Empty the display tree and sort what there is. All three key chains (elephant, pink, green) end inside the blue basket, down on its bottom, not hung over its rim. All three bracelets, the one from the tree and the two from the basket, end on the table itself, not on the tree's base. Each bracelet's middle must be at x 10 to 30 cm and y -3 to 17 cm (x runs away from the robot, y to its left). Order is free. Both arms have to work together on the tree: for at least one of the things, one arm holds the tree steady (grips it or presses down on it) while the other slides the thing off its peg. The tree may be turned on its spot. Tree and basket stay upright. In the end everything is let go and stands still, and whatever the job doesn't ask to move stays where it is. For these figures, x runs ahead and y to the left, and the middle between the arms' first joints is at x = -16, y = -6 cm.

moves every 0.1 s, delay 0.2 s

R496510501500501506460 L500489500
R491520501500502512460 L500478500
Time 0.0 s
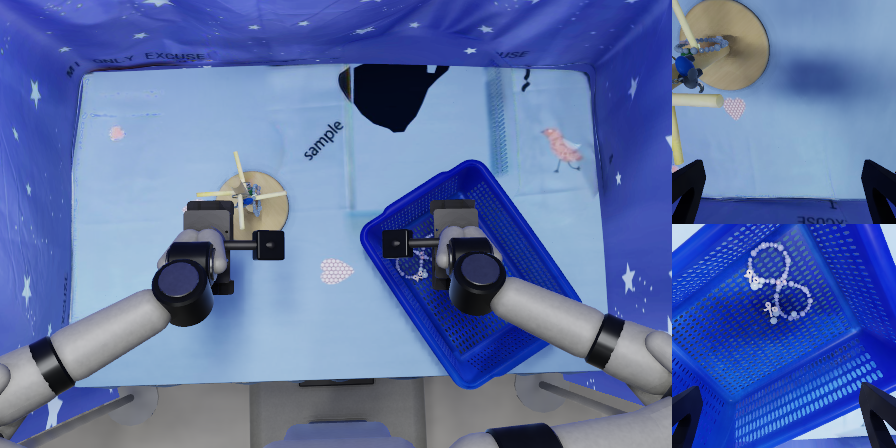C582 R546777279501600501500499600089e601691226 L457766278500600503500503400089e403681219

R487536500498503520460 L502466511500504502460
R484546498497504525469 L506460524501509505460e512478506
R485554498498505525485e503527499 L511471541502516508473e518485525
R484558497498504525500e500534502 L514484549502520509493
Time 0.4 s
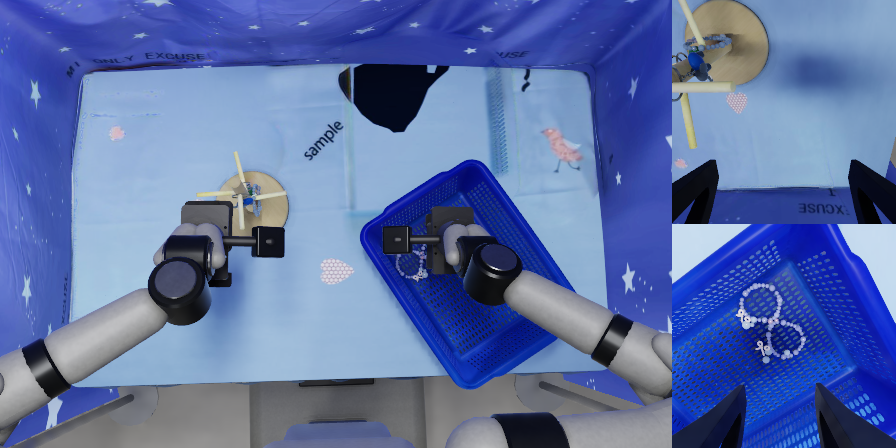C582 R542784281485599503500497600039e603694224 L457759278500600501498501400074e403678218

R486557498498503518500 L516499545500519508500
R487556498498502512500 L515504539499516507500
R489543497499501506500 L510512523500510504500
R492530498 L506520508500505502500
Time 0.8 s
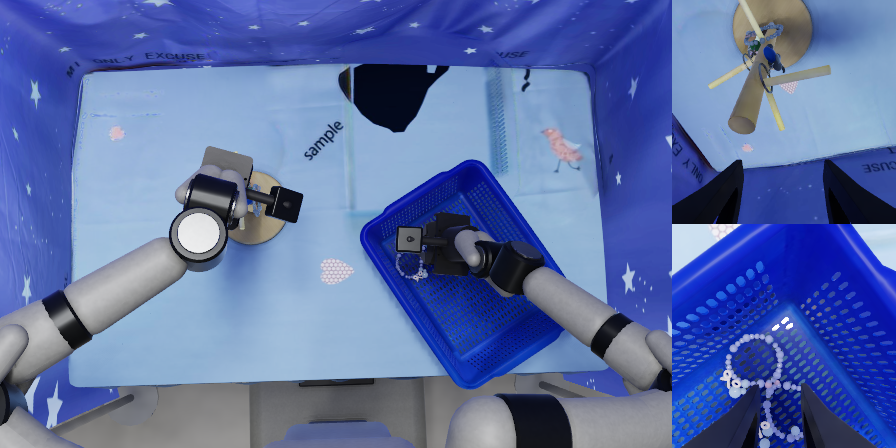C582 R538809282454589504507499600023e603708225 L461751299487599506472502404045e411676231

R493512501 L501517499
R496502504 L502508499
R497499502
R498499502
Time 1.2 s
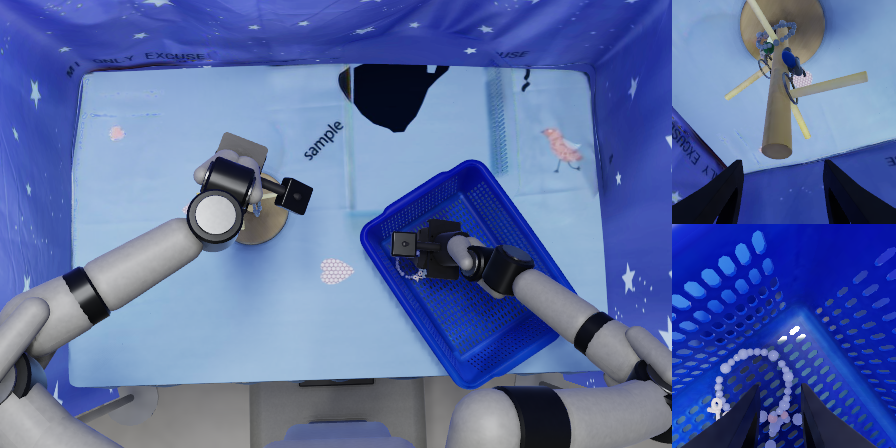C582 R536819281451587503507501600023e601717226 L463757302484598506465500406045e414679237

R498499502
R498499502
R498500500
R498500499
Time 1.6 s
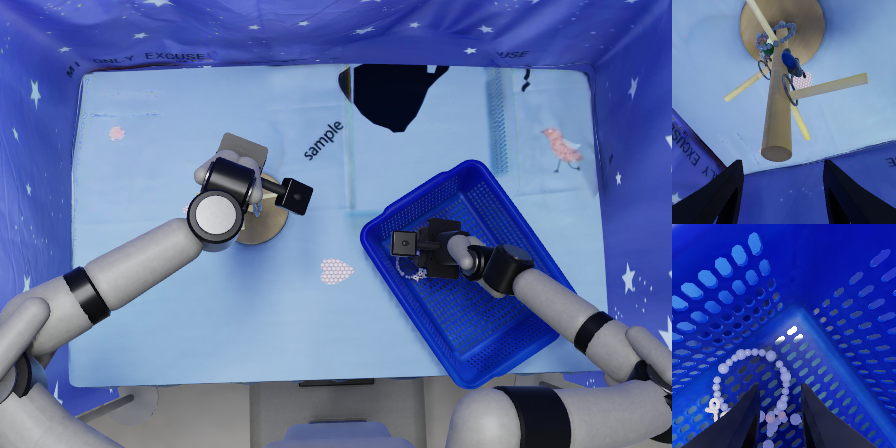C582 R536819281451587503507500600023e601717226 L463757302484599506465500406045e414679237

hold
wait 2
R499508502 L501509502
R499515502 L502517502
R499518500 L502523500
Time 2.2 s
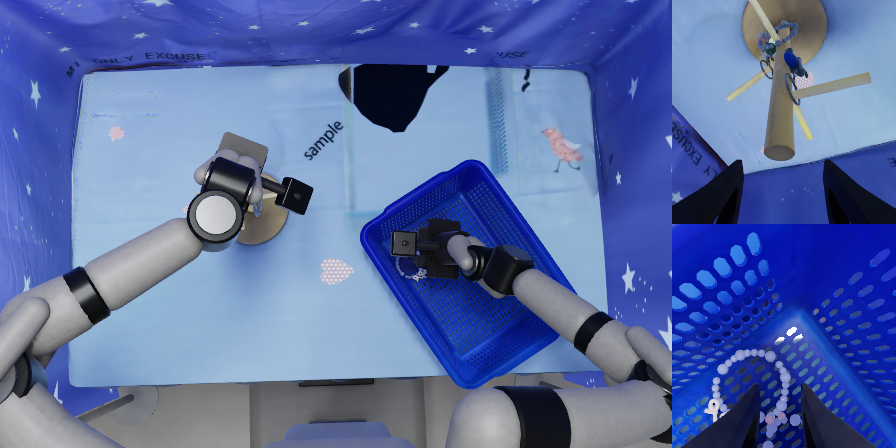C582 R536819281451587504508500600023e601718226 L463757303484598507465501406045e414679237

R499517499 L500524497
R500514501 L499515497
R500513500 L499506498
R500508499500499500477 L499501500500499500465
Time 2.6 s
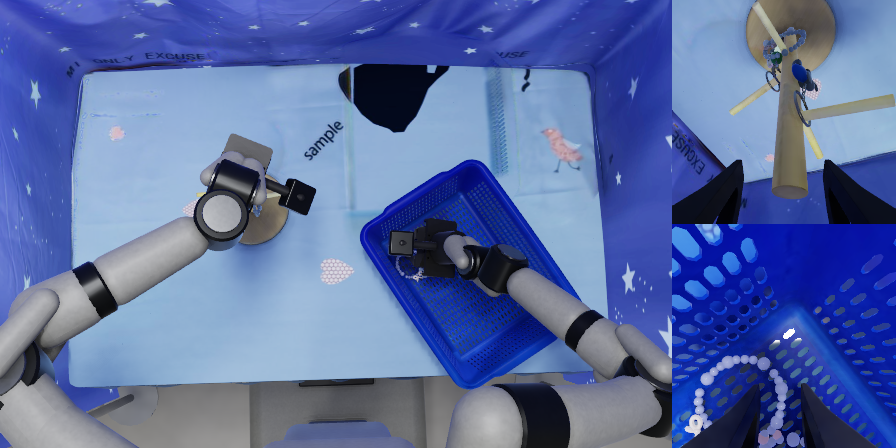C582 R535826282450587504508500600023e599722227 L464763303485599507464501407045e415682239

R500503499500500500477 L499501500500499500465
R500500500500500500490 L500500500500500500479
R500500500 L500500500500500500492
R502501500 L500500500500500500492
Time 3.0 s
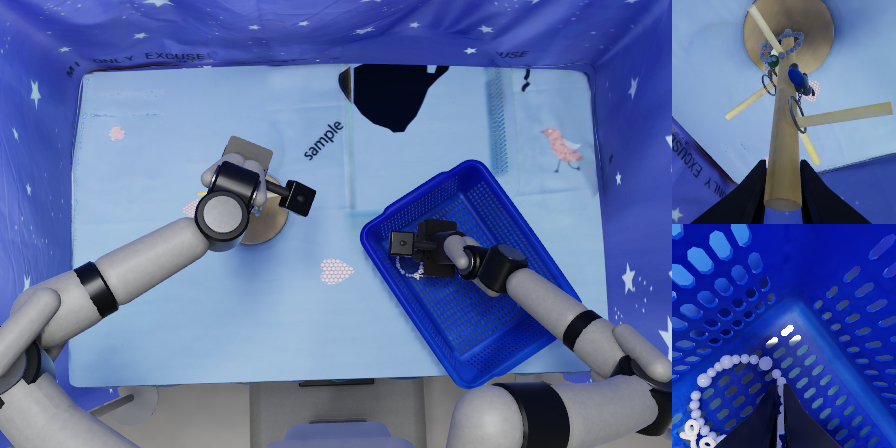C582 R536827282450587504507500600004e599724227 L464764303485599507464501407019e415683239

L500500500500500500492
R501489499 L500499500500498500490
R501478498 L500497500500497500490
R502457500 L500497500500491500490
R506445503 L500498499499487500490
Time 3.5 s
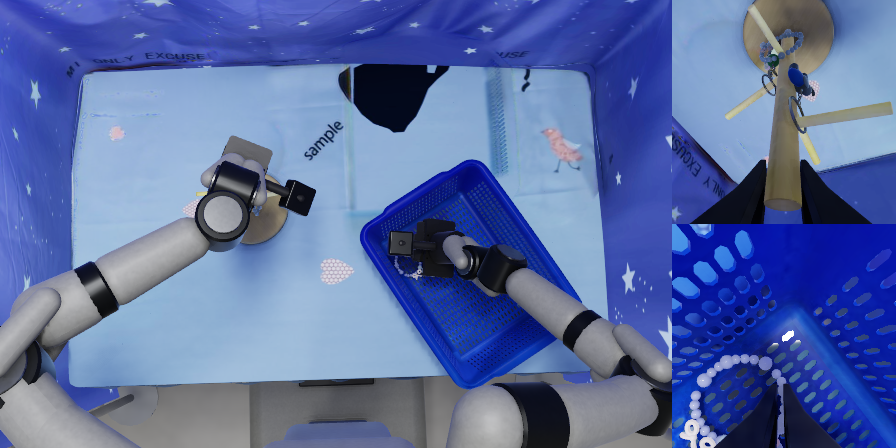C582 R535825282449586504507500600004e599722227 L464764303484599507465501406019e415683239

R500438505501501497497 L502498501499483500490
R494439505500502496497 L501498500499480500490
R473455507499503496497 L502499500500480499490
R459472511499504494497 L502500499499480499490
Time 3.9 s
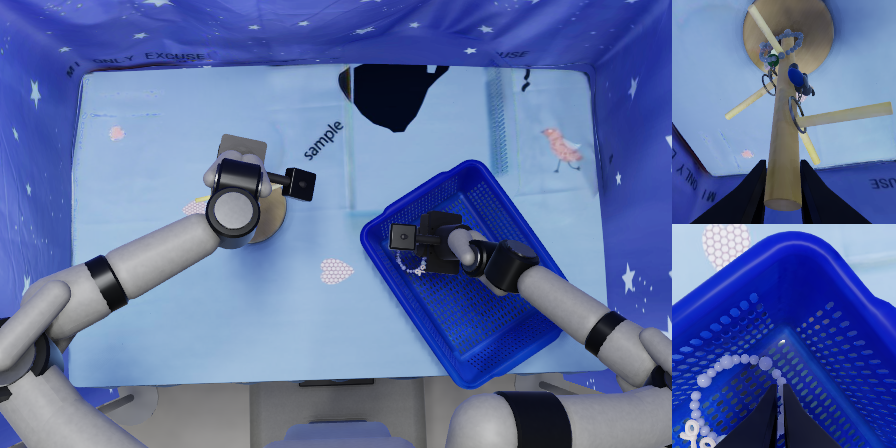C582 R533803283451587506509499600004e602709226 L464764304483598505485502401019e417684242

R447486511498504495497 L502500500499479499490
R444492511499504495497 L502499500499479499490
R446502513500505494497 L503500499499482499490
R446510515499505495497 L502501498499485499490
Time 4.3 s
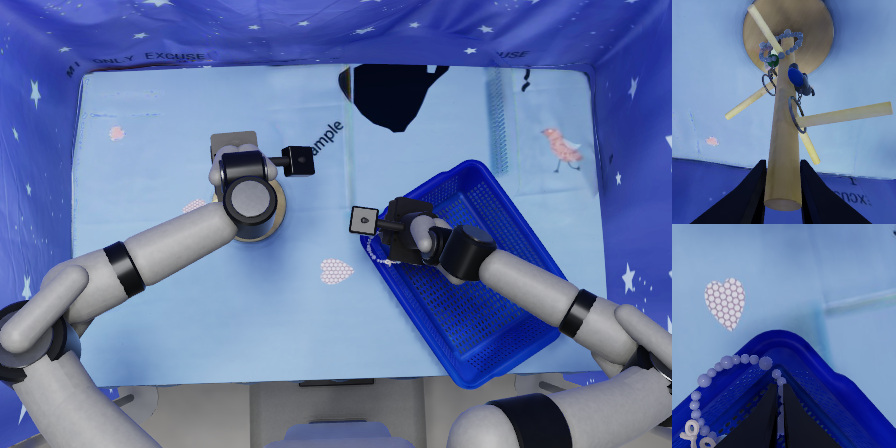C582 R518794287459591506516500599004e597712234 L463763305482598500515503401019e420687246

R450530511499504497497 L502503498499490499490
R455548506499503498497 L502503499499494500490
R467560498498501498497 L502502499499497500490e505498503
R474558495 L502501499
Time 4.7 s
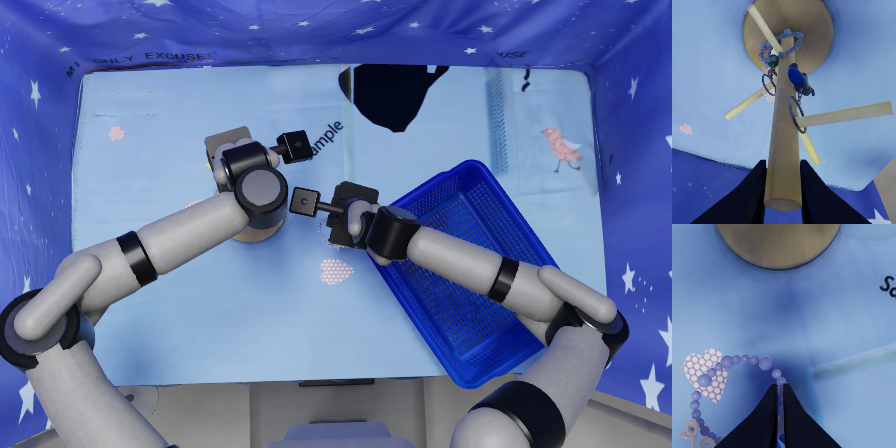C582 R498801295465593510524498597004e581727247 L463764305483598497533503406019e423689249

R480540497 L502500499
R485527497 L502501498
R490518499 L502501498
R496517500 L502501498
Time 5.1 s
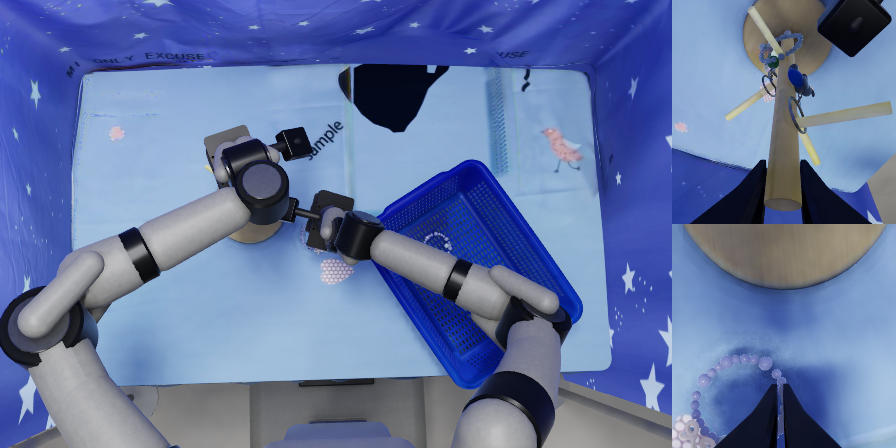C582 R491822294468594508525500597003e569740248 L463764305483599496535502406019e424689250

R501512498499500499519 L502501498
R502507496499500499519 L501501498
R500502498500500500514
R500501498 Le502495500
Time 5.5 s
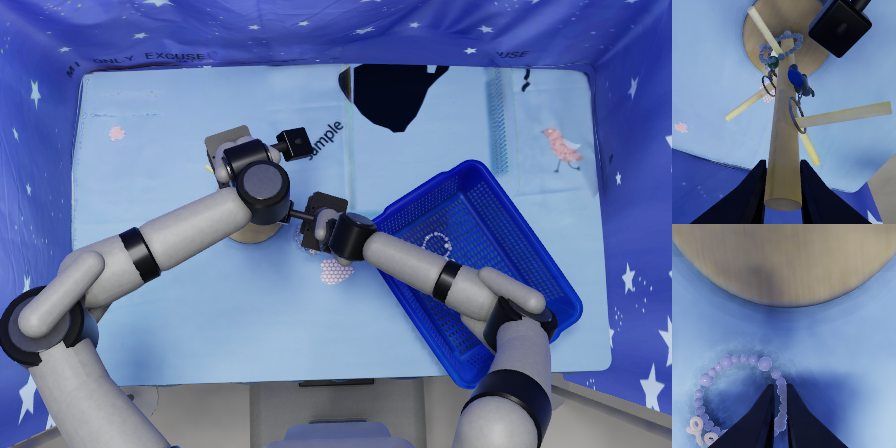C582 R489827295467594509525499597013e565742248 L463764305483599496535502406019e424688250

Le502495500
hold
hold
hold
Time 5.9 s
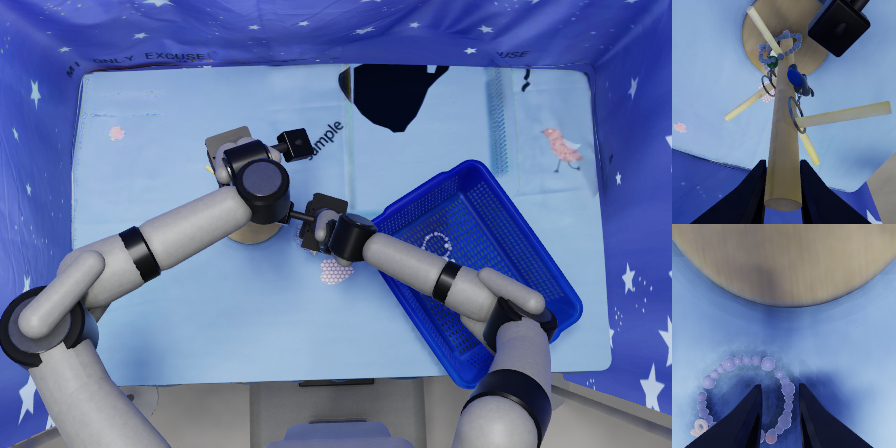C582 R489828294467594509525500597021e565742247 L464764305483599496535502406018e424687250

R501489499
R500476500
R500466499504504508531
R502462499508508516531
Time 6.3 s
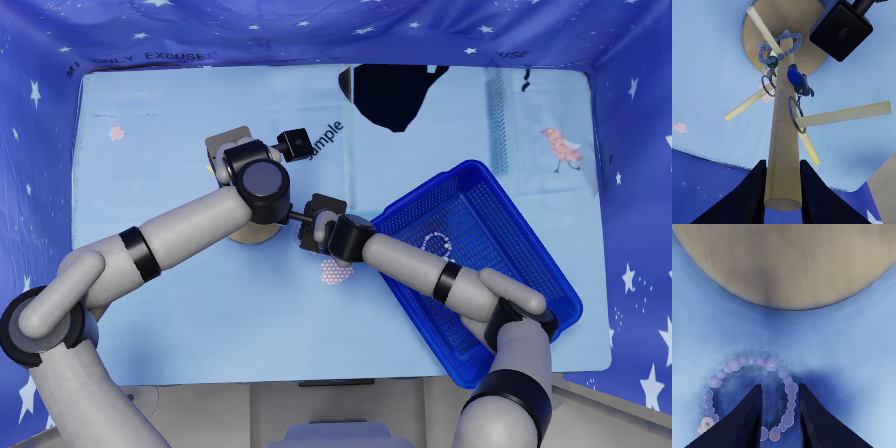C582 R488825294467594509524500597021e567742246 L464764305483599496535502406018e424687250

R505469493508510521518
R504476489508511523500
R500472488508512524500
R496465489509512525500
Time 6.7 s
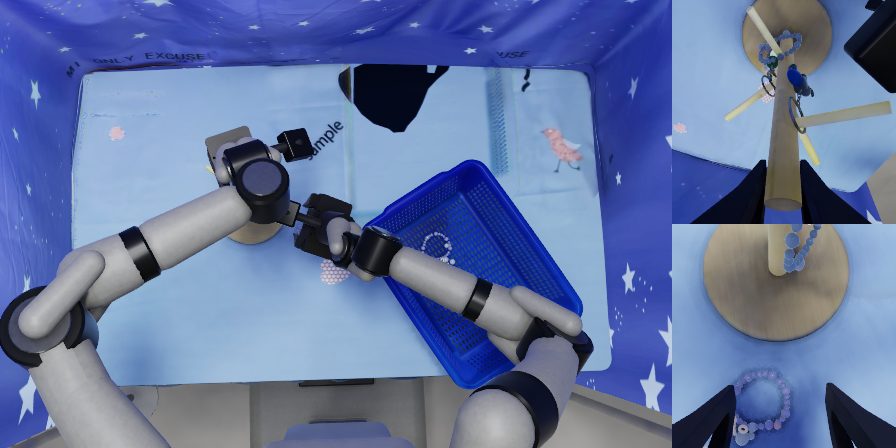C582 R486808294446581525535494594051e578743238 L464764305484599496535502406018e424687250

R493465492510511525500
R493469494509510525500
R488479499510508525500
R483485505512507525500
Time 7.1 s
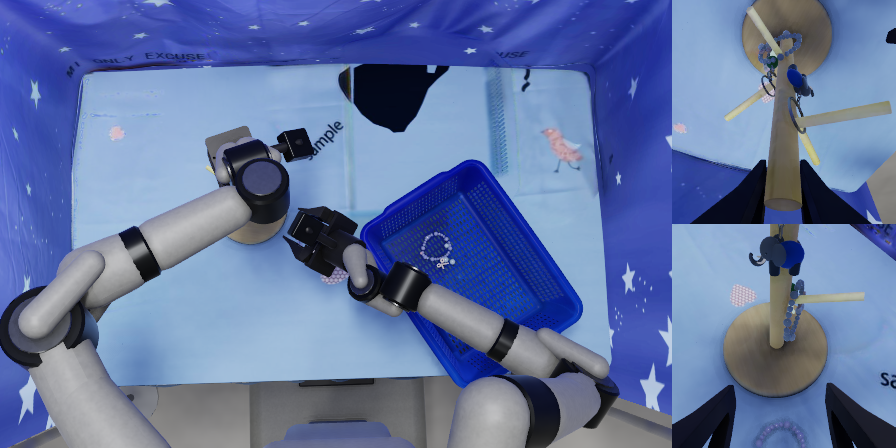C582 R482792291427551546551496586051e586747224 L464764305484599496535502406018e424687250

R479497509510504521500
R478503511509502517500e467532485
R486502508506500509500e478520491
R493500500501500503500
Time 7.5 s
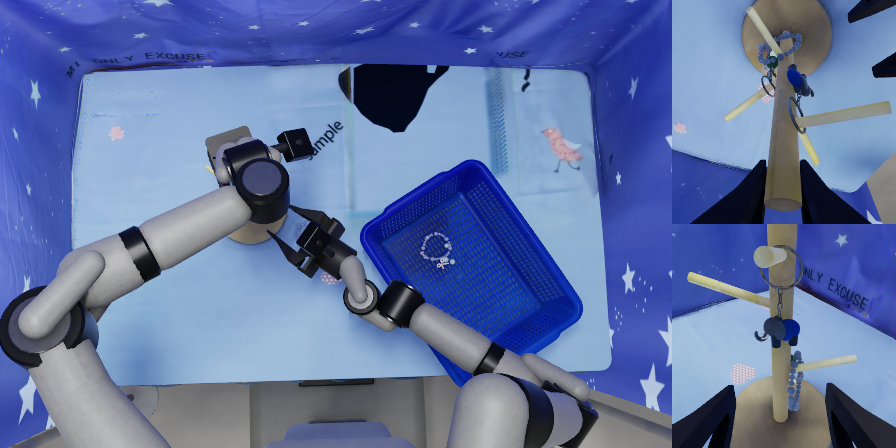C582 R476787294420517557558499581051e582756216 L464764305484599496535502406018e424687250

R498499498
hold
hold
hold
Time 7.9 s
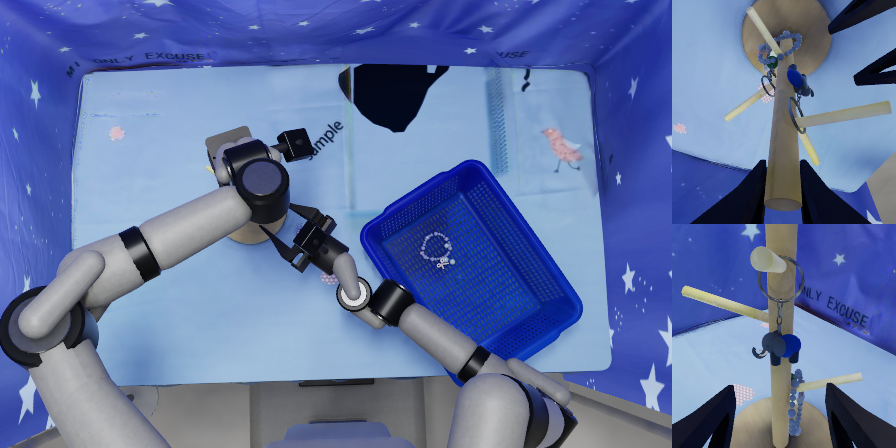C582 R474788295420511558559500581051e576760214 L464764305484599496535502406018e424687250

R491499504
R483499509
R478496513
R480496513
R482499511
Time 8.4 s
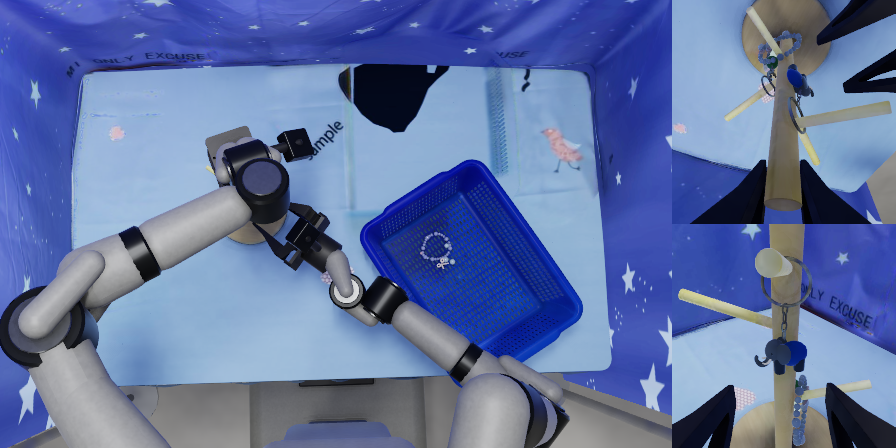C582 R471788296420512558559500581051e574762215 L464764305484599496535502406018e424687250

R484501510
R491500506500499501476
R496498502500499501476
R500499501500499500487
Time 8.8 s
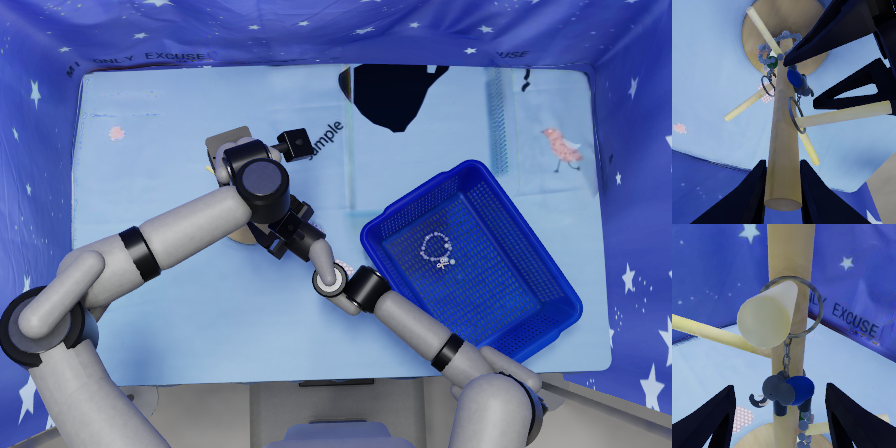C582 R463788301420511558559500581045e567764218 L464764305484599496535502406018e424687250

R500500502500500500494
R500499502500500500494
R501500501500500500494
R501500501500500500504
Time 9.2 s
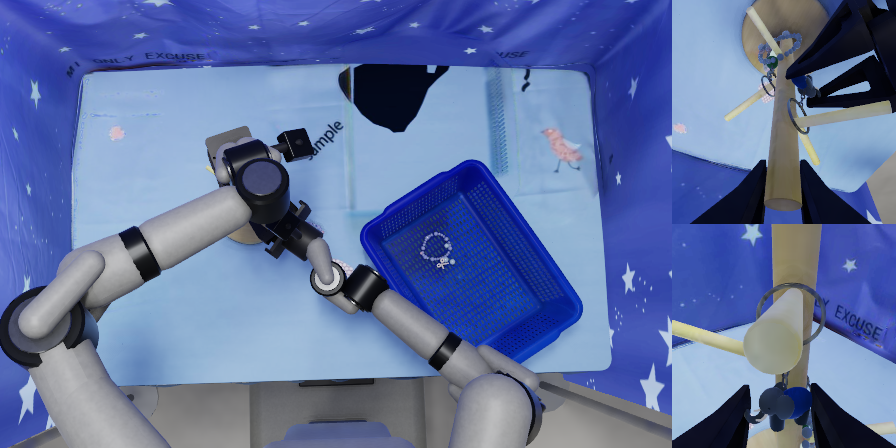C582 R463788301419511558558500581034e566764218 L464764305484599496535502406018e424687250

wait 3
R503494497
R507489494500500499500
R517488487498500496500
R525491480495500493500
R530493476494501491500
R532494475494501491500
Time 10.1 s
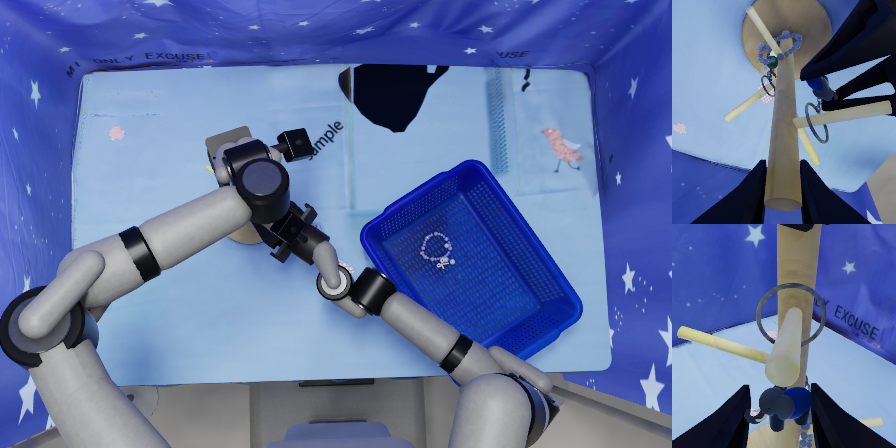C582 R467783298419515557558500582034e573761218 L464764305484599496535502406018e424687250

R533494476495499490500
R536497479495497488500e537468495
R546501484497490483500 L501498500e503492499
R555505488499485480500 L501497500500502500490e503489498
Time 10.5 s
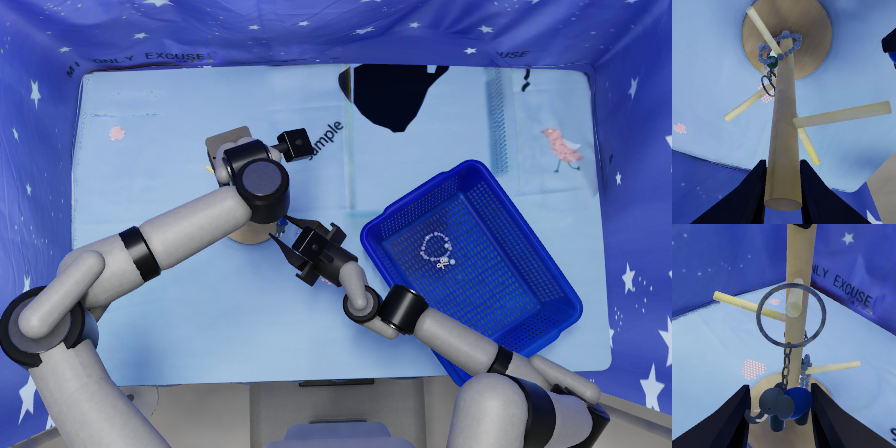C582 R479780288421529554557499583034e587750215 L464764305484599496535502406018e425687250

R561509492501482476500 L501497500500505500490
R559508489501480476500e528417511 L501497500500506499490
R558506490501480476500e518421507 L501497499500508499490
R560503495502480475500 L500497499500509500490
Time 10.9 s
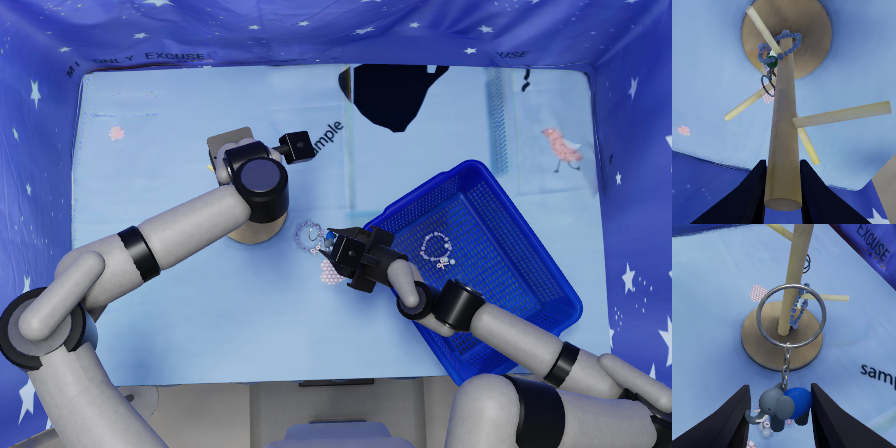C582 R499782282423553535535489593034e602727217 L464764305483599496531502405018e425684249

R559504495502481475500 L500497500500510500490
R557505492501481477500 L499497500500510500490
R556504492501480477500 L498497499500509500490
R556504492501480477500 L499497499500509500490
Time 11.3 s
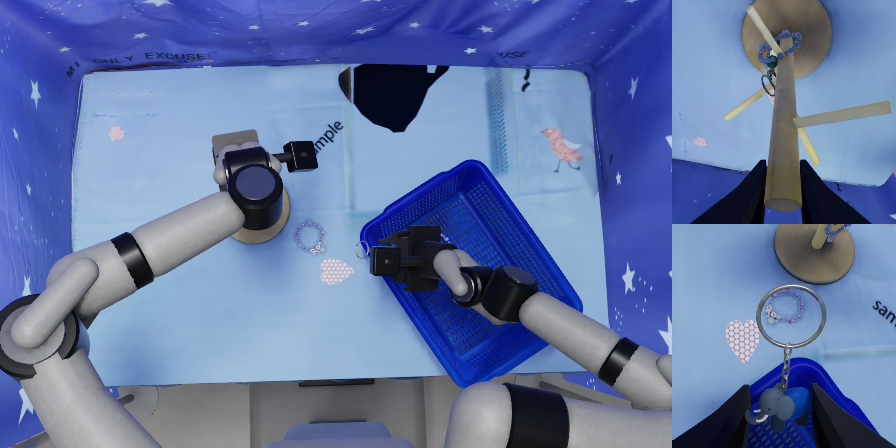C582 R522785277438577514501483598034e607702217 L464764304484599499517501401018e424682247

R558507492500481477500 L499497499500509500490
R560509492500481476500 L499497499500510501490
R560519491500481477500e496487496 L499497499500510501490e499490494
R559527491500482479500 L499497499500510500490
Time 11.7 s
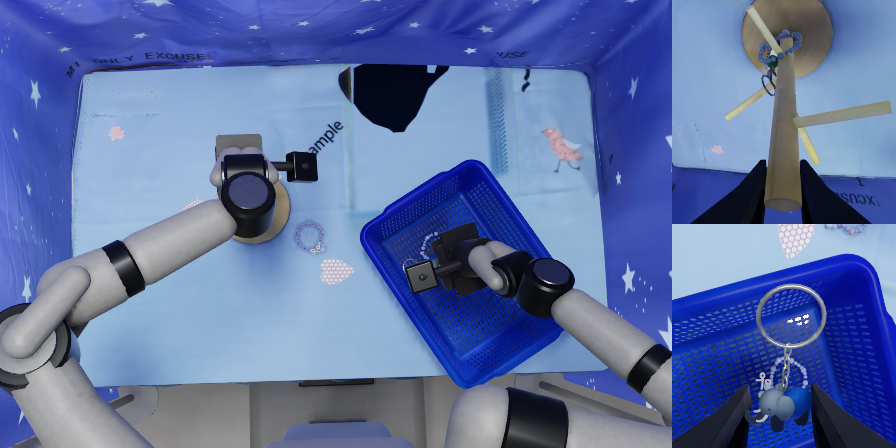C582 R545787273464593499467488594034e607691214 L464764304484599501503502400018e422680245

R544542494500488486500 L499496500500509500490
R528553498501492493500 L499497501501509500490
R515563490499496499500 L500497500501510500490
R506561491 L500497500500510500490
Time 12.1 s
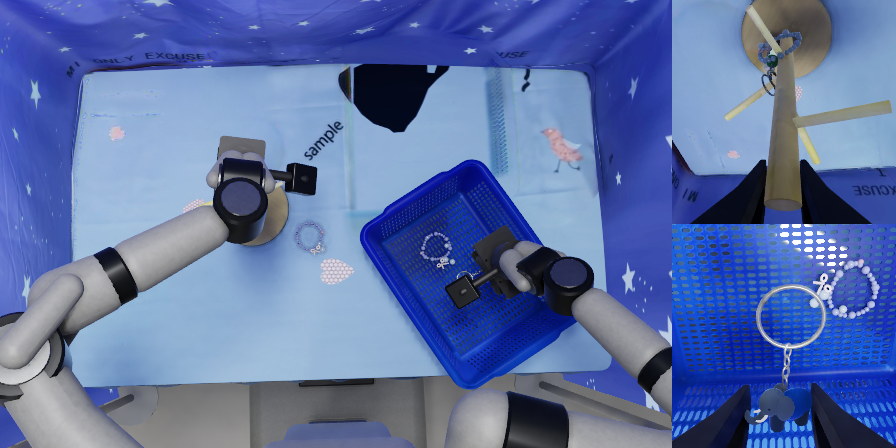C582 R567797272491599495447499585034e607689213 L464764303483599502490501400018e422678243

R500544497 L499497501500509500490
R497532498e496523508 L499498500500507500490
R495523499e495516507 L499500500501504500490
R497519502 L499501500500503501490
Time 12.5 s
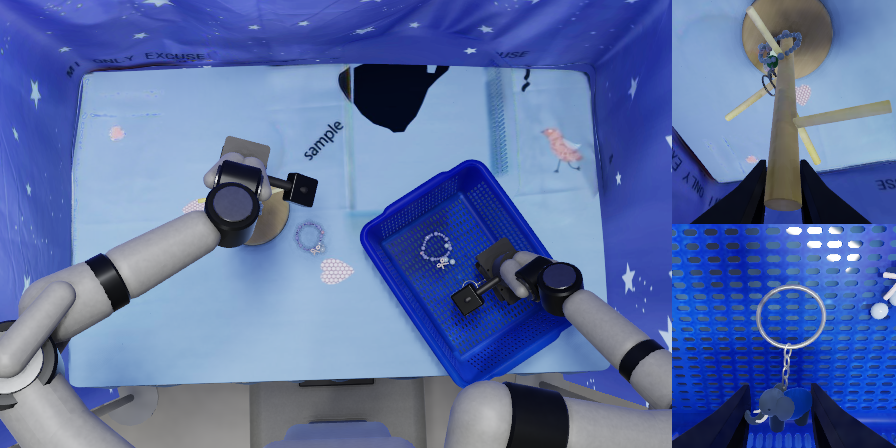C582 R573821268493600493445502583034e607706217 L464764303484599505475501403018e420676241

R496509505501500501517
R495504502501500501517
R497503498500500501512
R498503498
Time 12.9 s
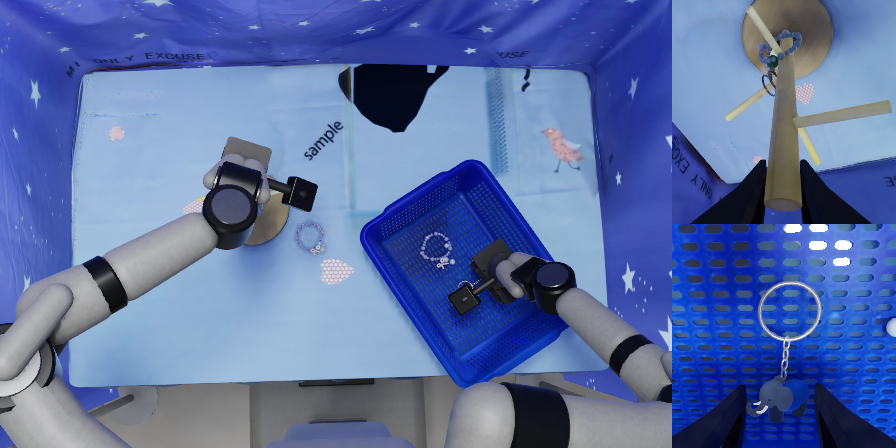C582 R573827269493600494445501583043e606710219 L465764303484599506471501404018e420676240

R498502498
R498502498
R498501499
hold
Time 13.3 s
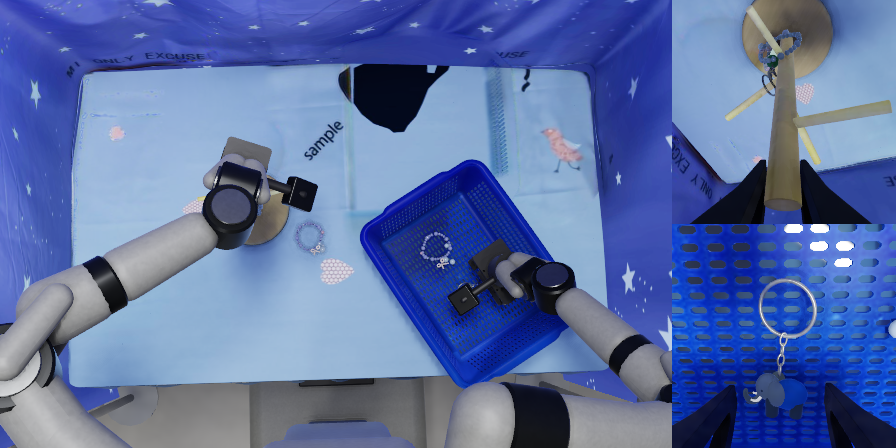C582 R573827269493600493445501583050e606710219 L465764303484599506471501404018e420676240

hold
hold
R499490500 L500500500500500500527
R499479500 L500500500500500499527
R493465508499506503474 L501500500500500499519
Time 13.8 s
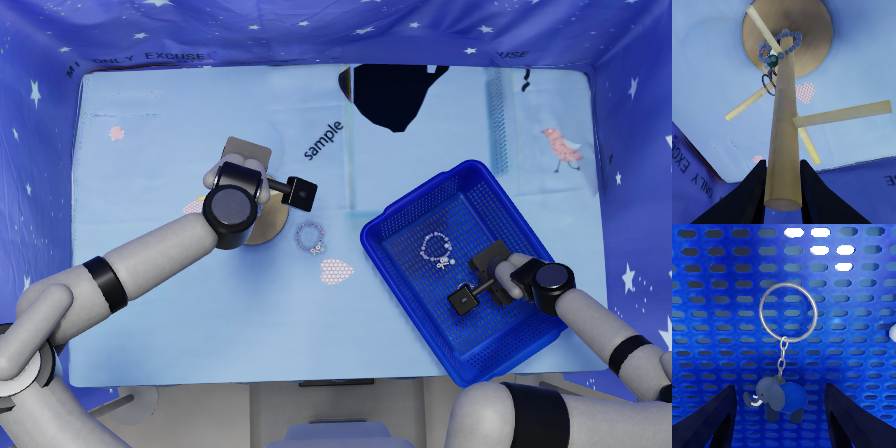C582 R572827268492599494445501583050e606710219 L464764303484599506471501404018e420676240

R489457515498511505474
R479468523497517509486 L500500500500491500500
R473482529496522512500 L500500499500483500500
R468491529495523513500 L502500500500477500500
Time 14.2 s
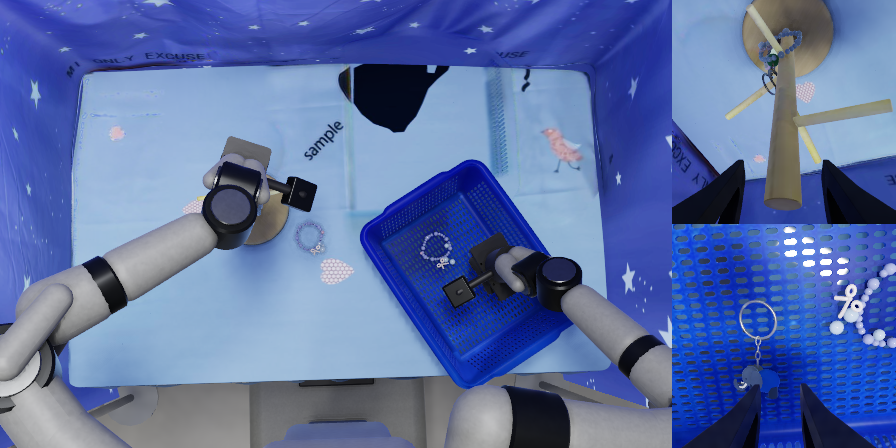C582 R566815272483598493454498589022e606704218 L464764303484598506473501404043e420676241

R464493526494522514500 L503501500500475499500
R468504525495520513500 L503501501500474499500
R472517522496518511500 L502502499500473500500
R483526508496511506500 L502502500500477500500
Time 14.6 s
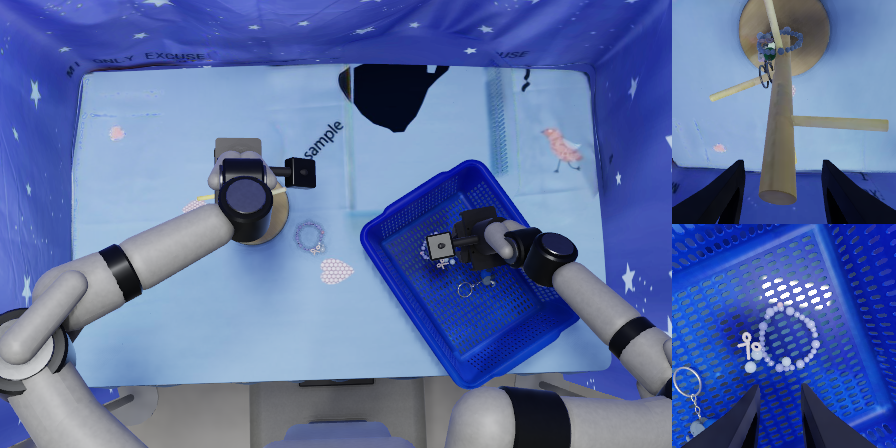C582 R553810285463593497485497599023e605709222 L464764303483599500506501400043e423679245

R492526499498503503500 L503503499500482500500
R500515499 L501503500500490500500
R502505501 L501502500500497500500
L500501500
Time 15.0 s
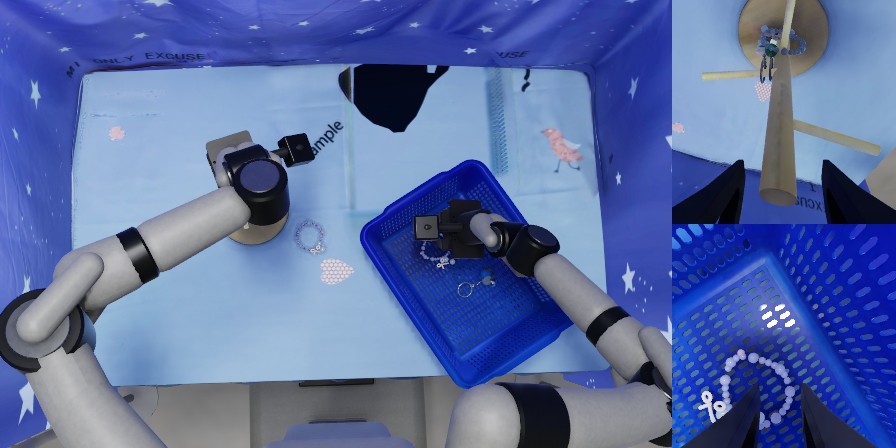C582 R547819288455589499498500600023e602719225 L464764303484599495535501406043e425684249

R502499501
hold
hold
hold
R501508502
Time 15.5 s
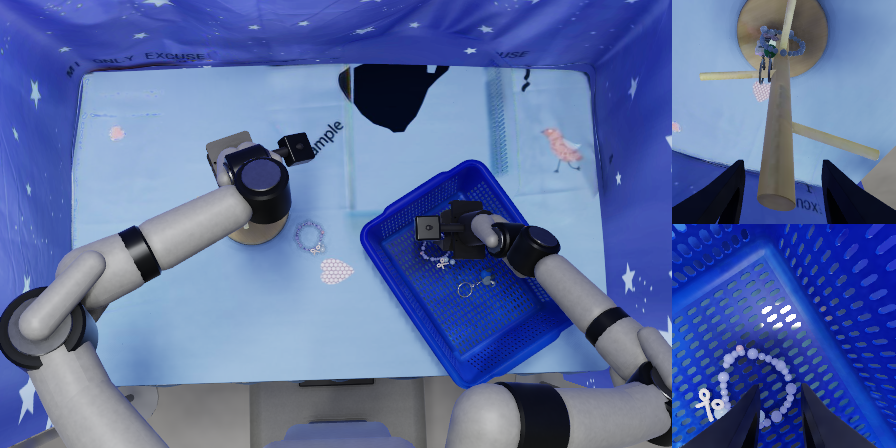C582 R548819288455589499498500600023e602720225 L464764303484599495536501407043e425685249

R502517504
R501518502
R497516497
R497512498
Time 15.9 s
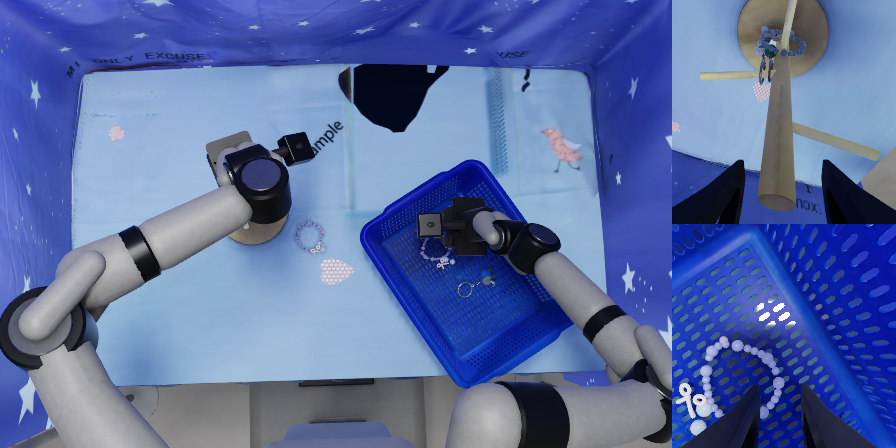C582 R549823290456590500498499600023e601722226 L464764303484599495536501407043e425685250

R499511499
R499507498499500500477 L500500500500500500467e503494500
R499504497499500500477 L500500500500500500467e503494500
R499502498499500500490 L500498502501501500481
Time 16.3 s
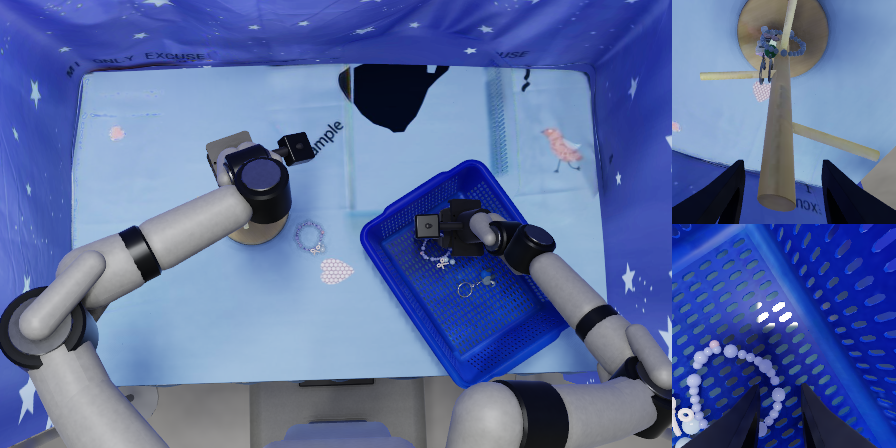C582 R549827290455589500498499600017e600725226 L464765302484599495537501407036e425685250

R500502498 L501499501500501499492
R500502498 L500500499499500499492
R501502498 L500500499500500500492
R501501498
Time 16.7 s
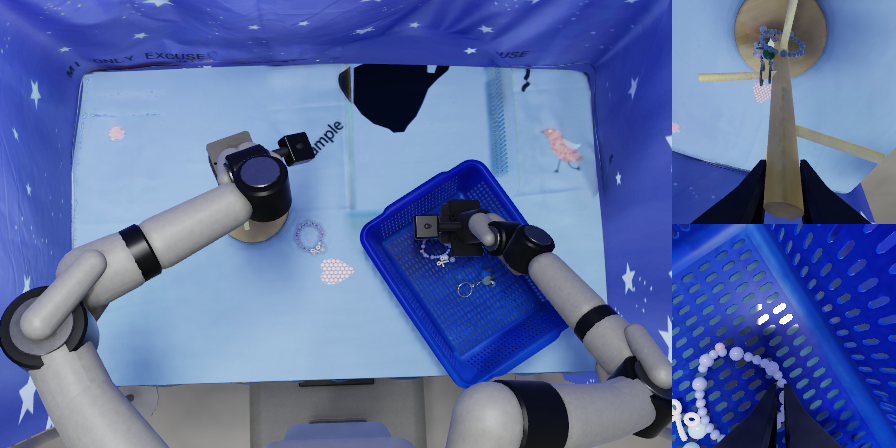C582 R548827290455589500498499600004e599726226 L464765303484599495537501407018e426684250

R500501498
R500501498 L499499502
R500501498
hold
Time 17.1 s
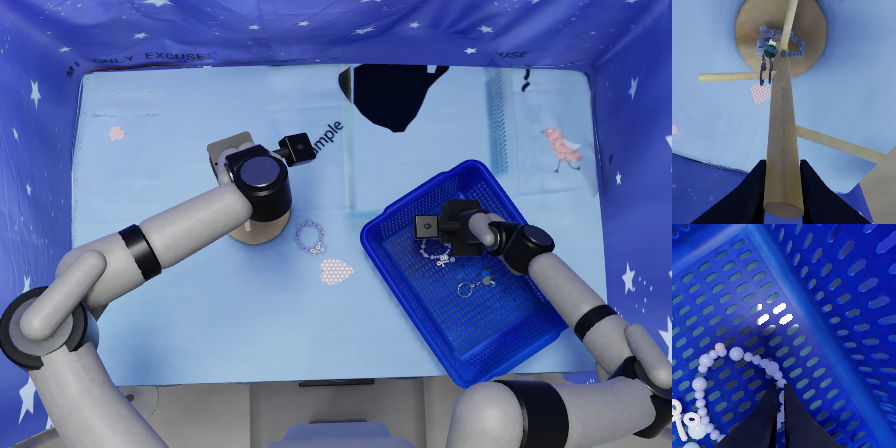C582 R548827290455589500498499600004e599726226 L465765303484599495537501407018e426684250

hold
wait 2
R500489499
R500477499
R501455501
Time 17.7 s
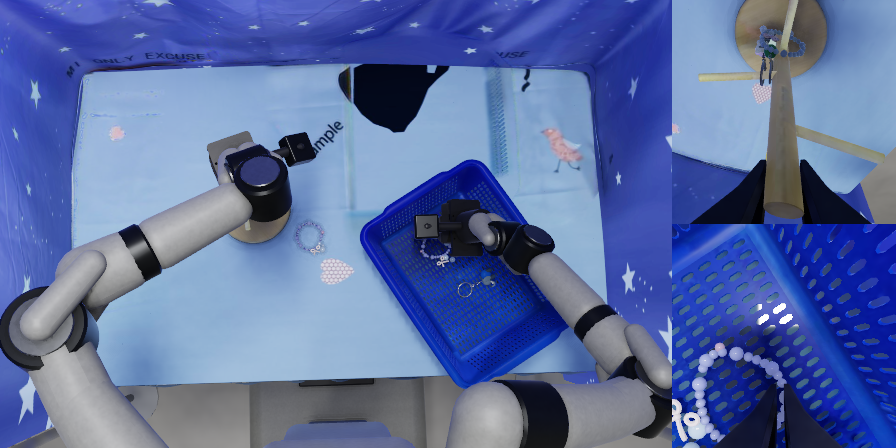C582 R548827290455589499498500600004e600725226 L465765303484599495536501407018e426684250

R503437508
R495430508502501499496
R485433504502503498496
R461455495501504499496
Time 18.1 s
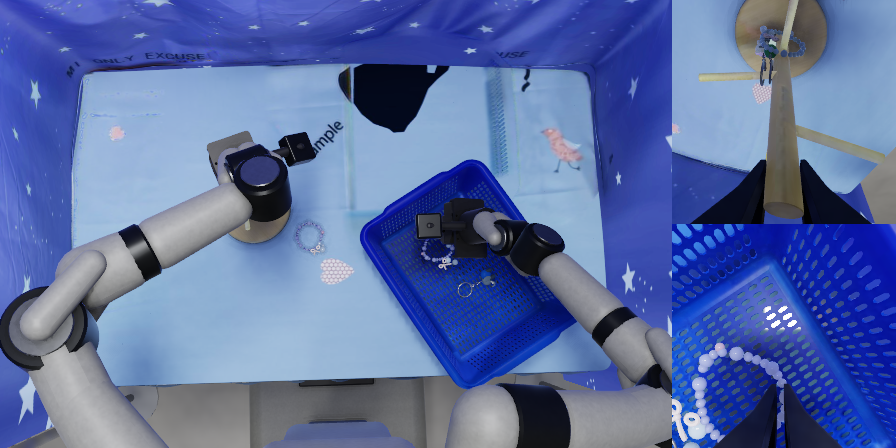C582 R547814288454589497498502600004e603716224 L464765303484599495536501407018e426684250

R444474494502506500496
R431489491502507501496
R427493490502506502496
R427494493502506502496
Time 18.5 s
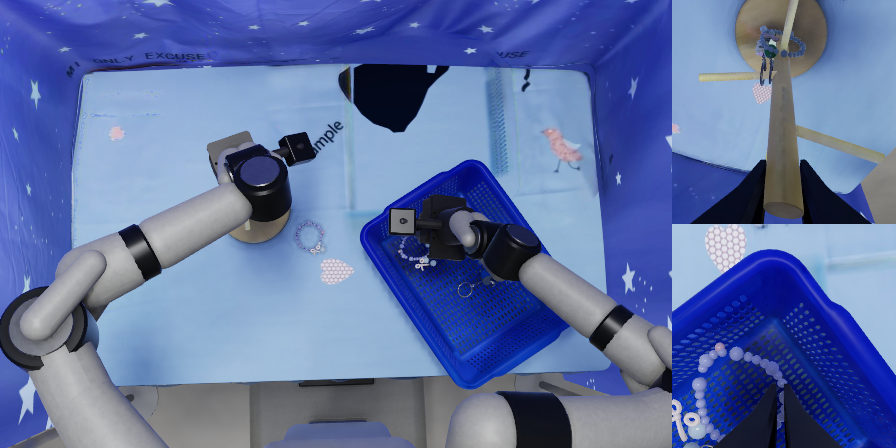C582 R532796286457590502507502600004e603709226 L464765303484599495536501407018e426684250

R428495492502506502496
R427502488501506502497e459546527
R427507487501506502496e451549523
R439525492501505501497
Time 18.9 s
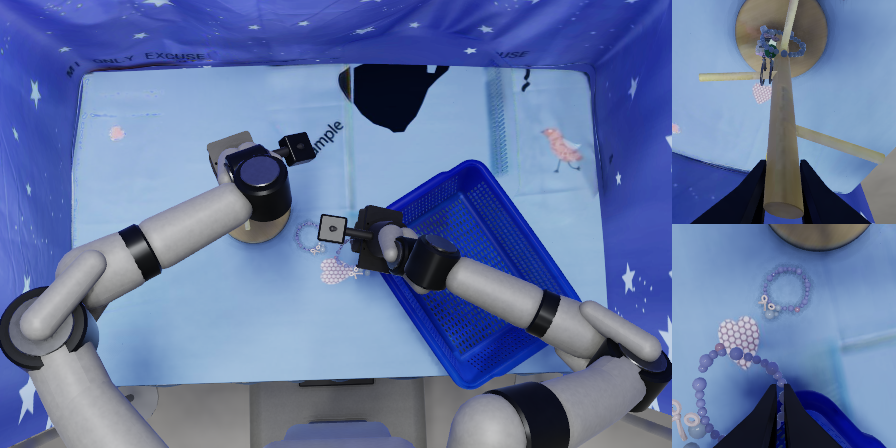C582 R505796283457590508518500598004e592726235 L464765303484599495536501407018e426684250

R448538493501503502497
R469551493
R480552497
R491539502
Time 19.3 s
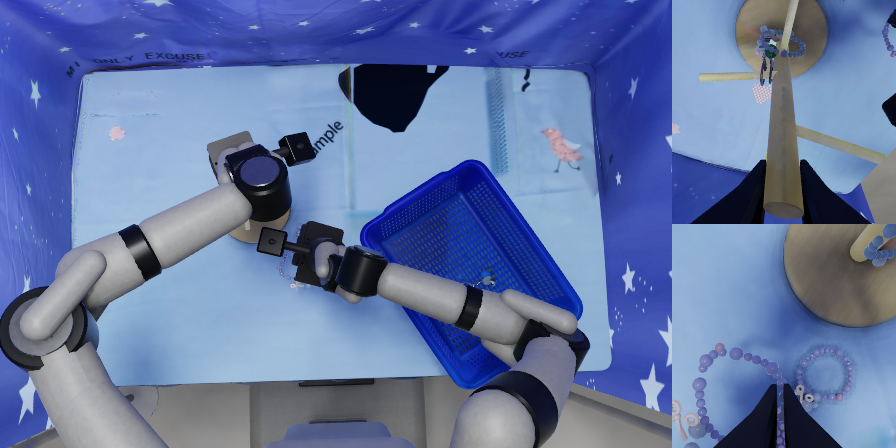C582 R483809279457590510524501597004e575743240 L464765303484599495536501407018e426684250

R494527501
R492516502
R494514502
R498509500501500500519
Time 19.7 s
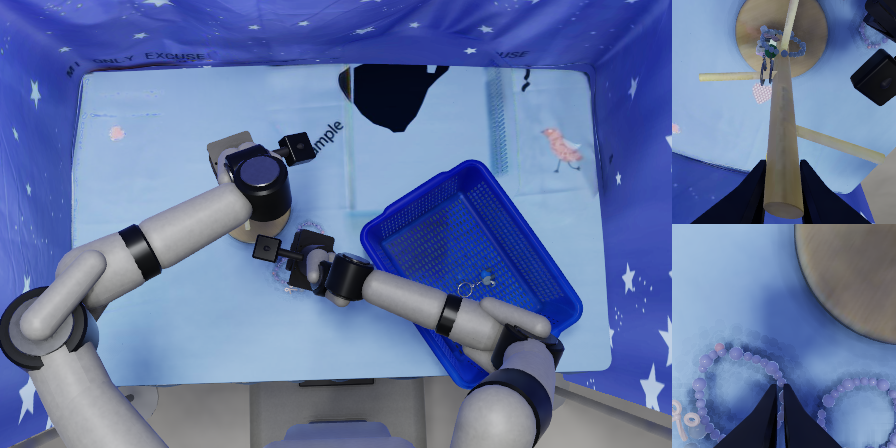C582 R480825278457590510525501597004e570749238 L464765303484599495536501407018e426684250

R498502500501500500519
R500501501501500500514
R500499502
R500499503
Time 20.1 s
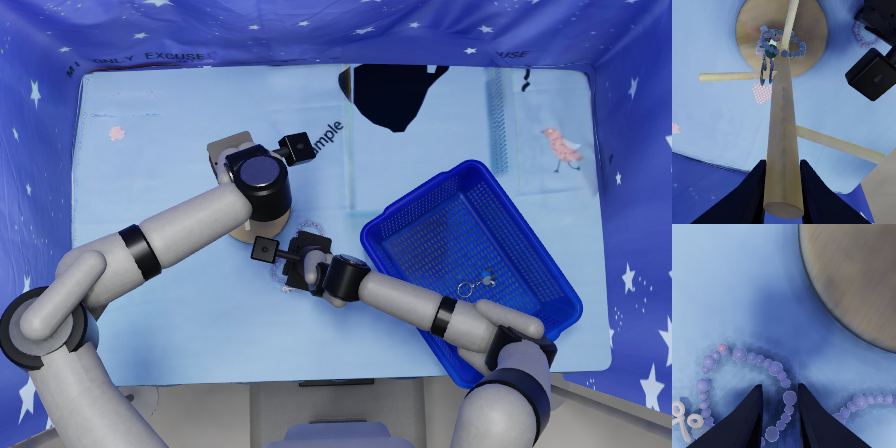C582 R479829278457590510525501597020e568751237 L464765303484599495536501407018e426684250

R500498503
R500499503
R500499503
R500498503
R500498503
R500498503
R499498503
R499498503
R500498503
R500498503
R499487503
R499476503
R503459512503501506513
R508447524505503511513
R516447535507506515507
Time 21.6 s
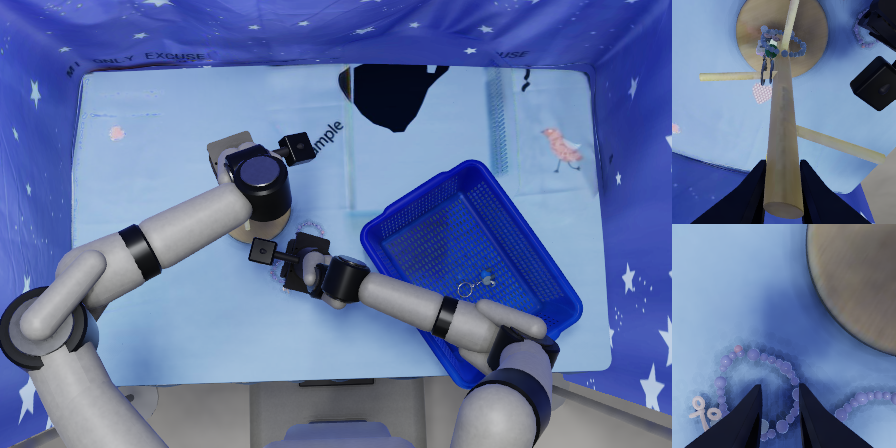C582 R478823277454589509524502597024e570750237 L464765303484599495536501407018e426684250

R516451536508507518500
R506472529508505522500
R493490520507503524500
R486509509504502520500
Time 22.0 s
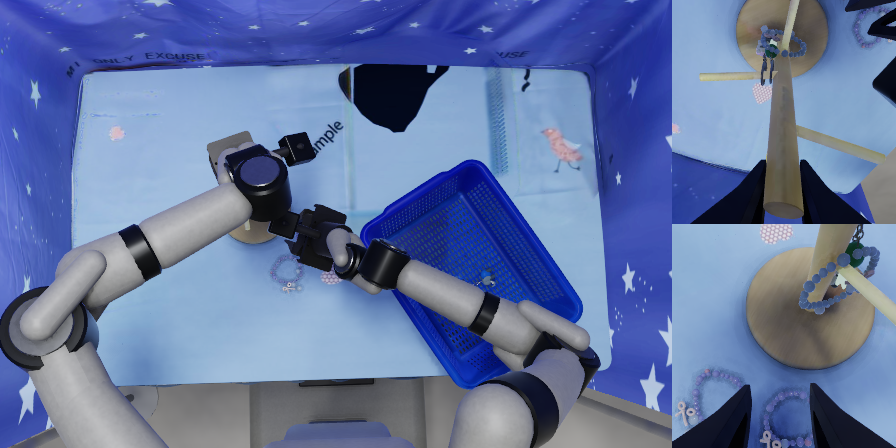C582 R481802291435573523531498595033e580746234 L464765303484599495536501407018e426684250

R483513506505501516500
R488506504503500509500
R495498502501500503500
R499494505
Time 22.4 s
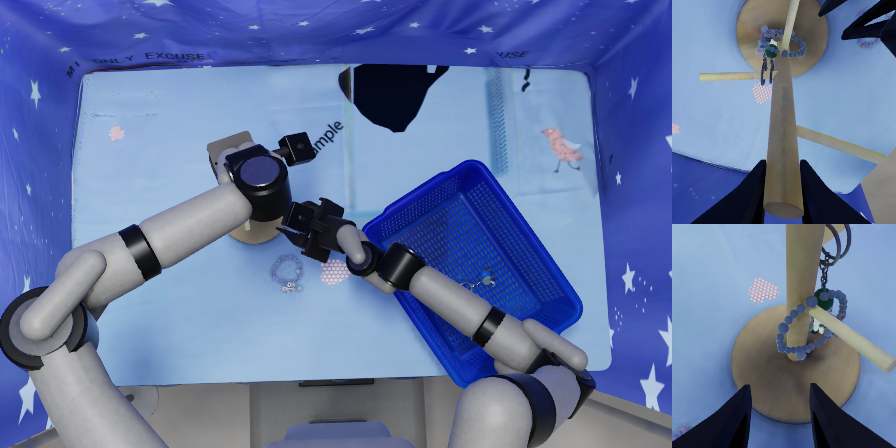C582 R476805294419552528533501594033e580751228 L464765303484599495536501407018e426684250

R499494505
R499494505
R500495505
R500495505
R500496503
hold
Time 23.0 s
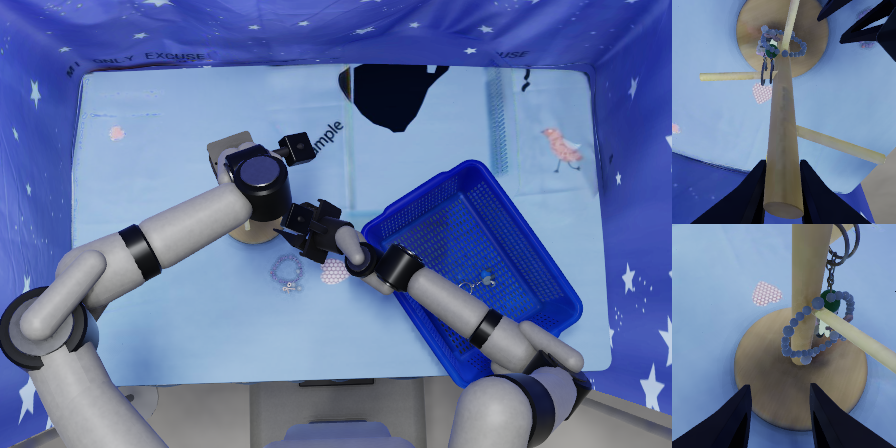C582 R476805294419551528533501594033e579752227 L464765303484599495536501407018e426684250

hold
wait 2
R493504503
R484507504
R480509505
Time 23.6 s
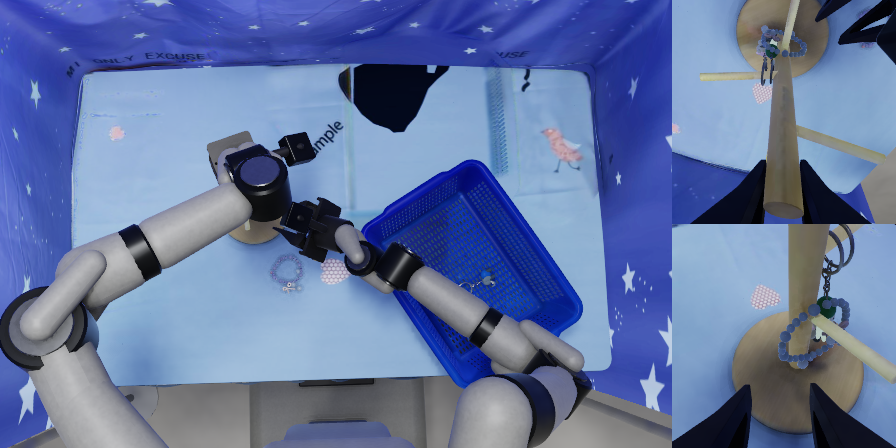C582 R475804295418550528533501594033e579752228 L464765303484599495536501407018e426684250

R480509503
R483509502
R484508501
R490506499500499500467
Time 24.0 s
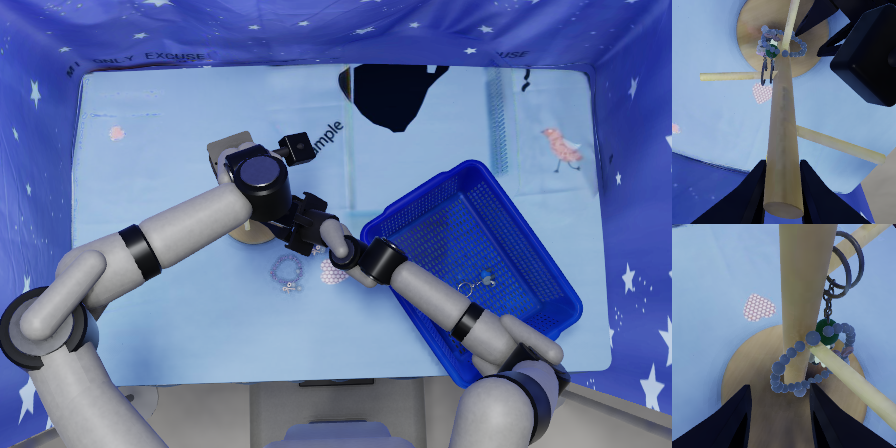C582 R469807298419550529534500594033e573755230 L464765303484599495536501407018e426684250

R495503497500499500467
R498502496499499500482
R499502496499499500494
R498501496500499501495
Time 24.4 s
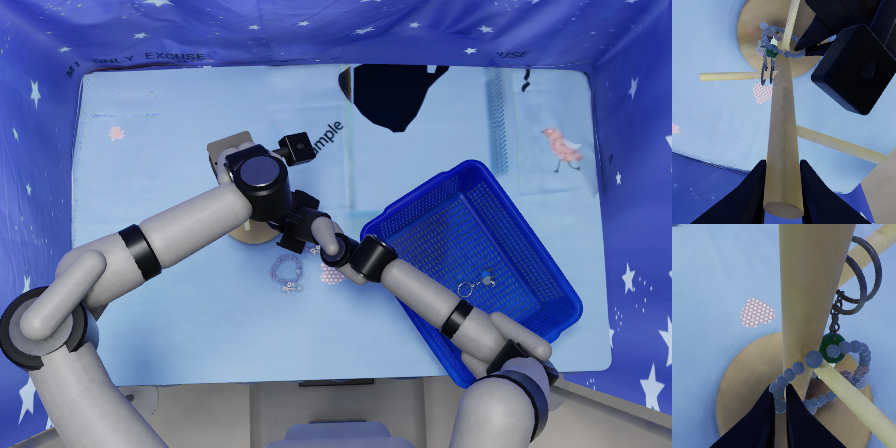C582 R466808299419551529534500594006e569757231 L464765303484599495536501407018e426684250

R498502497500499500495
R500502498
hold
hold
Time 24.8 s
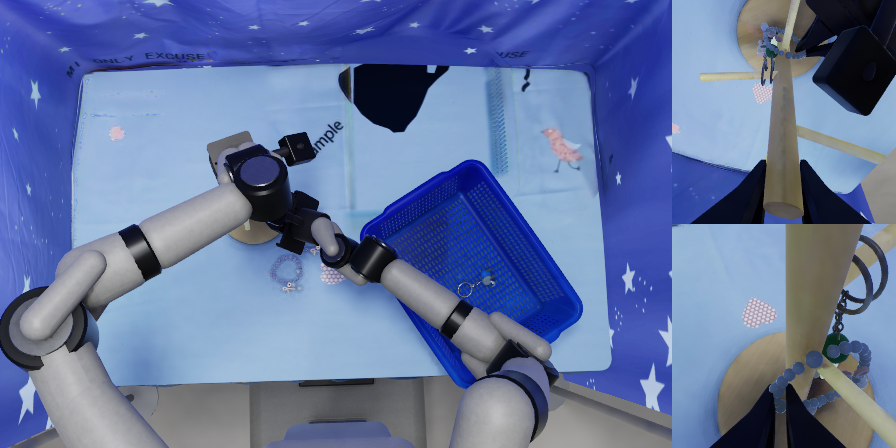C582 R466808299419550529533499594006e569757231 L464765303484599495536501407018e426684250

hold
R506493501
R512486502
R526482506
R538483510499501498495
R546484513499501496495
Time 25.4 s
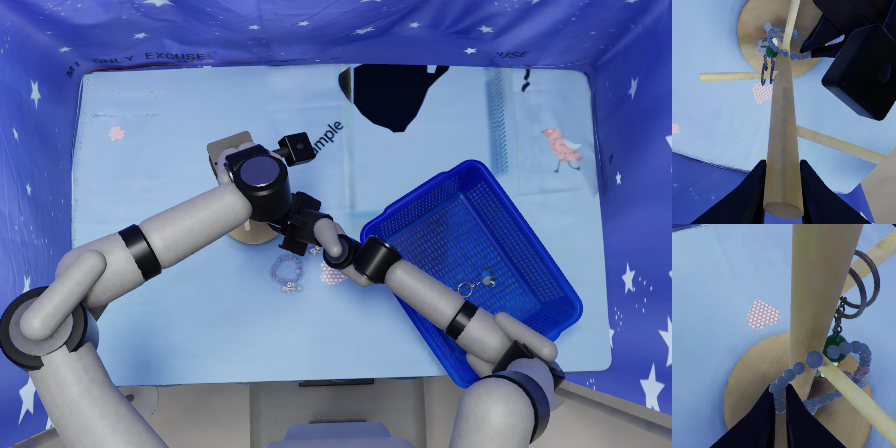C582 R467806298418550528532500595006e571756230 L464765303484599495536501407018e426684250

R546482511500500496495 Le504493500
R533490488502496487495 Le505492500
R522500466504492478495 L500498502
R507504452505489475495 L502497501500502499490
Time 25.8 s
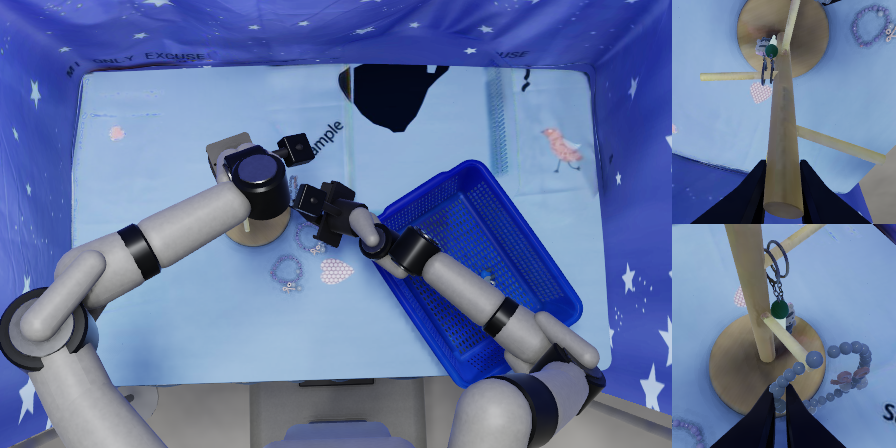C582 R482799301419553527532500595006e583748230 L464765302484599494537501407018e426683249

R504506455507489473495 L502497500500504499490
R495507465508488472495 L499497499499510500490
R484508472508488473495 L498498497499516501490e501479490
R464508483508487475495 L497499496499521500490
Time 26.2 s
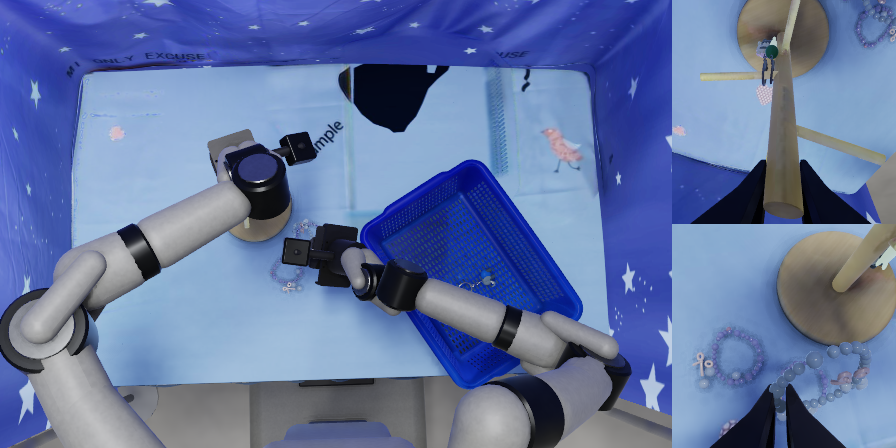C582 R487803281440578518515489598006e588738232 L465764304484599496534502406018e427682249

R456514489507487474495 L497497499500524499490
R446517495507487475495 L495497499500524500490
R439518496507487476495 L495498499500523500490
R453522499506491484495 L496499498500524500490
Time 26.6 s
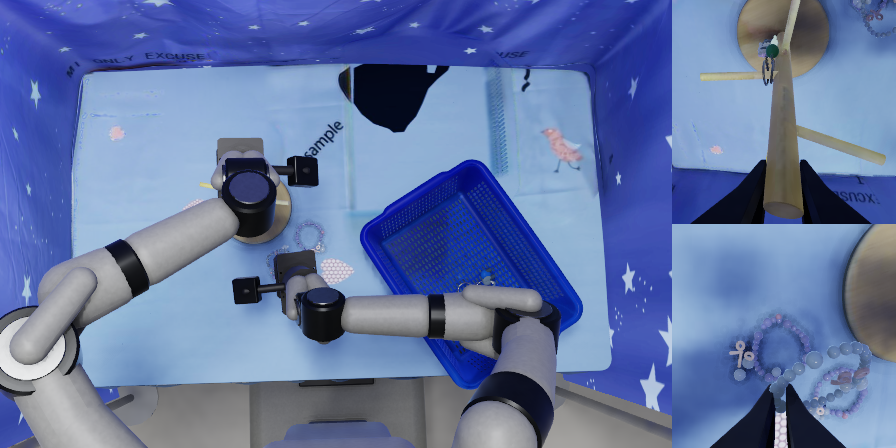C582 R477812269478596517487480597006e563740248 L465764303483599501499501400018e425674244

R465522500504494492495 L496500498499524499490
R486524500501498496495 L496499498499524499490
R496522497 L495500497499523499490
R496510499500500501517 L495499498500523499490
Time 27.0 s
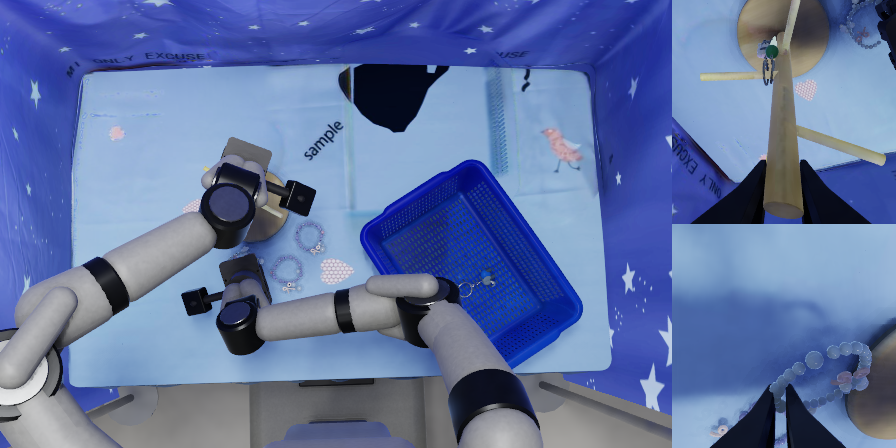C582 R462823270498598522472478593006e534739253 L464764303484598508462501408018e422671239

R497503499500500501517 L496500499500524499490
R498501499500500501514 L497500500500524499490
L497500501500523498490
L496500501499523497490
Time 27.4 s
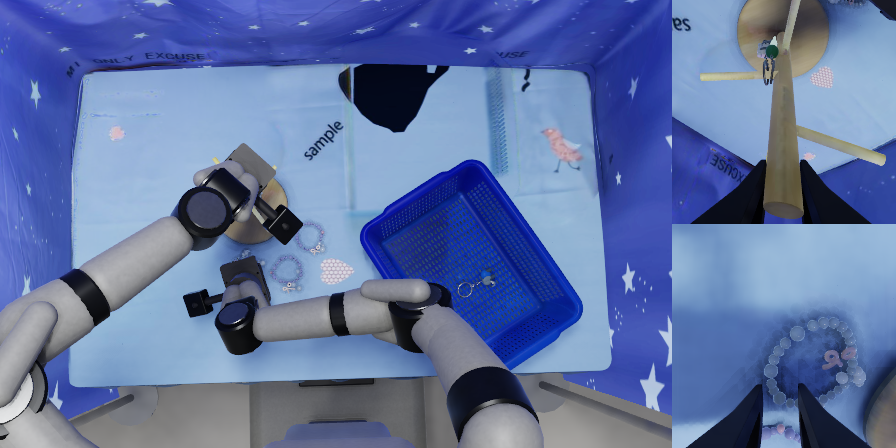C582 R461827269498598521472480594021e532741251 L463764301486598512430499429018e420669235

L497500501499523497490
Re498495503 L499500501499520497490
Re498495503 L502500500499517497490
R500498502 L502502500499511497490
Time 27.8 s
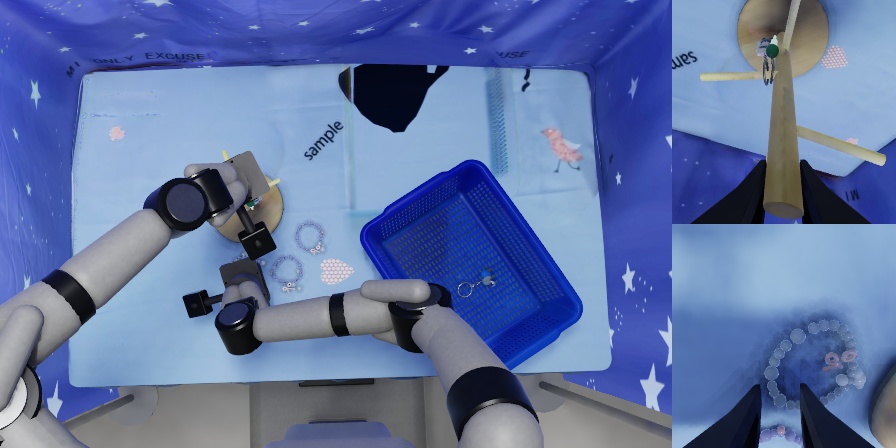C582 R461827269498598521472480594022e532741251 L461764302490598516409498458018e419669233

R500498503 L502504498499506496490
L504503498499502496490
L504501498498499496490
L503501498498499497490
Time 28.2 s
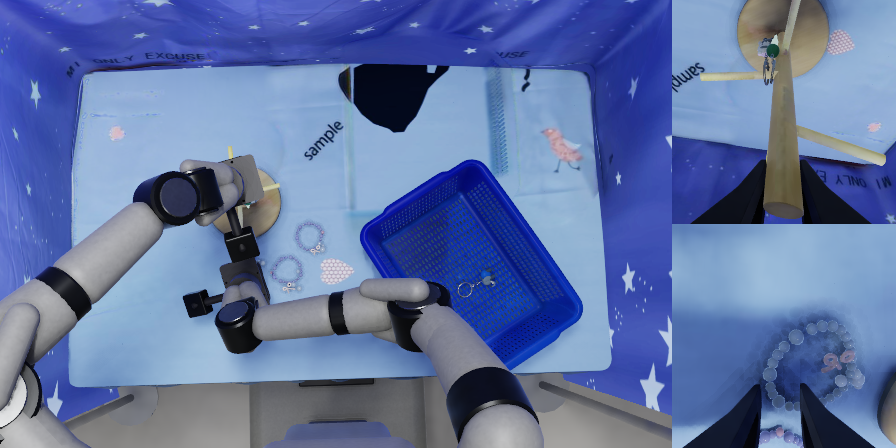C582 R461827269498598522471479593022e531741252 L460764302493598518404498473018e419669233

L503500498499499497490
L505500497498499497490
L504500497498499497490
L503501497499499497490
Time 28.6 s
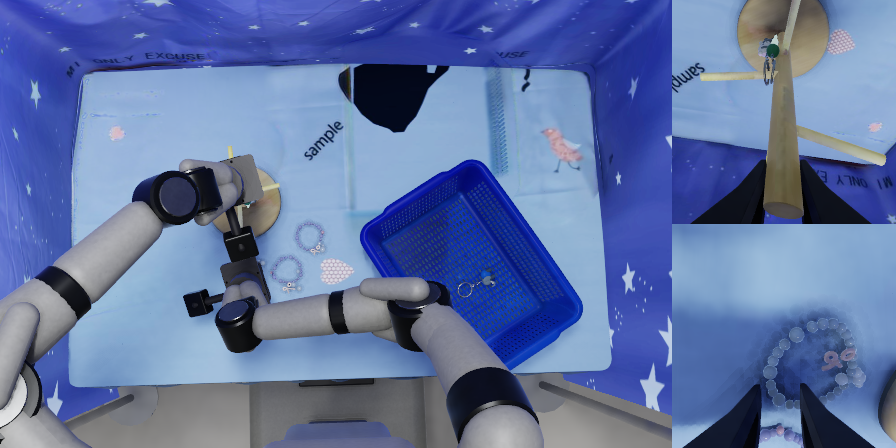C582 R461827269498598521472479594022e531740252 L460765303493598518404498473018e419669234

L501501499
hold
hold
hold
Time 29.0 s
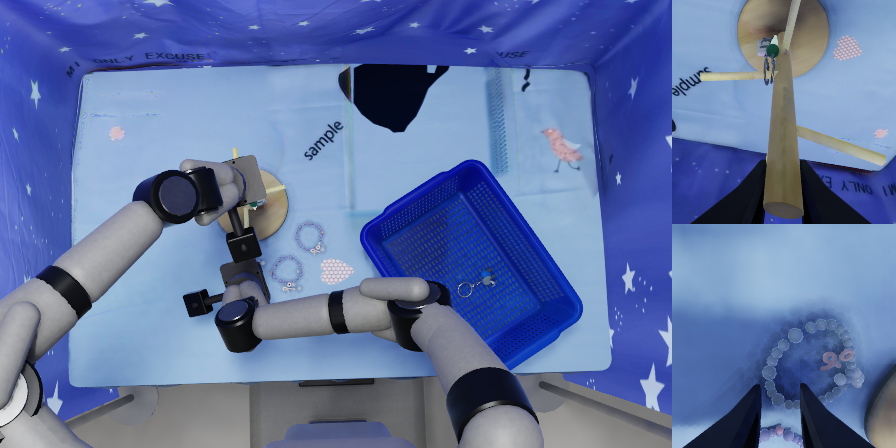C582 R461827269498598521472479594022e531740252 L462765302496599517404500473018e419669234

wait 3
R500488499
R501475499
R518464507496498509507
R537461515491498517507
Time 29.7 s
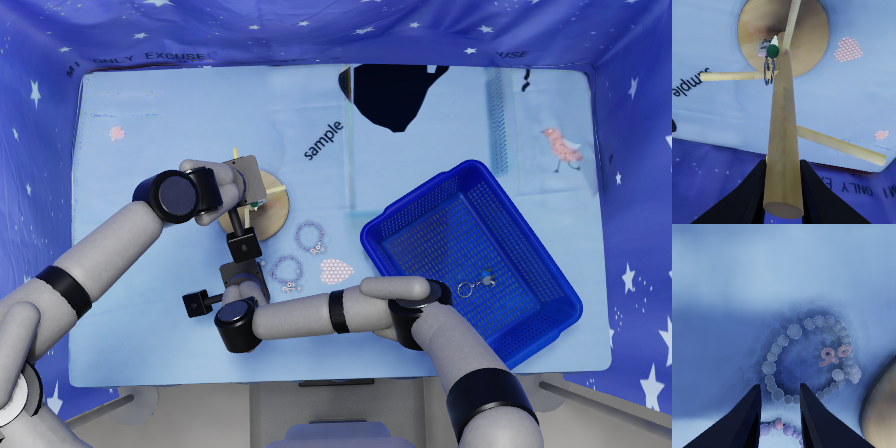C582 R461824269497598521471479593022e535738253 L462765302496599516404501473018e419669234

R563471531488500519500
R568479535486500521500
R556481544486499522500
R543484548486499523500
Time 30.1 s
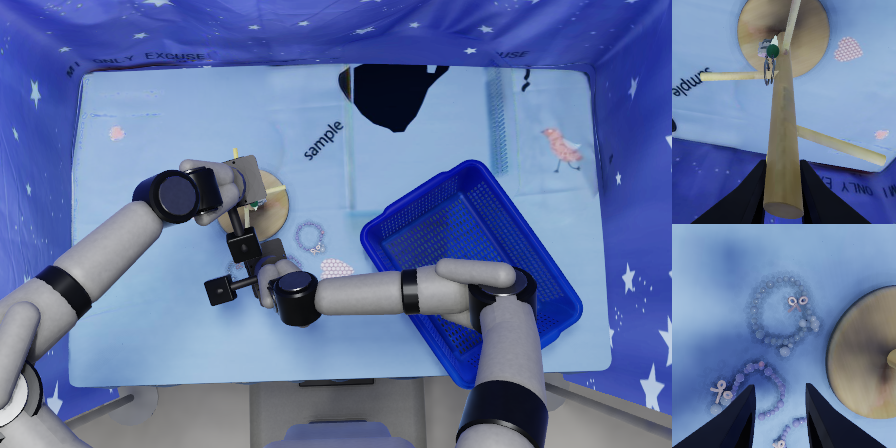C582 R470807274467594507472483594028e559729256 L462765302496599516404501473018e419669234

R526489555486499524500
R517495555484498524500
R499508541483497524500
R479513527484496526500
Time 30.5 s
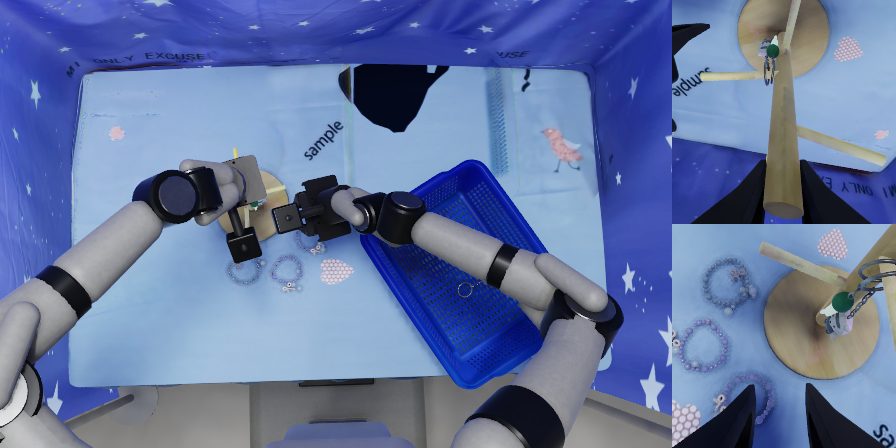C582 R484798297436576490474490596028e578723250 L462765302496599516404501473018e419669234

R466518503487496521500
R466520490490497514500
R479511489495497507500
R492504496
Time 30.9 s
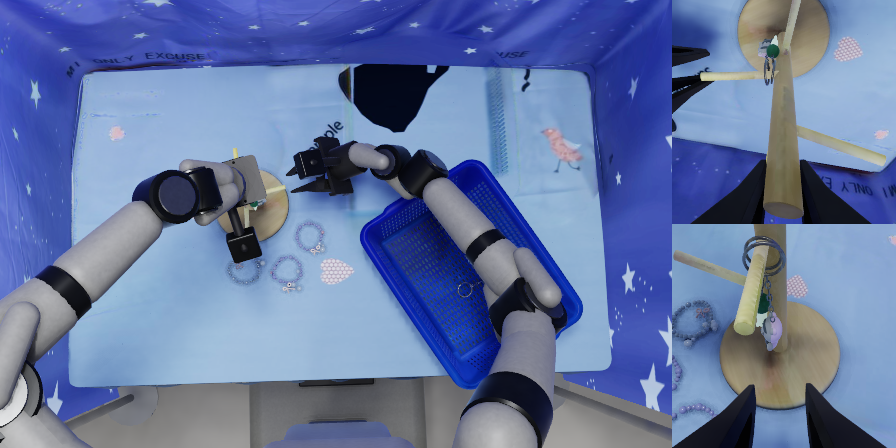C582 R479803309417550477473499596028e566737252 L462765302496599516404501473018e419669234

R501502498
R503502498
R503502498
R502503498
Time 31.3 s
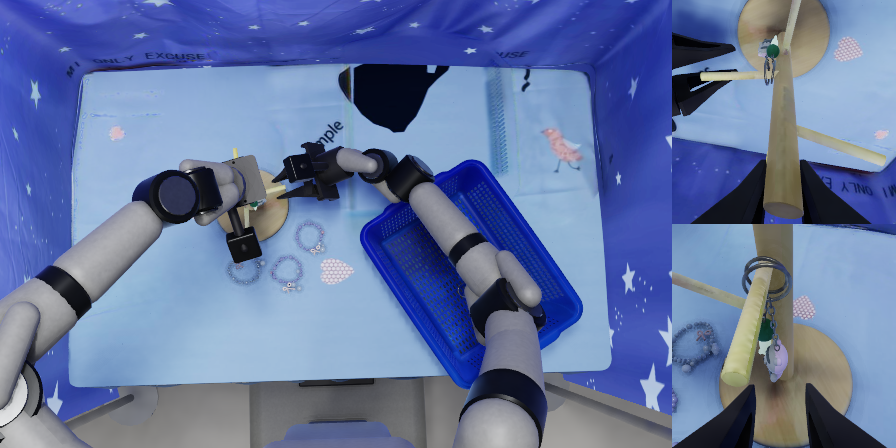C582 R474804307415545474472501596028e561741252 L462765302496599516404501473018e419669234

R502502498
hold
hold
hold
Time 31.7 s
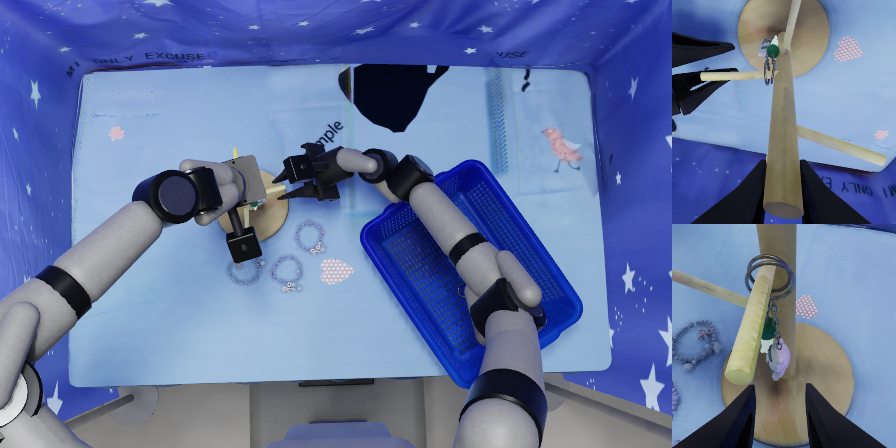C582 R475804307415546474471501596028e561741252 L462765302496599516404501473018e419669234

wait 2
R494505496
R488509492
R483511491
R481510491
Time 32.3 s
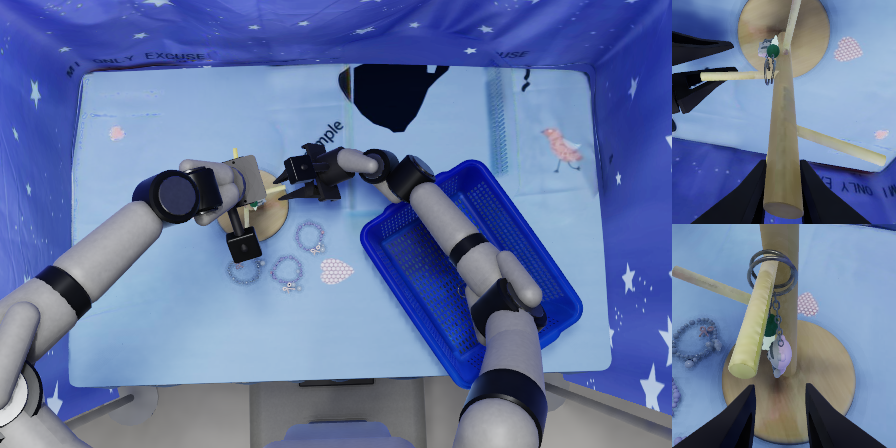C582 R474805307415546473470501596028e561741252 L462765302496599516404501473018e419669234

R483509493
R484508495
R490506497500501500479
R495502498500501500479
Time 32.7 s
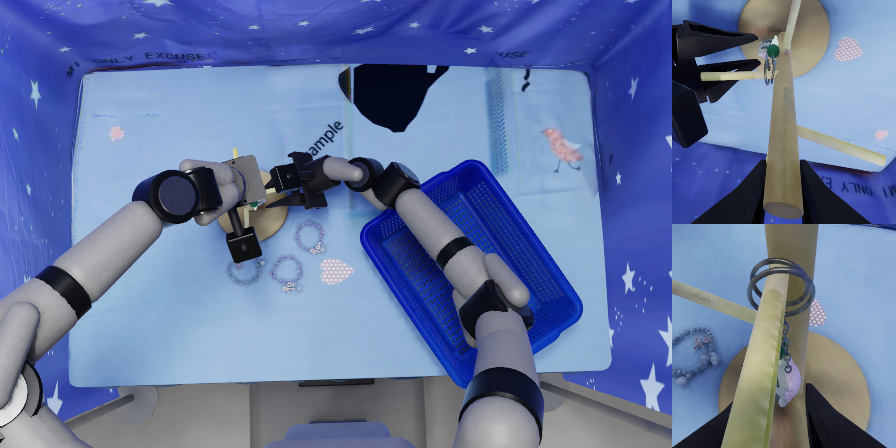C582 R468808304415546473470501595028e557743252 L462765302496599516404501473018e419669234

R499501500500501500491
R499501500500500500495
R499501501500500500495
R499501501500501500495
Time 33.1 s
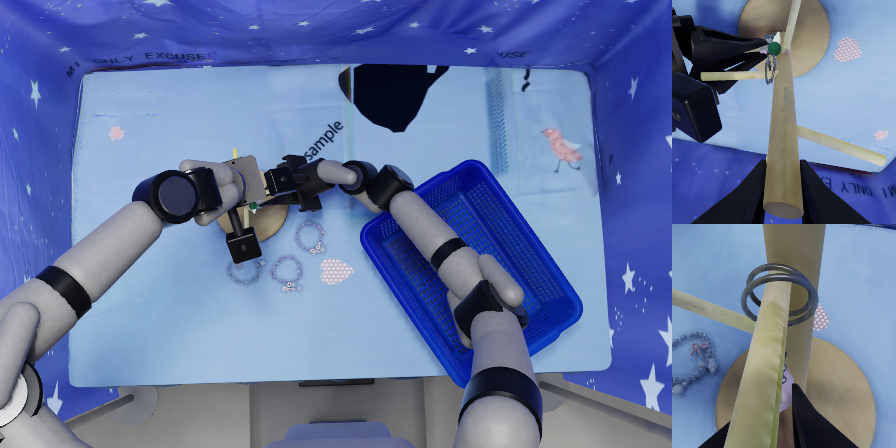C582 R466809303415546473470501595013e556744252 L462765302496599516404501473018e419669234

hold
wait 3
R500501500500500500514
R499500500500500500509
R500501500500500500505
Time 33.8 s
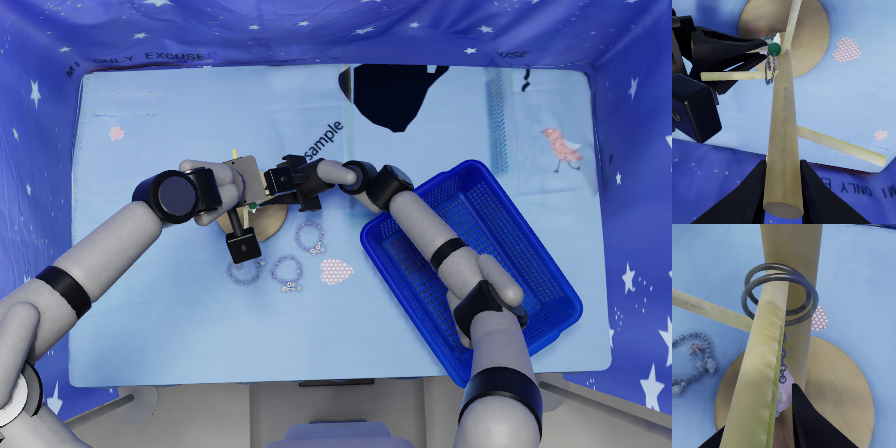C582 R466809303415546473470501595014e556744252 L462765302496599516404500473018e419669234

hold
hold
hold
R496500500
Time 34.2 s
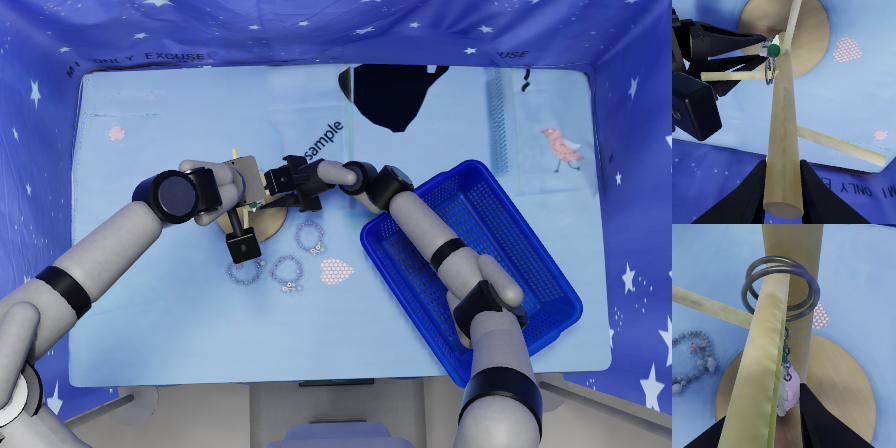C582 R466810303415546473471501596021e555744252 L462765302496599516404500473018e419669234

R493501500
R494500499500500500486
R497499499500500500486
R500499500500500500493
R500499500500500500493
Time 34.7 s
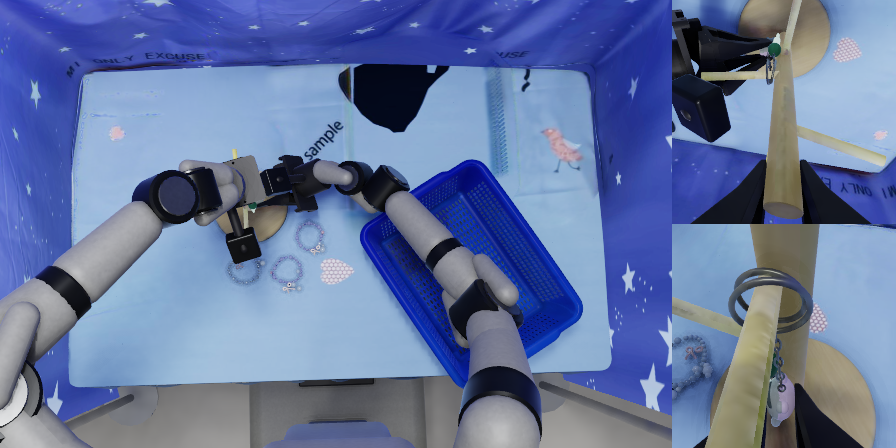C582 R465810303415546473471501596016e554744252 L462765302496599516404500473018e419669234

R500499500500500500493
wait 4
R506496501
R511491503
R526491508501500498490
R537492511501500496490
R543494511501500495490
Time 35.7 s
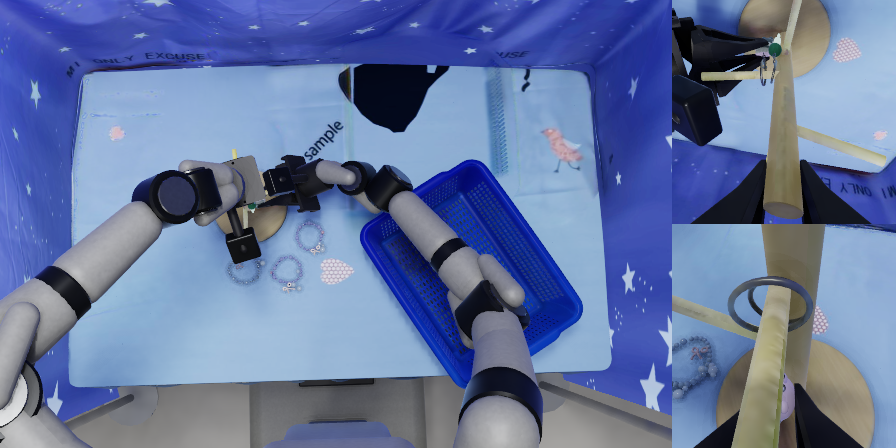C582 R467808303415546474471500596015e557743251 L462765302496599516404500473018e419669234

R544495510501500496490
R543491505501499495490
R544486502502498493490
R551475493504495488490 L500499500
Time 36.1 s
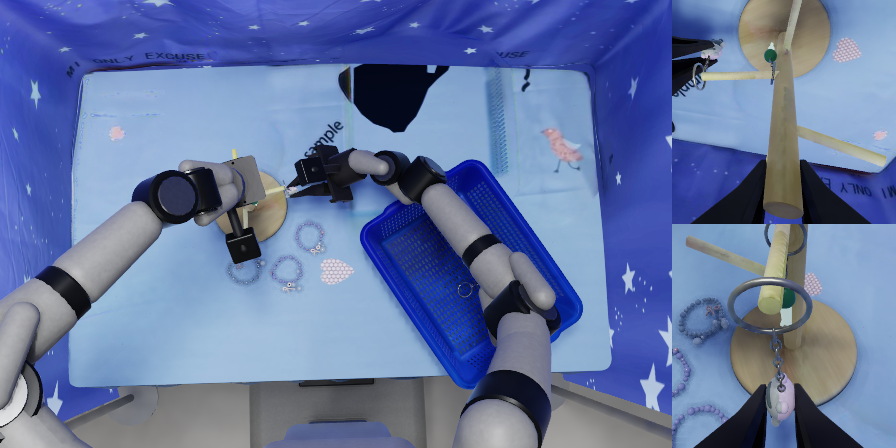C582 R483805307418551475471501596015e567737251 L462765302496599516404500473018e419669234

R558467486506494485490 L500497500
R566470484509494480490 L500497499500497500490
R572476485512495477490 L500497500500496500490
R571485483514494474490 L498498501500494501490
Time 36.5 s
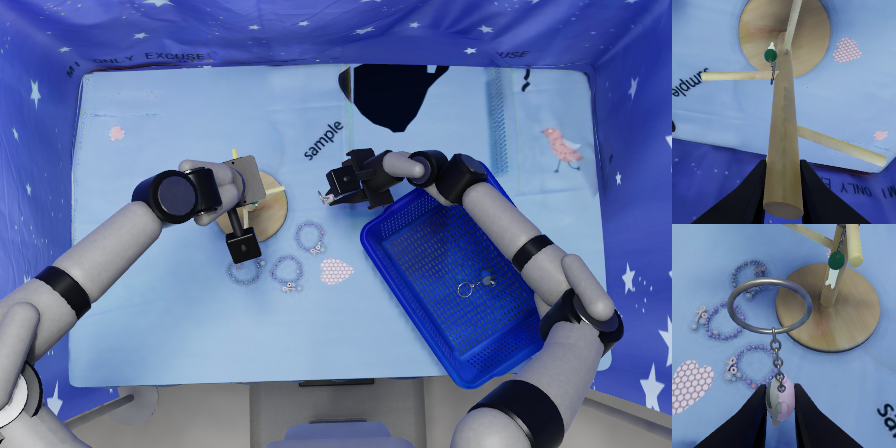C582 R501795301429565472464501593015e583723247 L462764302496599516404501472018e419669234

R570491484515494472490 L498499500500494501490
R567494484516494472490e521457471 L499499500500494501490
R564494485516494473490e517462469 L499499500500493501490
R565501483515495474490 L498500500500493501490
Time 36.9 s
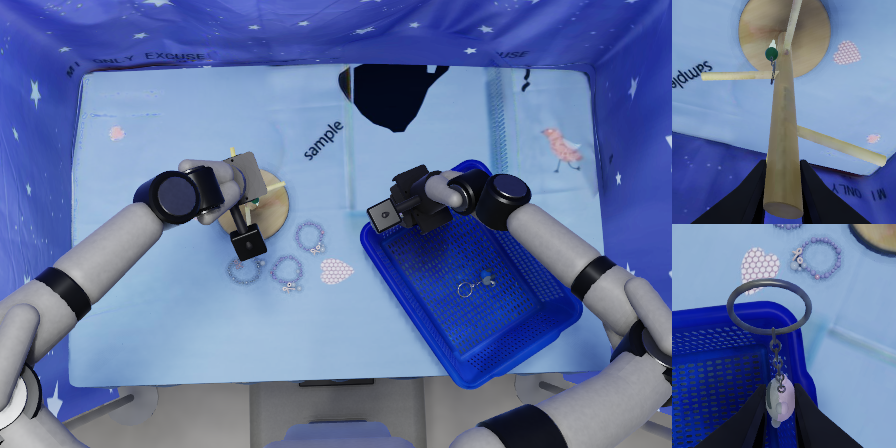C582 R528791292461590481454499589015e595701237 L462764302496599516406501465018e419669233

R566507481515495473490 L499500499500494501490
R557524485513496479490 L499500499500494501490
R547540488510497484490 L499499500500494501490
R532554491504499491490 L499499500500494501490
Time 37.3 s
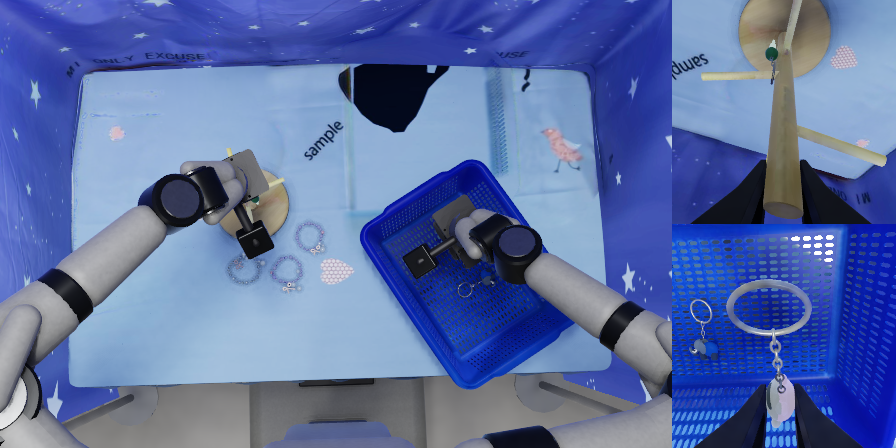C582 R554794283499600499446500584015e600691227 L462764302494599516410501457018e419669233

R516560490 L499500500500494501490
R505546496 L499501499500494500490
R501532498 L499502499499495500490
R499523501 L500503499499497501490
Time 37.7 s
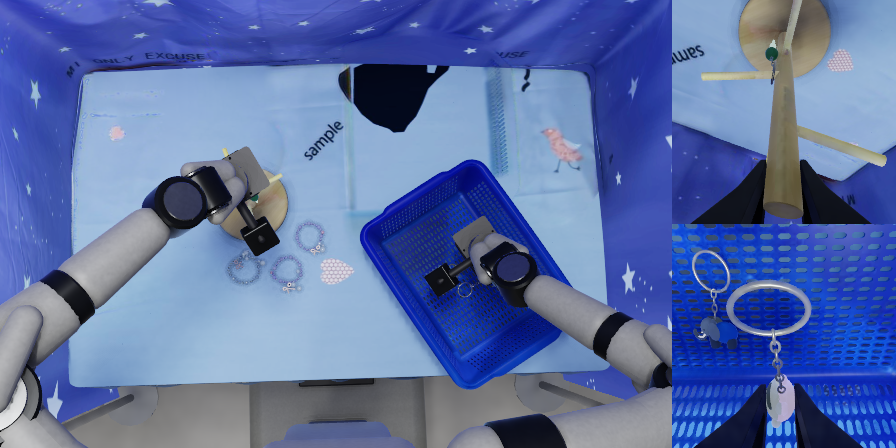C582 R567814279510599505446501584015e600698228 L462763303493599516414501449018e419669233

R499521503 L499504499
R499513500500499501517 L500504499
R499506500500499501517 L499503499
R500500503500500500514 L499502499
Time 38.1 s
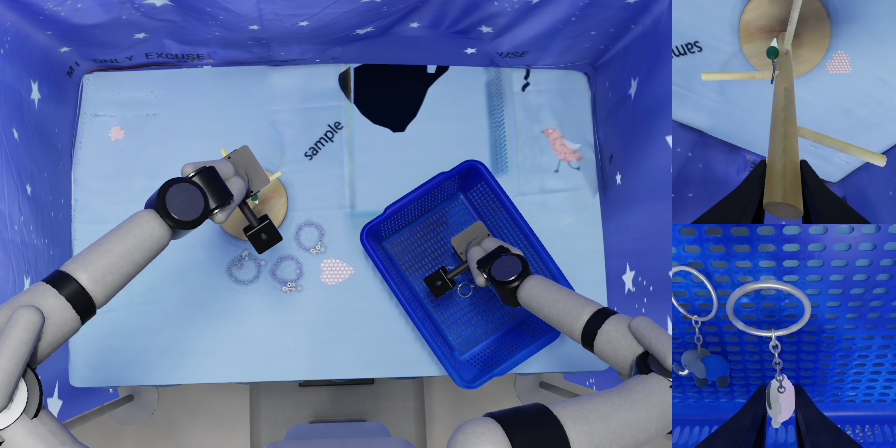C582 R567823279510599505445501584017e599705230 L462764303492599515416501446018e419669233

R501500503
hold
hold
hold
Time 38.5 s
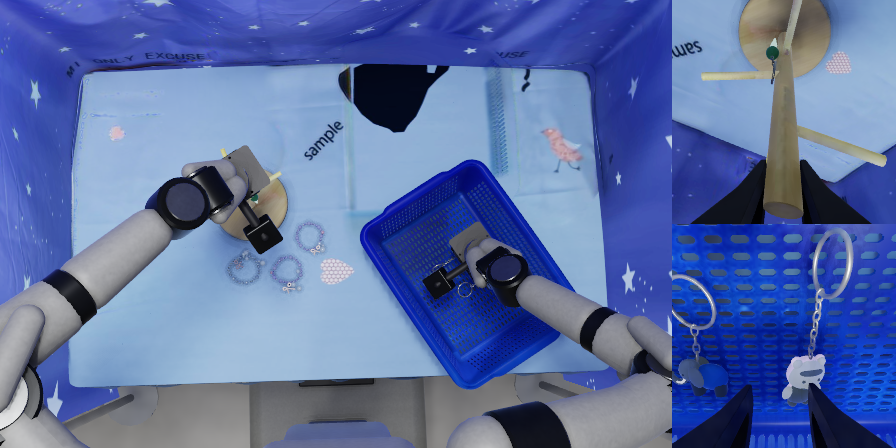C582 R566824279509599505445500583031e599705231 L462764303492598515416501446018e419669233

hold
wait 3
R500488499
R500475499
R499452503
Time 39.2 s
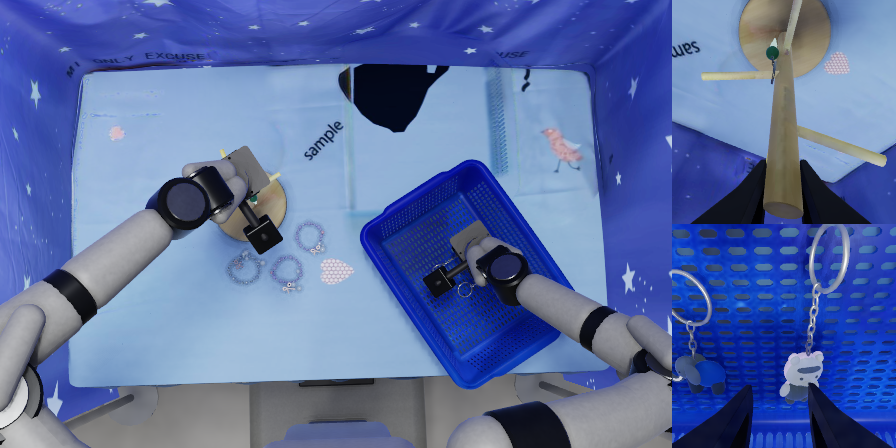C582 R567824279509599505445501583031e598706231 L462764303491599515416501446018e419669233

R501438504
R484438510498503507496
R469445514494505514500
R450467519491506521500
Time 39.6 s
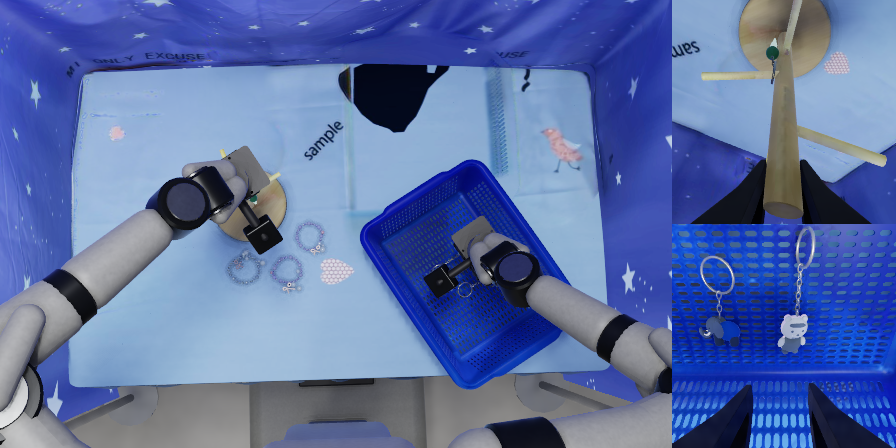C582 R564805279507600503445501584031e600695227 L462764303491599515416501446018e419669233

R439485520488507525500
R434500518486508526500
R432504514485507527500
R431504514486507526500
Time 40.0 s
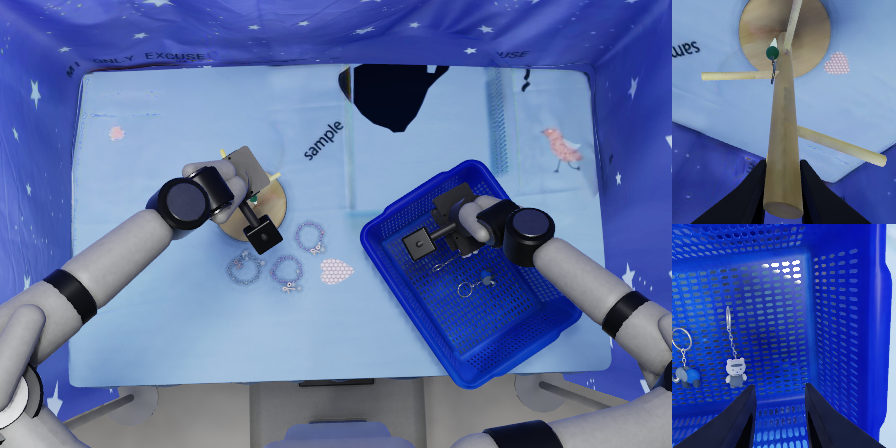C582 R544792289476597492455496589028e599694230 L462764303491599515416501446018e419669233

R431503517487508525500
R429504516489507524500
R429505516490508523500
R429507515492508520500
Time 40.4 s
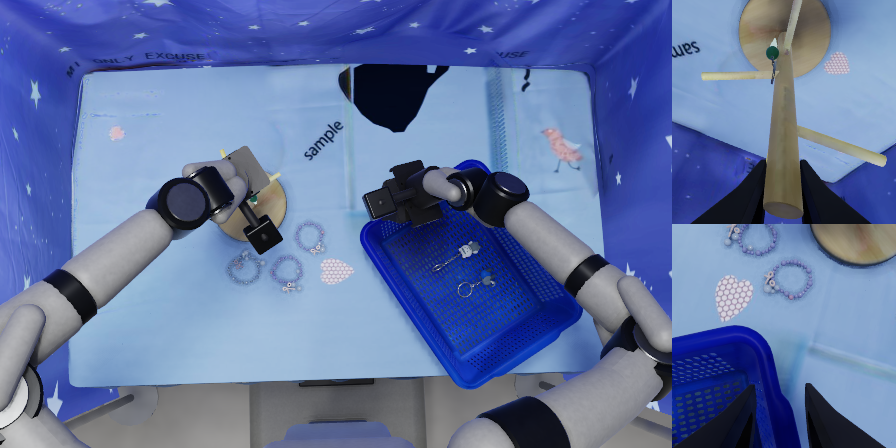C582 R517793298442579481467498594028e592711241 L462764303491599515416501446018e419669233

R430508516494508518500
R437510510495507519500
R444511504495505521500
R458514497495502520500
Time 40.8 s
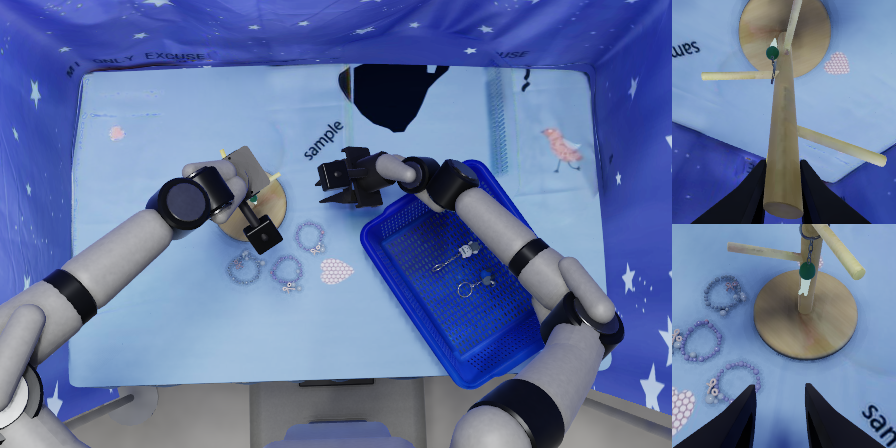C582 R491796305420558482478500598028e580729247 L462764303491599515416501446018e419669233

R469515494495501518500
R482508494497500510500
R492503496
R498497500
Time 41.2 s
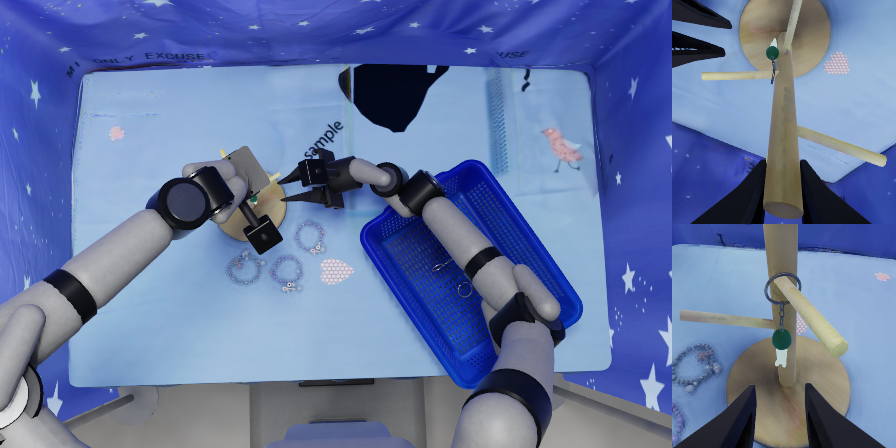C582 R476801306408534483482501598028e568743247 L462764303491599515416501446018e419669233

R500497501
R500498501
R500498501
hold
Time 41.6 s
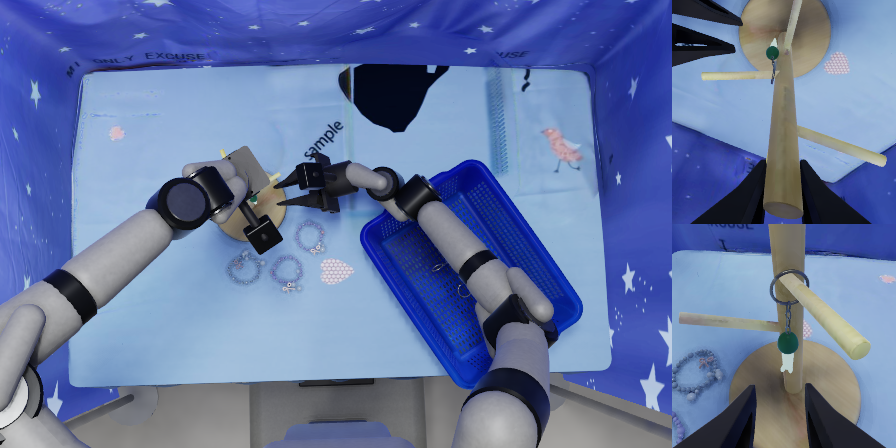C582 R475802304407533482482502598028e566745247 L462764303491599515416501446018e419669233

hold
hold
hold
hold
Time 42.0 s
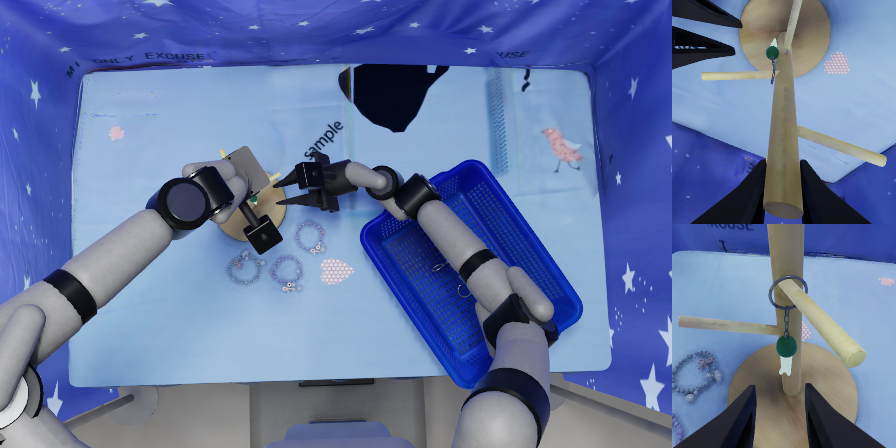C582 R474801305407533482482501598028e566745247 L462764303491599515416501446018e419669233

R491501499
R482502498
R477503497
R477505495
R482508495
R483509494
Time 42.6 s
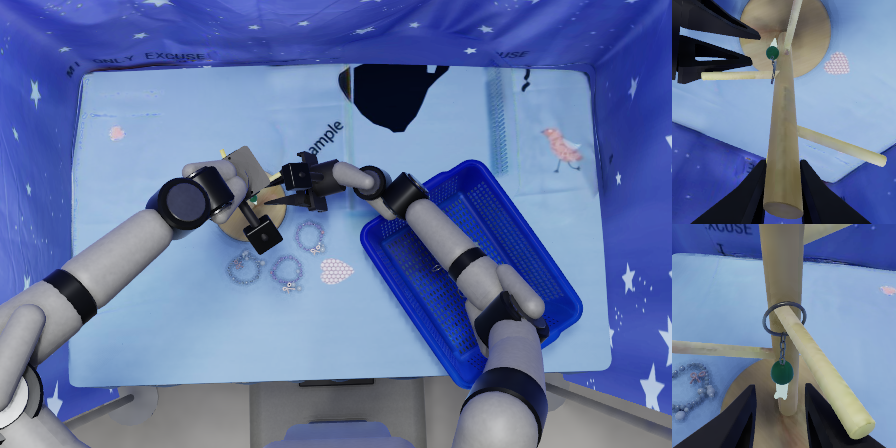C582 R468801305407533482481499598028e563745248 L462764303491598515416500446018e419669233

R487505494499500500479
R492501496499500501479 L502499501
R496500496499500501491 L502499501
R496500497499500501505 L502499502
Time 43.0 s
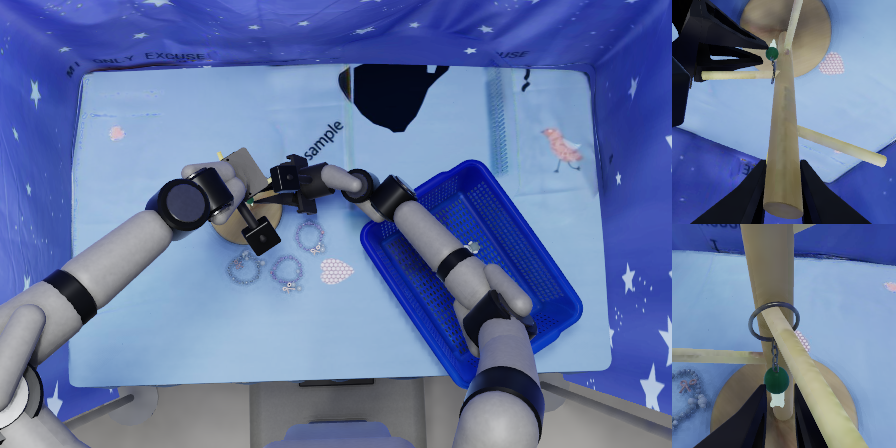C582 R465804304408534483482500598009e559747248 L461765302490598514416499446018e419669233

R496500497499500501505 L502499502
R496500497 L502499502
R497500497 L502499501
R497500498 L502499501
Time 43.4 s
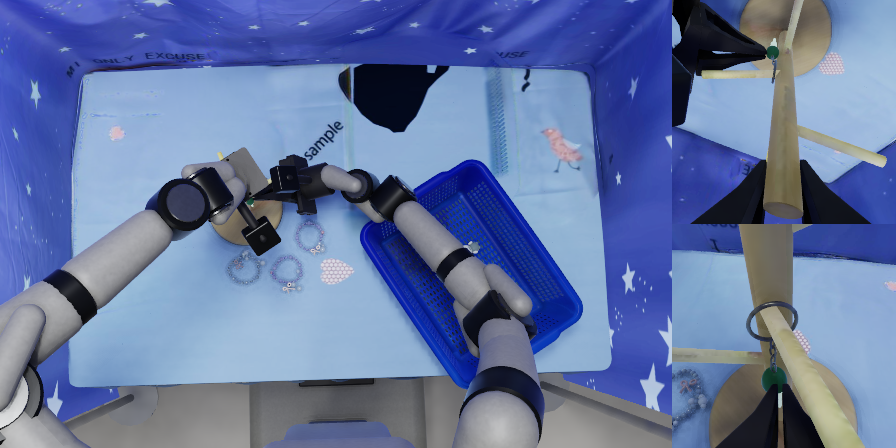C582 R465804304408534483482501598003e559747248 L461765302490598514416499446018e419669233

R497500498 L502499501
R498500498 L502499501
R498500498 L502499501
R498500498 L502499501
R498500498 L502499501
R498499498
R498500498
R498499498
R498499498
R498499498
R498499498
R503498499500499501524
R507497500500499502524
R510496502499500505513 L501501498
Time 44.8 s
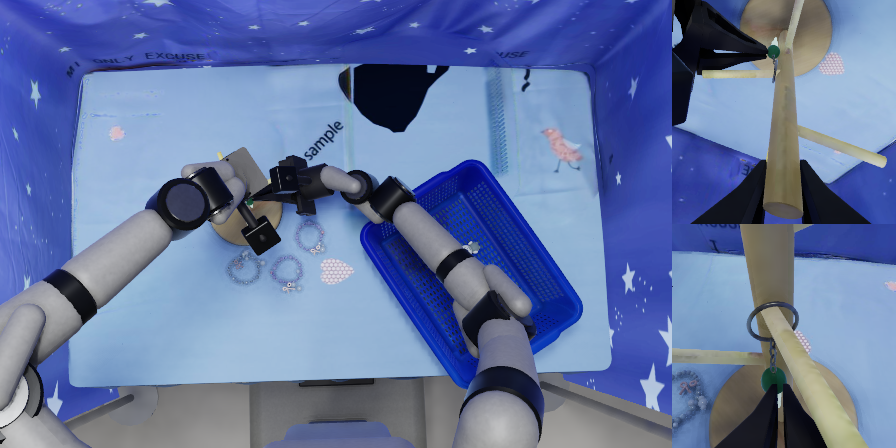C582 R464804304407534483482501598008e559747248 L461765302490598514416499445018e419669234

R514497504499500508500 L496504495
R511499505499501506500 L494504496
R507502504 L494502498
R505501503 L495501498
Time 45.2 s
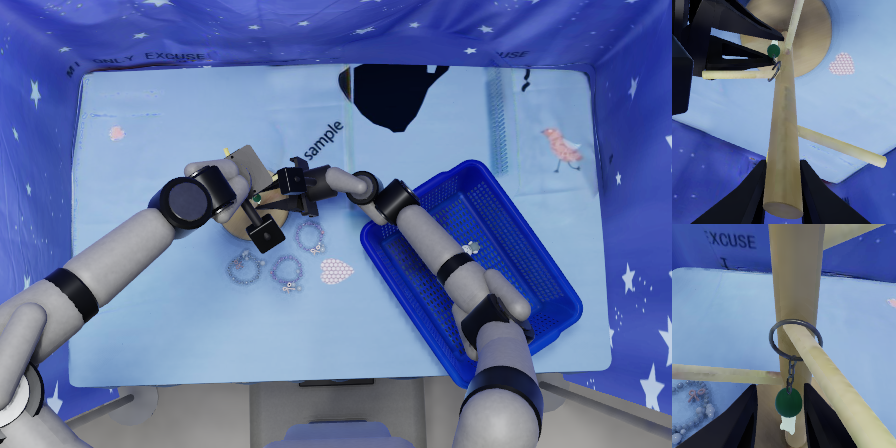C582 R466802303405526481480500598026e559749247 L463764303492599515416502446018e419669234

R506501504 L496501498
R507502504 L497501499
R506502503 L497500500
R504501503
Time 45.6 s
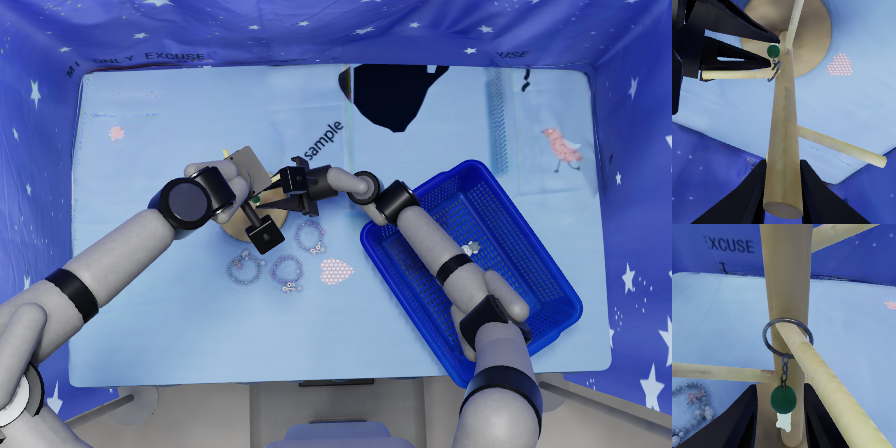C582 R465802303405524481481501598026e559749246 L463764303492599515416501446018e419669234

R504501502
R502500501
hold
hold
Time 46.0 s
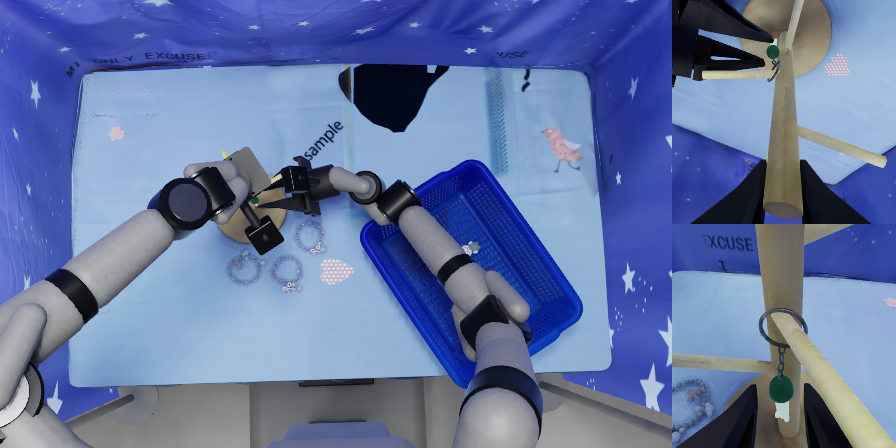C582 R466803303405525482481501598026e559749246 L462765302491599514416500446018e419669234

hold
R497501500
R494504499
R492505498
R488503497
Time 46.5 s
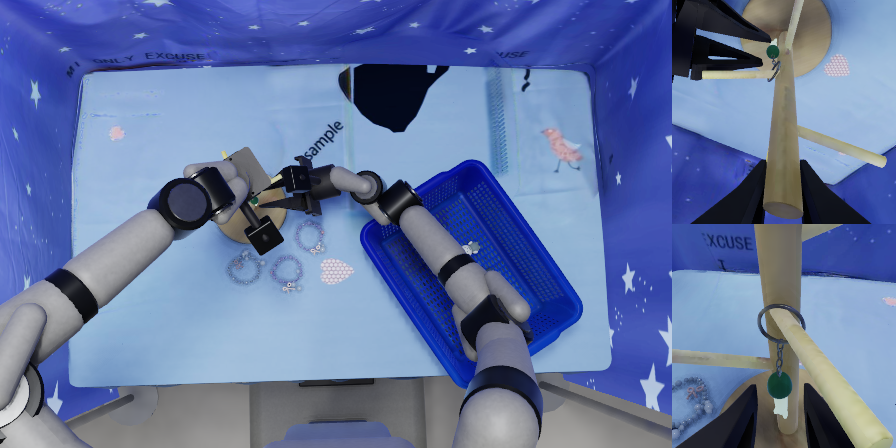C582 R467803304405525482482501598026e559749247 L462765302491599514416500446018e419669234

R491503497500500500480
R496503498500500500480
R499503498500500499492
R499503498500500499494
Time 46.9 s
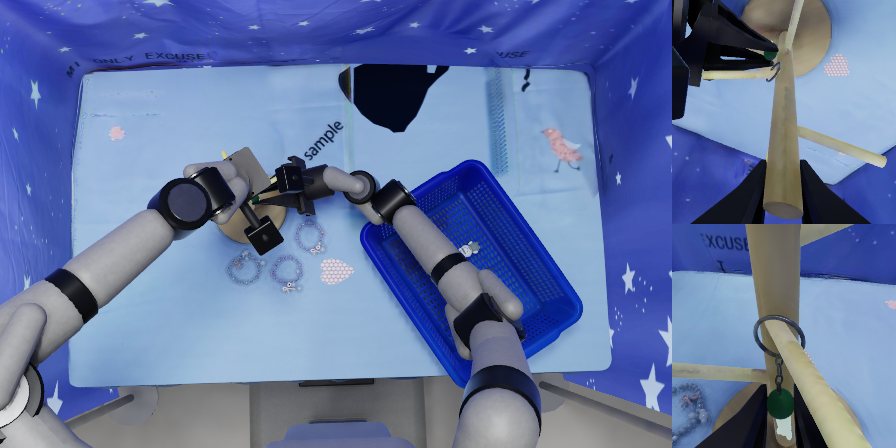C582 R464803303405525481481501598014e556749247 L462765302491599514416500446018e419669234

R499503499500500500494
R499504499500501500494
R500503499
R500502499
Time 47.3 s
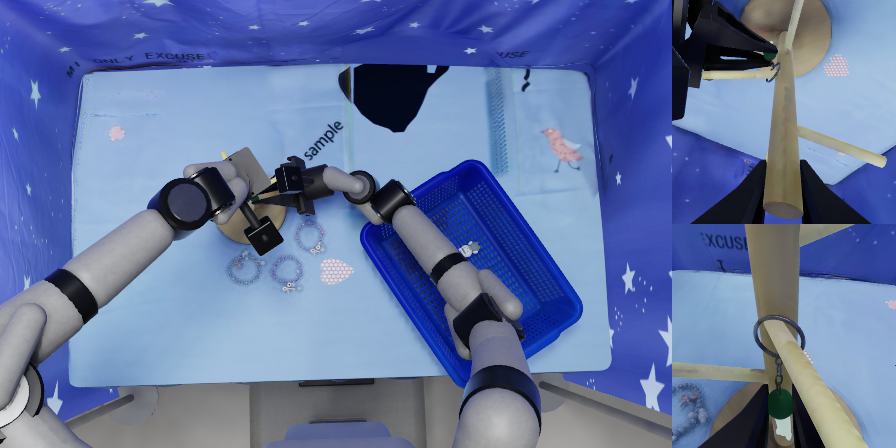C582 R464803303405525481481500598013e556749247 L462765302491599514416500446018e419669234

hold
hold
R505497503500500499490
R511493506
R524493512500500495490
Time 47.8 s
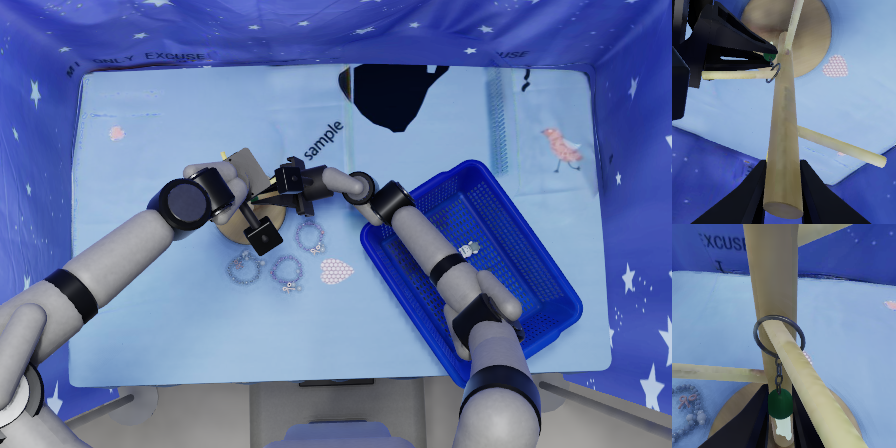C582 R463803303405524482481500598013e557749247 L462765302491599514416500446018e419669234

R533492518501500492490
R538492521502499491490
R538492521502499491490
R540491516503498489490
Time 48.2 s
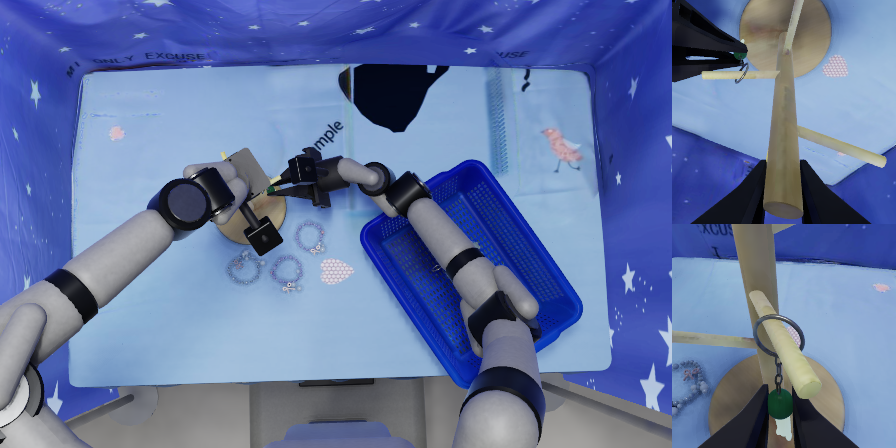C582 R471802307406530483482501598013e561747248 L462765302491599514416500446018e419669234

R544488513503498487490
R552481499505494480490 L500501500
R556474486507491475490 L500503500
R561474485510490473490 L500503500500499500539
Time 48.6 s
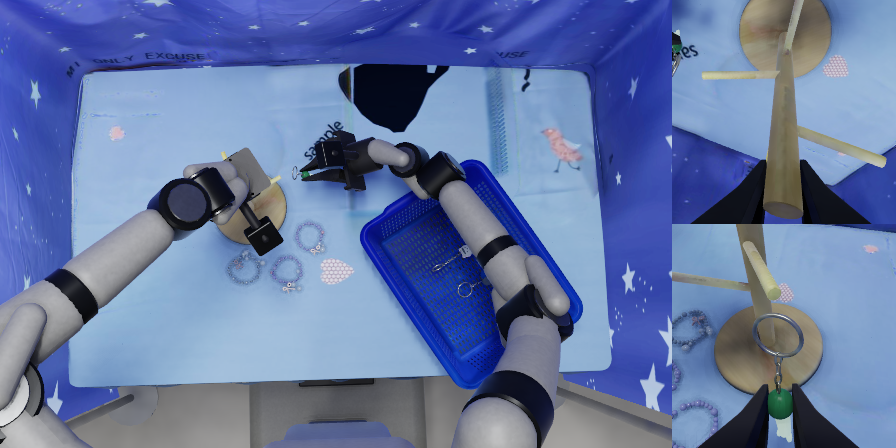C582 R489799312414548481479501598013e572736249 L462765302491599514416500446018e419669234

R565480489512492472490 L500502500500499500539
R564488485513492472490 L500502500500500500529
R562491484513491473490 L499502500500499500508
R562494485514491474490
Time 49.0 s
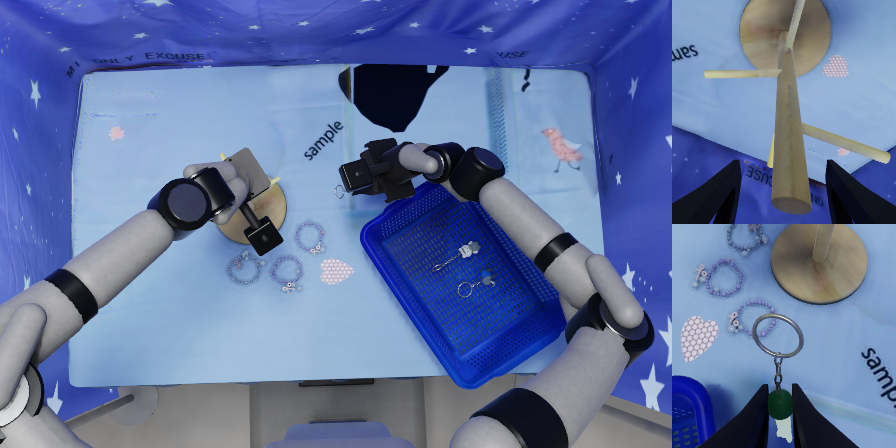C582 R511791304441578479465499594013e587715246 L462765302491599514416500446051e419669234

R561494486514491474490
R561504484513492474490 L500492500
R561512484513492475490 L500482500
R549532486510494482490 L499472499
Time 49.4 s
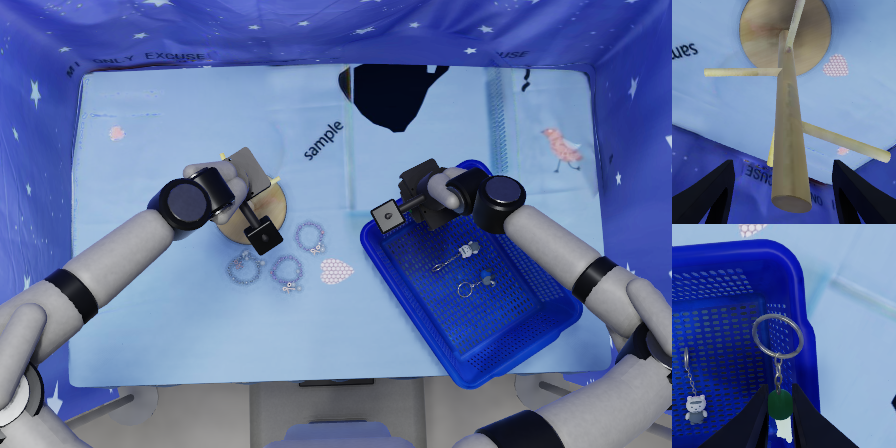C582 R536792296478597489452499588013e595699238 L462765302491599514416500446055e419669233

R537547489506496489490 L499466499
R522556492502499495490 L492473485
R512558490 L486480473
R503544494 L480487464
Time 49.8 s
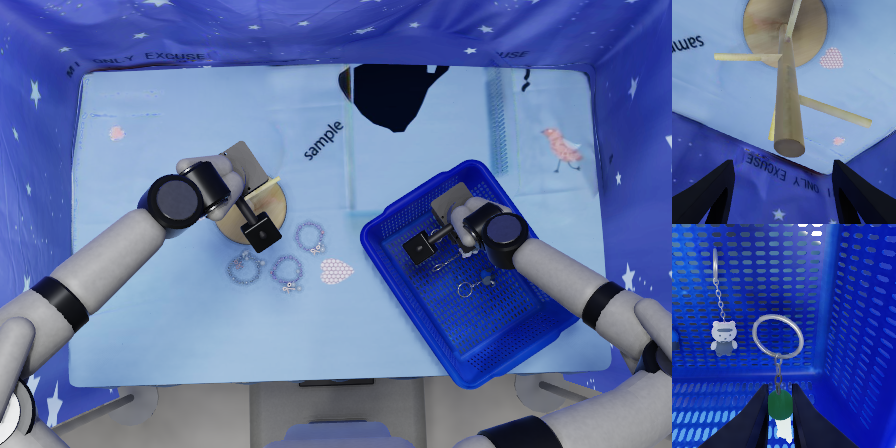C582 R554803292501600502445499583013e597697234 L462756302491599514417500445055e419666230

R500530496 L478490463
R498520502e498519502 L482491471
R496518503e497518502 L486493479
R499513497499500500517 L493496490
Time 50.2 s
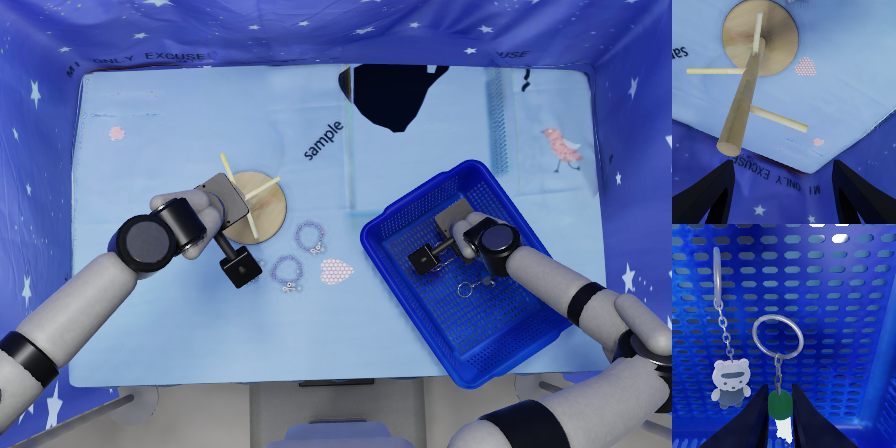C582 R558822289503600501445501584013e595708236 L455750289491599514417501445055e414661216

R498506495498500500517 L498499494
R498500499500499501514 L500500498
L500500498
hold
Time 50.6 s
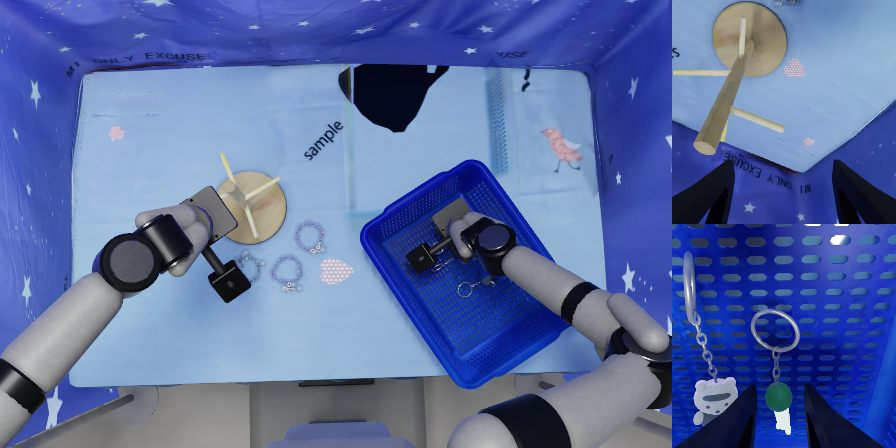C582 R558826289502600501445501584028e594712237 L452748285491599515417501444055e413660210

hold
hold
hold
hold
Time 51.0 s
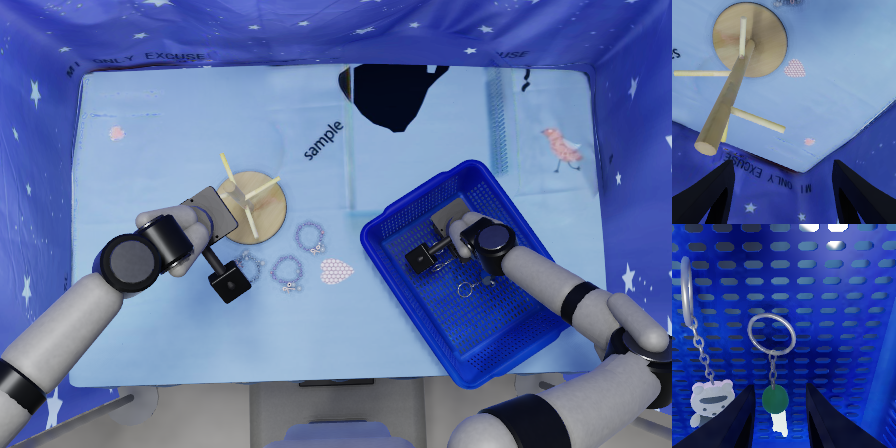C582 R557826289502600501445500583029e594712237 L452748285491599515417501445055e413660210

R500490500
R500479500
R502460502500501499531
R503447503500501499531
R504442504501501499518
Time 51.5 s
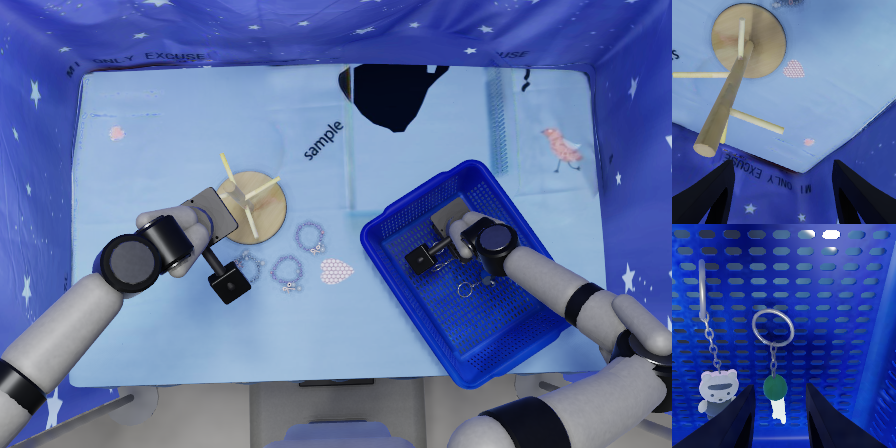C582 R556821288501600501444500583035e596708236 L452748285491599514417500445055e413660210

R506443503
R505458500
R504470501
R502486499
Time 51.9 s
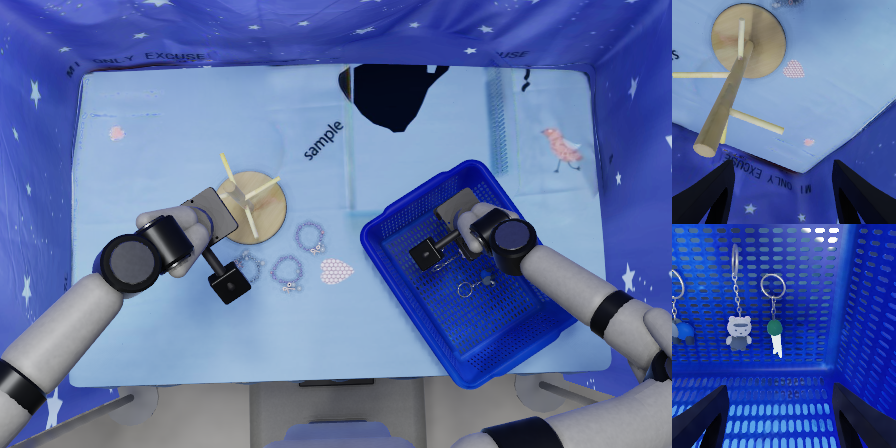C582 R556799289502600502444499583059e599695231 L452748285491599514416500445055e413660210

R501495499
hold
hold
hold
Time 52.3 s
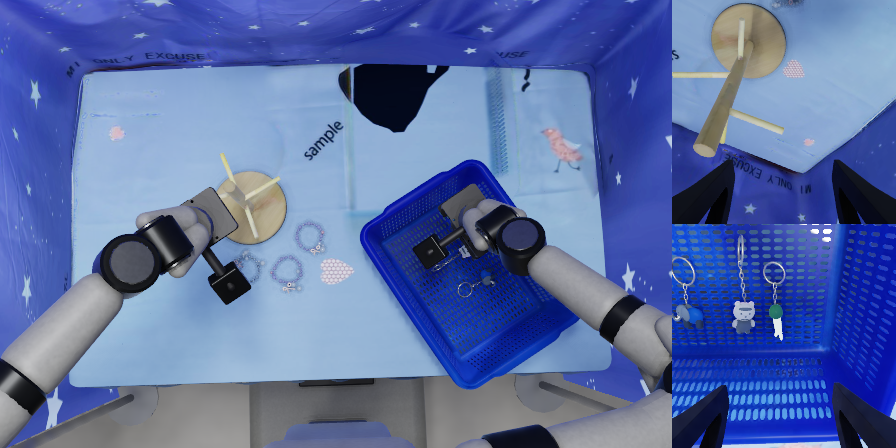C582 R557794290502600502445500583059e599691228 L452748285491599514417500445055e413660209

hold
hold
hold
hold
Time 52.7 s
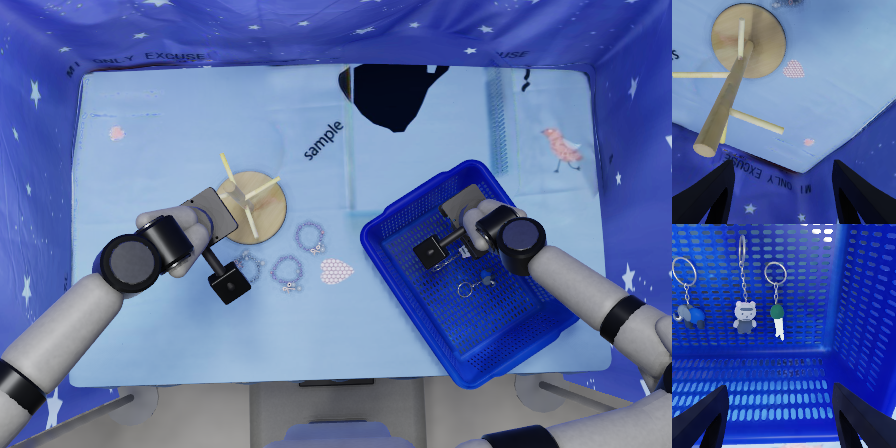C582 R557794289502600502445500583059e599691228 L452748285491599514417500445055e413660209

hold
hold
hold
hold
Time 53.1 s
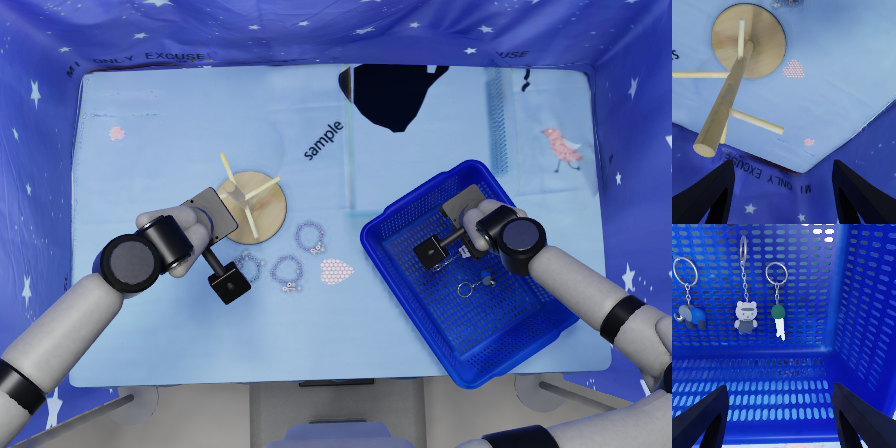C582 R557794289502600501445500583059e599691228 L452748285491599514417500445055e413660209

hold
hold
hold
hold
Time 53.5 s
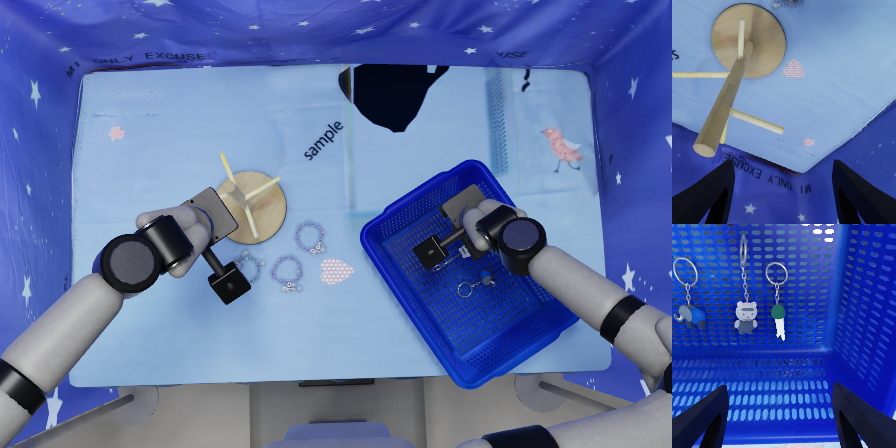C582 R557794289502600501445500583059e599691228 L452748285491599514417500445055e413660209

done
